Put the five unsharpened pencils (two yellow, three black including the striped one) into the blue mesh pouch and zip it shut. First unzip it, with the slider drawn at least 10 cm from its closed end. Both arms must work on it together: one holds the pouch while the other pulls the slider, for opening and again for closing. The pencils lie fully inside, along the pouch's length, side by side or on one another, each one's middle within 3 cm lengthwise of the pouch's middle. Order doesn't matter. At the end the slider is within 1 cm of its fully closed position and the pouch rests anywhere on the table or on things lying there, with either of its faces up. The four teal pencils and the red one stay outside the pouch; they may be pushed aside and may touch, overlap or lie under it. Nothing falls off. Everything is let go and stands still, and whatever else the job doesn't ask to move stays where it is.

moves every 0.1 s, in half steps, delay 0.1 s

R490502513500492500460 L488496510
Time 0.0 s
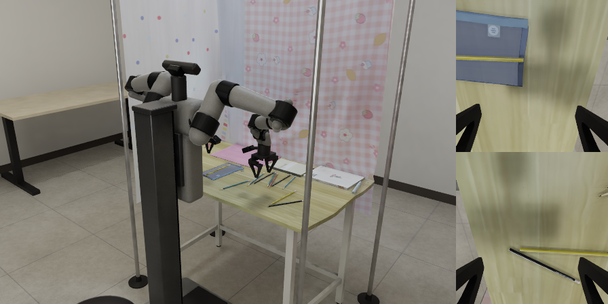C520 R537678660498600497567504574089e544589587 L467678722500600499436499423089e391588717

R484502527502484499460 L477492522
R457508560501464502460 L449484548
R443508588503450500468 L431478564
R426508613503438500485e514520609 L434482561503494503500e468444459
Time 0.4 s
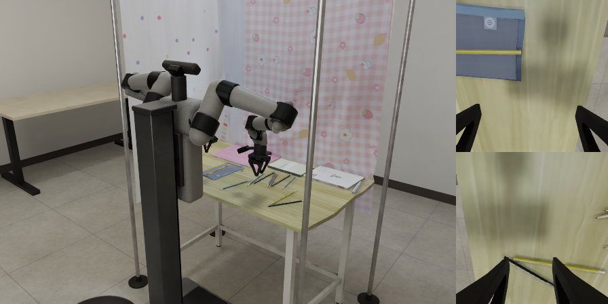C520 R531679667498600497554504584035e546591593 L462677725501600498434499425089e387584714

R417510621503434500495e506520621 L451486544503494503500e483458470
R419508627504430499500 L487486524
R416506627506430498500 L503486516
R415510619504432499500 L504492507
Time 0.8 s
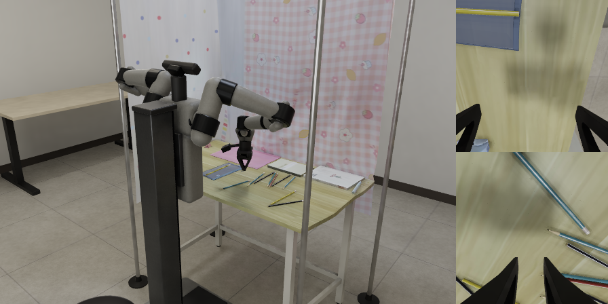C520 R516682689498600497511503599024e547597615 L453675732498600498436497424089e383578709

R412510622503432500500 L502494506
R413510624503432500500 L501494507
R412508625504432499500 L501494507
R407514616503432500500 L502494506
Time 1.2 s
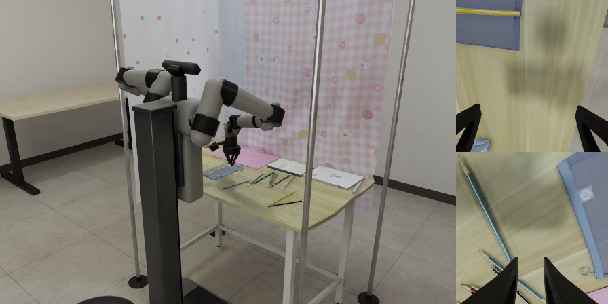C520 R500685713501600498463502593024e540604637 L453675732499600498436498423089e383578709

R407512616503434503500 L503496503
R423514597503446503500 L503498503e507488496
R434516577503458500500 Le507486496
R460524542501478502500 L502498506
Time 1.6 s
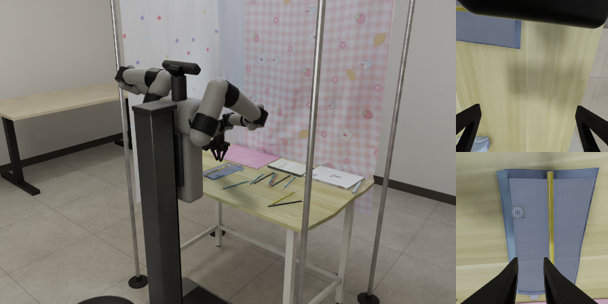C520 R486689733501600499428502570024e526610656 L452675733499600499437498423089e383576708

R477526519501492502500 L507498499
R492516506 L499504496
R501506504 L499502496
R498498504 L499504496
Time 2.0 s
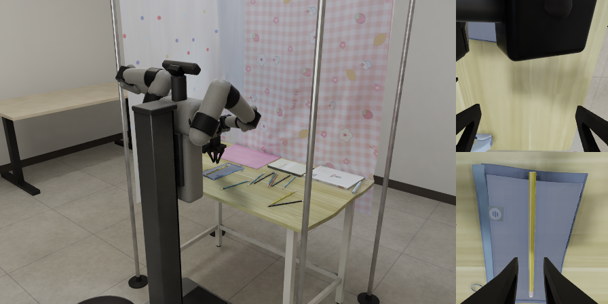C520 R483693736501600499424502565024e520612661 L453674734499600500436499423089e384576708

R495498504
R498498504
R498498504
hold
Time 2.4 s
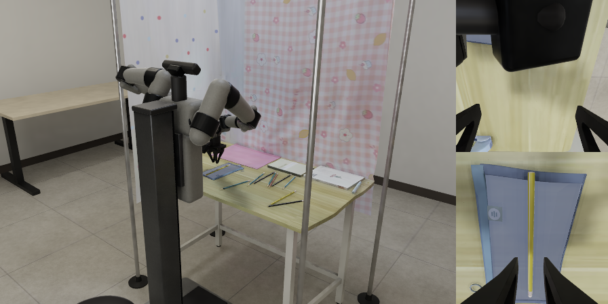C520 R482693736501600499424501565024e520613661 L453674733499600499436499423089e384576708

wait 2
R497520497
R496542493501502502500
R495552491
R496550493
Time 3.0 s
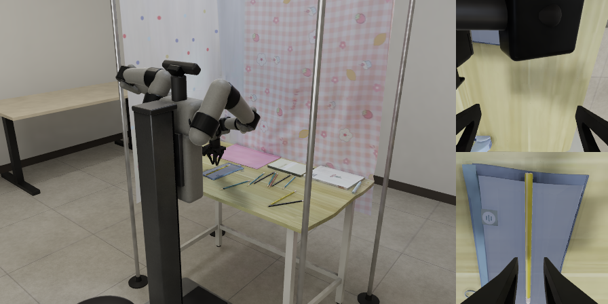C520 R482698736501600500424500565024e519614661 L453674733499600499436499423089e384576708

R497530500
R494518500
R496514498
R497514497
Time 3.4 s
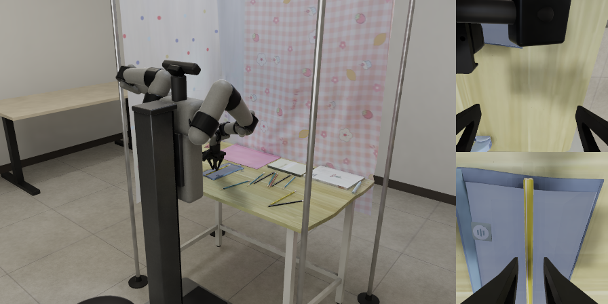C520 R482703736500600500425500566024e517617661 L453674733499600499436499423089e384576708

R497510497
R497506497
hold
hold
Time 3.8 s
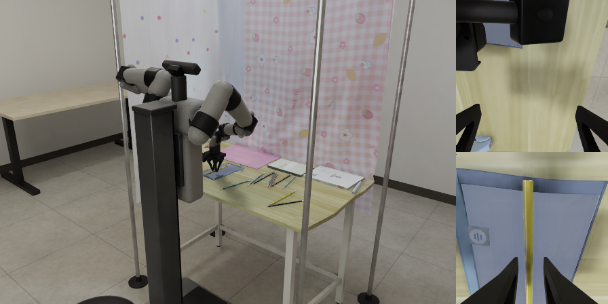C520 R482705736500600500425500566024e517618661 L453674733499600499436499423089e384576708

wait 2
R499504498
R500506500
R500506500
hold
R502504499
R502504499
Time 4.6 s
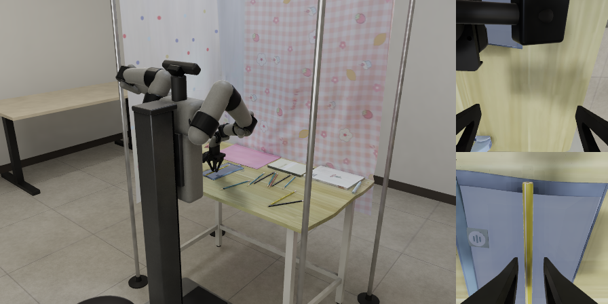C520 R482705736501600500424500565024e516618662 L453674733499600499436499423089e384576708

R500504497
R502504499
R502504499
R502504499
R502504499
R500502497
R503502497
R500502497
hold
R499504498
R499508498
R499508498
R502508496
R499508496
R499508496
R500508494
R502508496
R499506496
R500506494
R500506494
R500508494
R500506494
R500506494
R500508494
R500504494
R500500494
R500500494498500501482
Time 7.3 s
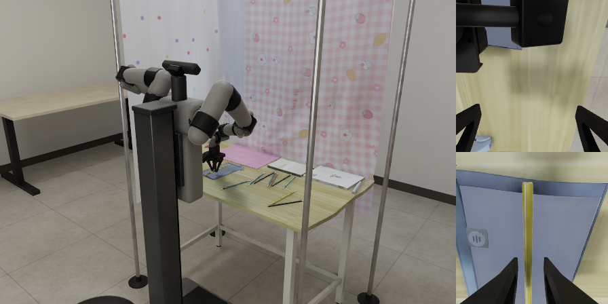C520 R481705736501600501424500565024e516618662 L453674733499600499436499423089e384576708

R502500496497500500482
R502498496497502500492
R502498496
R502482496
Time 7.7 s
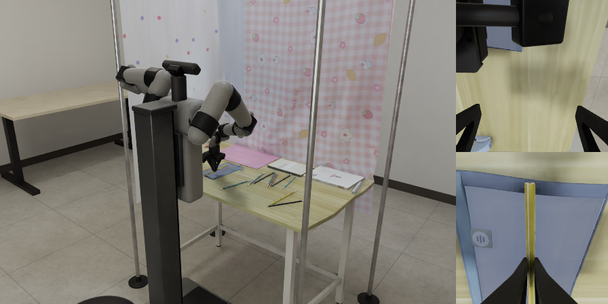C520 R481705736500600501424500565006e516618662 L453674733499600499436499423089e384576708

R502466496
R504454499500502500490
R508450503
R508468501
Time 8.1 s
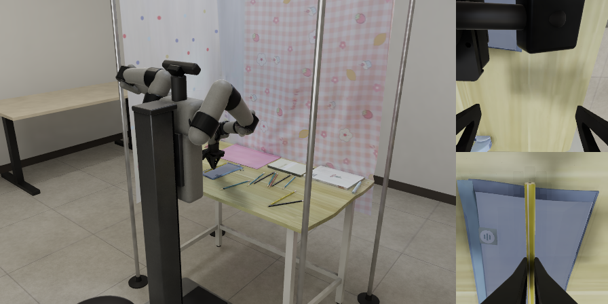C520 R480700735499600500424499564006e518617661 L453674733499600499436499423089e384576708

R508484503
R506494500
R506494500
R506494500
R506494500
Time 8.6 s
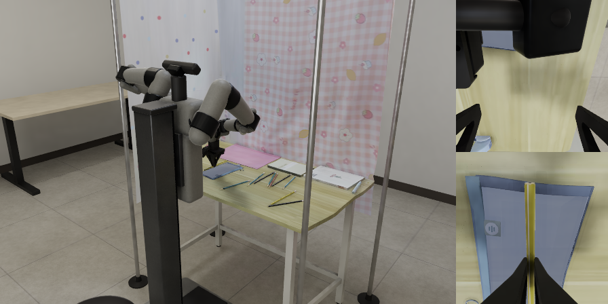C520 R481698735500600500424500565006e519615661 L453674733499600499436499423089e384576708

R504494502
R501494502
hold
hold
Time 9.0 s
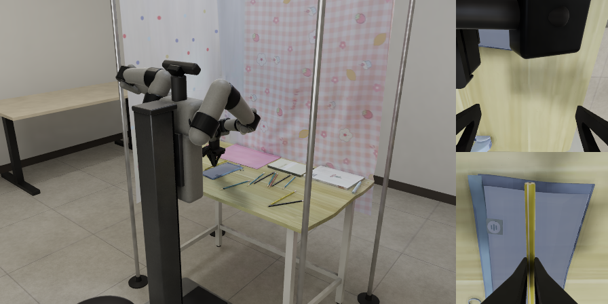C520 R481697735500600500424500565006e520615660 L453674733499600499436499423089e384576708

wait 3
R513500491
R527502479
R569506452
R598508430499498498495
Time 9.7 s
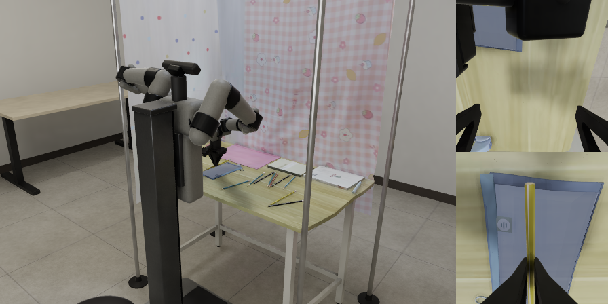C520 R484696733499600500424499565006e523614657 L453674733499600499436499423089e384576708

R619514417
R620516416
R577532440 L511502504499492496460
R544550465 L525504510498482491460
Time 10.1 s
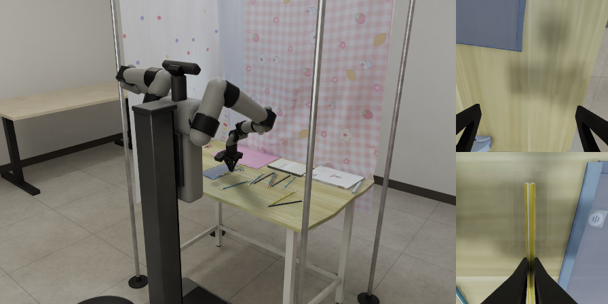C520 R505699718500600499425501566006e535610645 L453674733500600499437499423083e385576709

R508546488 L558512524494460481460
R495542488 L581520531491444474472
R492522497501496502514 L600532531488432468489
R493508501501496502509 L605536531488426468500
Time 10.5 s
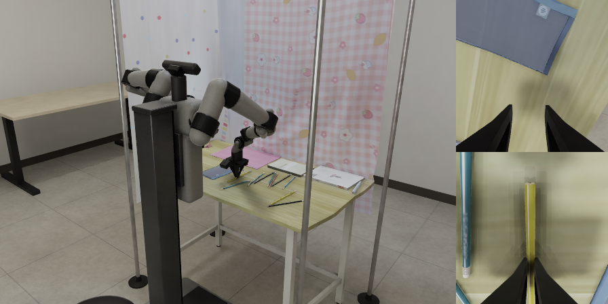C520 R510705715501600499425501566006e536611643 L467675739516599499465505407029e390583715

R494490500500496500507 L605544531490424469500
R494474500 L607550530494426471500
R496436495502498506514 L608558529498424473500
R508408491505502509514 L611560529502424475500
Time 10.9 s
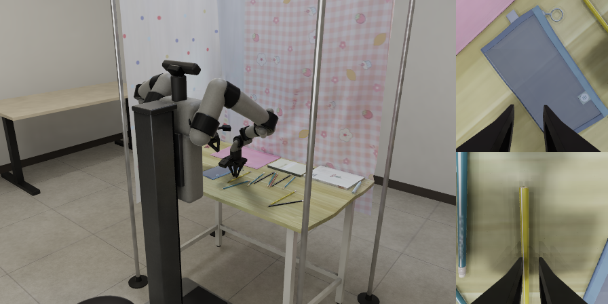C520 R507702715499600500424499565017e537610641 L488682749536593512520504402027e402598722

R531398481515512524509 L606558526503430476500e707384490
R543404474521520537500 L607530564519424479500e751358462
R554412462523526546500 L606486615536426480500e722390453
R554414459525526547500 L587472623541440486500e682430448
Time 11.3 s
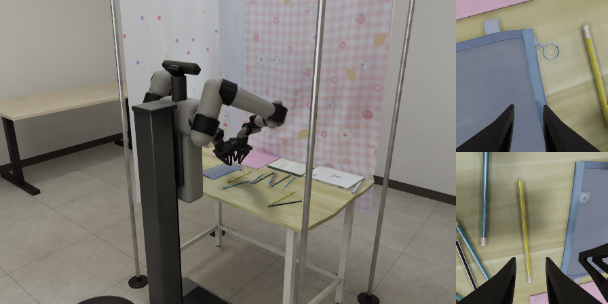C520 R512682713480597513433477571027e544599629 L502698743539591516555490417027e424597723

R541416462525522545500 L559460594533466490500e605462463
R538420465522522542500 L547462528515494493500
R524448472516514531500 L514496488
R517470480510508521500 L495510491
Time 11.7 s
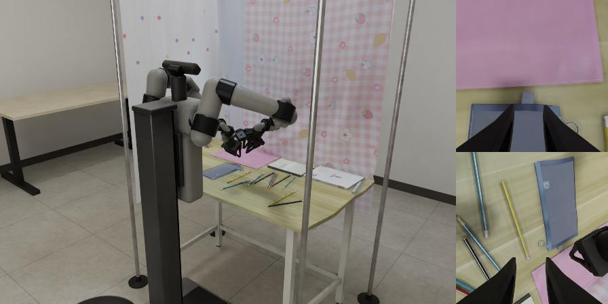C520 R520665707456584533456448573027e548593611 L512692759539583540571500430027e444588717

R502490490503502510500 L498508494
R495498497 L498506494
R496500498 L498506494
R496500498 L499502496
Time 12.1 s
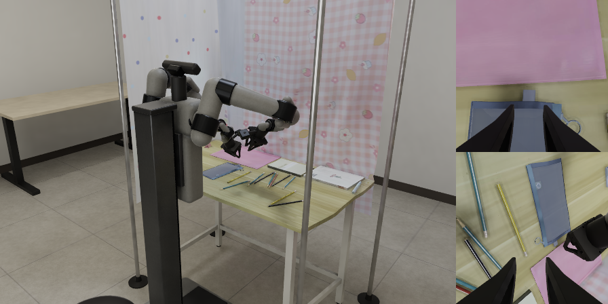C520 R522662705452580536461444573027e548592608 L512693758538583540571500430027e444588717

R496500498
R496502498
R496502498
R496502498
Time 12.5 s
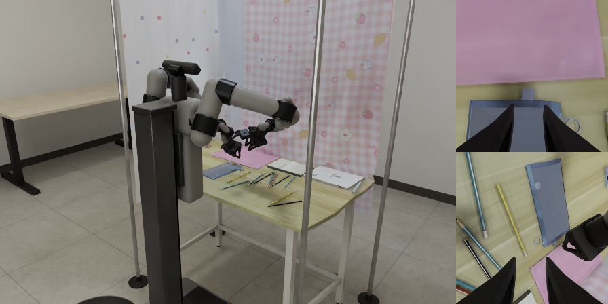C520 R521662705452580536461444573027e548592608 L512693758538583539571500430027e444589717

hold
hold
L505510506
L510518512
L518536519
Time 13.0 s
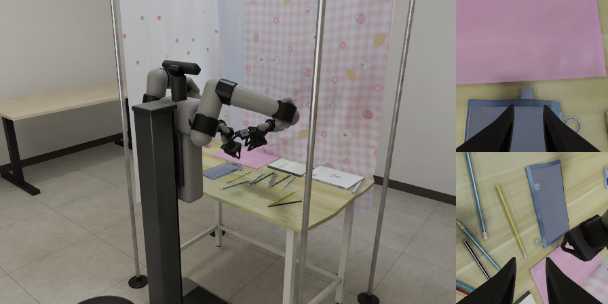C520 R521662705452580536461443573027e548592608 L512695758538584539572501430027e445590717

L527544522e515558503
L523542509e508552503
L505538496
L499526496
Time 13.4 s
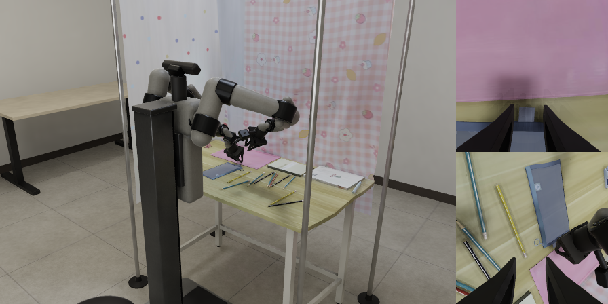C520 R521662705452580536461443573027e548592608 L515702761538584539572500430027e447598717

L505512503
L507510502
L506512500
L507508499499504498473
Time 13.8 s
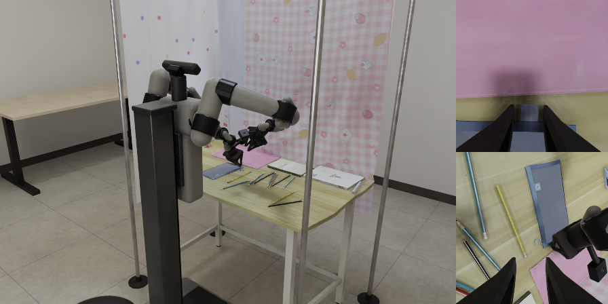C520 R521662705452580536461443573027e548592608 L514705761537584540572501430027e448601717

L506506498499504498473
L500500500500500500484
L500500500500500500485
L500500500500500500486
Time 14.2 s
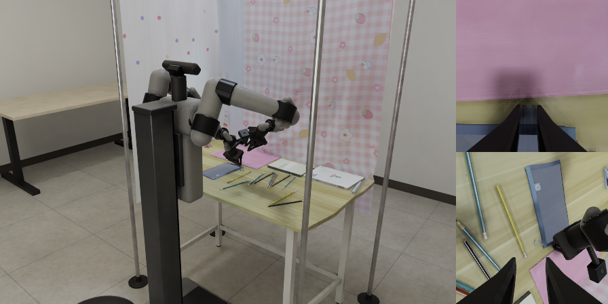C520 R521662705452580536461443573027e548592608 L515705761537584540572501430015e448601717

L500500503500500500486
R498500504 L498484504
R495500507 L500468503
R489504518 L502462493494504492490
R482504528 L498456501488504486490
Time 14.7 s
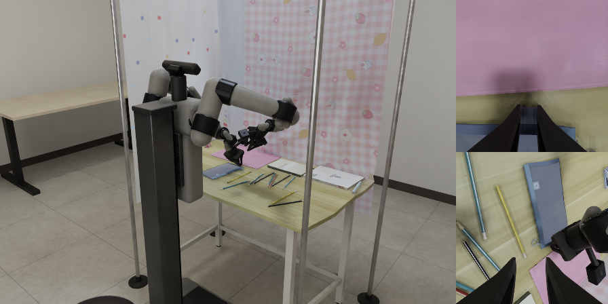C520 R521662706451580536461443572027e548592608 L516704759538584537570500429015e447599717

R474506540 L496458493474510475490
R475508548 L499460483463514466490
R467508557 L496456483456516461490e420488523
R459508563 L491456487453516461490e422502522
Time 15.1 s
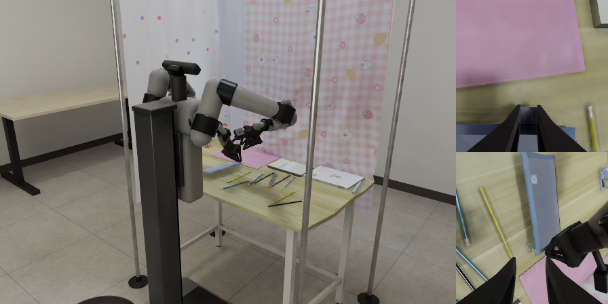C520 R515663713451579536461443572027e548596614 L516697754556582516561473426015e439594720

R460508561 L481466490453516464490
R466506555 L469484482450518469490
R475506545 L478482490453516469490
R481506537 L487472498457514471490
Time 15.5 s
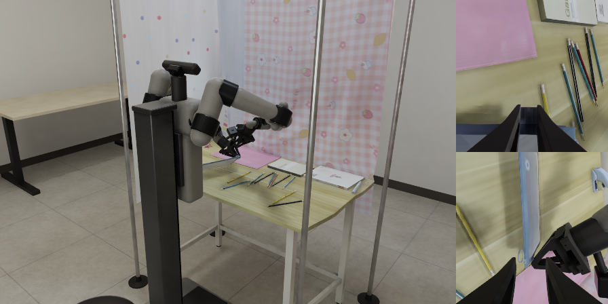C520 R507664724451579536461442572027e547600623 L514690749574565481541435436015e429595723

R490506525 L492482499470510481490
R497506518 L493494498480508488490
R506504510 L506494492489506493490
R507504505 L512492492496502495490e498508501
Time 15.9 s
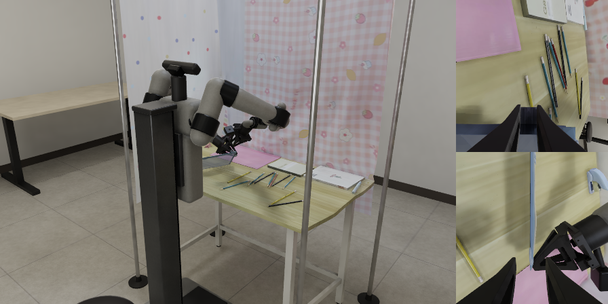C520 R504665728450579536461442572027e545602627 L511688750579551466529420448015e429599723

R508504503 L504494499e494506502
R508504503
R508504503 L494502505
R508504503 L495500504
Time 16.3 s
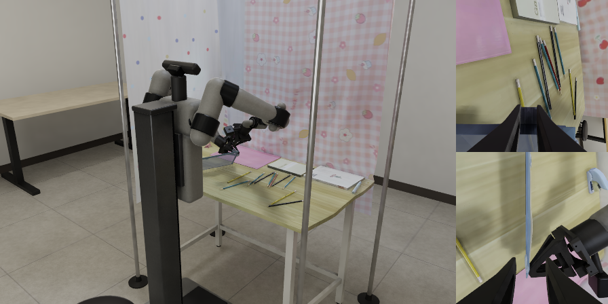C520 R504665728450579536461442572027e545602627 L513686749580549465527419448015e430600723

R505502503
L497500503
hold
hold
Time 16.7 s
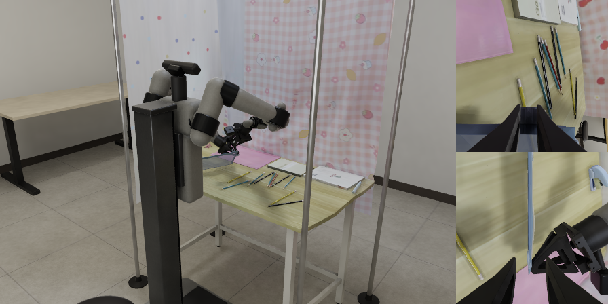C520 R505665728451579536461443572027e545602628 L513686749580549465527419448015e429600723

hold
R501508507
R500518513
R495538525
R491552536
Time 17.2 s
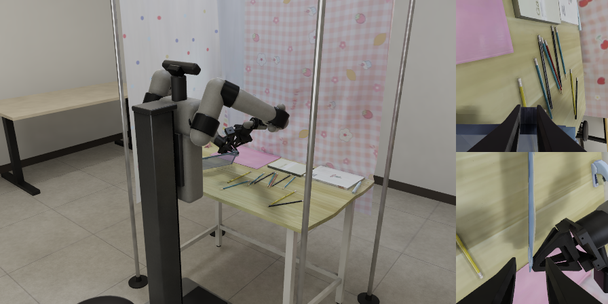C520 R506668731453580537461444573027e544604630 L512687749580549466528419448015e429600723

R488544532
R484528521
R488508510503498503473
R494498505503500503473
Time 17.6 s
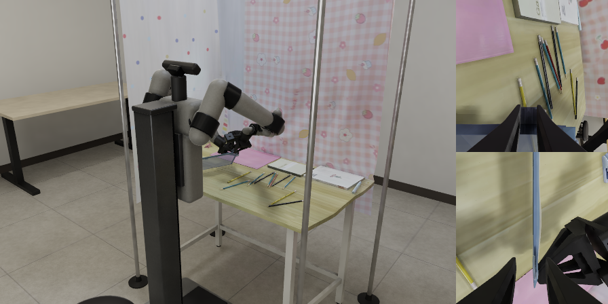C520 R505677736452580536461444574021e542611636 L512687749580549466528419448015e429600723

R496496501501498502486
R499498498
R497496497
R496496498
R489498493
R480500488
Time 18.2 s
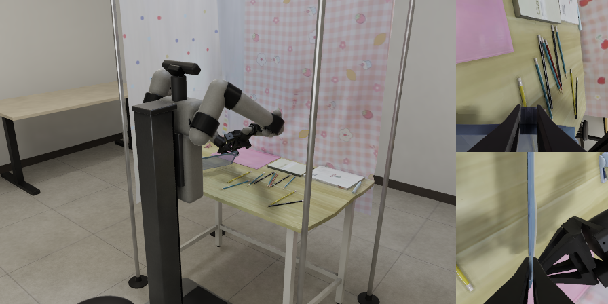C520 R505676736452580537462443573004e541611636 L512687749580549465528419448015e429600723

R455498478
R439498468
R418498457
R410498453
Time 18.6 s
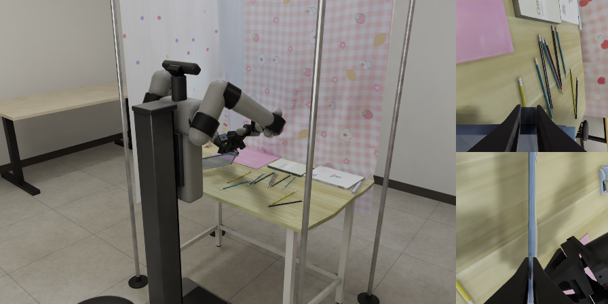C520 R496676732452580536461444573003e542610633 L512687749580549465528419448015e429600723

R405496450
R405496450
R409496452
R411496455
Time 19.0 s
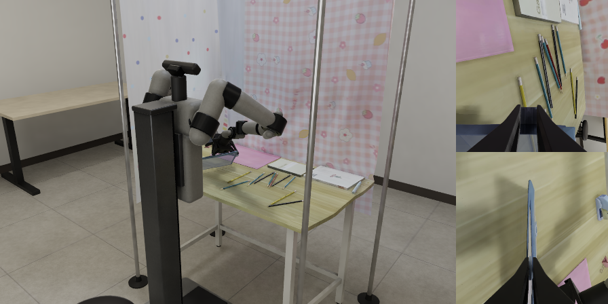C520 R477676722452580536461444573003e543610630 L512687749580549465528419449015e429600723

R430496465
R444496471
R462496483
R467494486
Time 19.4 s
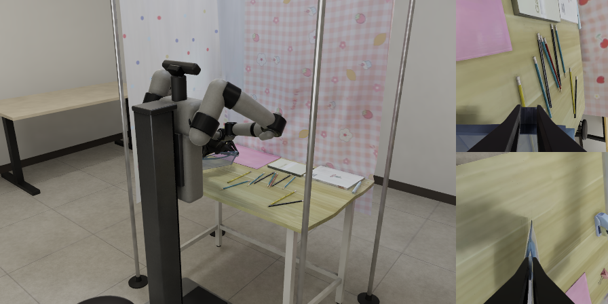C520 R467676716453580536461444573003e542611630 L512687749580549465527419449015e429600723

R481494493
R486494496
R489494499
R490494498
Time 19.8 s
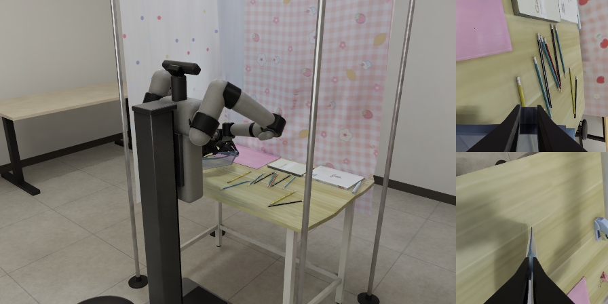C520 R464676715452580536461444573003e542611630 L512687749580549465527419449016e429600723

R492496499
R494496500
R496498501
hold
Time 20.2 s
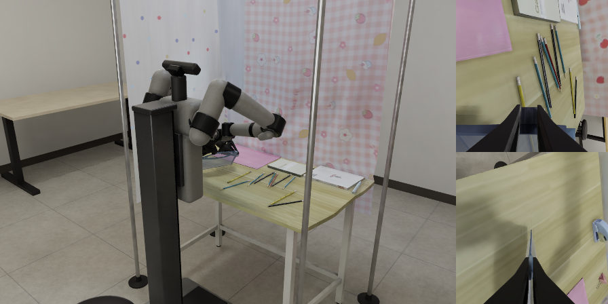C520 R463676714452580536461444573003e542611630 L512687749580549465527419449016e429600723

hold
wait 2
R502500499500500500514
R502500499500500500512
R502500499500500500509
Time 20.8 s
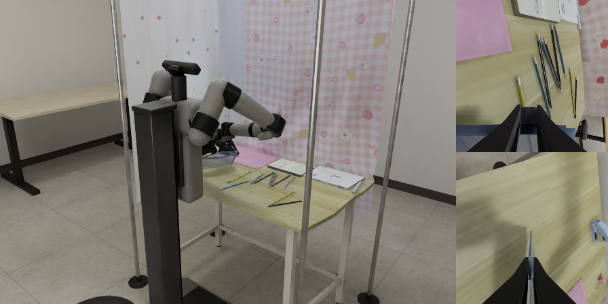C520 R463675715451579537461443572009e542612630 L512687749580549465527419449015e429600723

R506506500
R506506500
R504504499
R513490494
R519478489
R539466472497500497511
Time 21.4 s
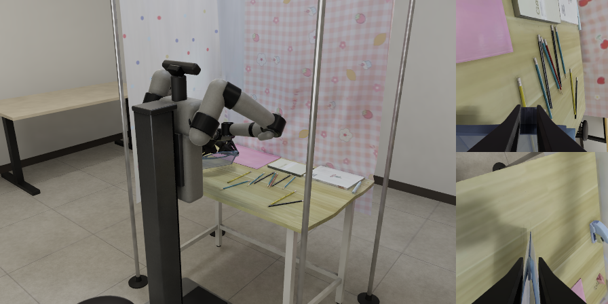C520 R463675714451579537461443572014e543610629 L512687749580549465528419448015e429600723

R557460462496500495511
R591490446491496487507
R611522437489494481500
R623538429486494478500
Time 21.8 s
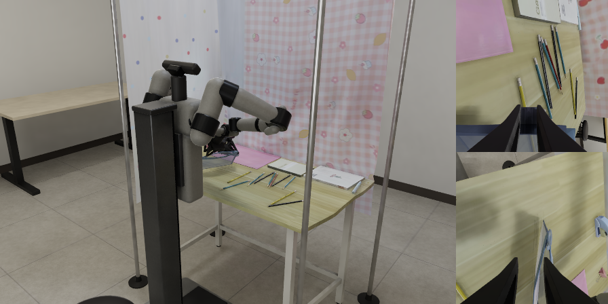C520 R474670705454582533456447572024e546602619 L512687749580549465527419448015e429600723

R627542426485494476500
R627540426485494476500
R627540426486494475500
R625540425486494475500
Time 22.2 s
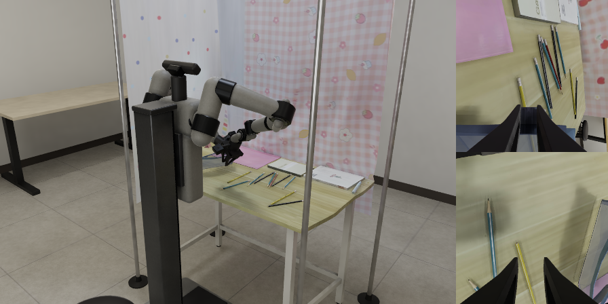C520 R497678691465591523445461574024e547593608 L512687749580549465528419448015e429600723

R625538425485492476500
R625536425485492476500
R625538425486494475500
R621538423486494478500
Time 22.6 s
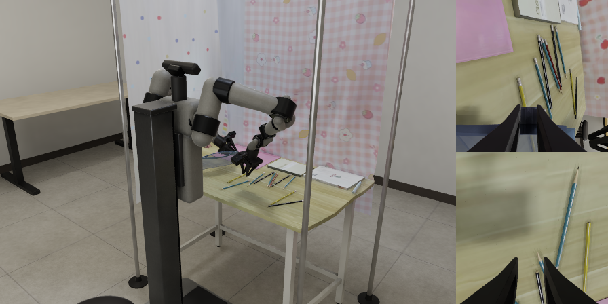C520 R522687677480597512435478573024e546588601 L512687749580549465528419448015e429600723

R617536424487492479500
R609532431489492481500
R600530436487494482500
R570522453491496487500
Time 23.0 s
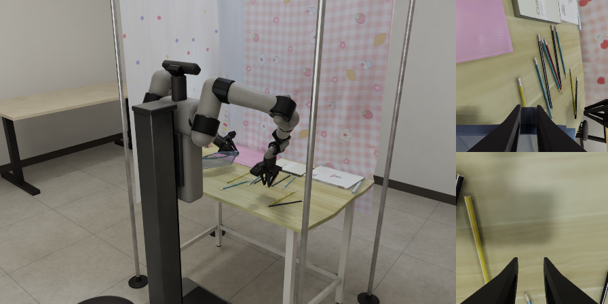C520 R545694663495600503429495570024e545587597 L512687749580549465528419448015e429600723

R545514470496498493500
R517504489
R509500495
R504498499
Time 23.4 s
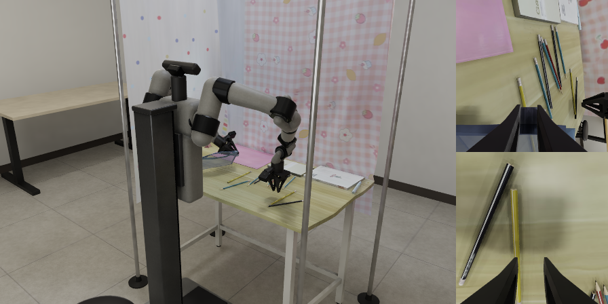C520 R552696657500600500427500569024e545587597 L512687749580549465528419448015e429600723

R504498499
R504496499
R504496499
R503498500
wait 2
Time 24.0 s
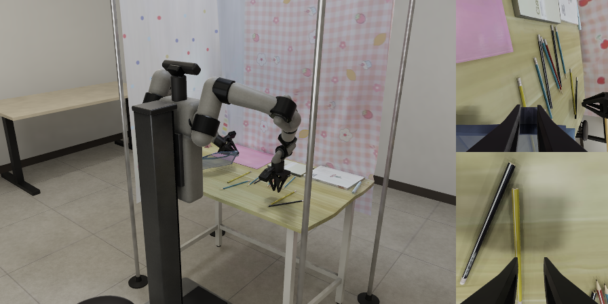C520 R552696657500600500427500569024e545587596 L512687749580549465528419448016e429600723

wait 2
R502508493
R503516485
R506534474497502500500
R507546471
R502546480
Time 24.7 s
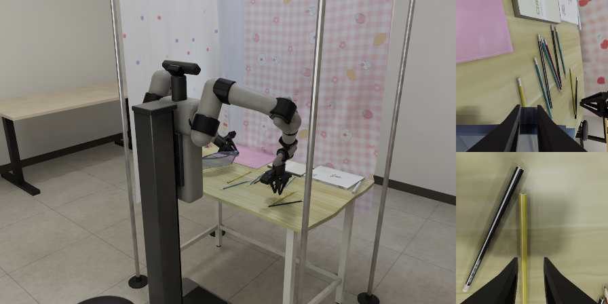C520 R554700655500600500428501569024e546589596 L512687749580549465528419448016e429600723

R494536492
R495522504
R495518507
R495516507
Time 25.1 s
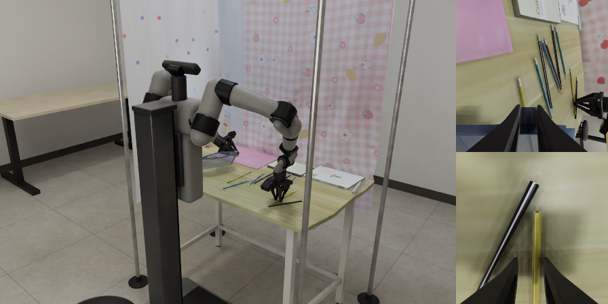C520 R554706652500600498428501570024e546592596 L512687749580549465528419448016e429600723

R497516505
R497512505
R497512505
R497512505
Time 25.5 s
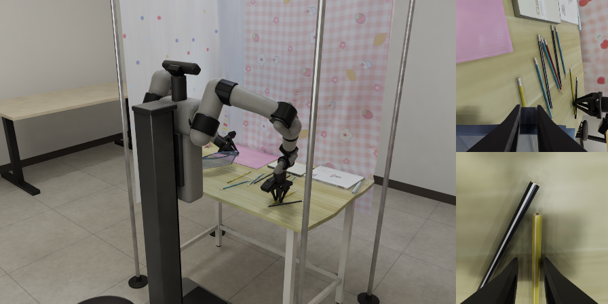C520 R554706652500600499429501570024e546592597 L512687749580549465528419448016e429600723

R495512504
R497512505
R497512505
R495512504
R497512505
R497512505
R497512505
R497512505
R497512505
R495512504
R497506505
R497500505
R497500505502500499482
R495500507502500499482
R497500505502500499492
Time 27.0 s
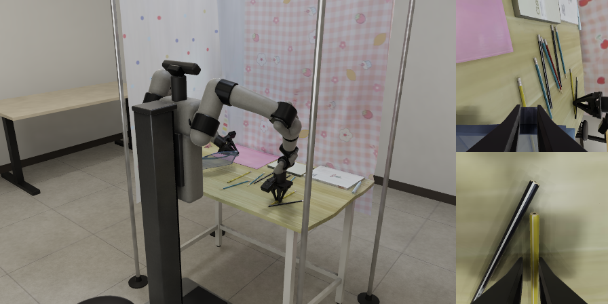C520 R554706652500600499429501570010e546592597 L512687749580549465528419448016e429600723

R495498507
R497484505
R494468505
R491438505500500503490
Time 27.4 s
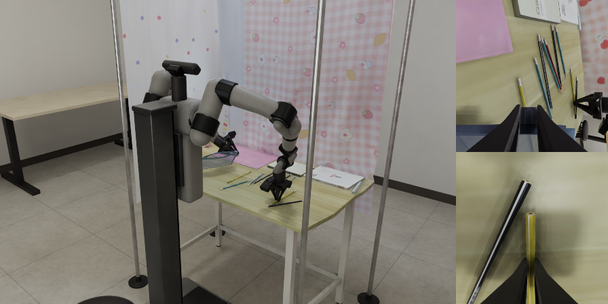C520 R553705653500600500428500570006e546591596 L512687749580549465528419448016e429600723

R487416506
R452424530502502512495
R415440549504504523495
R387452562503504531495
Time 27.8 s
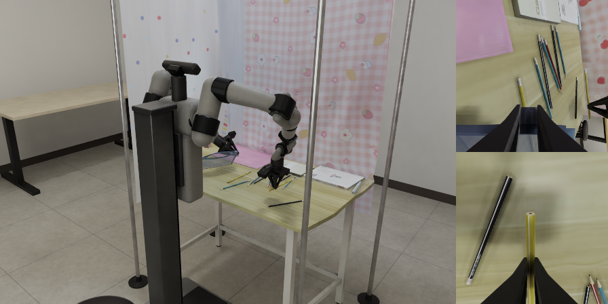C520 R548691657494600501430495571006e544584594 L512687749580549465528419448016e429600723

R375452572504500533495
R375448578506500532495
R379444577506502532495
R378448575506504532495
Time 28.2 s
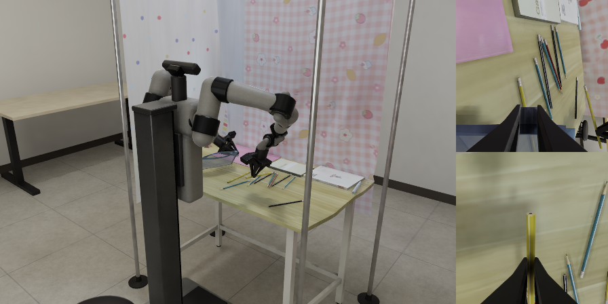C520 R524682669471596504435477573006e545585599 L512687749580549465528419448016e429600723

R379448577506502532495
R375448575506502532495
R375448572504502533495
R371450568503502534495
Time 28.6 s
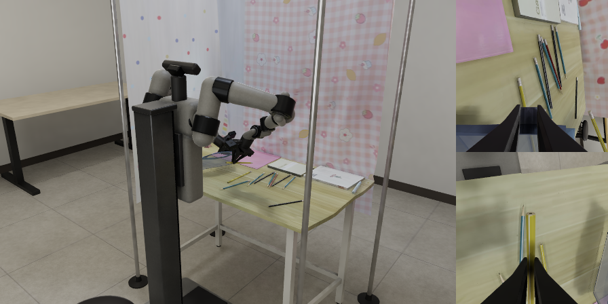C520 R501671685451587509444461573006e546588607 L512687749580549465528419448016e429600723

R374450571504502533495
R378452567506502532495
R383454563505502530495
R413466543502502524495
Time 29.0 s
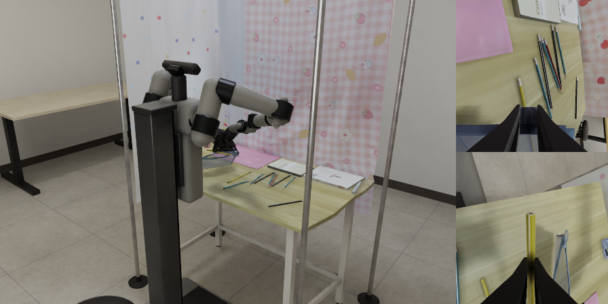C520 R479662698435574513456448573006e547594617 L512687749580549465528419448016e429600723

R440474528501500517495
R475490514501502507495
R488494508
R495496504
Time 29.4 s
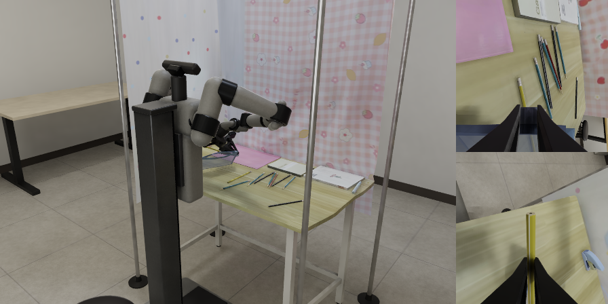C520 R469658703428568514461443572006e546599623 L512687749580549465528419448016e429600723

R497498503
R496498501
R496498501
R496498501
R497498500
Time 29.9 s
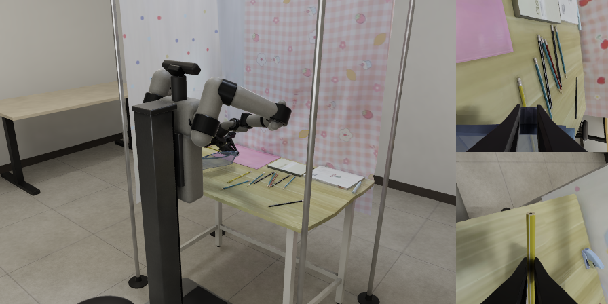C520 R469658703428568515461443573006e546599623 L512687749580549465528419448016e429600723

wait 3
R505510512
R509524523
R522552550502502496495
R530572566502502493495
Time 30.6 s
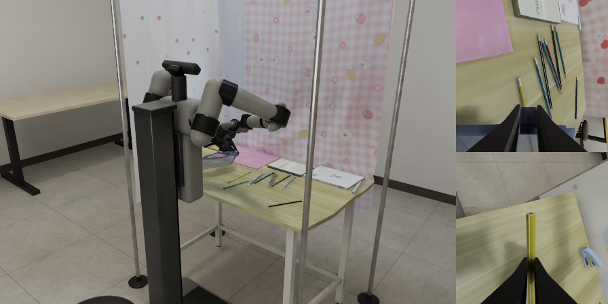C520 R470661707428567516463443573006e545602626 L512687749580549465528419448016e429600723

R530574569
R526572565
R520566557
R516564552
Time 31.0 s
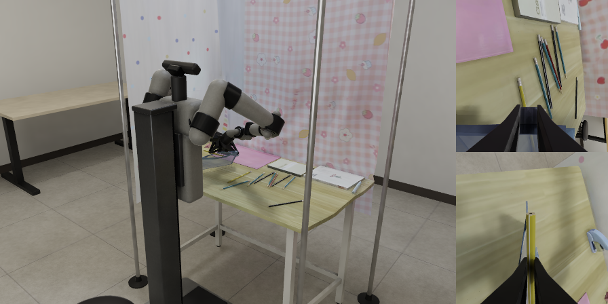C520 R476674721429569518463443573006e541612635 L512687749580549465528419448016e429600723

R500552534503502492495
R486544520507508484495
R478530508507508484495
R484522506507508486495
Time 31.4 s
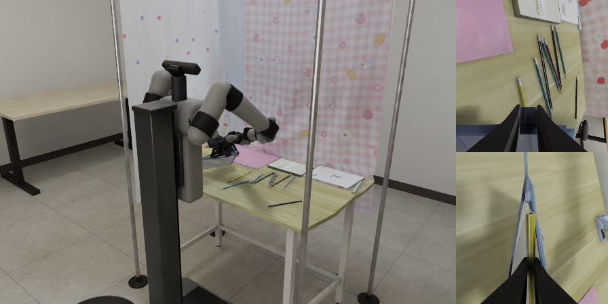C520 R476684728435572523462443573006e537618640 L512687749580549465528419448016e429600723

R495514504503504492514
R500508497502500496508
R505506496500500497506
R506506498
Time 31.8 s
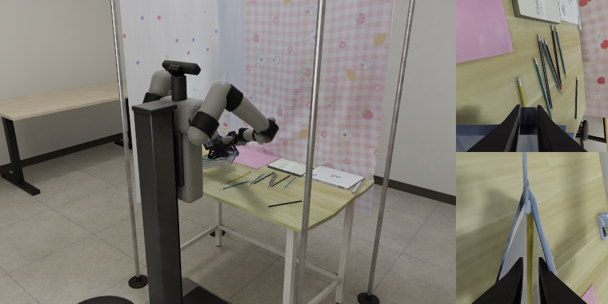C520 R474685729438574526462443573014e537619640 L512687749580549465528419448016e429600723

R504506499
R504506499
R505506496
R503504497
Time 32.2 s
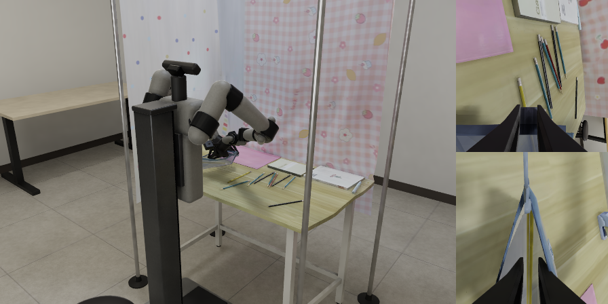C520 R474685729439574526462443572014e537619640 L512687749580549465528419448016e429600723

R502504499
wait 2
R508486491
R515472484
R532444467
R547420460
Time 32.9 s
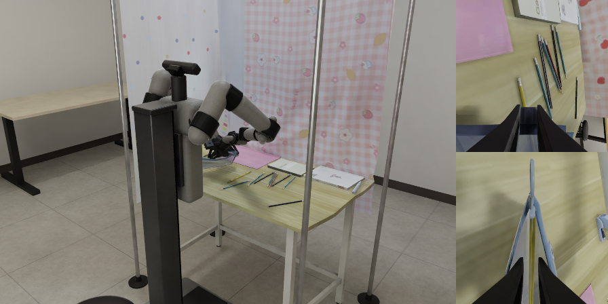C520 R475682726438574526462442572014e539616637 L512687749580549465528419448016e429600723

R569446442495504491511
R581480428490508485511
R596516406483512477507
R604530393482512476500
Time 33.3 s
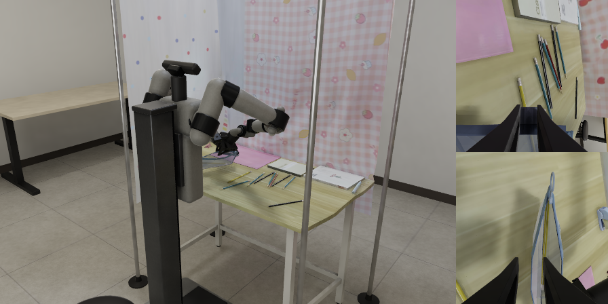C520 R487674714443579525460447575023e545604625 L512687749580549465528419448016e429600723

R612536391482512473500
R615534394483514470500
R609532391483514470500
R608532392484512472500
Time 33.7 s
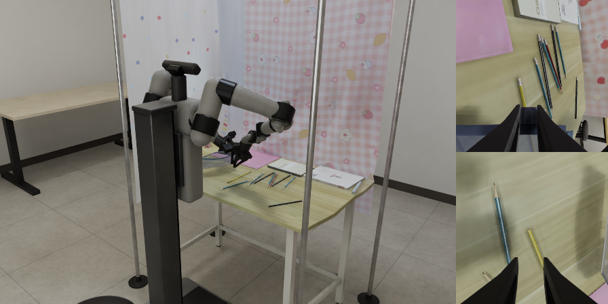C520 R507681692460590519458464584023e547594609 L512687749580549465528419448016e429600723

R611532393484512472500
R609532391484512472500
R607530391484514472500
R607530391484514472500
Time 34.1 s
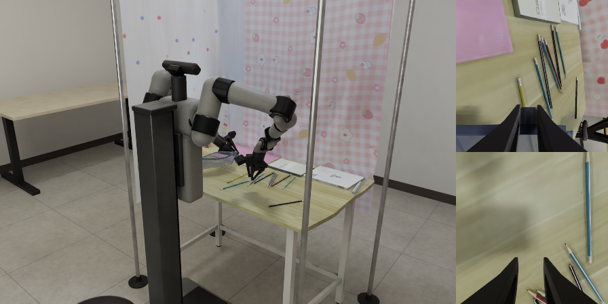C520 R527689671479597510460481590023e545586596 L512687749580549465528419448016e429600723

R599528397484512475500
R596528403485512476500
R574520429489510481500
R551512452492506488500
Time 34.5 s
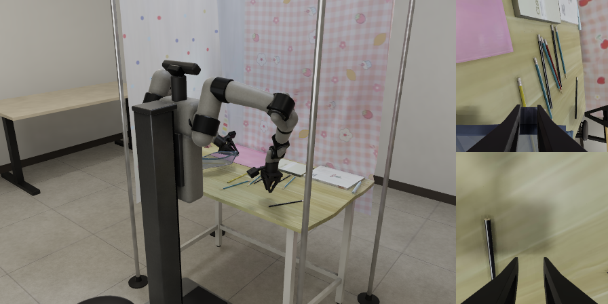C520 R545695651495600501465497593023e542583588 L512687749580549465528419448016e429600723

R523504481498502494500
R512500492
hold
hold
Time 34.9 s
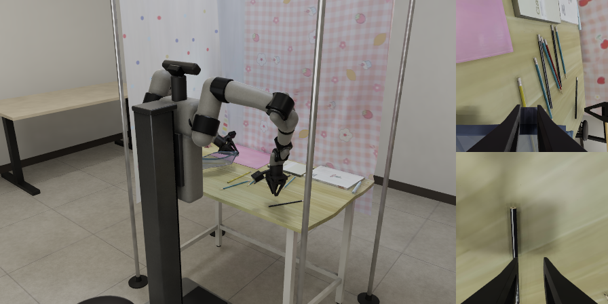C520 R549696647499600499466501594023e542582587 L512687749580549465528419448016e429600723

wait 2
R508508494
R515516487500502500500
R524532482
R523544478498504501500
R511542488
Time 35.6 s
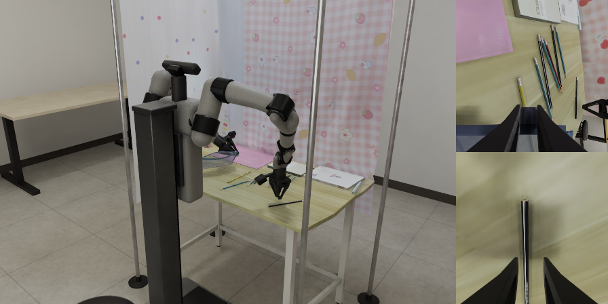C520 R554700644501600499468501595023e542583587 L512687749580549465528419448016e429600723

R498532504
R495518512
R502512509
R504508507
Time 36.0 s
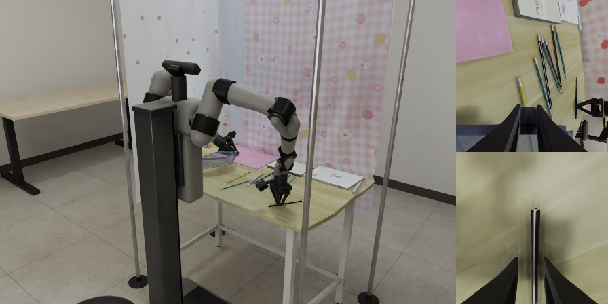C520 R554705642499600498468501595023e543587589 L512687749580549465528419448016e429600723

R502508509
R499506508502500499483
R502502509502500499483
R501500504502500499492
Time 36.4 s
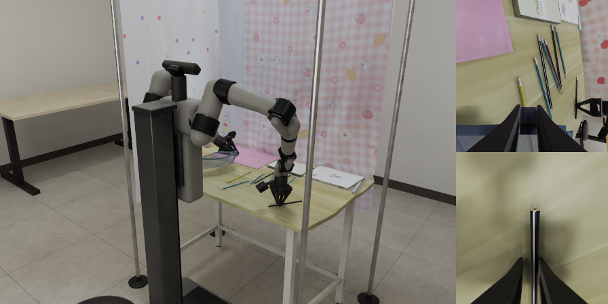C520 R554706643500600499469501595010e544588589 L512687749580549465528419448016e429600723

R500500506
R500482506
R500464506
R489434509500498503490
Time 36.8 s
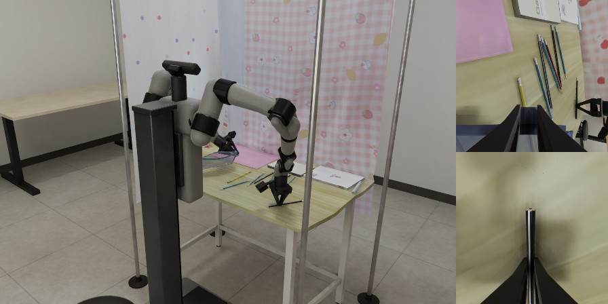C520 R554705643500600499468501595006e543587588 L512687749580549465528419448016e429600723

R485414510500498506494
R446422538507494515495
R413440561509492523495
R386448579510488531495
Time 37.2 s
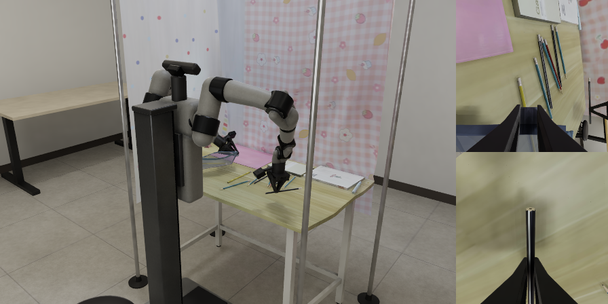C520 R548691648494600502466496594006e541580585 L512687749580549465528419448016e429600723

R375450585512484532495
R374446589513484531495
R375446588513484531495
R374446586512484532495
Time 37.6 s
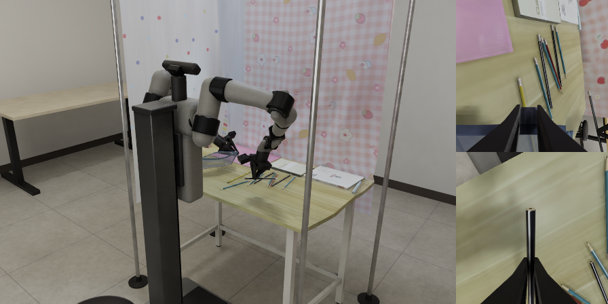C520 R525682664473596509461480590006e542581590 L512687749580549465528419448016e429600723

R371448583512484532495
R370448582512484532495
R369450580512484532495
R371448583512484532495
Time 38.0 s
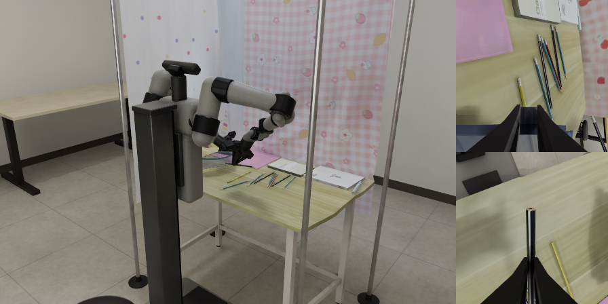C520 R502672681453587514458464584006e546586600 L512687749580549465528419448016e429600723

R368446583513484534495
R375450578512486532495
R386456573509488529495
R415466554507490523495
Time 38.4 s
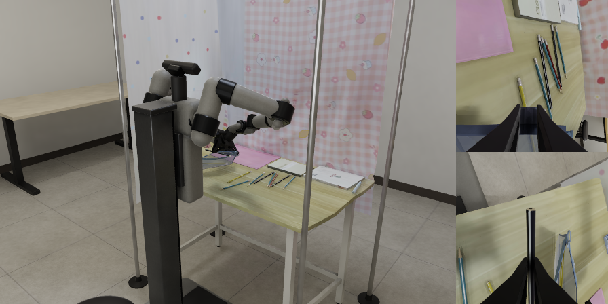C520 R478662697435574515459449576006e547595614 L512687749580549465528419448016e429600723

R442474536505494515495
R472488516502498509495
R491492508e500514503
R497496503
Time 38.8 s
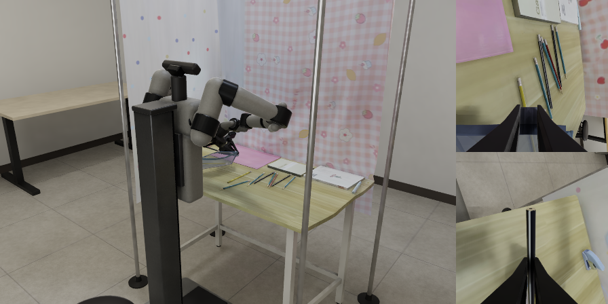C520 R469658703428568515461443572006e546601622 L512687749580549465528419448016e429600723

R497498500
R495498497
R496498498
hold
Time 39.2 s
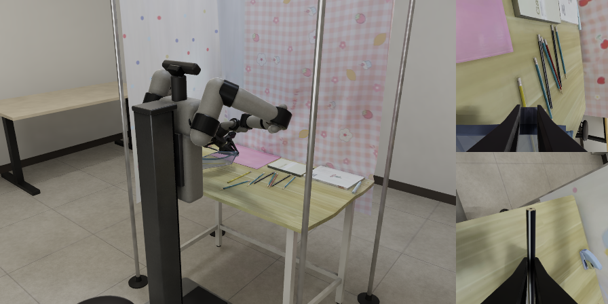C520 R468658703427567515462442572006e546602622 L512687749580549465528419448016e429600723

hold
hold
R506510513
R511522525500502497495
R523550551502502496495
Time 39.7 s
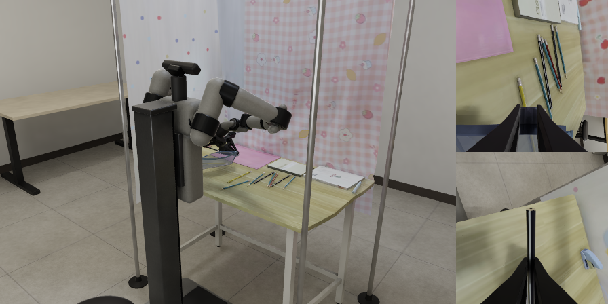C520 R469659705428568515462443573006e546603623 L512687749580549465528419448016e429600723

R529568568503502495495
R532574575
R520568567
R515562564
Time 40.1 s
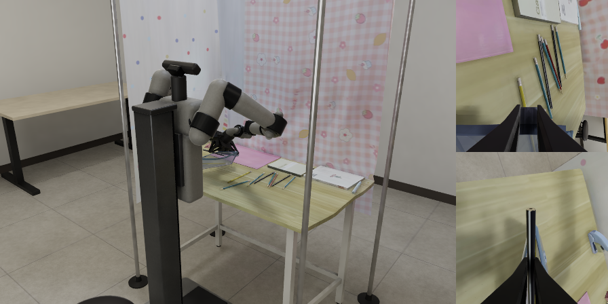C520 R477672718431570518462444573006e542612631 L512687749580549465528419448016e429600723

R512560558
R496548538505502493495
R481538524508508485495
R471522512510510487495
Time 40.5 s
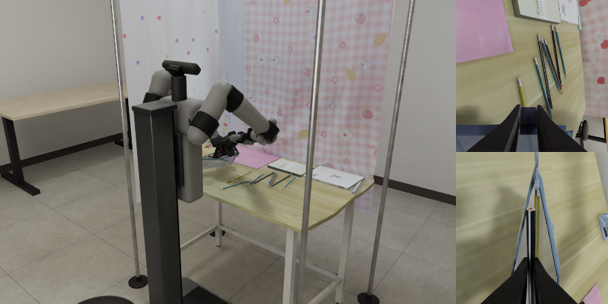C520 R480684728434572520462444574006e537620639 L512687749580549465528419448016e429600723

R478518511508510488495
R490510503505504493514
R497506500502500499508
R500502500501500502506
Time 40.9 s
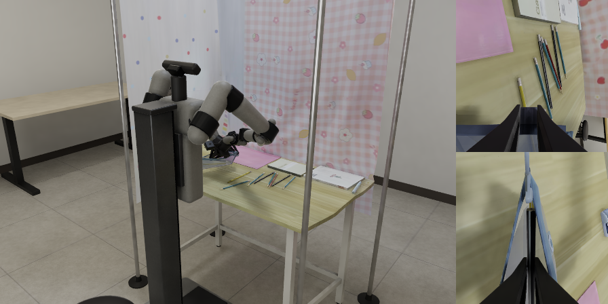C520 R476686730440576526461444573011e537620639 L512687749580549465528419448016e429600723

hold
hold
hold
hold
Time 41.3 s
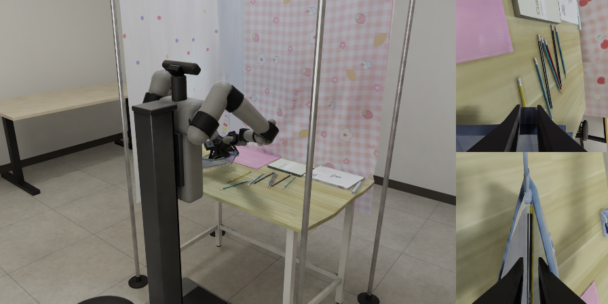C520 R476686730440575527462443573014e537621639 L512687749580549465528419448016e429600723

hold
hold
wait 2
R506486492
R514474486
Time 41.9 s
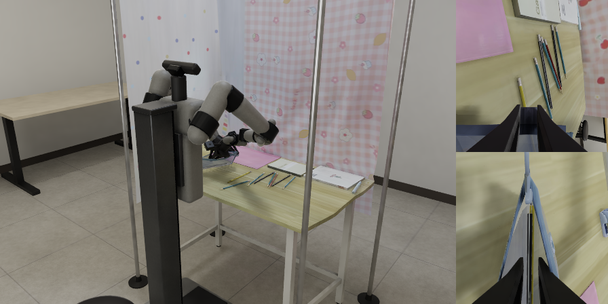C520 R476686730439575527462443573014e537620638 L512687749580549465528419448016e429600723

R528446471
R539424462
R563442460497498490510
R580470464494498484510
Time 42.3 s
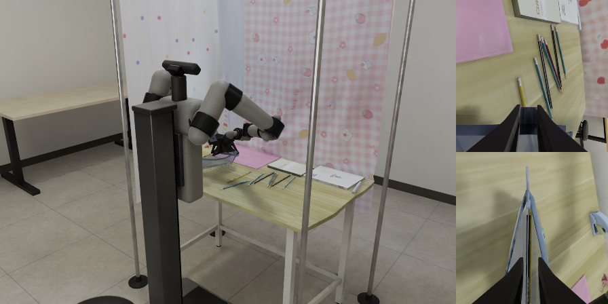C520 R481676724439575527461442572015e542614633 L512687749580549465528419448016e429600723

R605506466492494475507
R622526467490490469500
R641540472489490462500
R643540470489490462500
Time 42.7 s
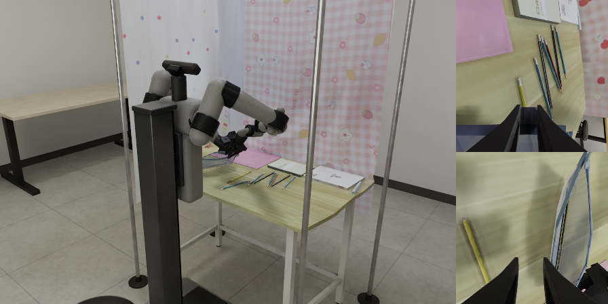C520 R501678717451585519448455572023e545606628 L512687749580549465528419448016e429600723

R637538470489488462500
R636540471489488462500
R634538472490488464500
R628536475489486465500
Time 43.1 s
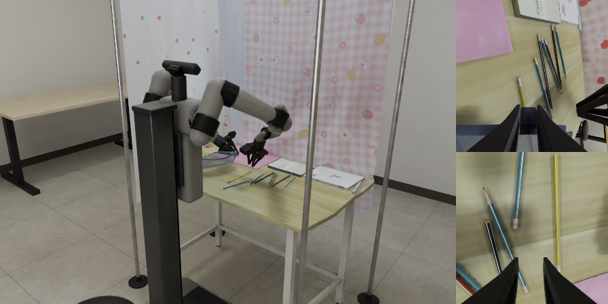C520 R530688709475596508433476570023e545604629 L512687749580549465528419448016e429600723

R618534478491488468500
R605532481491488471500
R568522490494492481500
R537516494495494488500
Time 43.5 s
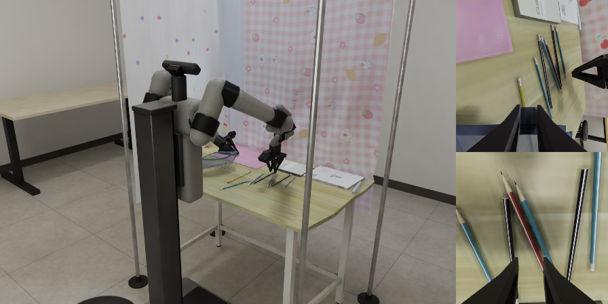C520 R556694704498600500424498565023e544605633 L512687749580549465528419448016e429600723

R508506503
R499500508
R495498507
R497498505
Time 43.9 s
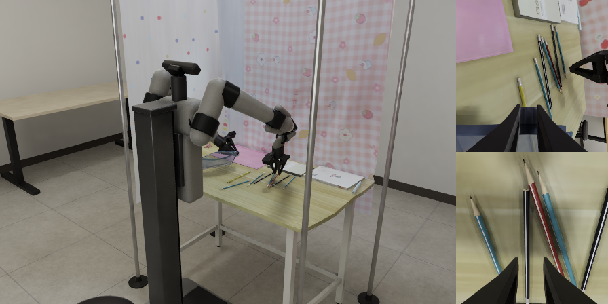C520 R559695703501600498423502564023e543606635 L512687749580549465528419448016e429600723

R497498505
R497498505
R497498505
hold
hold
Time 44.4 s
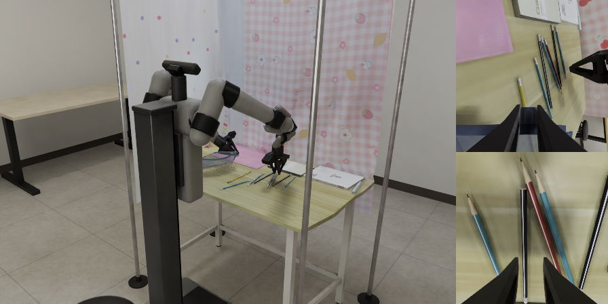C520 R558695704501600499423502563023e543606635 L512687749580549465528419448016e429600723

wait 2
R500508494
R501518489
R503536482501502502500
R503548479
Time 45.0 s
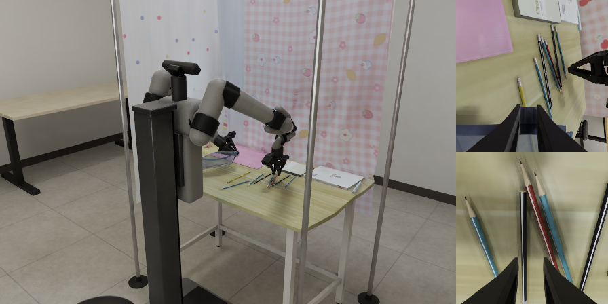C520 R558697703501600499422501563023e543607635 L512687749580549465528419448016e429600723

R506544482
R503532492
R504516502
R502510506
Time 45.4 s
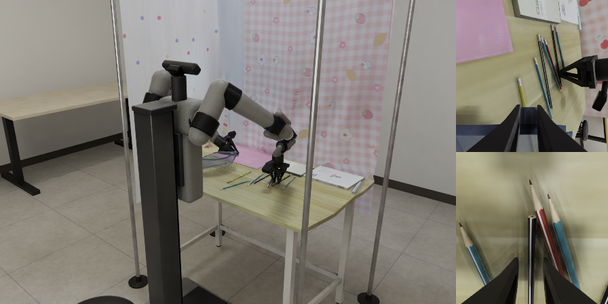C520 R558705699500600498423501563023e543611633 L512687749580549465528419448016e429600723

R499506508
R501508504
R503506503502502499483
R501502502502502499483
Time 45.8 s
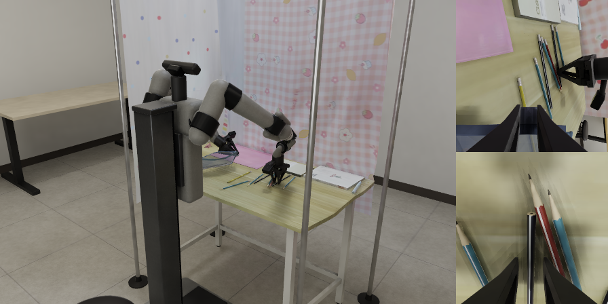C520 R558706700500600499423501563018e542612634 L512687749580549465528419448016e429600723

R503500503502502499492
hold
R501482502
R503464500
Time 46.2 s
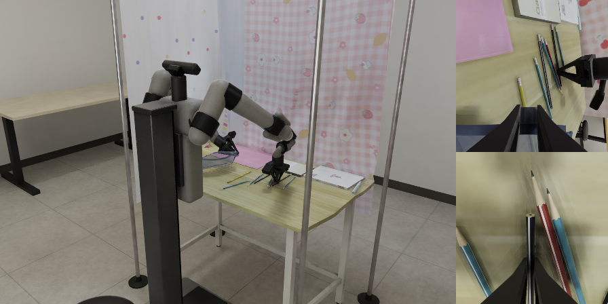C520 R558706701500600500423500564006e543611634 L512687749580549465528419448016e429600723

R492434499500502503490
R487408500500502503495
R440416501502504514495
R401432501504508526495
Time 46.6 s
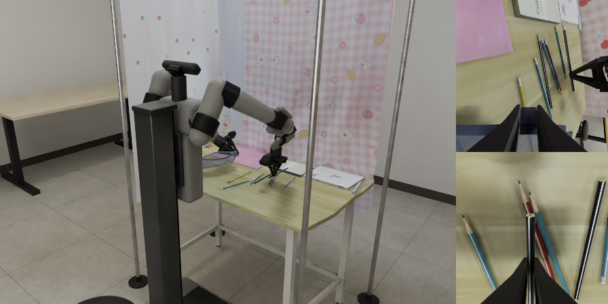C520 R553694701495600500424497565006e544605630 L512687749580549465528419448016e429600723

R372444498504508533495
R370448492503508534495
R368444497501508536495
R369438501503510534495
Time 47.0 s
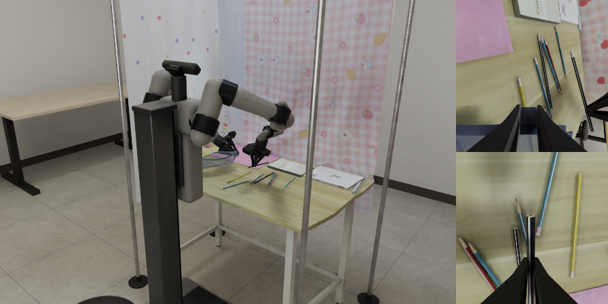C520 R526683702471596504430477568006e546599624 L512687749580549465528419448016e429600723

R365442499503508534495
R363444496503508537495
R364442500504510539495
R361442500504510539495
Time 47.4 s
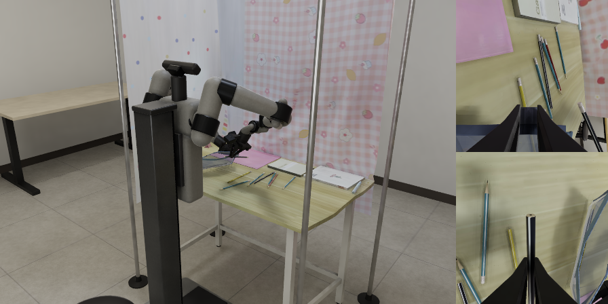C520 R498671702449586508442459571006e546597621 L512687749580549465528419448016e429600723

R368446499503508534495
R374448497503506534495
R407464498501506526495
R434476496500502518495
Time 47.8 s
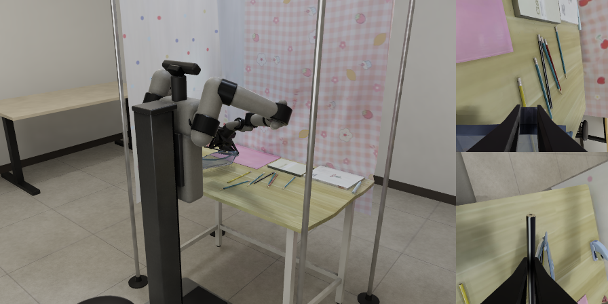C520 R474660703432572514457445572006e546598621 L512687749580549465528419448016e429600723

R470488499499502508495
R487496500
R493498498
R493498498
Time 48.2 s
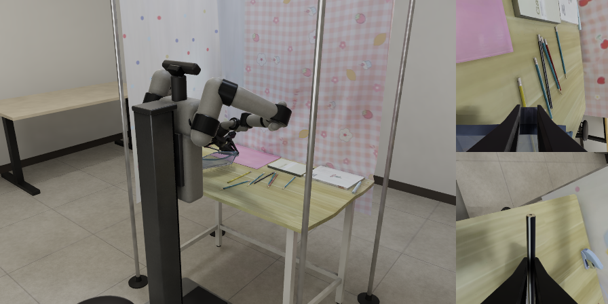C520 R469658703429568515460443572006e546599622 L512687749580549465528419448016e429600723

R495498497
R495498497
R496498498
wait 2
R505512512
R511524525502502499495
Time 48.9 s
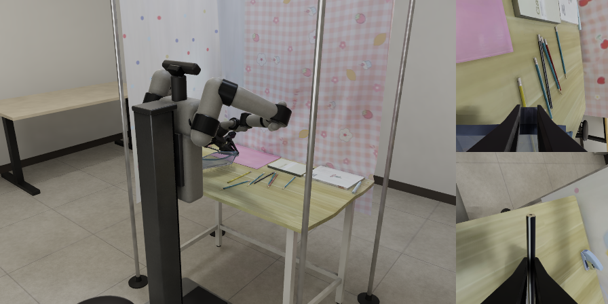C520 R468658703428568515461443572006e546600623 L512687749580549465528419448016e429600723

R524550550502502496495
R531564571505502493495
R532570575505502493495
R525568566503500495495
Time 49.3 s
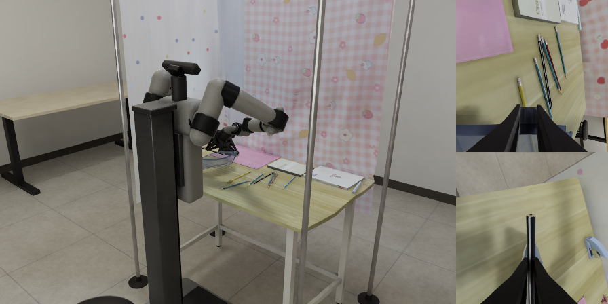C520 R474668714430569518462443573006e544607629 L512687749580549465528419448016e429600723

R522562560
R521558558502500496495
R502548540505504490495
R487540524510508484495
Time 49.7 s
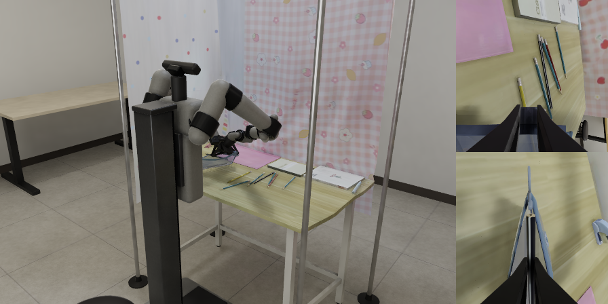C520 R479680726433571521462443573006e539616638 L512687749580549465528419448016e429600723

R479526513510510484495
R484520509507508486495
R495510504503504492514
R503504503502500496508
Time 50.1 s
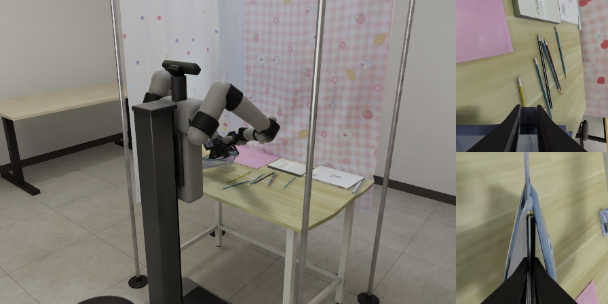C520 R476685729441576528462443573007e538618639 L512687749580549465528419448016e429600723

R501502502502500499506
hold
R504502502
R503502500
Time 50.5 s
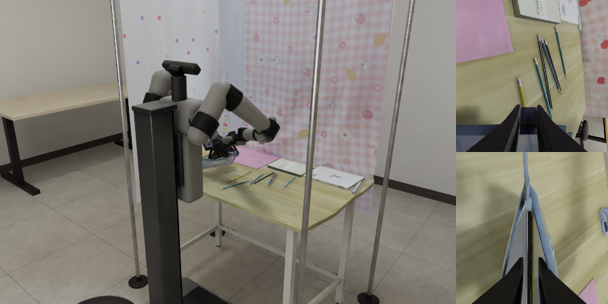C520 R475686729441576529462443573014e537618639 L512687749580549465528419448016e429600723

hold
hold
hold
hold
R508488494
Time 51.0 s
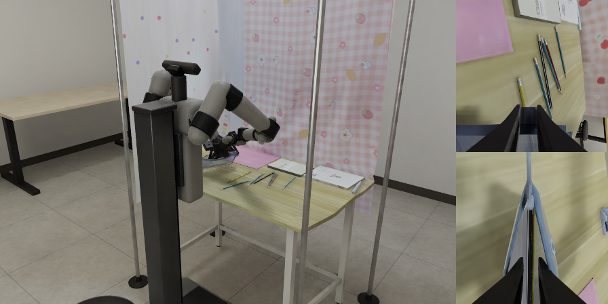C520 R476686729442576529461443573014e538617638 L512687749580549465528419448016e429600723

R512476487
R528452471
R544432462
R563448462497500490508
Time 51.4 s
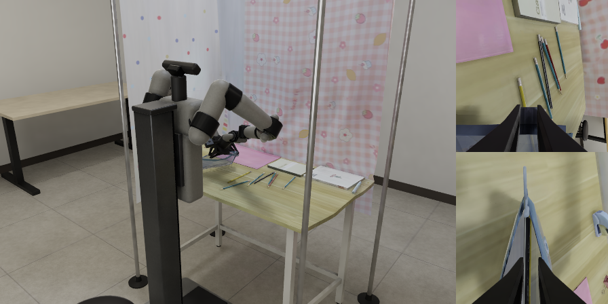C520 R477679725440575529462442572014e540614635 L512687749580549465528419448016e429600723

R576474469493496482508
R599514474489490472505
R614538477486488465500
R636554481485488458500
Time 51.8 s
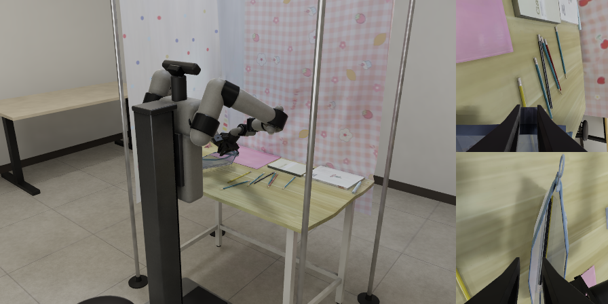C520 R491676719450584522450451572020e544605630 L512687749580549465528419448016e429600723

R632552479485484455500
R630548484485482455500
R620546484485482458500
R615542487488484461500
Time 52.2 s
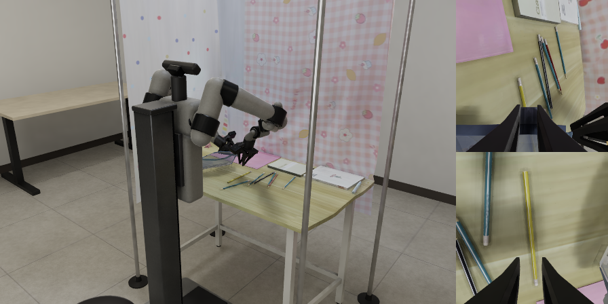C520 R519688714477597508432478569020e543603633 L512687749580549465528419448016e429600723

R603540486487484464500
R572526492491490474500
R543516495494494484500
R517506499498496494500
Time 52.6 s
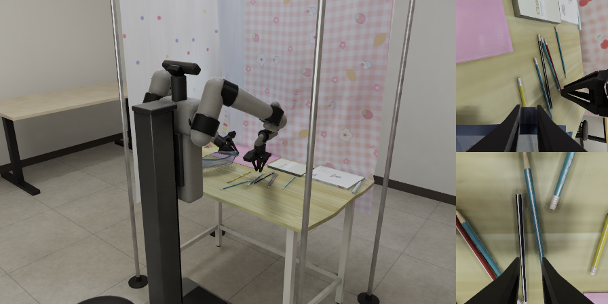C520 R537695712499600500423499564020e541603637 L512687749580549465528419448016e429600723

R507500502
hold
hold
hold
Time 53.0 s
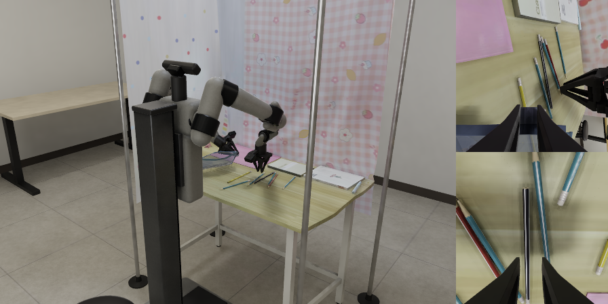C520 R539696712501600500423501563020e541603638 L512687749580549465528419448016e429600723

hold
R499518490
R499538480
R499550480
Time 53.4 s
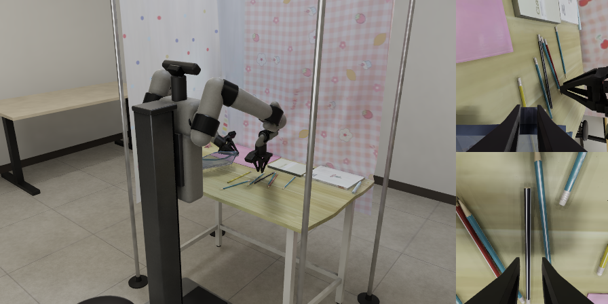C520 R539697711501600500422501563020e540604638 L512687749580549465528419448016e429600723

R499554483
R502536493
R500520500
R495510504
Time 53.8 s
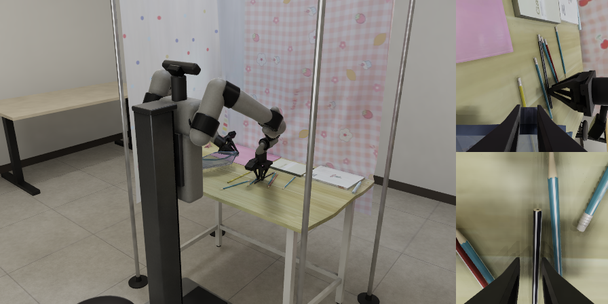C520 R539705708501600499422501563020e540608638 L512687749580549465528419448016e429600723

R500510503
R501506502500502500486
R501502502500502500486
R500500503500502500493
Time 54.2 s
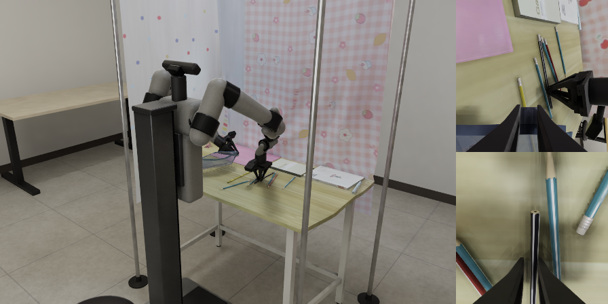C520 R539706709501600499422501563010e540609638 L512687749580549465528419448016e429600723

hold
R498484501
R498466501
R490436498501500504490
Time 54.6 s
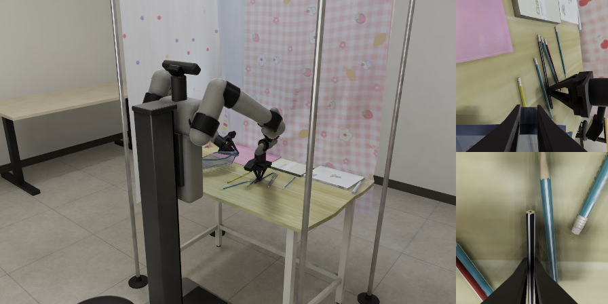C520 R537705709499600499422500563006e540608638 L512687749580549465528419448016e429600723

R492412497501502504495
R451414492501506517495
R410428487503508531495
R385436482502510540495
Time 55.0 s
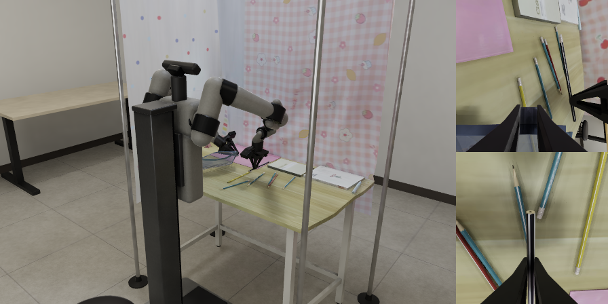C520 R529689710489599502424491565006e543600634 L512687749580549465528419448016e429600723

R380442476501512541495
R379438482502512543495
R378432486504510544495
R378434486504512544495
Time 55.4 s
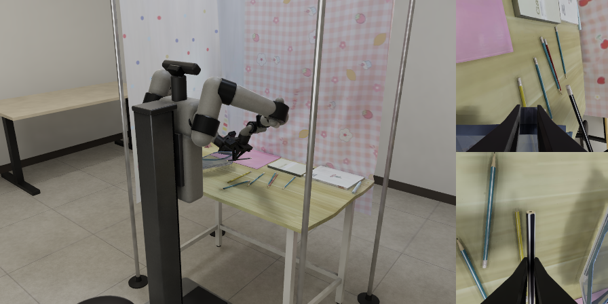C520 R503676707460592505435468569006e545597628 L512687749580549465528419448016e429600723

R374436484504512544495
R381440483502510543495
R388444485502510540495
R420462486501508528495
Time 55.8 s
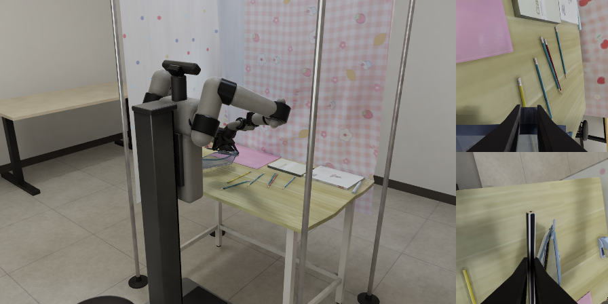C520 R478663705436576512452448571006e545597625 L512687749580549465528419448016e429600723

R448476489500504518495
R483492496499504508495
R493498495
R498500494
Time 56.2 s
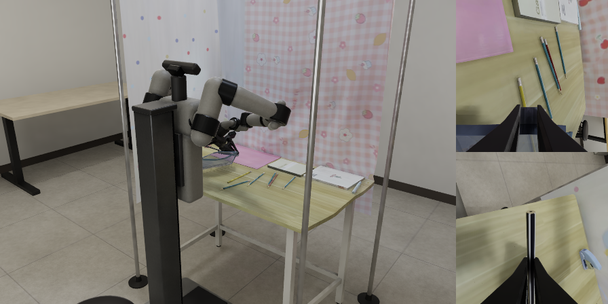C520 R469658704428568515460442571006e546599624 L512687749580549465528419448016e429600723

R499502496
R499502496
R499502496
hold
hold
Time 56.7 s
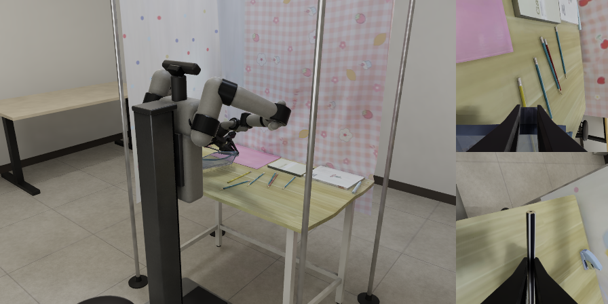C520 R469658704428568515461443572006e546599624 L512687749580549465528419448016e429600723

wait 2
R506512510
R512522524
R524548550502502496495
R526560570505502493495
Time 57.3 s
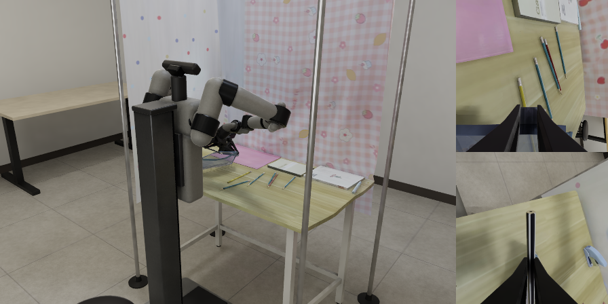C520 R471662707428568515463443574006e545602625 L512687749580549465528419448016e429600723

R525568573505502493495
R520566567503500495495
R516560562505500493495
R512556558505500493495
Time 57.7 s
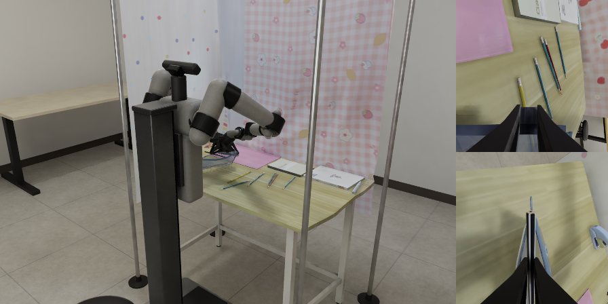C520 R478675721432570520463443574006e541611634 L512687749580549465528419448016e429600723

R494542539507504489495
R482532526510508484495
R478522514510508484495
R483516511507506486495
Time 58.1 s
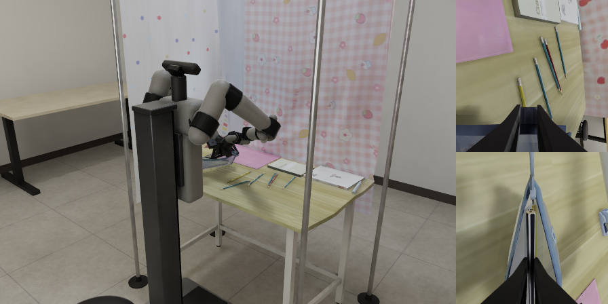C520 R478684728439575526462444574006e538616639 L512687749580549465528419448016e429600723

R491506508505504490514
R494500505505500496508
R497498503502498499506
hold
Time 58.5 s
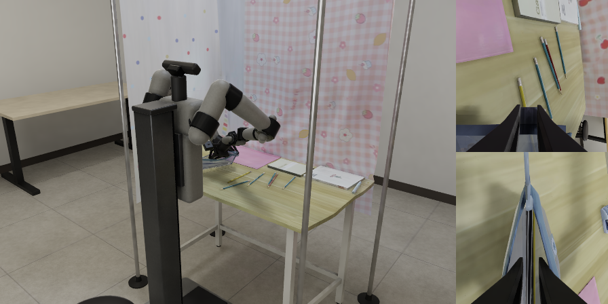C520 R476686729443576530463443573014e538617639 L512687749580549465528419448016e429600723

hold
R501498504
hold
hold
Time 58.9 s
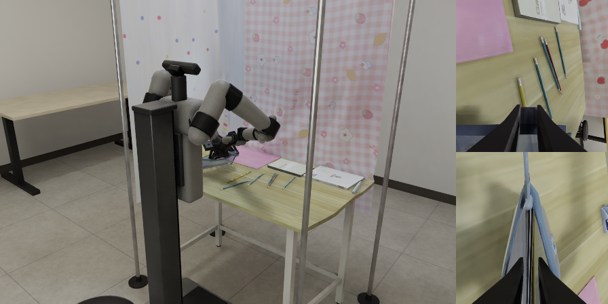C520 R476686729443576530463443573014e538617639 L512687749580549465528419448016e429600723

hold
hold
hold
R508484494
R514470486
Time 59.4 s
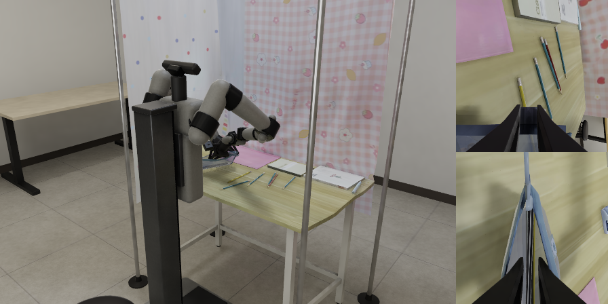C520 R476686729443577529462444573014e538616638 L512687749580549465528419448016e429600723

R528442468
R543426458
R553454460498500486511
R555490469498498473511
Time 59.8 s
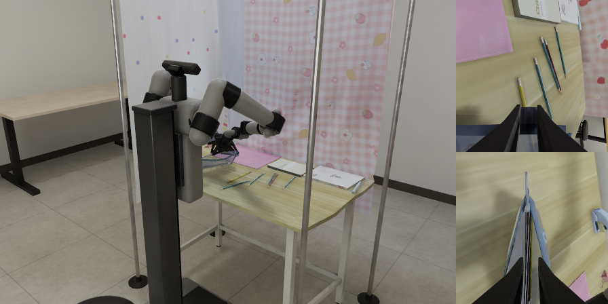C520 R480675723443577529460444572015e542609633 L512687749580549465528419448016e429600723

R553532470495494457507
R558556472493490443500
R562564474492488436500
R556558479495486436500
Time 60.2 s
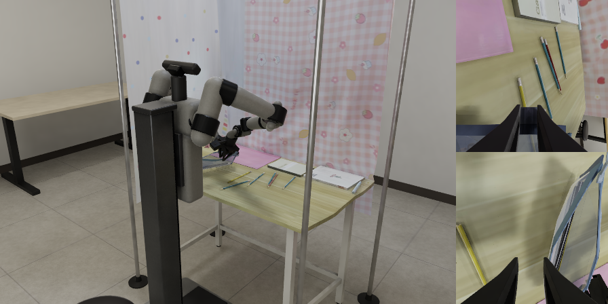C520 R492682717470593523440463571023e543601632 L512687749580549465528419448016e429600723

R553552482496488440500
R548552480495488444500
R535536489496492459500
R525522495498496473500
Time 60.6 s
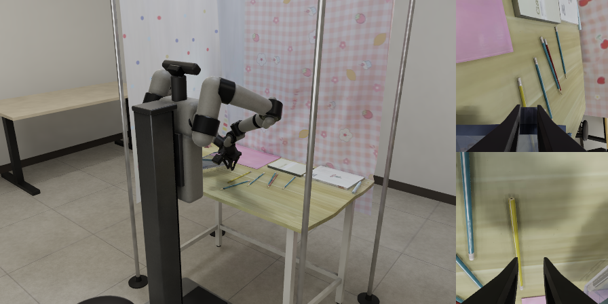C520 R503693712507598518425494566023e540598636 L512687749580549465528419448016e429600723

R511508501501500489500
R504504499
hold
hold
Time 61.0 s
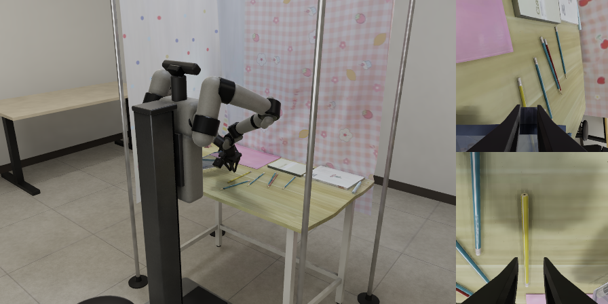C520 R505695712515597518424500565023e539598638 L512687749580549465528419448016e429600723

hold
hold
hold
hold
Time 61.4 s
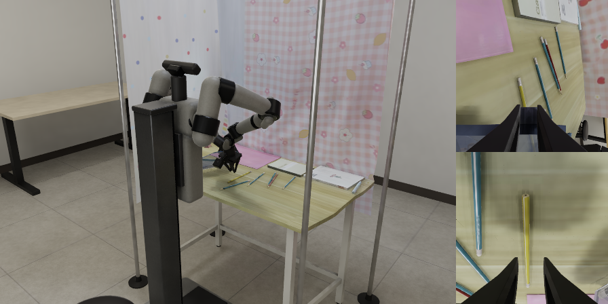C520 R505695712516597518424500565023e539598638 L512687749580549465528419448016e429600723

hold
R502510496
R501518492
R498534488
R498548486
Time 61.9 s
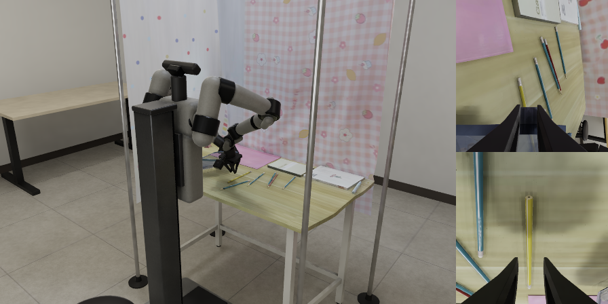C520 R505697711517597518424501565023e539599638 L512687749580549465528419448016e429600723

R497544490
R493530498
R494516505
R495510504
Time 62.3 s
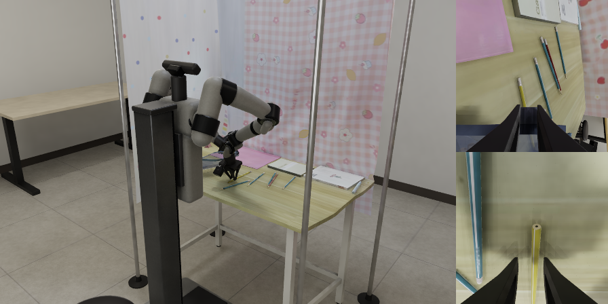C520 R505704709516597518424501565023e538603639 L512687749580549465528419448016e429600723

R496510501
R497512500
R497508503500500500483
R497504503500500500483
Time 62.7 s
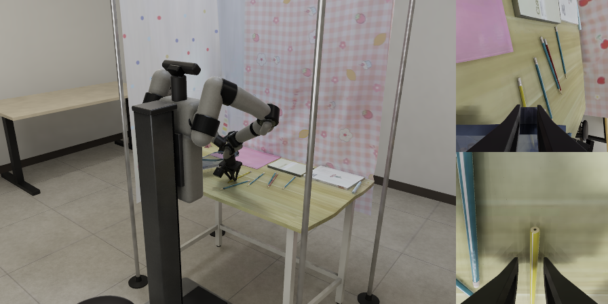C520 R505706710517597518424501565019e538604639 L512687749580549465528419448016e429600723

R497500503500500500492
hold
R498486501
R498472501
R496432498500500503490
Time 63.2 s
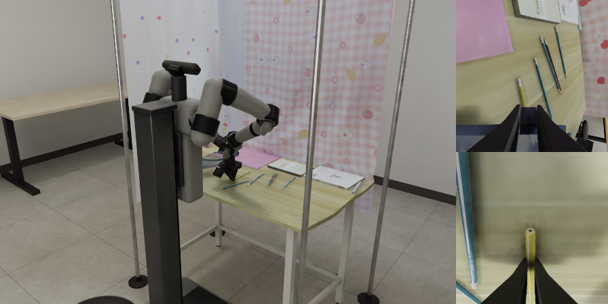C520 R504705710516597518424501565006e538603639 L512687749580549465528419448016e429600723

R502398499
R480378496503506519495
R451380486503508534495
R428402474503510550495
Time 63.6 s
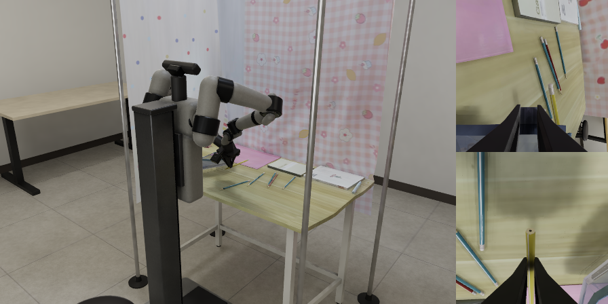C520 R500686710508598519426493566006e541594634 L512687749580549465528419448016e429600723

R415418475505512559495
R410428471505512561495
R406430470505512561495
R411432473505512559495
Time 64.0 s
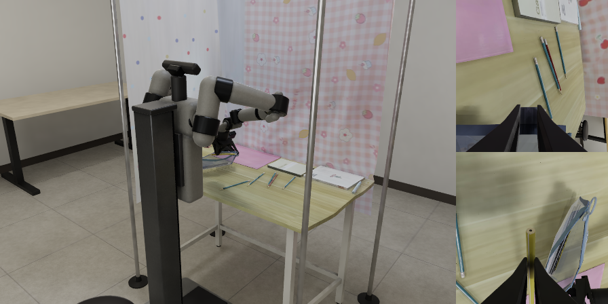C520 R482669705472593524439463570006e544591624 L512687749580549465528419448016e429600723

R420436477504510554495
R447456484503508537495
R467470492502506524495
R486484496500504513495
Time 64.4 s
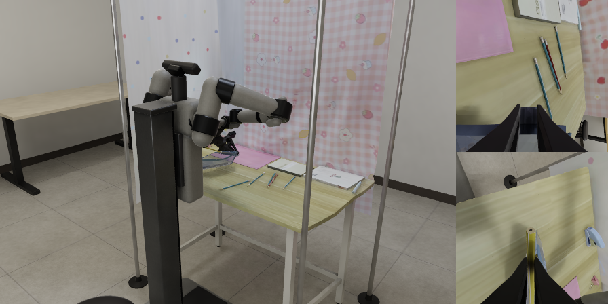C520 R468658701446579529458445572006e546594618 L512687749580549465528419448016e429600723

R496492498500502506495
R500494500
R500494500
R500494500
R500494500
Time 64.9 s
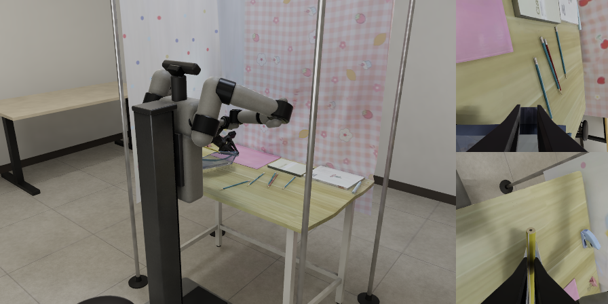C520 R467657701444577530460443572006e546595617 L512687749580549465528419448016e429600723

hold
hold
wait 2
R505512512
R509522523502502499495
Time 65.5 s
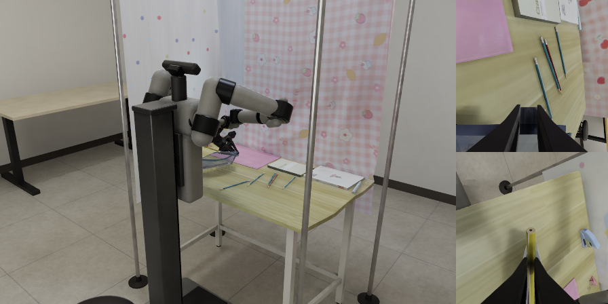C520 R467657701444577530461443572006e546595618 L512687749580549465528419448016e429600723

R522550550502504496495
R524564569505502493495
R528572576505504493495
R520566570505502493495
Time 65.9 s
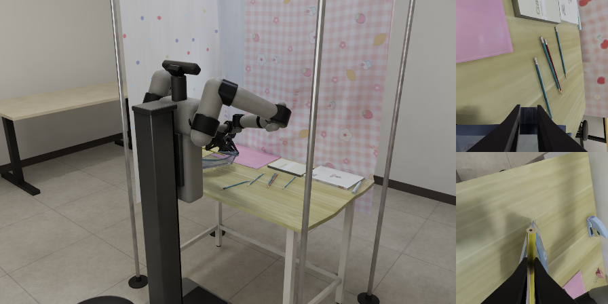C520 R473667712448579533462444574006e545601623 L512687749580549465528419448016e429600723

R515560564506504492495
R512556561508504491495
R497546542510508487495
R486538530510512484495
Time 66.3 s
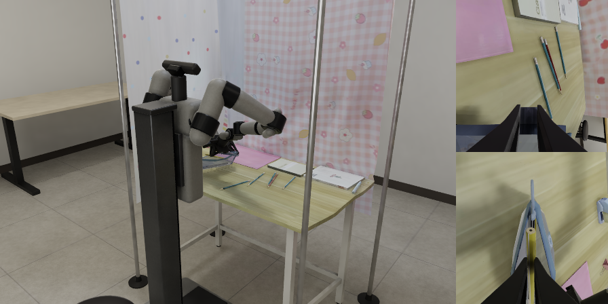C520 R478679723454580538462444573006e542609631 L512687749580549465528419448016e429600723

R472526513508508485495
R475520511508506488495
R484508509506504492514
R490504503503500497508
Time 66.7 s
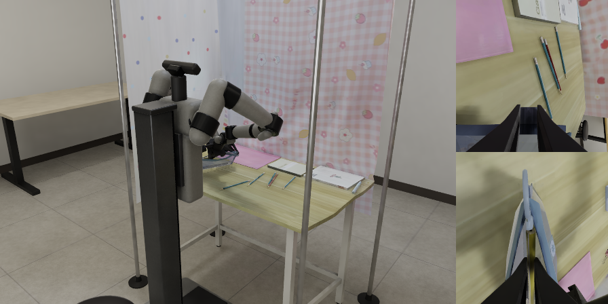C520 R476684727465582545462444573006e540612635 L512687749580549465528419448016e429600723

R494500502502498499506
R496500501
R496500501
R496502501
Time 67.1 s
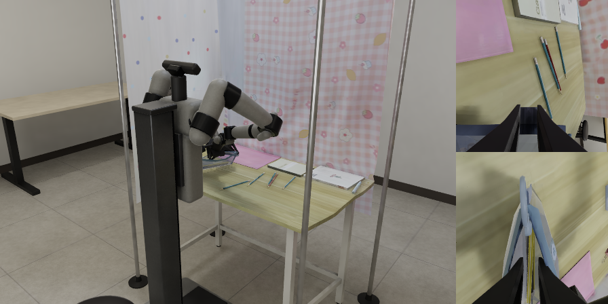C520 R475684727465582545462443573014e540613635 L512687749580549465528419448016e429600723

R496500501
R494500500
R494500500
R496500498
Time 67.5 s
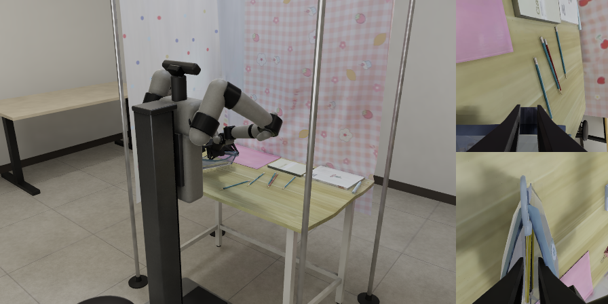C520 R475684727466582546462443573013e540613635 L512687749580549465528419448016e429600723

hold
hold
hold
R503488492497496505500
R509476482495492510500
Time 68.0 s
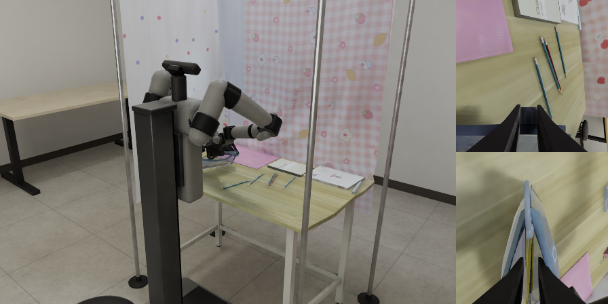C520 R474684727465582545461443572013e540612635 L512687749580549465528419448016e429600723

R501458465490490516515
R502446456489490518515
R471462454492492512512
R430478452497494508512 L496502511
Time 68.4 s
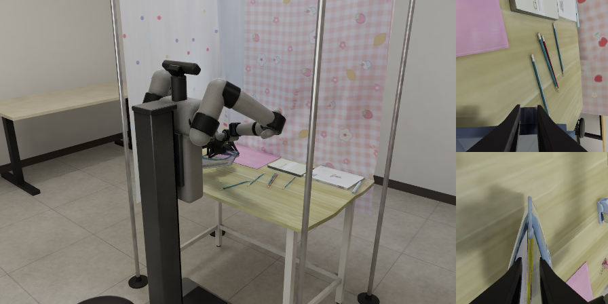C520 R475678721455580539462443573016e542609631 L513687747579548463527418450016e429600723

R416488456498494507511 L493502516
R409488454498488510511 L497498521504498499490
R416484463499486511483 L504492526507496496490
R422480467498484513483 L509486532509494495490
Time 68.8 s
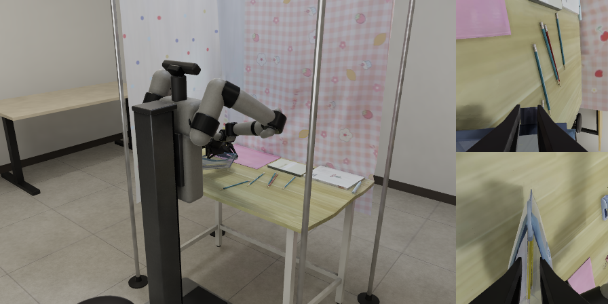C520 R472678718459582540463445575013e543608630 L511689745578549461528417451016e429601723

R444486477498488510491 L508488522506496498490
R466490484497492508500 L509488516
R466490484497492508500 L507488518
R466490484497492508500 L507488518
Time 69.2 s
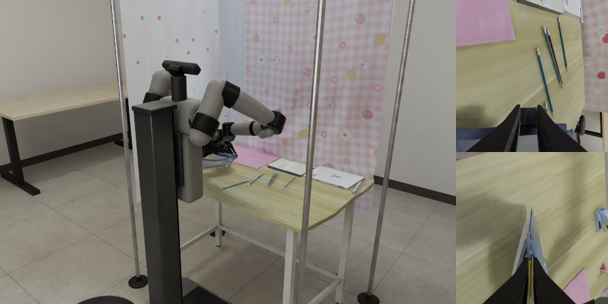C520 R467677716456581539462444573004e542609631 L510689746578550462528418450016e429601723

R475490490498494507497 L507488518
R485490495498494507497 L507488518
R512490508497494508497 L507488518
R539490522498494507497 L509488516
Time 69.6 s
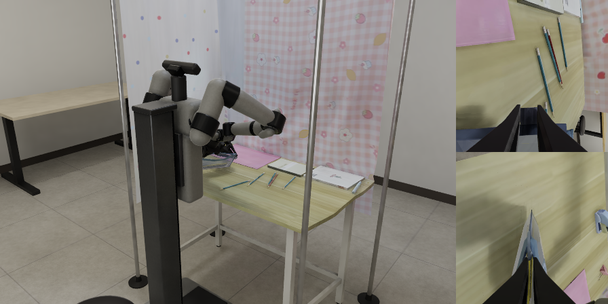C520 R467677716454580538461444573004e542609631 L510689746578550462528418450016e429600723

R575494539 L507490515
R598496550 L500502506
R616502556499506498497 L496506498
R615502555499506498497 L495506497
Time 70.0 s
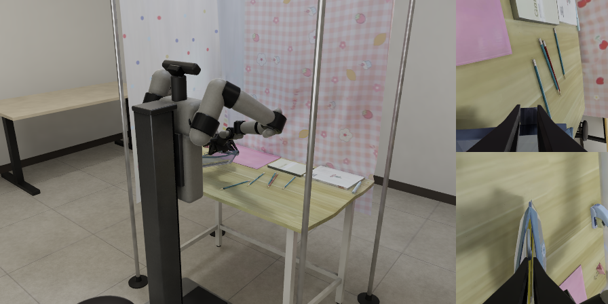C520 R478676723449578536460442571004e543609631 L513685750580549465527419448016e429599723

R607502551499506498497 L495508497
R600500549 L495506497
R581500539 L495506497
R566498531 L496506498
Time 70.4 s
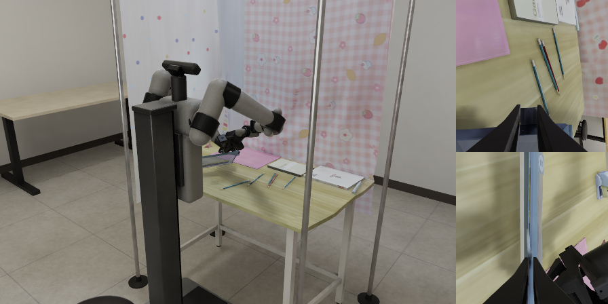C520 R497677733450579537461442572004e542609634 L513686749580548465527419448016e430600723

R544496521 L496506498
R537496516 L496504501
R525494510 L496504501
R518494506 L496502501
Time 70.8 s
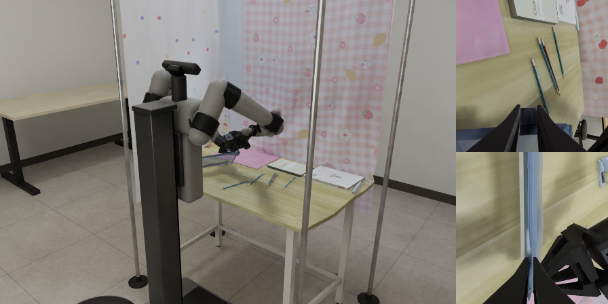C520 R504677736450579536462442572004e541610637 L513686749580548465527418449016e430600723

R512494505 L496502501
R514494504
R514494504
R515492503
R512492505
R510494505
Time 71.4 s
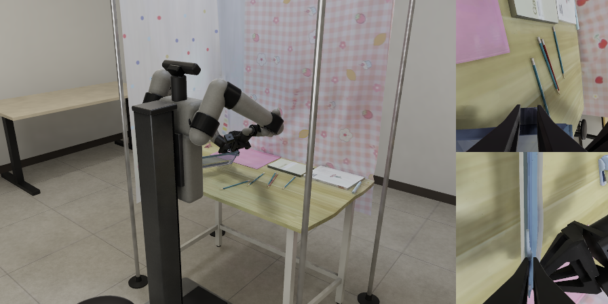C520 R504677736450579536462443572004e541610637 L513686749580548464526418449016e430600723

R508494503
R504494502 L497502503
R504494502 L497502503
R504496502 L497502503
R503496500 L498504504
R503498500 L498504504
L497504505
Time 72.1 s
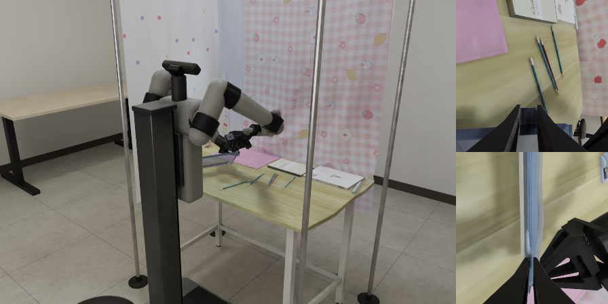C520 R506677737451579536462443573004e541610637 L514686748580548464526418449016e430600723

L495504507
R503498503 L495504507
R508498506 L495504507
R505498506 L495504507
R498498504 L492504506
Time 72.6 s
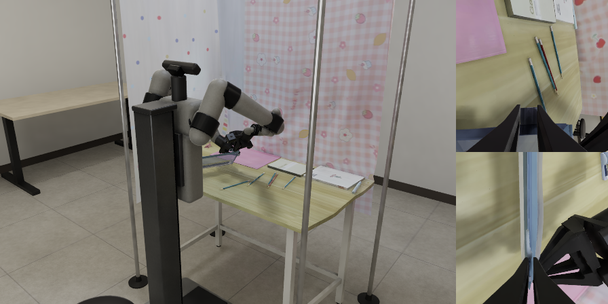C520 R507677737452580537462443573004e541610637 L514685748580547464525418449016e430600723

R493500501 L492506509
R490500501 L492506506
R493500501 L492506509
R496500498 L492506509
R494500500 L491506508
L491506508
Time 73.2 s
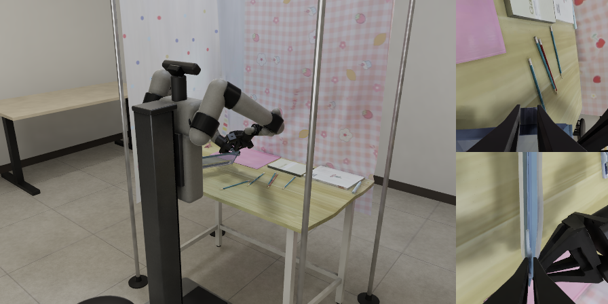C520 R508677737452580537462443573004e541610638 L514685748580547464525418449016e430600723

L491504508
L492506506
L491506508
L491506508
L492506506
R501500502 L492506506
R507500505 L491506508
R507500505 L491506508
R507500502 L492506506
R506500500 L494506505
R507500502 L494506505
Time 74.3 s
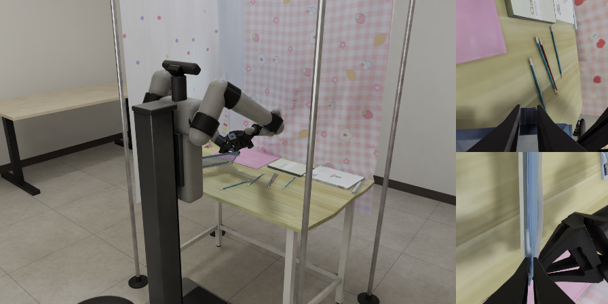C520 R508677738451579536462443573004e540610638 L514685748580547464525418449016e430600723

R507500502 L494506505
R507500502 L494506505
R504500502 L494506505
L494504505
L494506505
L494506505
L494506505
L494506505
L492506506
R505500503 L494506505
R510500505 L494504505
R508500503 L494506505
L492506506
L494504505
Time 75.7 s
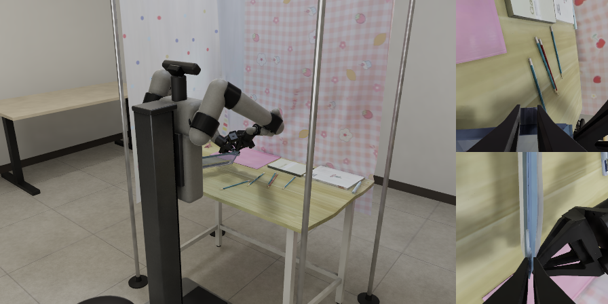C520 R510677739452580537462443573004e540610639 L514685748580547464525418449016e430600723

L492506506
L494506505
L494506505
L492506506
L492506506
L494506505
L494506505
L492506506
L492506506
L494506505
R499500498498500501516 L492506506
R499500498498500501516 L492506506
R497500500500500500514 L494504505
R495512494 L510490499
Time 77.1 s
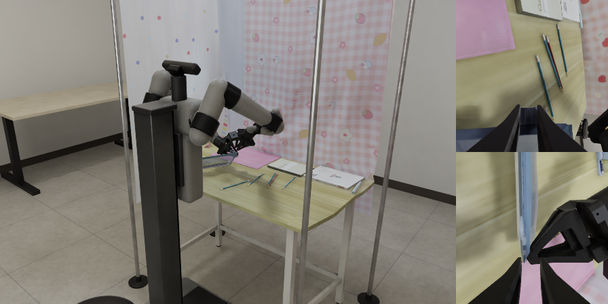C520 R510675740451579538462442572018e540610639 L511688749579550465528419449016e429600723

R496514493 L516486497
R498510494 L512492498
R499508498 L508492501
R508490491 L506492500
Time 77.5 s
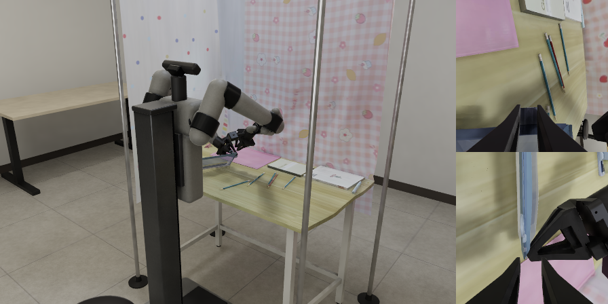C520 R510675739451579537461442572020e540609639 L511688749579550465529419449016e429600723

R518474484 L504494502
R549450456498500501526 L504496502
R578434431499500498526 L503498500
R596446406499502496516 L503502497507500505490
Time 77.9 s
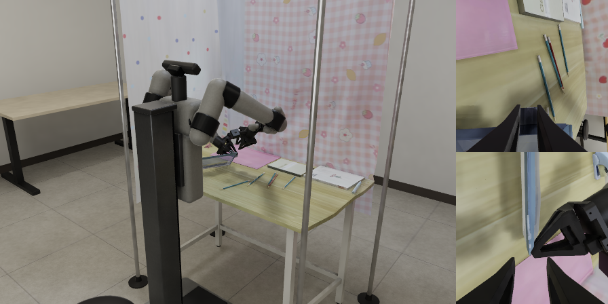C520 R513669734450578537462442572036e543606634 L511688749579550465528419449016e429600723

R596464394 L505506493514498507490
R571480416 L511512485530498514490
R548488446 L507526481542496525490
R516490476 L507528484547496528490
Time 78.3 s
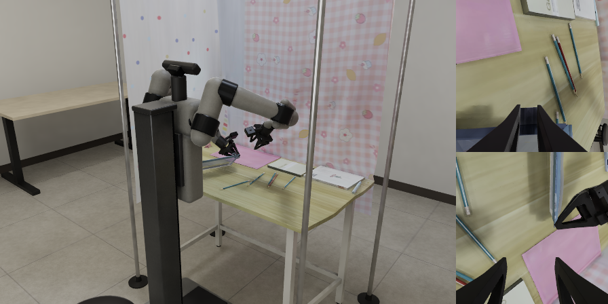C520 R530663717453580536461444574045e548597619 L513690747575561474535431437016e429597723

R499492493 L511526485549496527490
R496494498 L508532491550496528490
R497494500 L514536480549498529490
R499494498 L514534483543500526490
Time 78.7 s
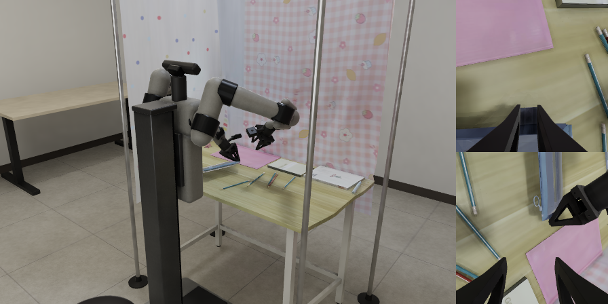C520 R531663715452580536461444573045e548596618 L513696747561579504550465421016e431594722

R499494498 L511530485538502523490
L507526489529502515490
L504524489520502512490
L500520494513502510490
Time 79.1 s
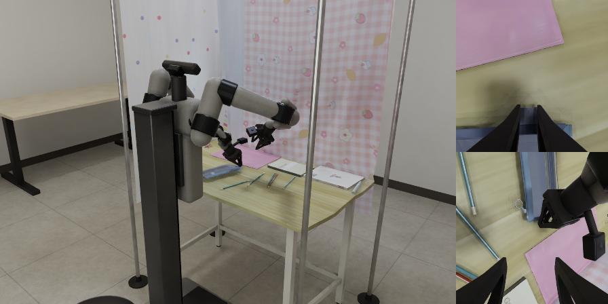C520 R531662715452580536461444573045e548596618 L516700745550584524553492416015e438596721

L496522495511502509490
L496516495507502505514e523498491
L498510494503502503514e518496493
L502504496500502500512
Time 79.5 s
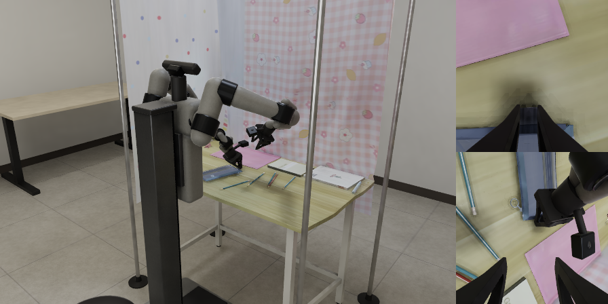C520 R531662715452580536461444573045e548596618 L515704745545584529553501415021e442598719

L506500498
L503502497
L502504496
L500502497
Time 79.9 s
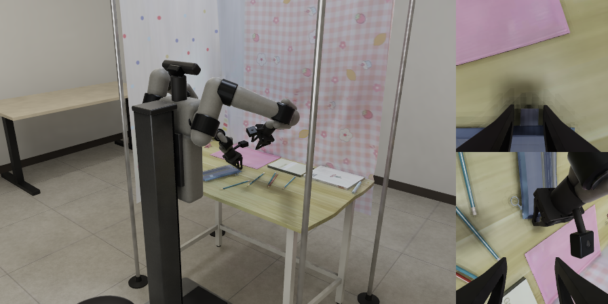C520 R531662715452580536461443573045e548596618 L515704744545584529553501415027e442597719

hold
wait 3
L492486494500500500506
L484470487500500500506
L466434479
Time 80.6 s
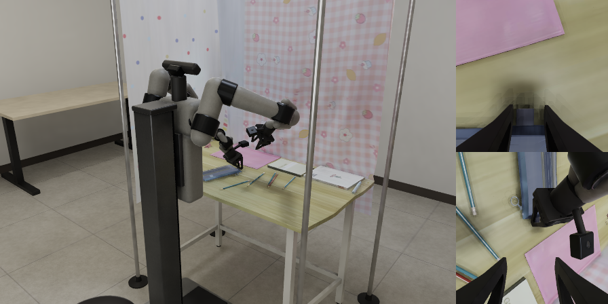C520 R531662715452580536461443573045e548596618 L516702742547584527551499414030e442595719

L443406485e467392486
L454410495504496502500
L474432504506496500500
L483472504
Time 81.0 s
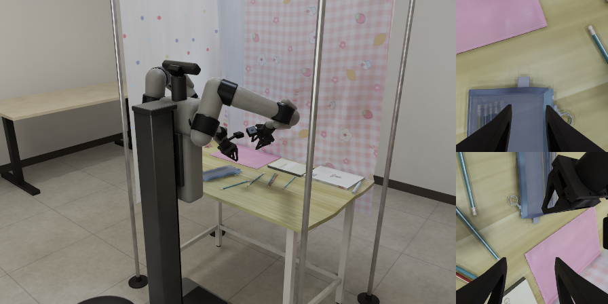C520 R531662715452580536461443573045e548596618 L508688738547584527551500414032e437580717

L484494500
L494498505
L491500502
L491500502
L491502502
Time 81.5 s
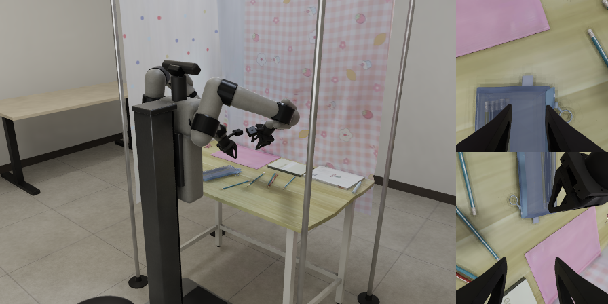C520 R531662715452580536461443573045e548596618 L507686738546584528551500414032e436577716

L494500505
L495500504
L497500503
hold
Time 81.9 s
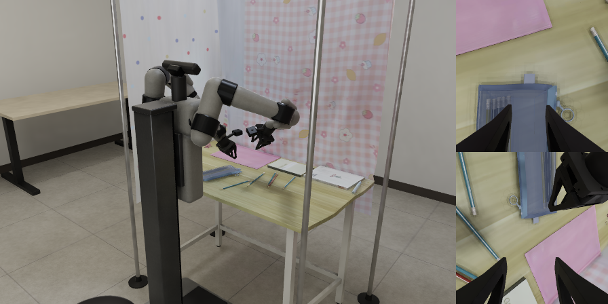C520 R531662715452580536461443573045e548596618 L507686738546584529552501415032e436577716

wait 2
L511514509500500500496
L523530515
L543560529499500498500
L565584518495502497500
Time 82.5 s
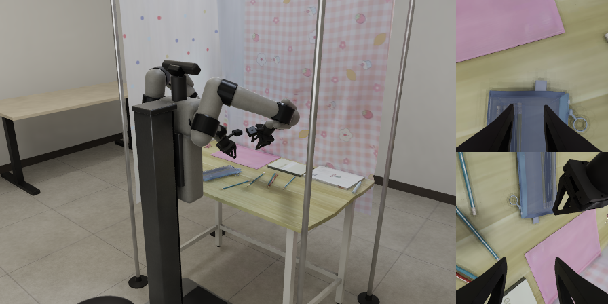C520 R531662715452580536461443573045e548596618 L508689743545584532554503416028e438580717

L548578504493504498500e535580507
L522560486494504500500e517558504
L507538484497504500500
L505522493
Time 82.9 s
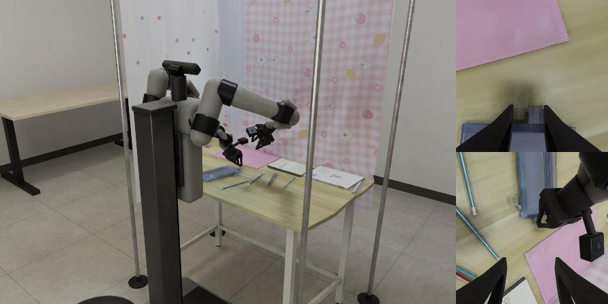C520 R531662715452580536461443573045e548596618 L514701745545584530555500416028e444592718

L508512494
L508512494
L506510495499504498473
L506508492499504498473
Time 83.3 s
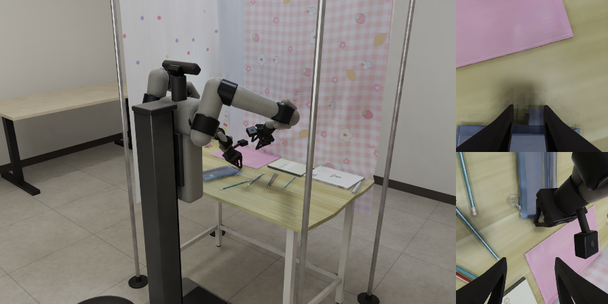C520 R531662715452580536461443573045e548596618 L514703745545584530555500416022e444594718

L506506492497504500486
L505508490
L506506492
L505506490
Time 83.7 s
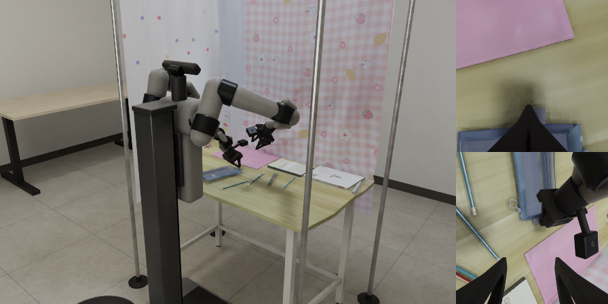C520 R531662715452580536461443573045e548596618 L515703746546584530554500416000e445594718

L505506490
L503504492
L502504493
hold
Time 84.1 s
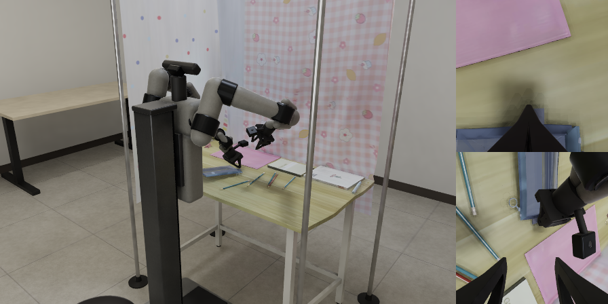C520 R531662715452580536461443573045e548596618 L515703745546584529553500415000e445595718

hold
L500502497500500500527
L500500500500500500527
L498500501500500500522
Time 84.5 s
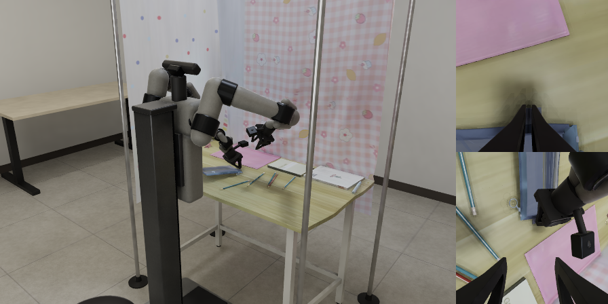C520 R531662715452580536461443573045e548596618 L515704744546584528553499415014e445595718

L500498503
L501496504
L500498503
hold
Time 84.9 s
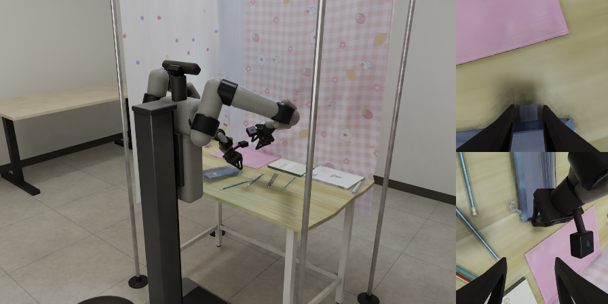C520 R531662715452580536461443573045e548596618 L515704744546584528553499415026e445595718

L500486503
L500474503
L495454497
L486438496
L481444503
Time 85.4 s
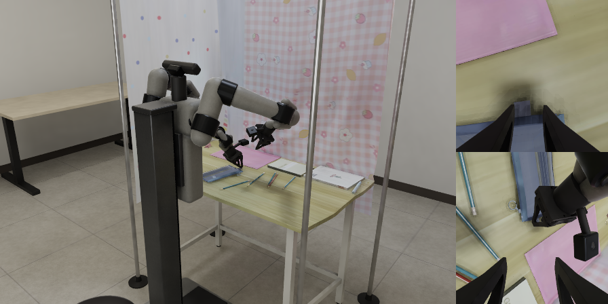C520 R531662715452580536461443573045e548596618 L515699742547584526551498414027e444592718

L478462508504496502500
L481484508504496502500
L488494505
L495496507
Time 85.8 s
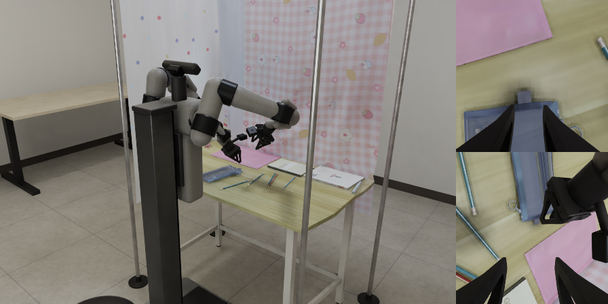C520 R531662715452580536461443573045e548596618 L513693741547584527551499414027e441586718

L497496508
L495496510
L495496510
L495496507
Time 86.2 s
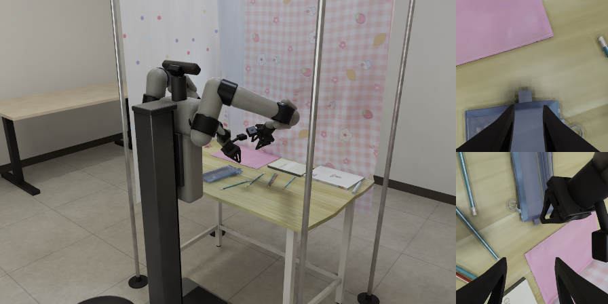C520 R531662715452580536461443573045e548596618 L513693741547584527551499414027e440586718

L497498503
hold
hold
hold
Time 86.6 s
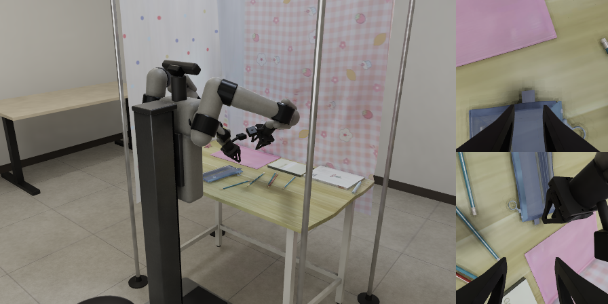C520 R531662715452580536461443573045e548596618 L512693742546584528552500415027e441586718

L507508505500494500500
L512516511500490500500
L520534514500484500500
L526548509497484500500
L521546497497492500500
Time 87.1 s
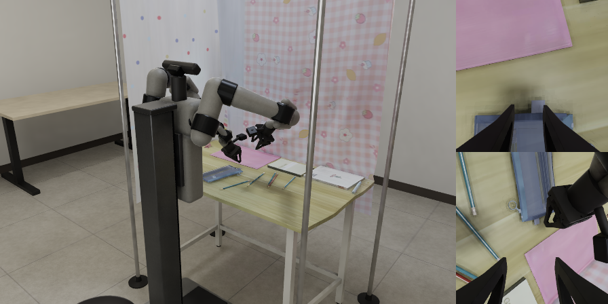C520 R531662715452580536461443573045e548596618 L514696746543584533560501420027e443588717

L511538491
L505524493
L506518495
L506514498
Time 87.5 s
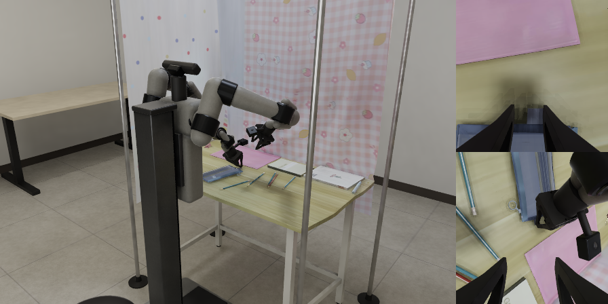C520 R531662715452580536461443573045e548596618 L515702746542584534562500422027e447594717

L506516495
L505512493500502500474
L506510492499502498474
L505506493500502500486
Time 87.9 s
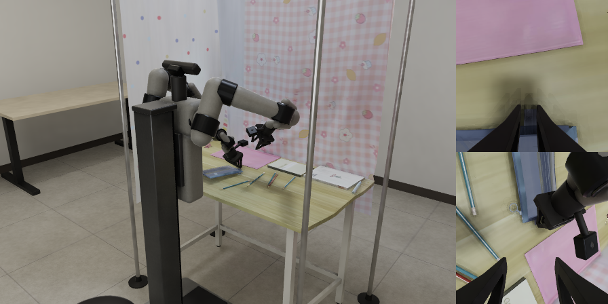C520 R531662715452580536461443573045e548596618 L515703746542584534563500422007e447595717

L505506493
L503506495
L503504495
L502504496
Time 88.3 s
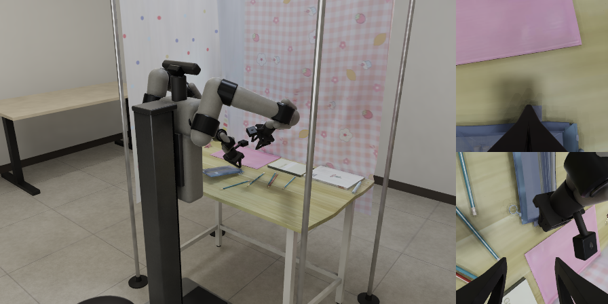C520 R531662715452580536461443573045e548596618 L515703746542584534563500422000e447595717

L502504496
L502504496
L500502497
hold
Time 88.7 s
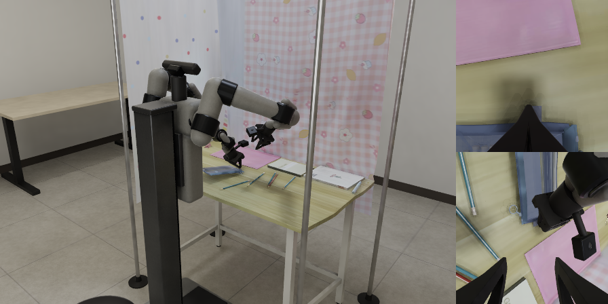C520 R531662715452580536461443573045e548596618 L516704746543584534563500422000e448595717

hold
L499502498500502500527
L499502498500500500527
L499500498499500498522
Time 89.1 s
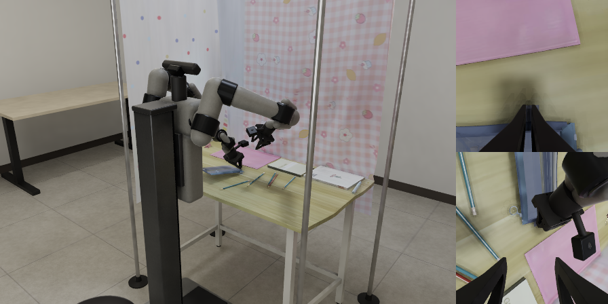C520 R531662715452580536461443573045e548596618 L516704746543584534562500422014e448595717

L500500500499500498505
hold
hold
hold
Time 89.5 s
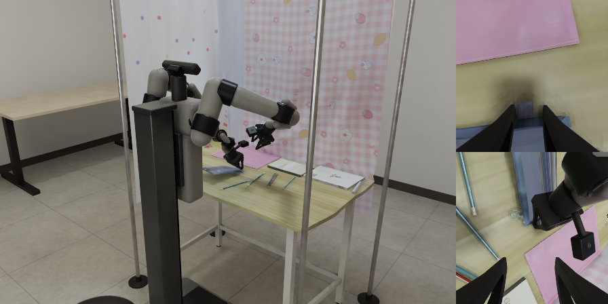C520 R531662715452580536461443573045e548596618 L516704746543584534562500422026e448595717

L500488500
L500476500
L496452495
L489432499
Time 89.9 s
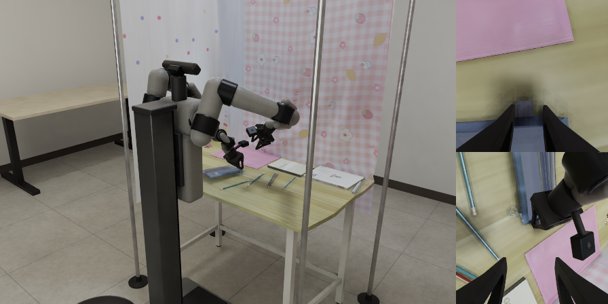C520 R531662715452580536461443573045e548596618 L516703744543584532561499421026e447594717

L487436503
L488452505
L493474504
L497486505
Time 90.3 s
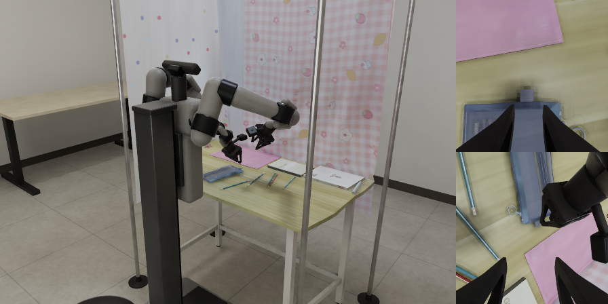C520 R531662715452580536461443573045e548596618 L513694742543584532561499421026e445585716

L501490510
L501490510
L499490508
L501490507
L501492507
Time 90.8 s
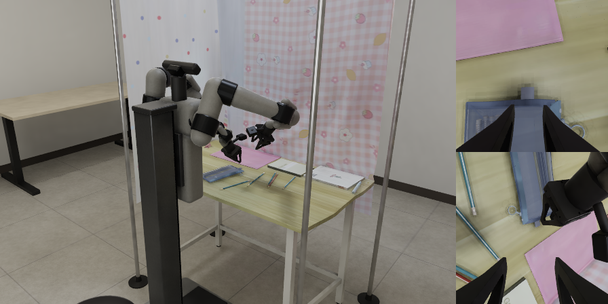C520 R531662715452580536461443573045e548596618 L513693742543584532561499421026e445585716

L500498503
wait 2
L505508506
L512516511
L520534517500498503500
L526552509
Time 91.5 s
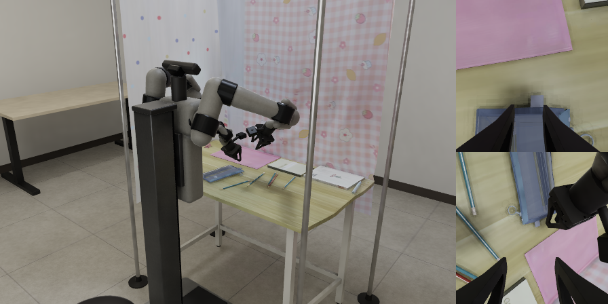C520 R531662715452580536461443573045e548596618 L513694747542583536563501422026e445586716

L525548495e511554507
L514538486e499542508
L501528492
L493524498
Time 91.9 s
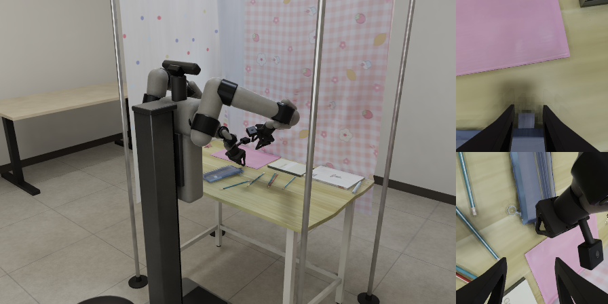C520 R531662715452580536461443573045e548596618 L518701746543584533563499422026e448593716

L498516501
L500516500
L500512497500502500474
L502508496500502500474
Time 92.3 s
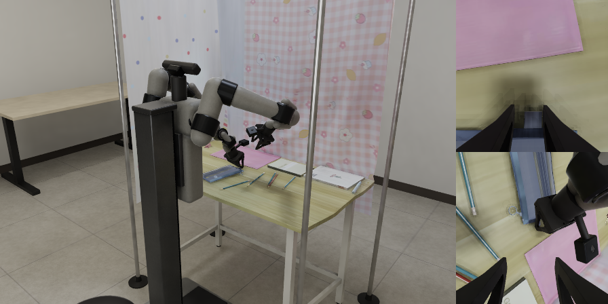C520 R531662715452580536461443573045e548596618 L516703747542584534564500423022e448595717

L503504495500502500484
L503504495500504500485
L505504493500504500486
L503504495500502500486
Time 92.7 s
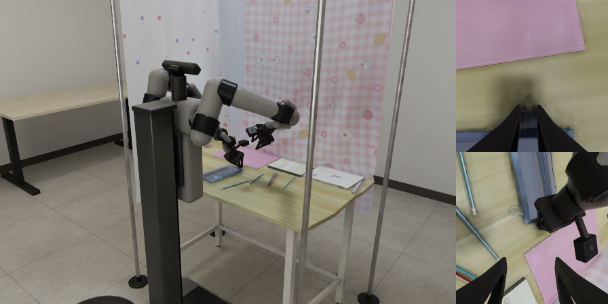C520 R531662715452580536461443573045e548596618 L516704748542584534563500423015e448596717

L503504495
L503502497
L503502497
hold
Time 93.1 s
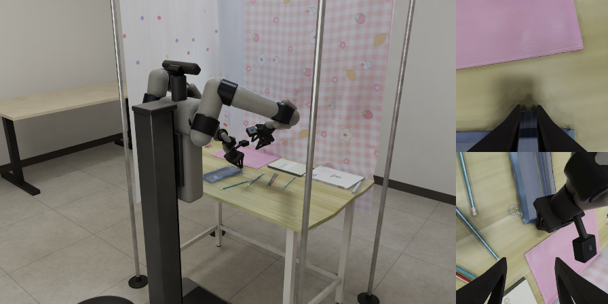C520 R531662715452580536461443573045e548596618 L516704747542584534563500422015e448596716

hold
R495500504500500500483 L499488498
R491502505500500500483 L500472500
R478504511501500502491 L500460503493502495490
R470506515 L498456510488502489490
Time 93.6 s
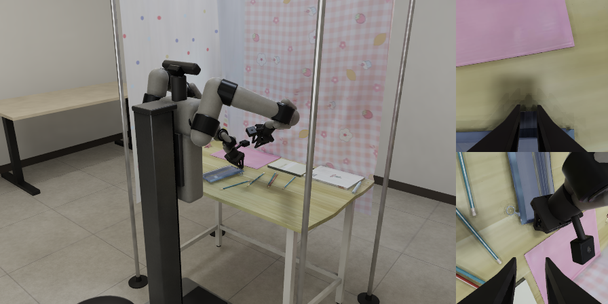C520 R530662715452580536462443573027e548596618 L517703745543585532561499421015e447595717

R455506525 L492456515473502478490
R444508530 L491460508461506470490
R432508534 L488460510454508468490e419498525
R429510537 L485460516450508466490e420512523
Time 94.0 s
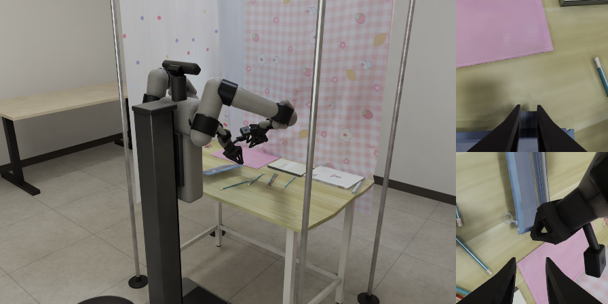C520 R522663719452579537463443573027e547597620 L517696744557581511555472421015e440591719

R432510537 L476468521449508468490
R436508533 L462488517447508472490
R451508526 L473480523453508472490
R460508521 L486476520455508472490
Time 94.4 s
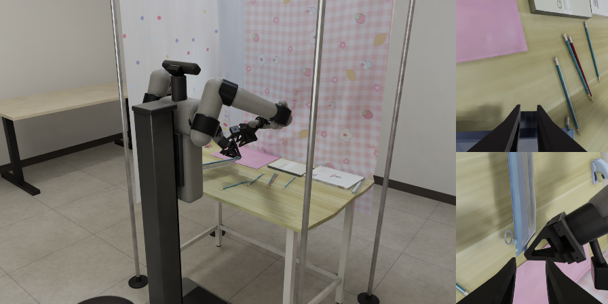C520 R510664726451579538462442573027e546599625 L515690746574564479538434435015e430594722

R472508513 L489486515466506482490e502536506
R478506508 L492494506478504490490e503530503
R488506505 L499496493489504493490
R496506501 L498498501
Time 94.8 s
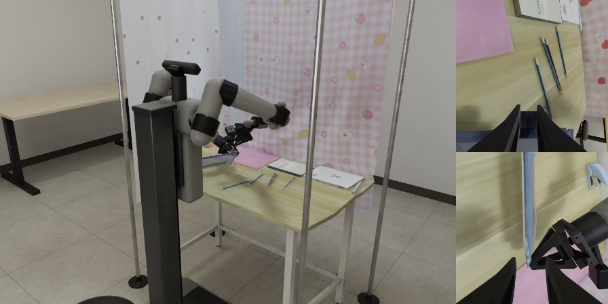C520 R506664728451579538462442572027e545600627 L512687749579549465528419449015e430600723

R497506500 L501492504
R498506501 L502490506
R498506501 L503488503
R497506500 L503488503
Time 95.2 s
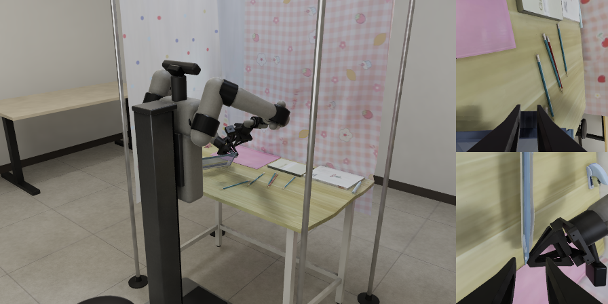C520 R505664728451579538462442572027e545600628 L512688749579549464528418449015e430600723

L501492504
L503494503
L503496500
hold
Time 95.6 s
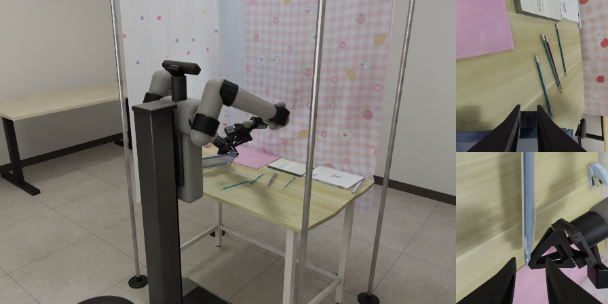C520 R505665728451579537462442572027e545601628 L512688749579549464527418450015e430600723

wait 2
R495510504
R492520509
R483542517
R478558524
R477550519
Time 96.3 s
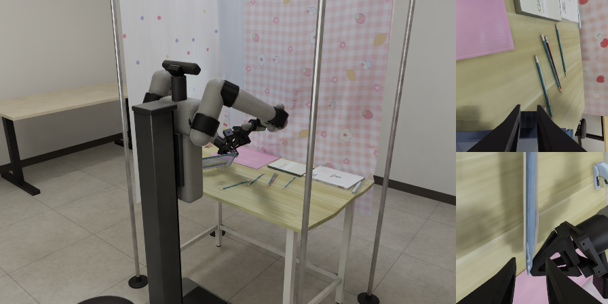C520 R503671731452580537461443572027e544604631 L512688749579549464527418449015e430600723

R479532515
R495512510500502503473
R501502507500502500473
R504498505500502500486
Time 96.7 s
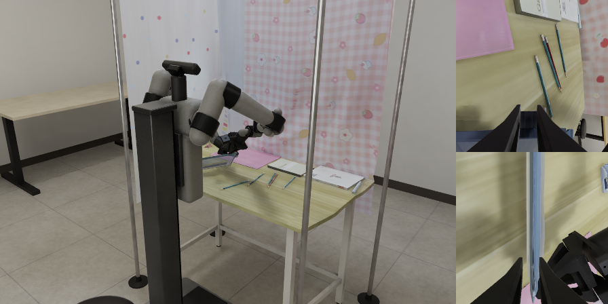C520 R500677732451580536461443573010e542609634 L512688749579549464527418449015e430600723

R505498503
R505498503
R505498503
R511500504
R516500507
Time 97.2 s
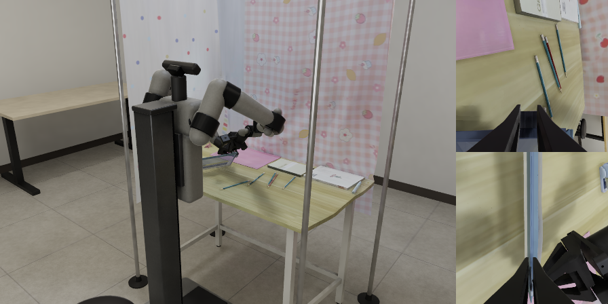C520 R500677733451580536462443573004e542609634 L512688749579549464527418449015e430600723

R521500509
R522498510
R521498509
R522500510
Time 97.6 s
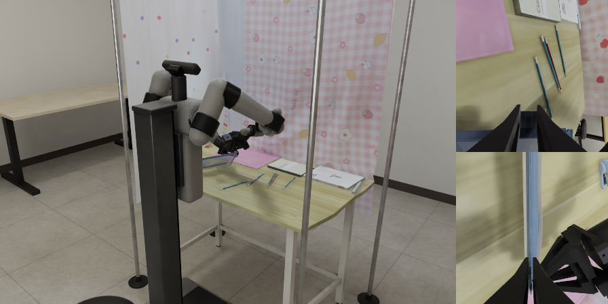C520 R502677735451579536461443573003e542609636 L512687749580549464527418449015e430600723

R519500507 L497504497
R518500506 L498504494
R518500503 L498502494
R518500503 L499502493
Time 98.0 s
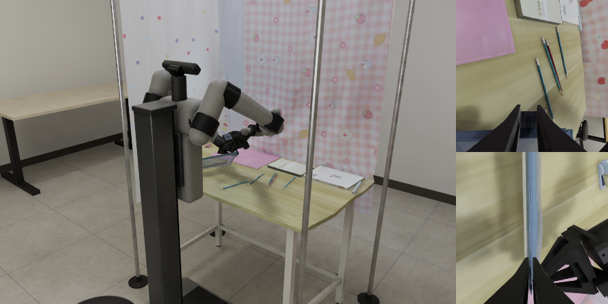C520 R502677735450579536461443572003e541610637 L512687750580549465528419449015e430600723

R518500503 L499502493
R518500503 L499502493
R517500504 L500500494
R518500503 L500500494
R517502501 L500500494
R515502503 L500500494
R515502503 L500500494
R517502501 L500500494
R517502501 L499500496
R517502501 L499502496
R515502503 L500500494
R517502501 L499500496
R517502501500502497518 L499500496
R515502503500502497518 L500500494
R514504501500502497514
R495500497 L500500506
R493498498 L500502506
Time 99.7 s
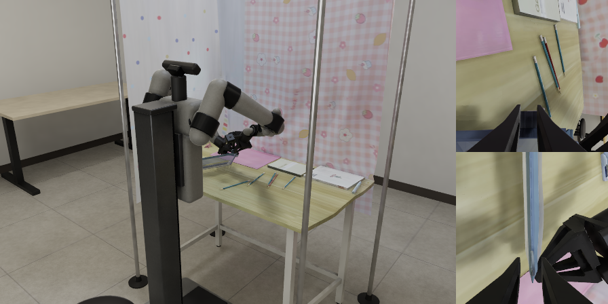C520 R506677736452580537462443573019e541610636 L512687749580549464527418450015e430600723

R493498498
R495498497
R506484492
R518472484
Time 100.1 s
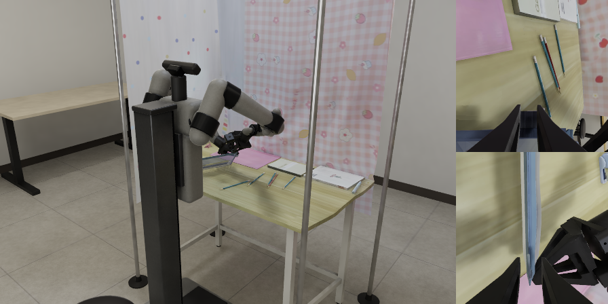C520 R505677736451579537462443573019e542609635 L512687749580549464527418450015e430600723

R546448455498500501526
R567434430500500503526
R590446408500502500516 L502504499507498505490
R592464398 L502506496515498508490
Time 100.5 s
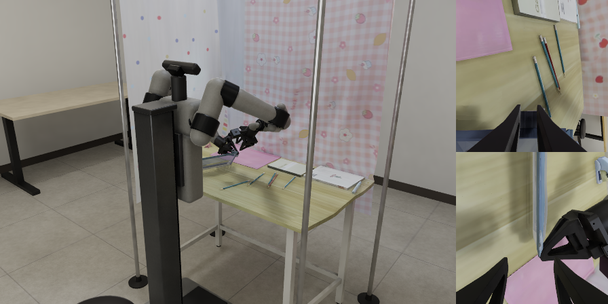C520 R515667726451579536461443573044e545602627 L512687749579549464527419449015e430600723

R563478420 L508516485530498517490
R540484448 L511516491544494523490
R507490478 L512520490550494528490
R493490495 L512524490552494530490
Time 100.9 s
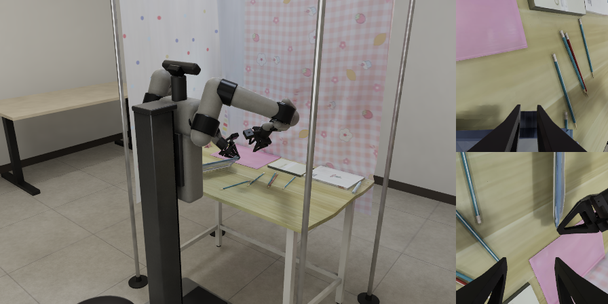C520 R527664712453581536461445574045e548595615 L514692746572566479538437433015e429596723

R493492501 L510528494552494530490
R493494501 L517530486550498528490e533508496
R493494501 L515530487545500525490e539516493
R496496501 L511530491539498524490
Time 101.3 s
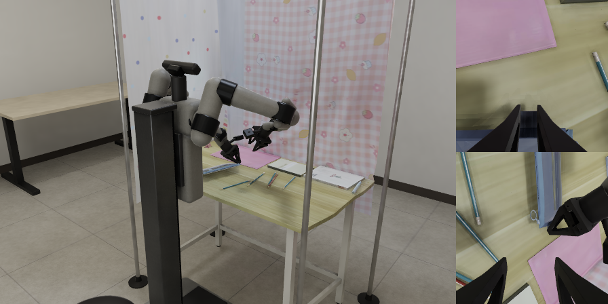C520 R527663712452580536462444573045e548595614 L515697747558581509551473418015e433595722

R497498500 L502530490528500521490
L508520491522502513490
L501514502516500510490
L497514503513500510490e531498487
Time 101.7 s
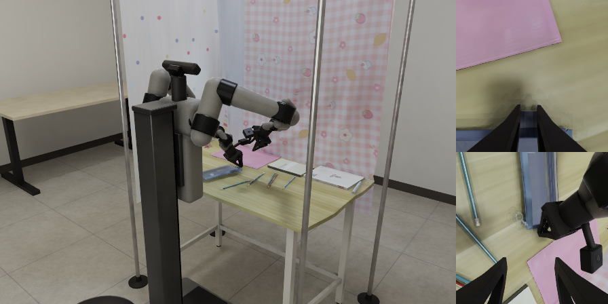C520 R527663712452580536462443573045e548595614 L516702745548584524553494415015e439597720

L499510498508500506514e525494489
L500502497504500502514
L500498503503498500513
hold
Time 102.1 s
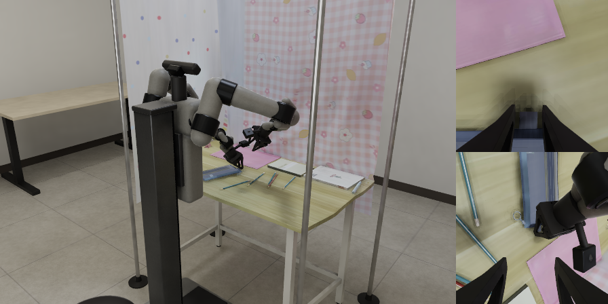C520 R526663712451580536462443573045e548595614 L516703744546584528552499415026e443597719

L497502503
hold
hold
hold
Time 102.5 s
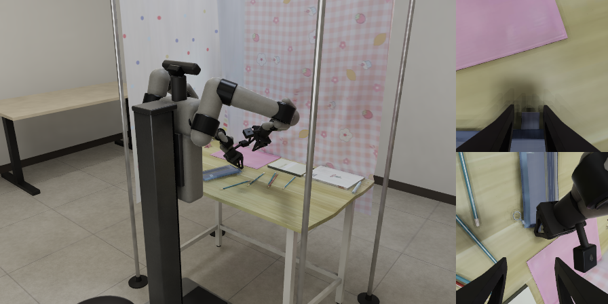C520 R526663712451579536462443573045e548595614 L516703745546584529553500415027e443597719

hold
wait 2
L490484495500500500505
L482468489500500500505
L465432477
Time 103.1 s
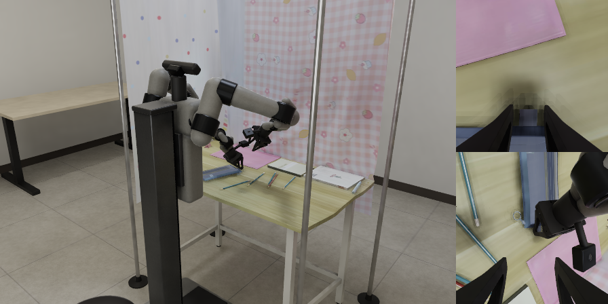C520 R526663712451579536462443573045e548595614 L515703743546585528552500415030e442595719

L449402486
L461410494
L480432501
L488468502
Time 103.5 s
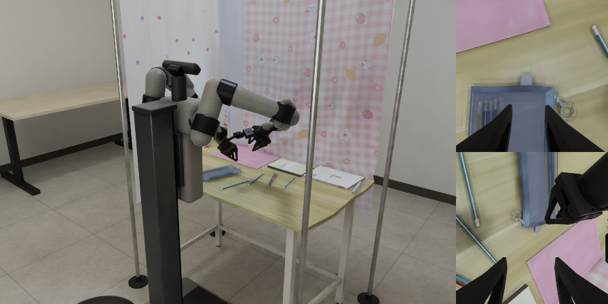C520 R526663712451579536462443573045e548595614 L508688738546584528552500415031e437580717

L489490499
L498496504
L497500503
L496500501
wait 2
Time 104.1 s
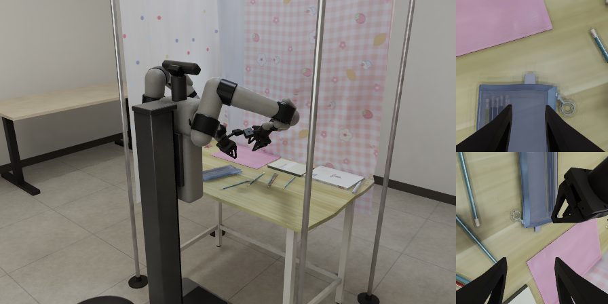C520 R526663712451579536462443573045e548595614 L507686738546584529552500415031e436578717

hold
hold
hold
hold
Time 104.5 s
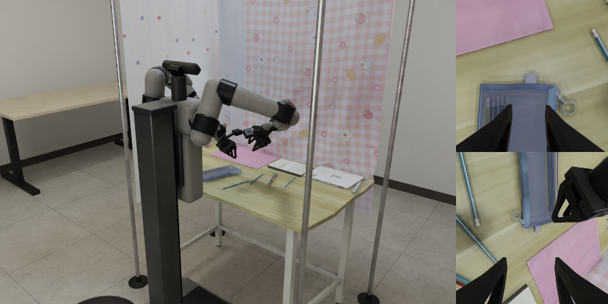C520 R526663712451579536462443573045e548595614 L507686738546584529553500415031e436577717

hold
hold
hold
hold
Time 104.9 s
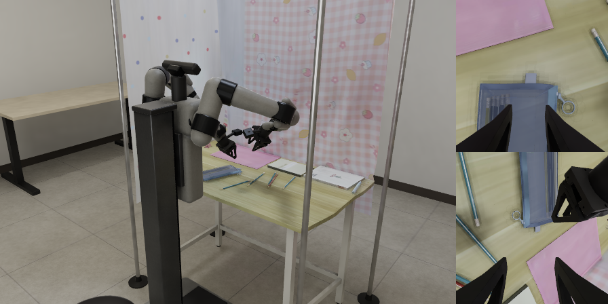C520 R526663712451579536462443573045e548595614 L506686738546584529553500415031e435577717

hold
hold
hold
hold
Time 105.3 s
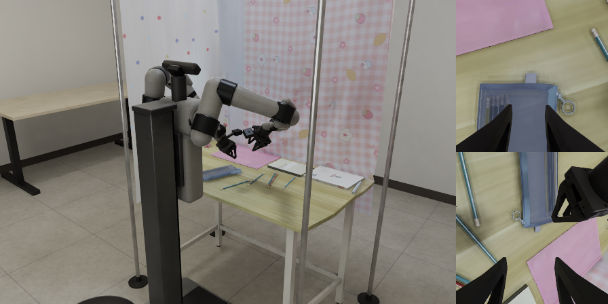C520 R526663712451579536462443573045e548595614 L506686738546584529553500415031e435577717

done
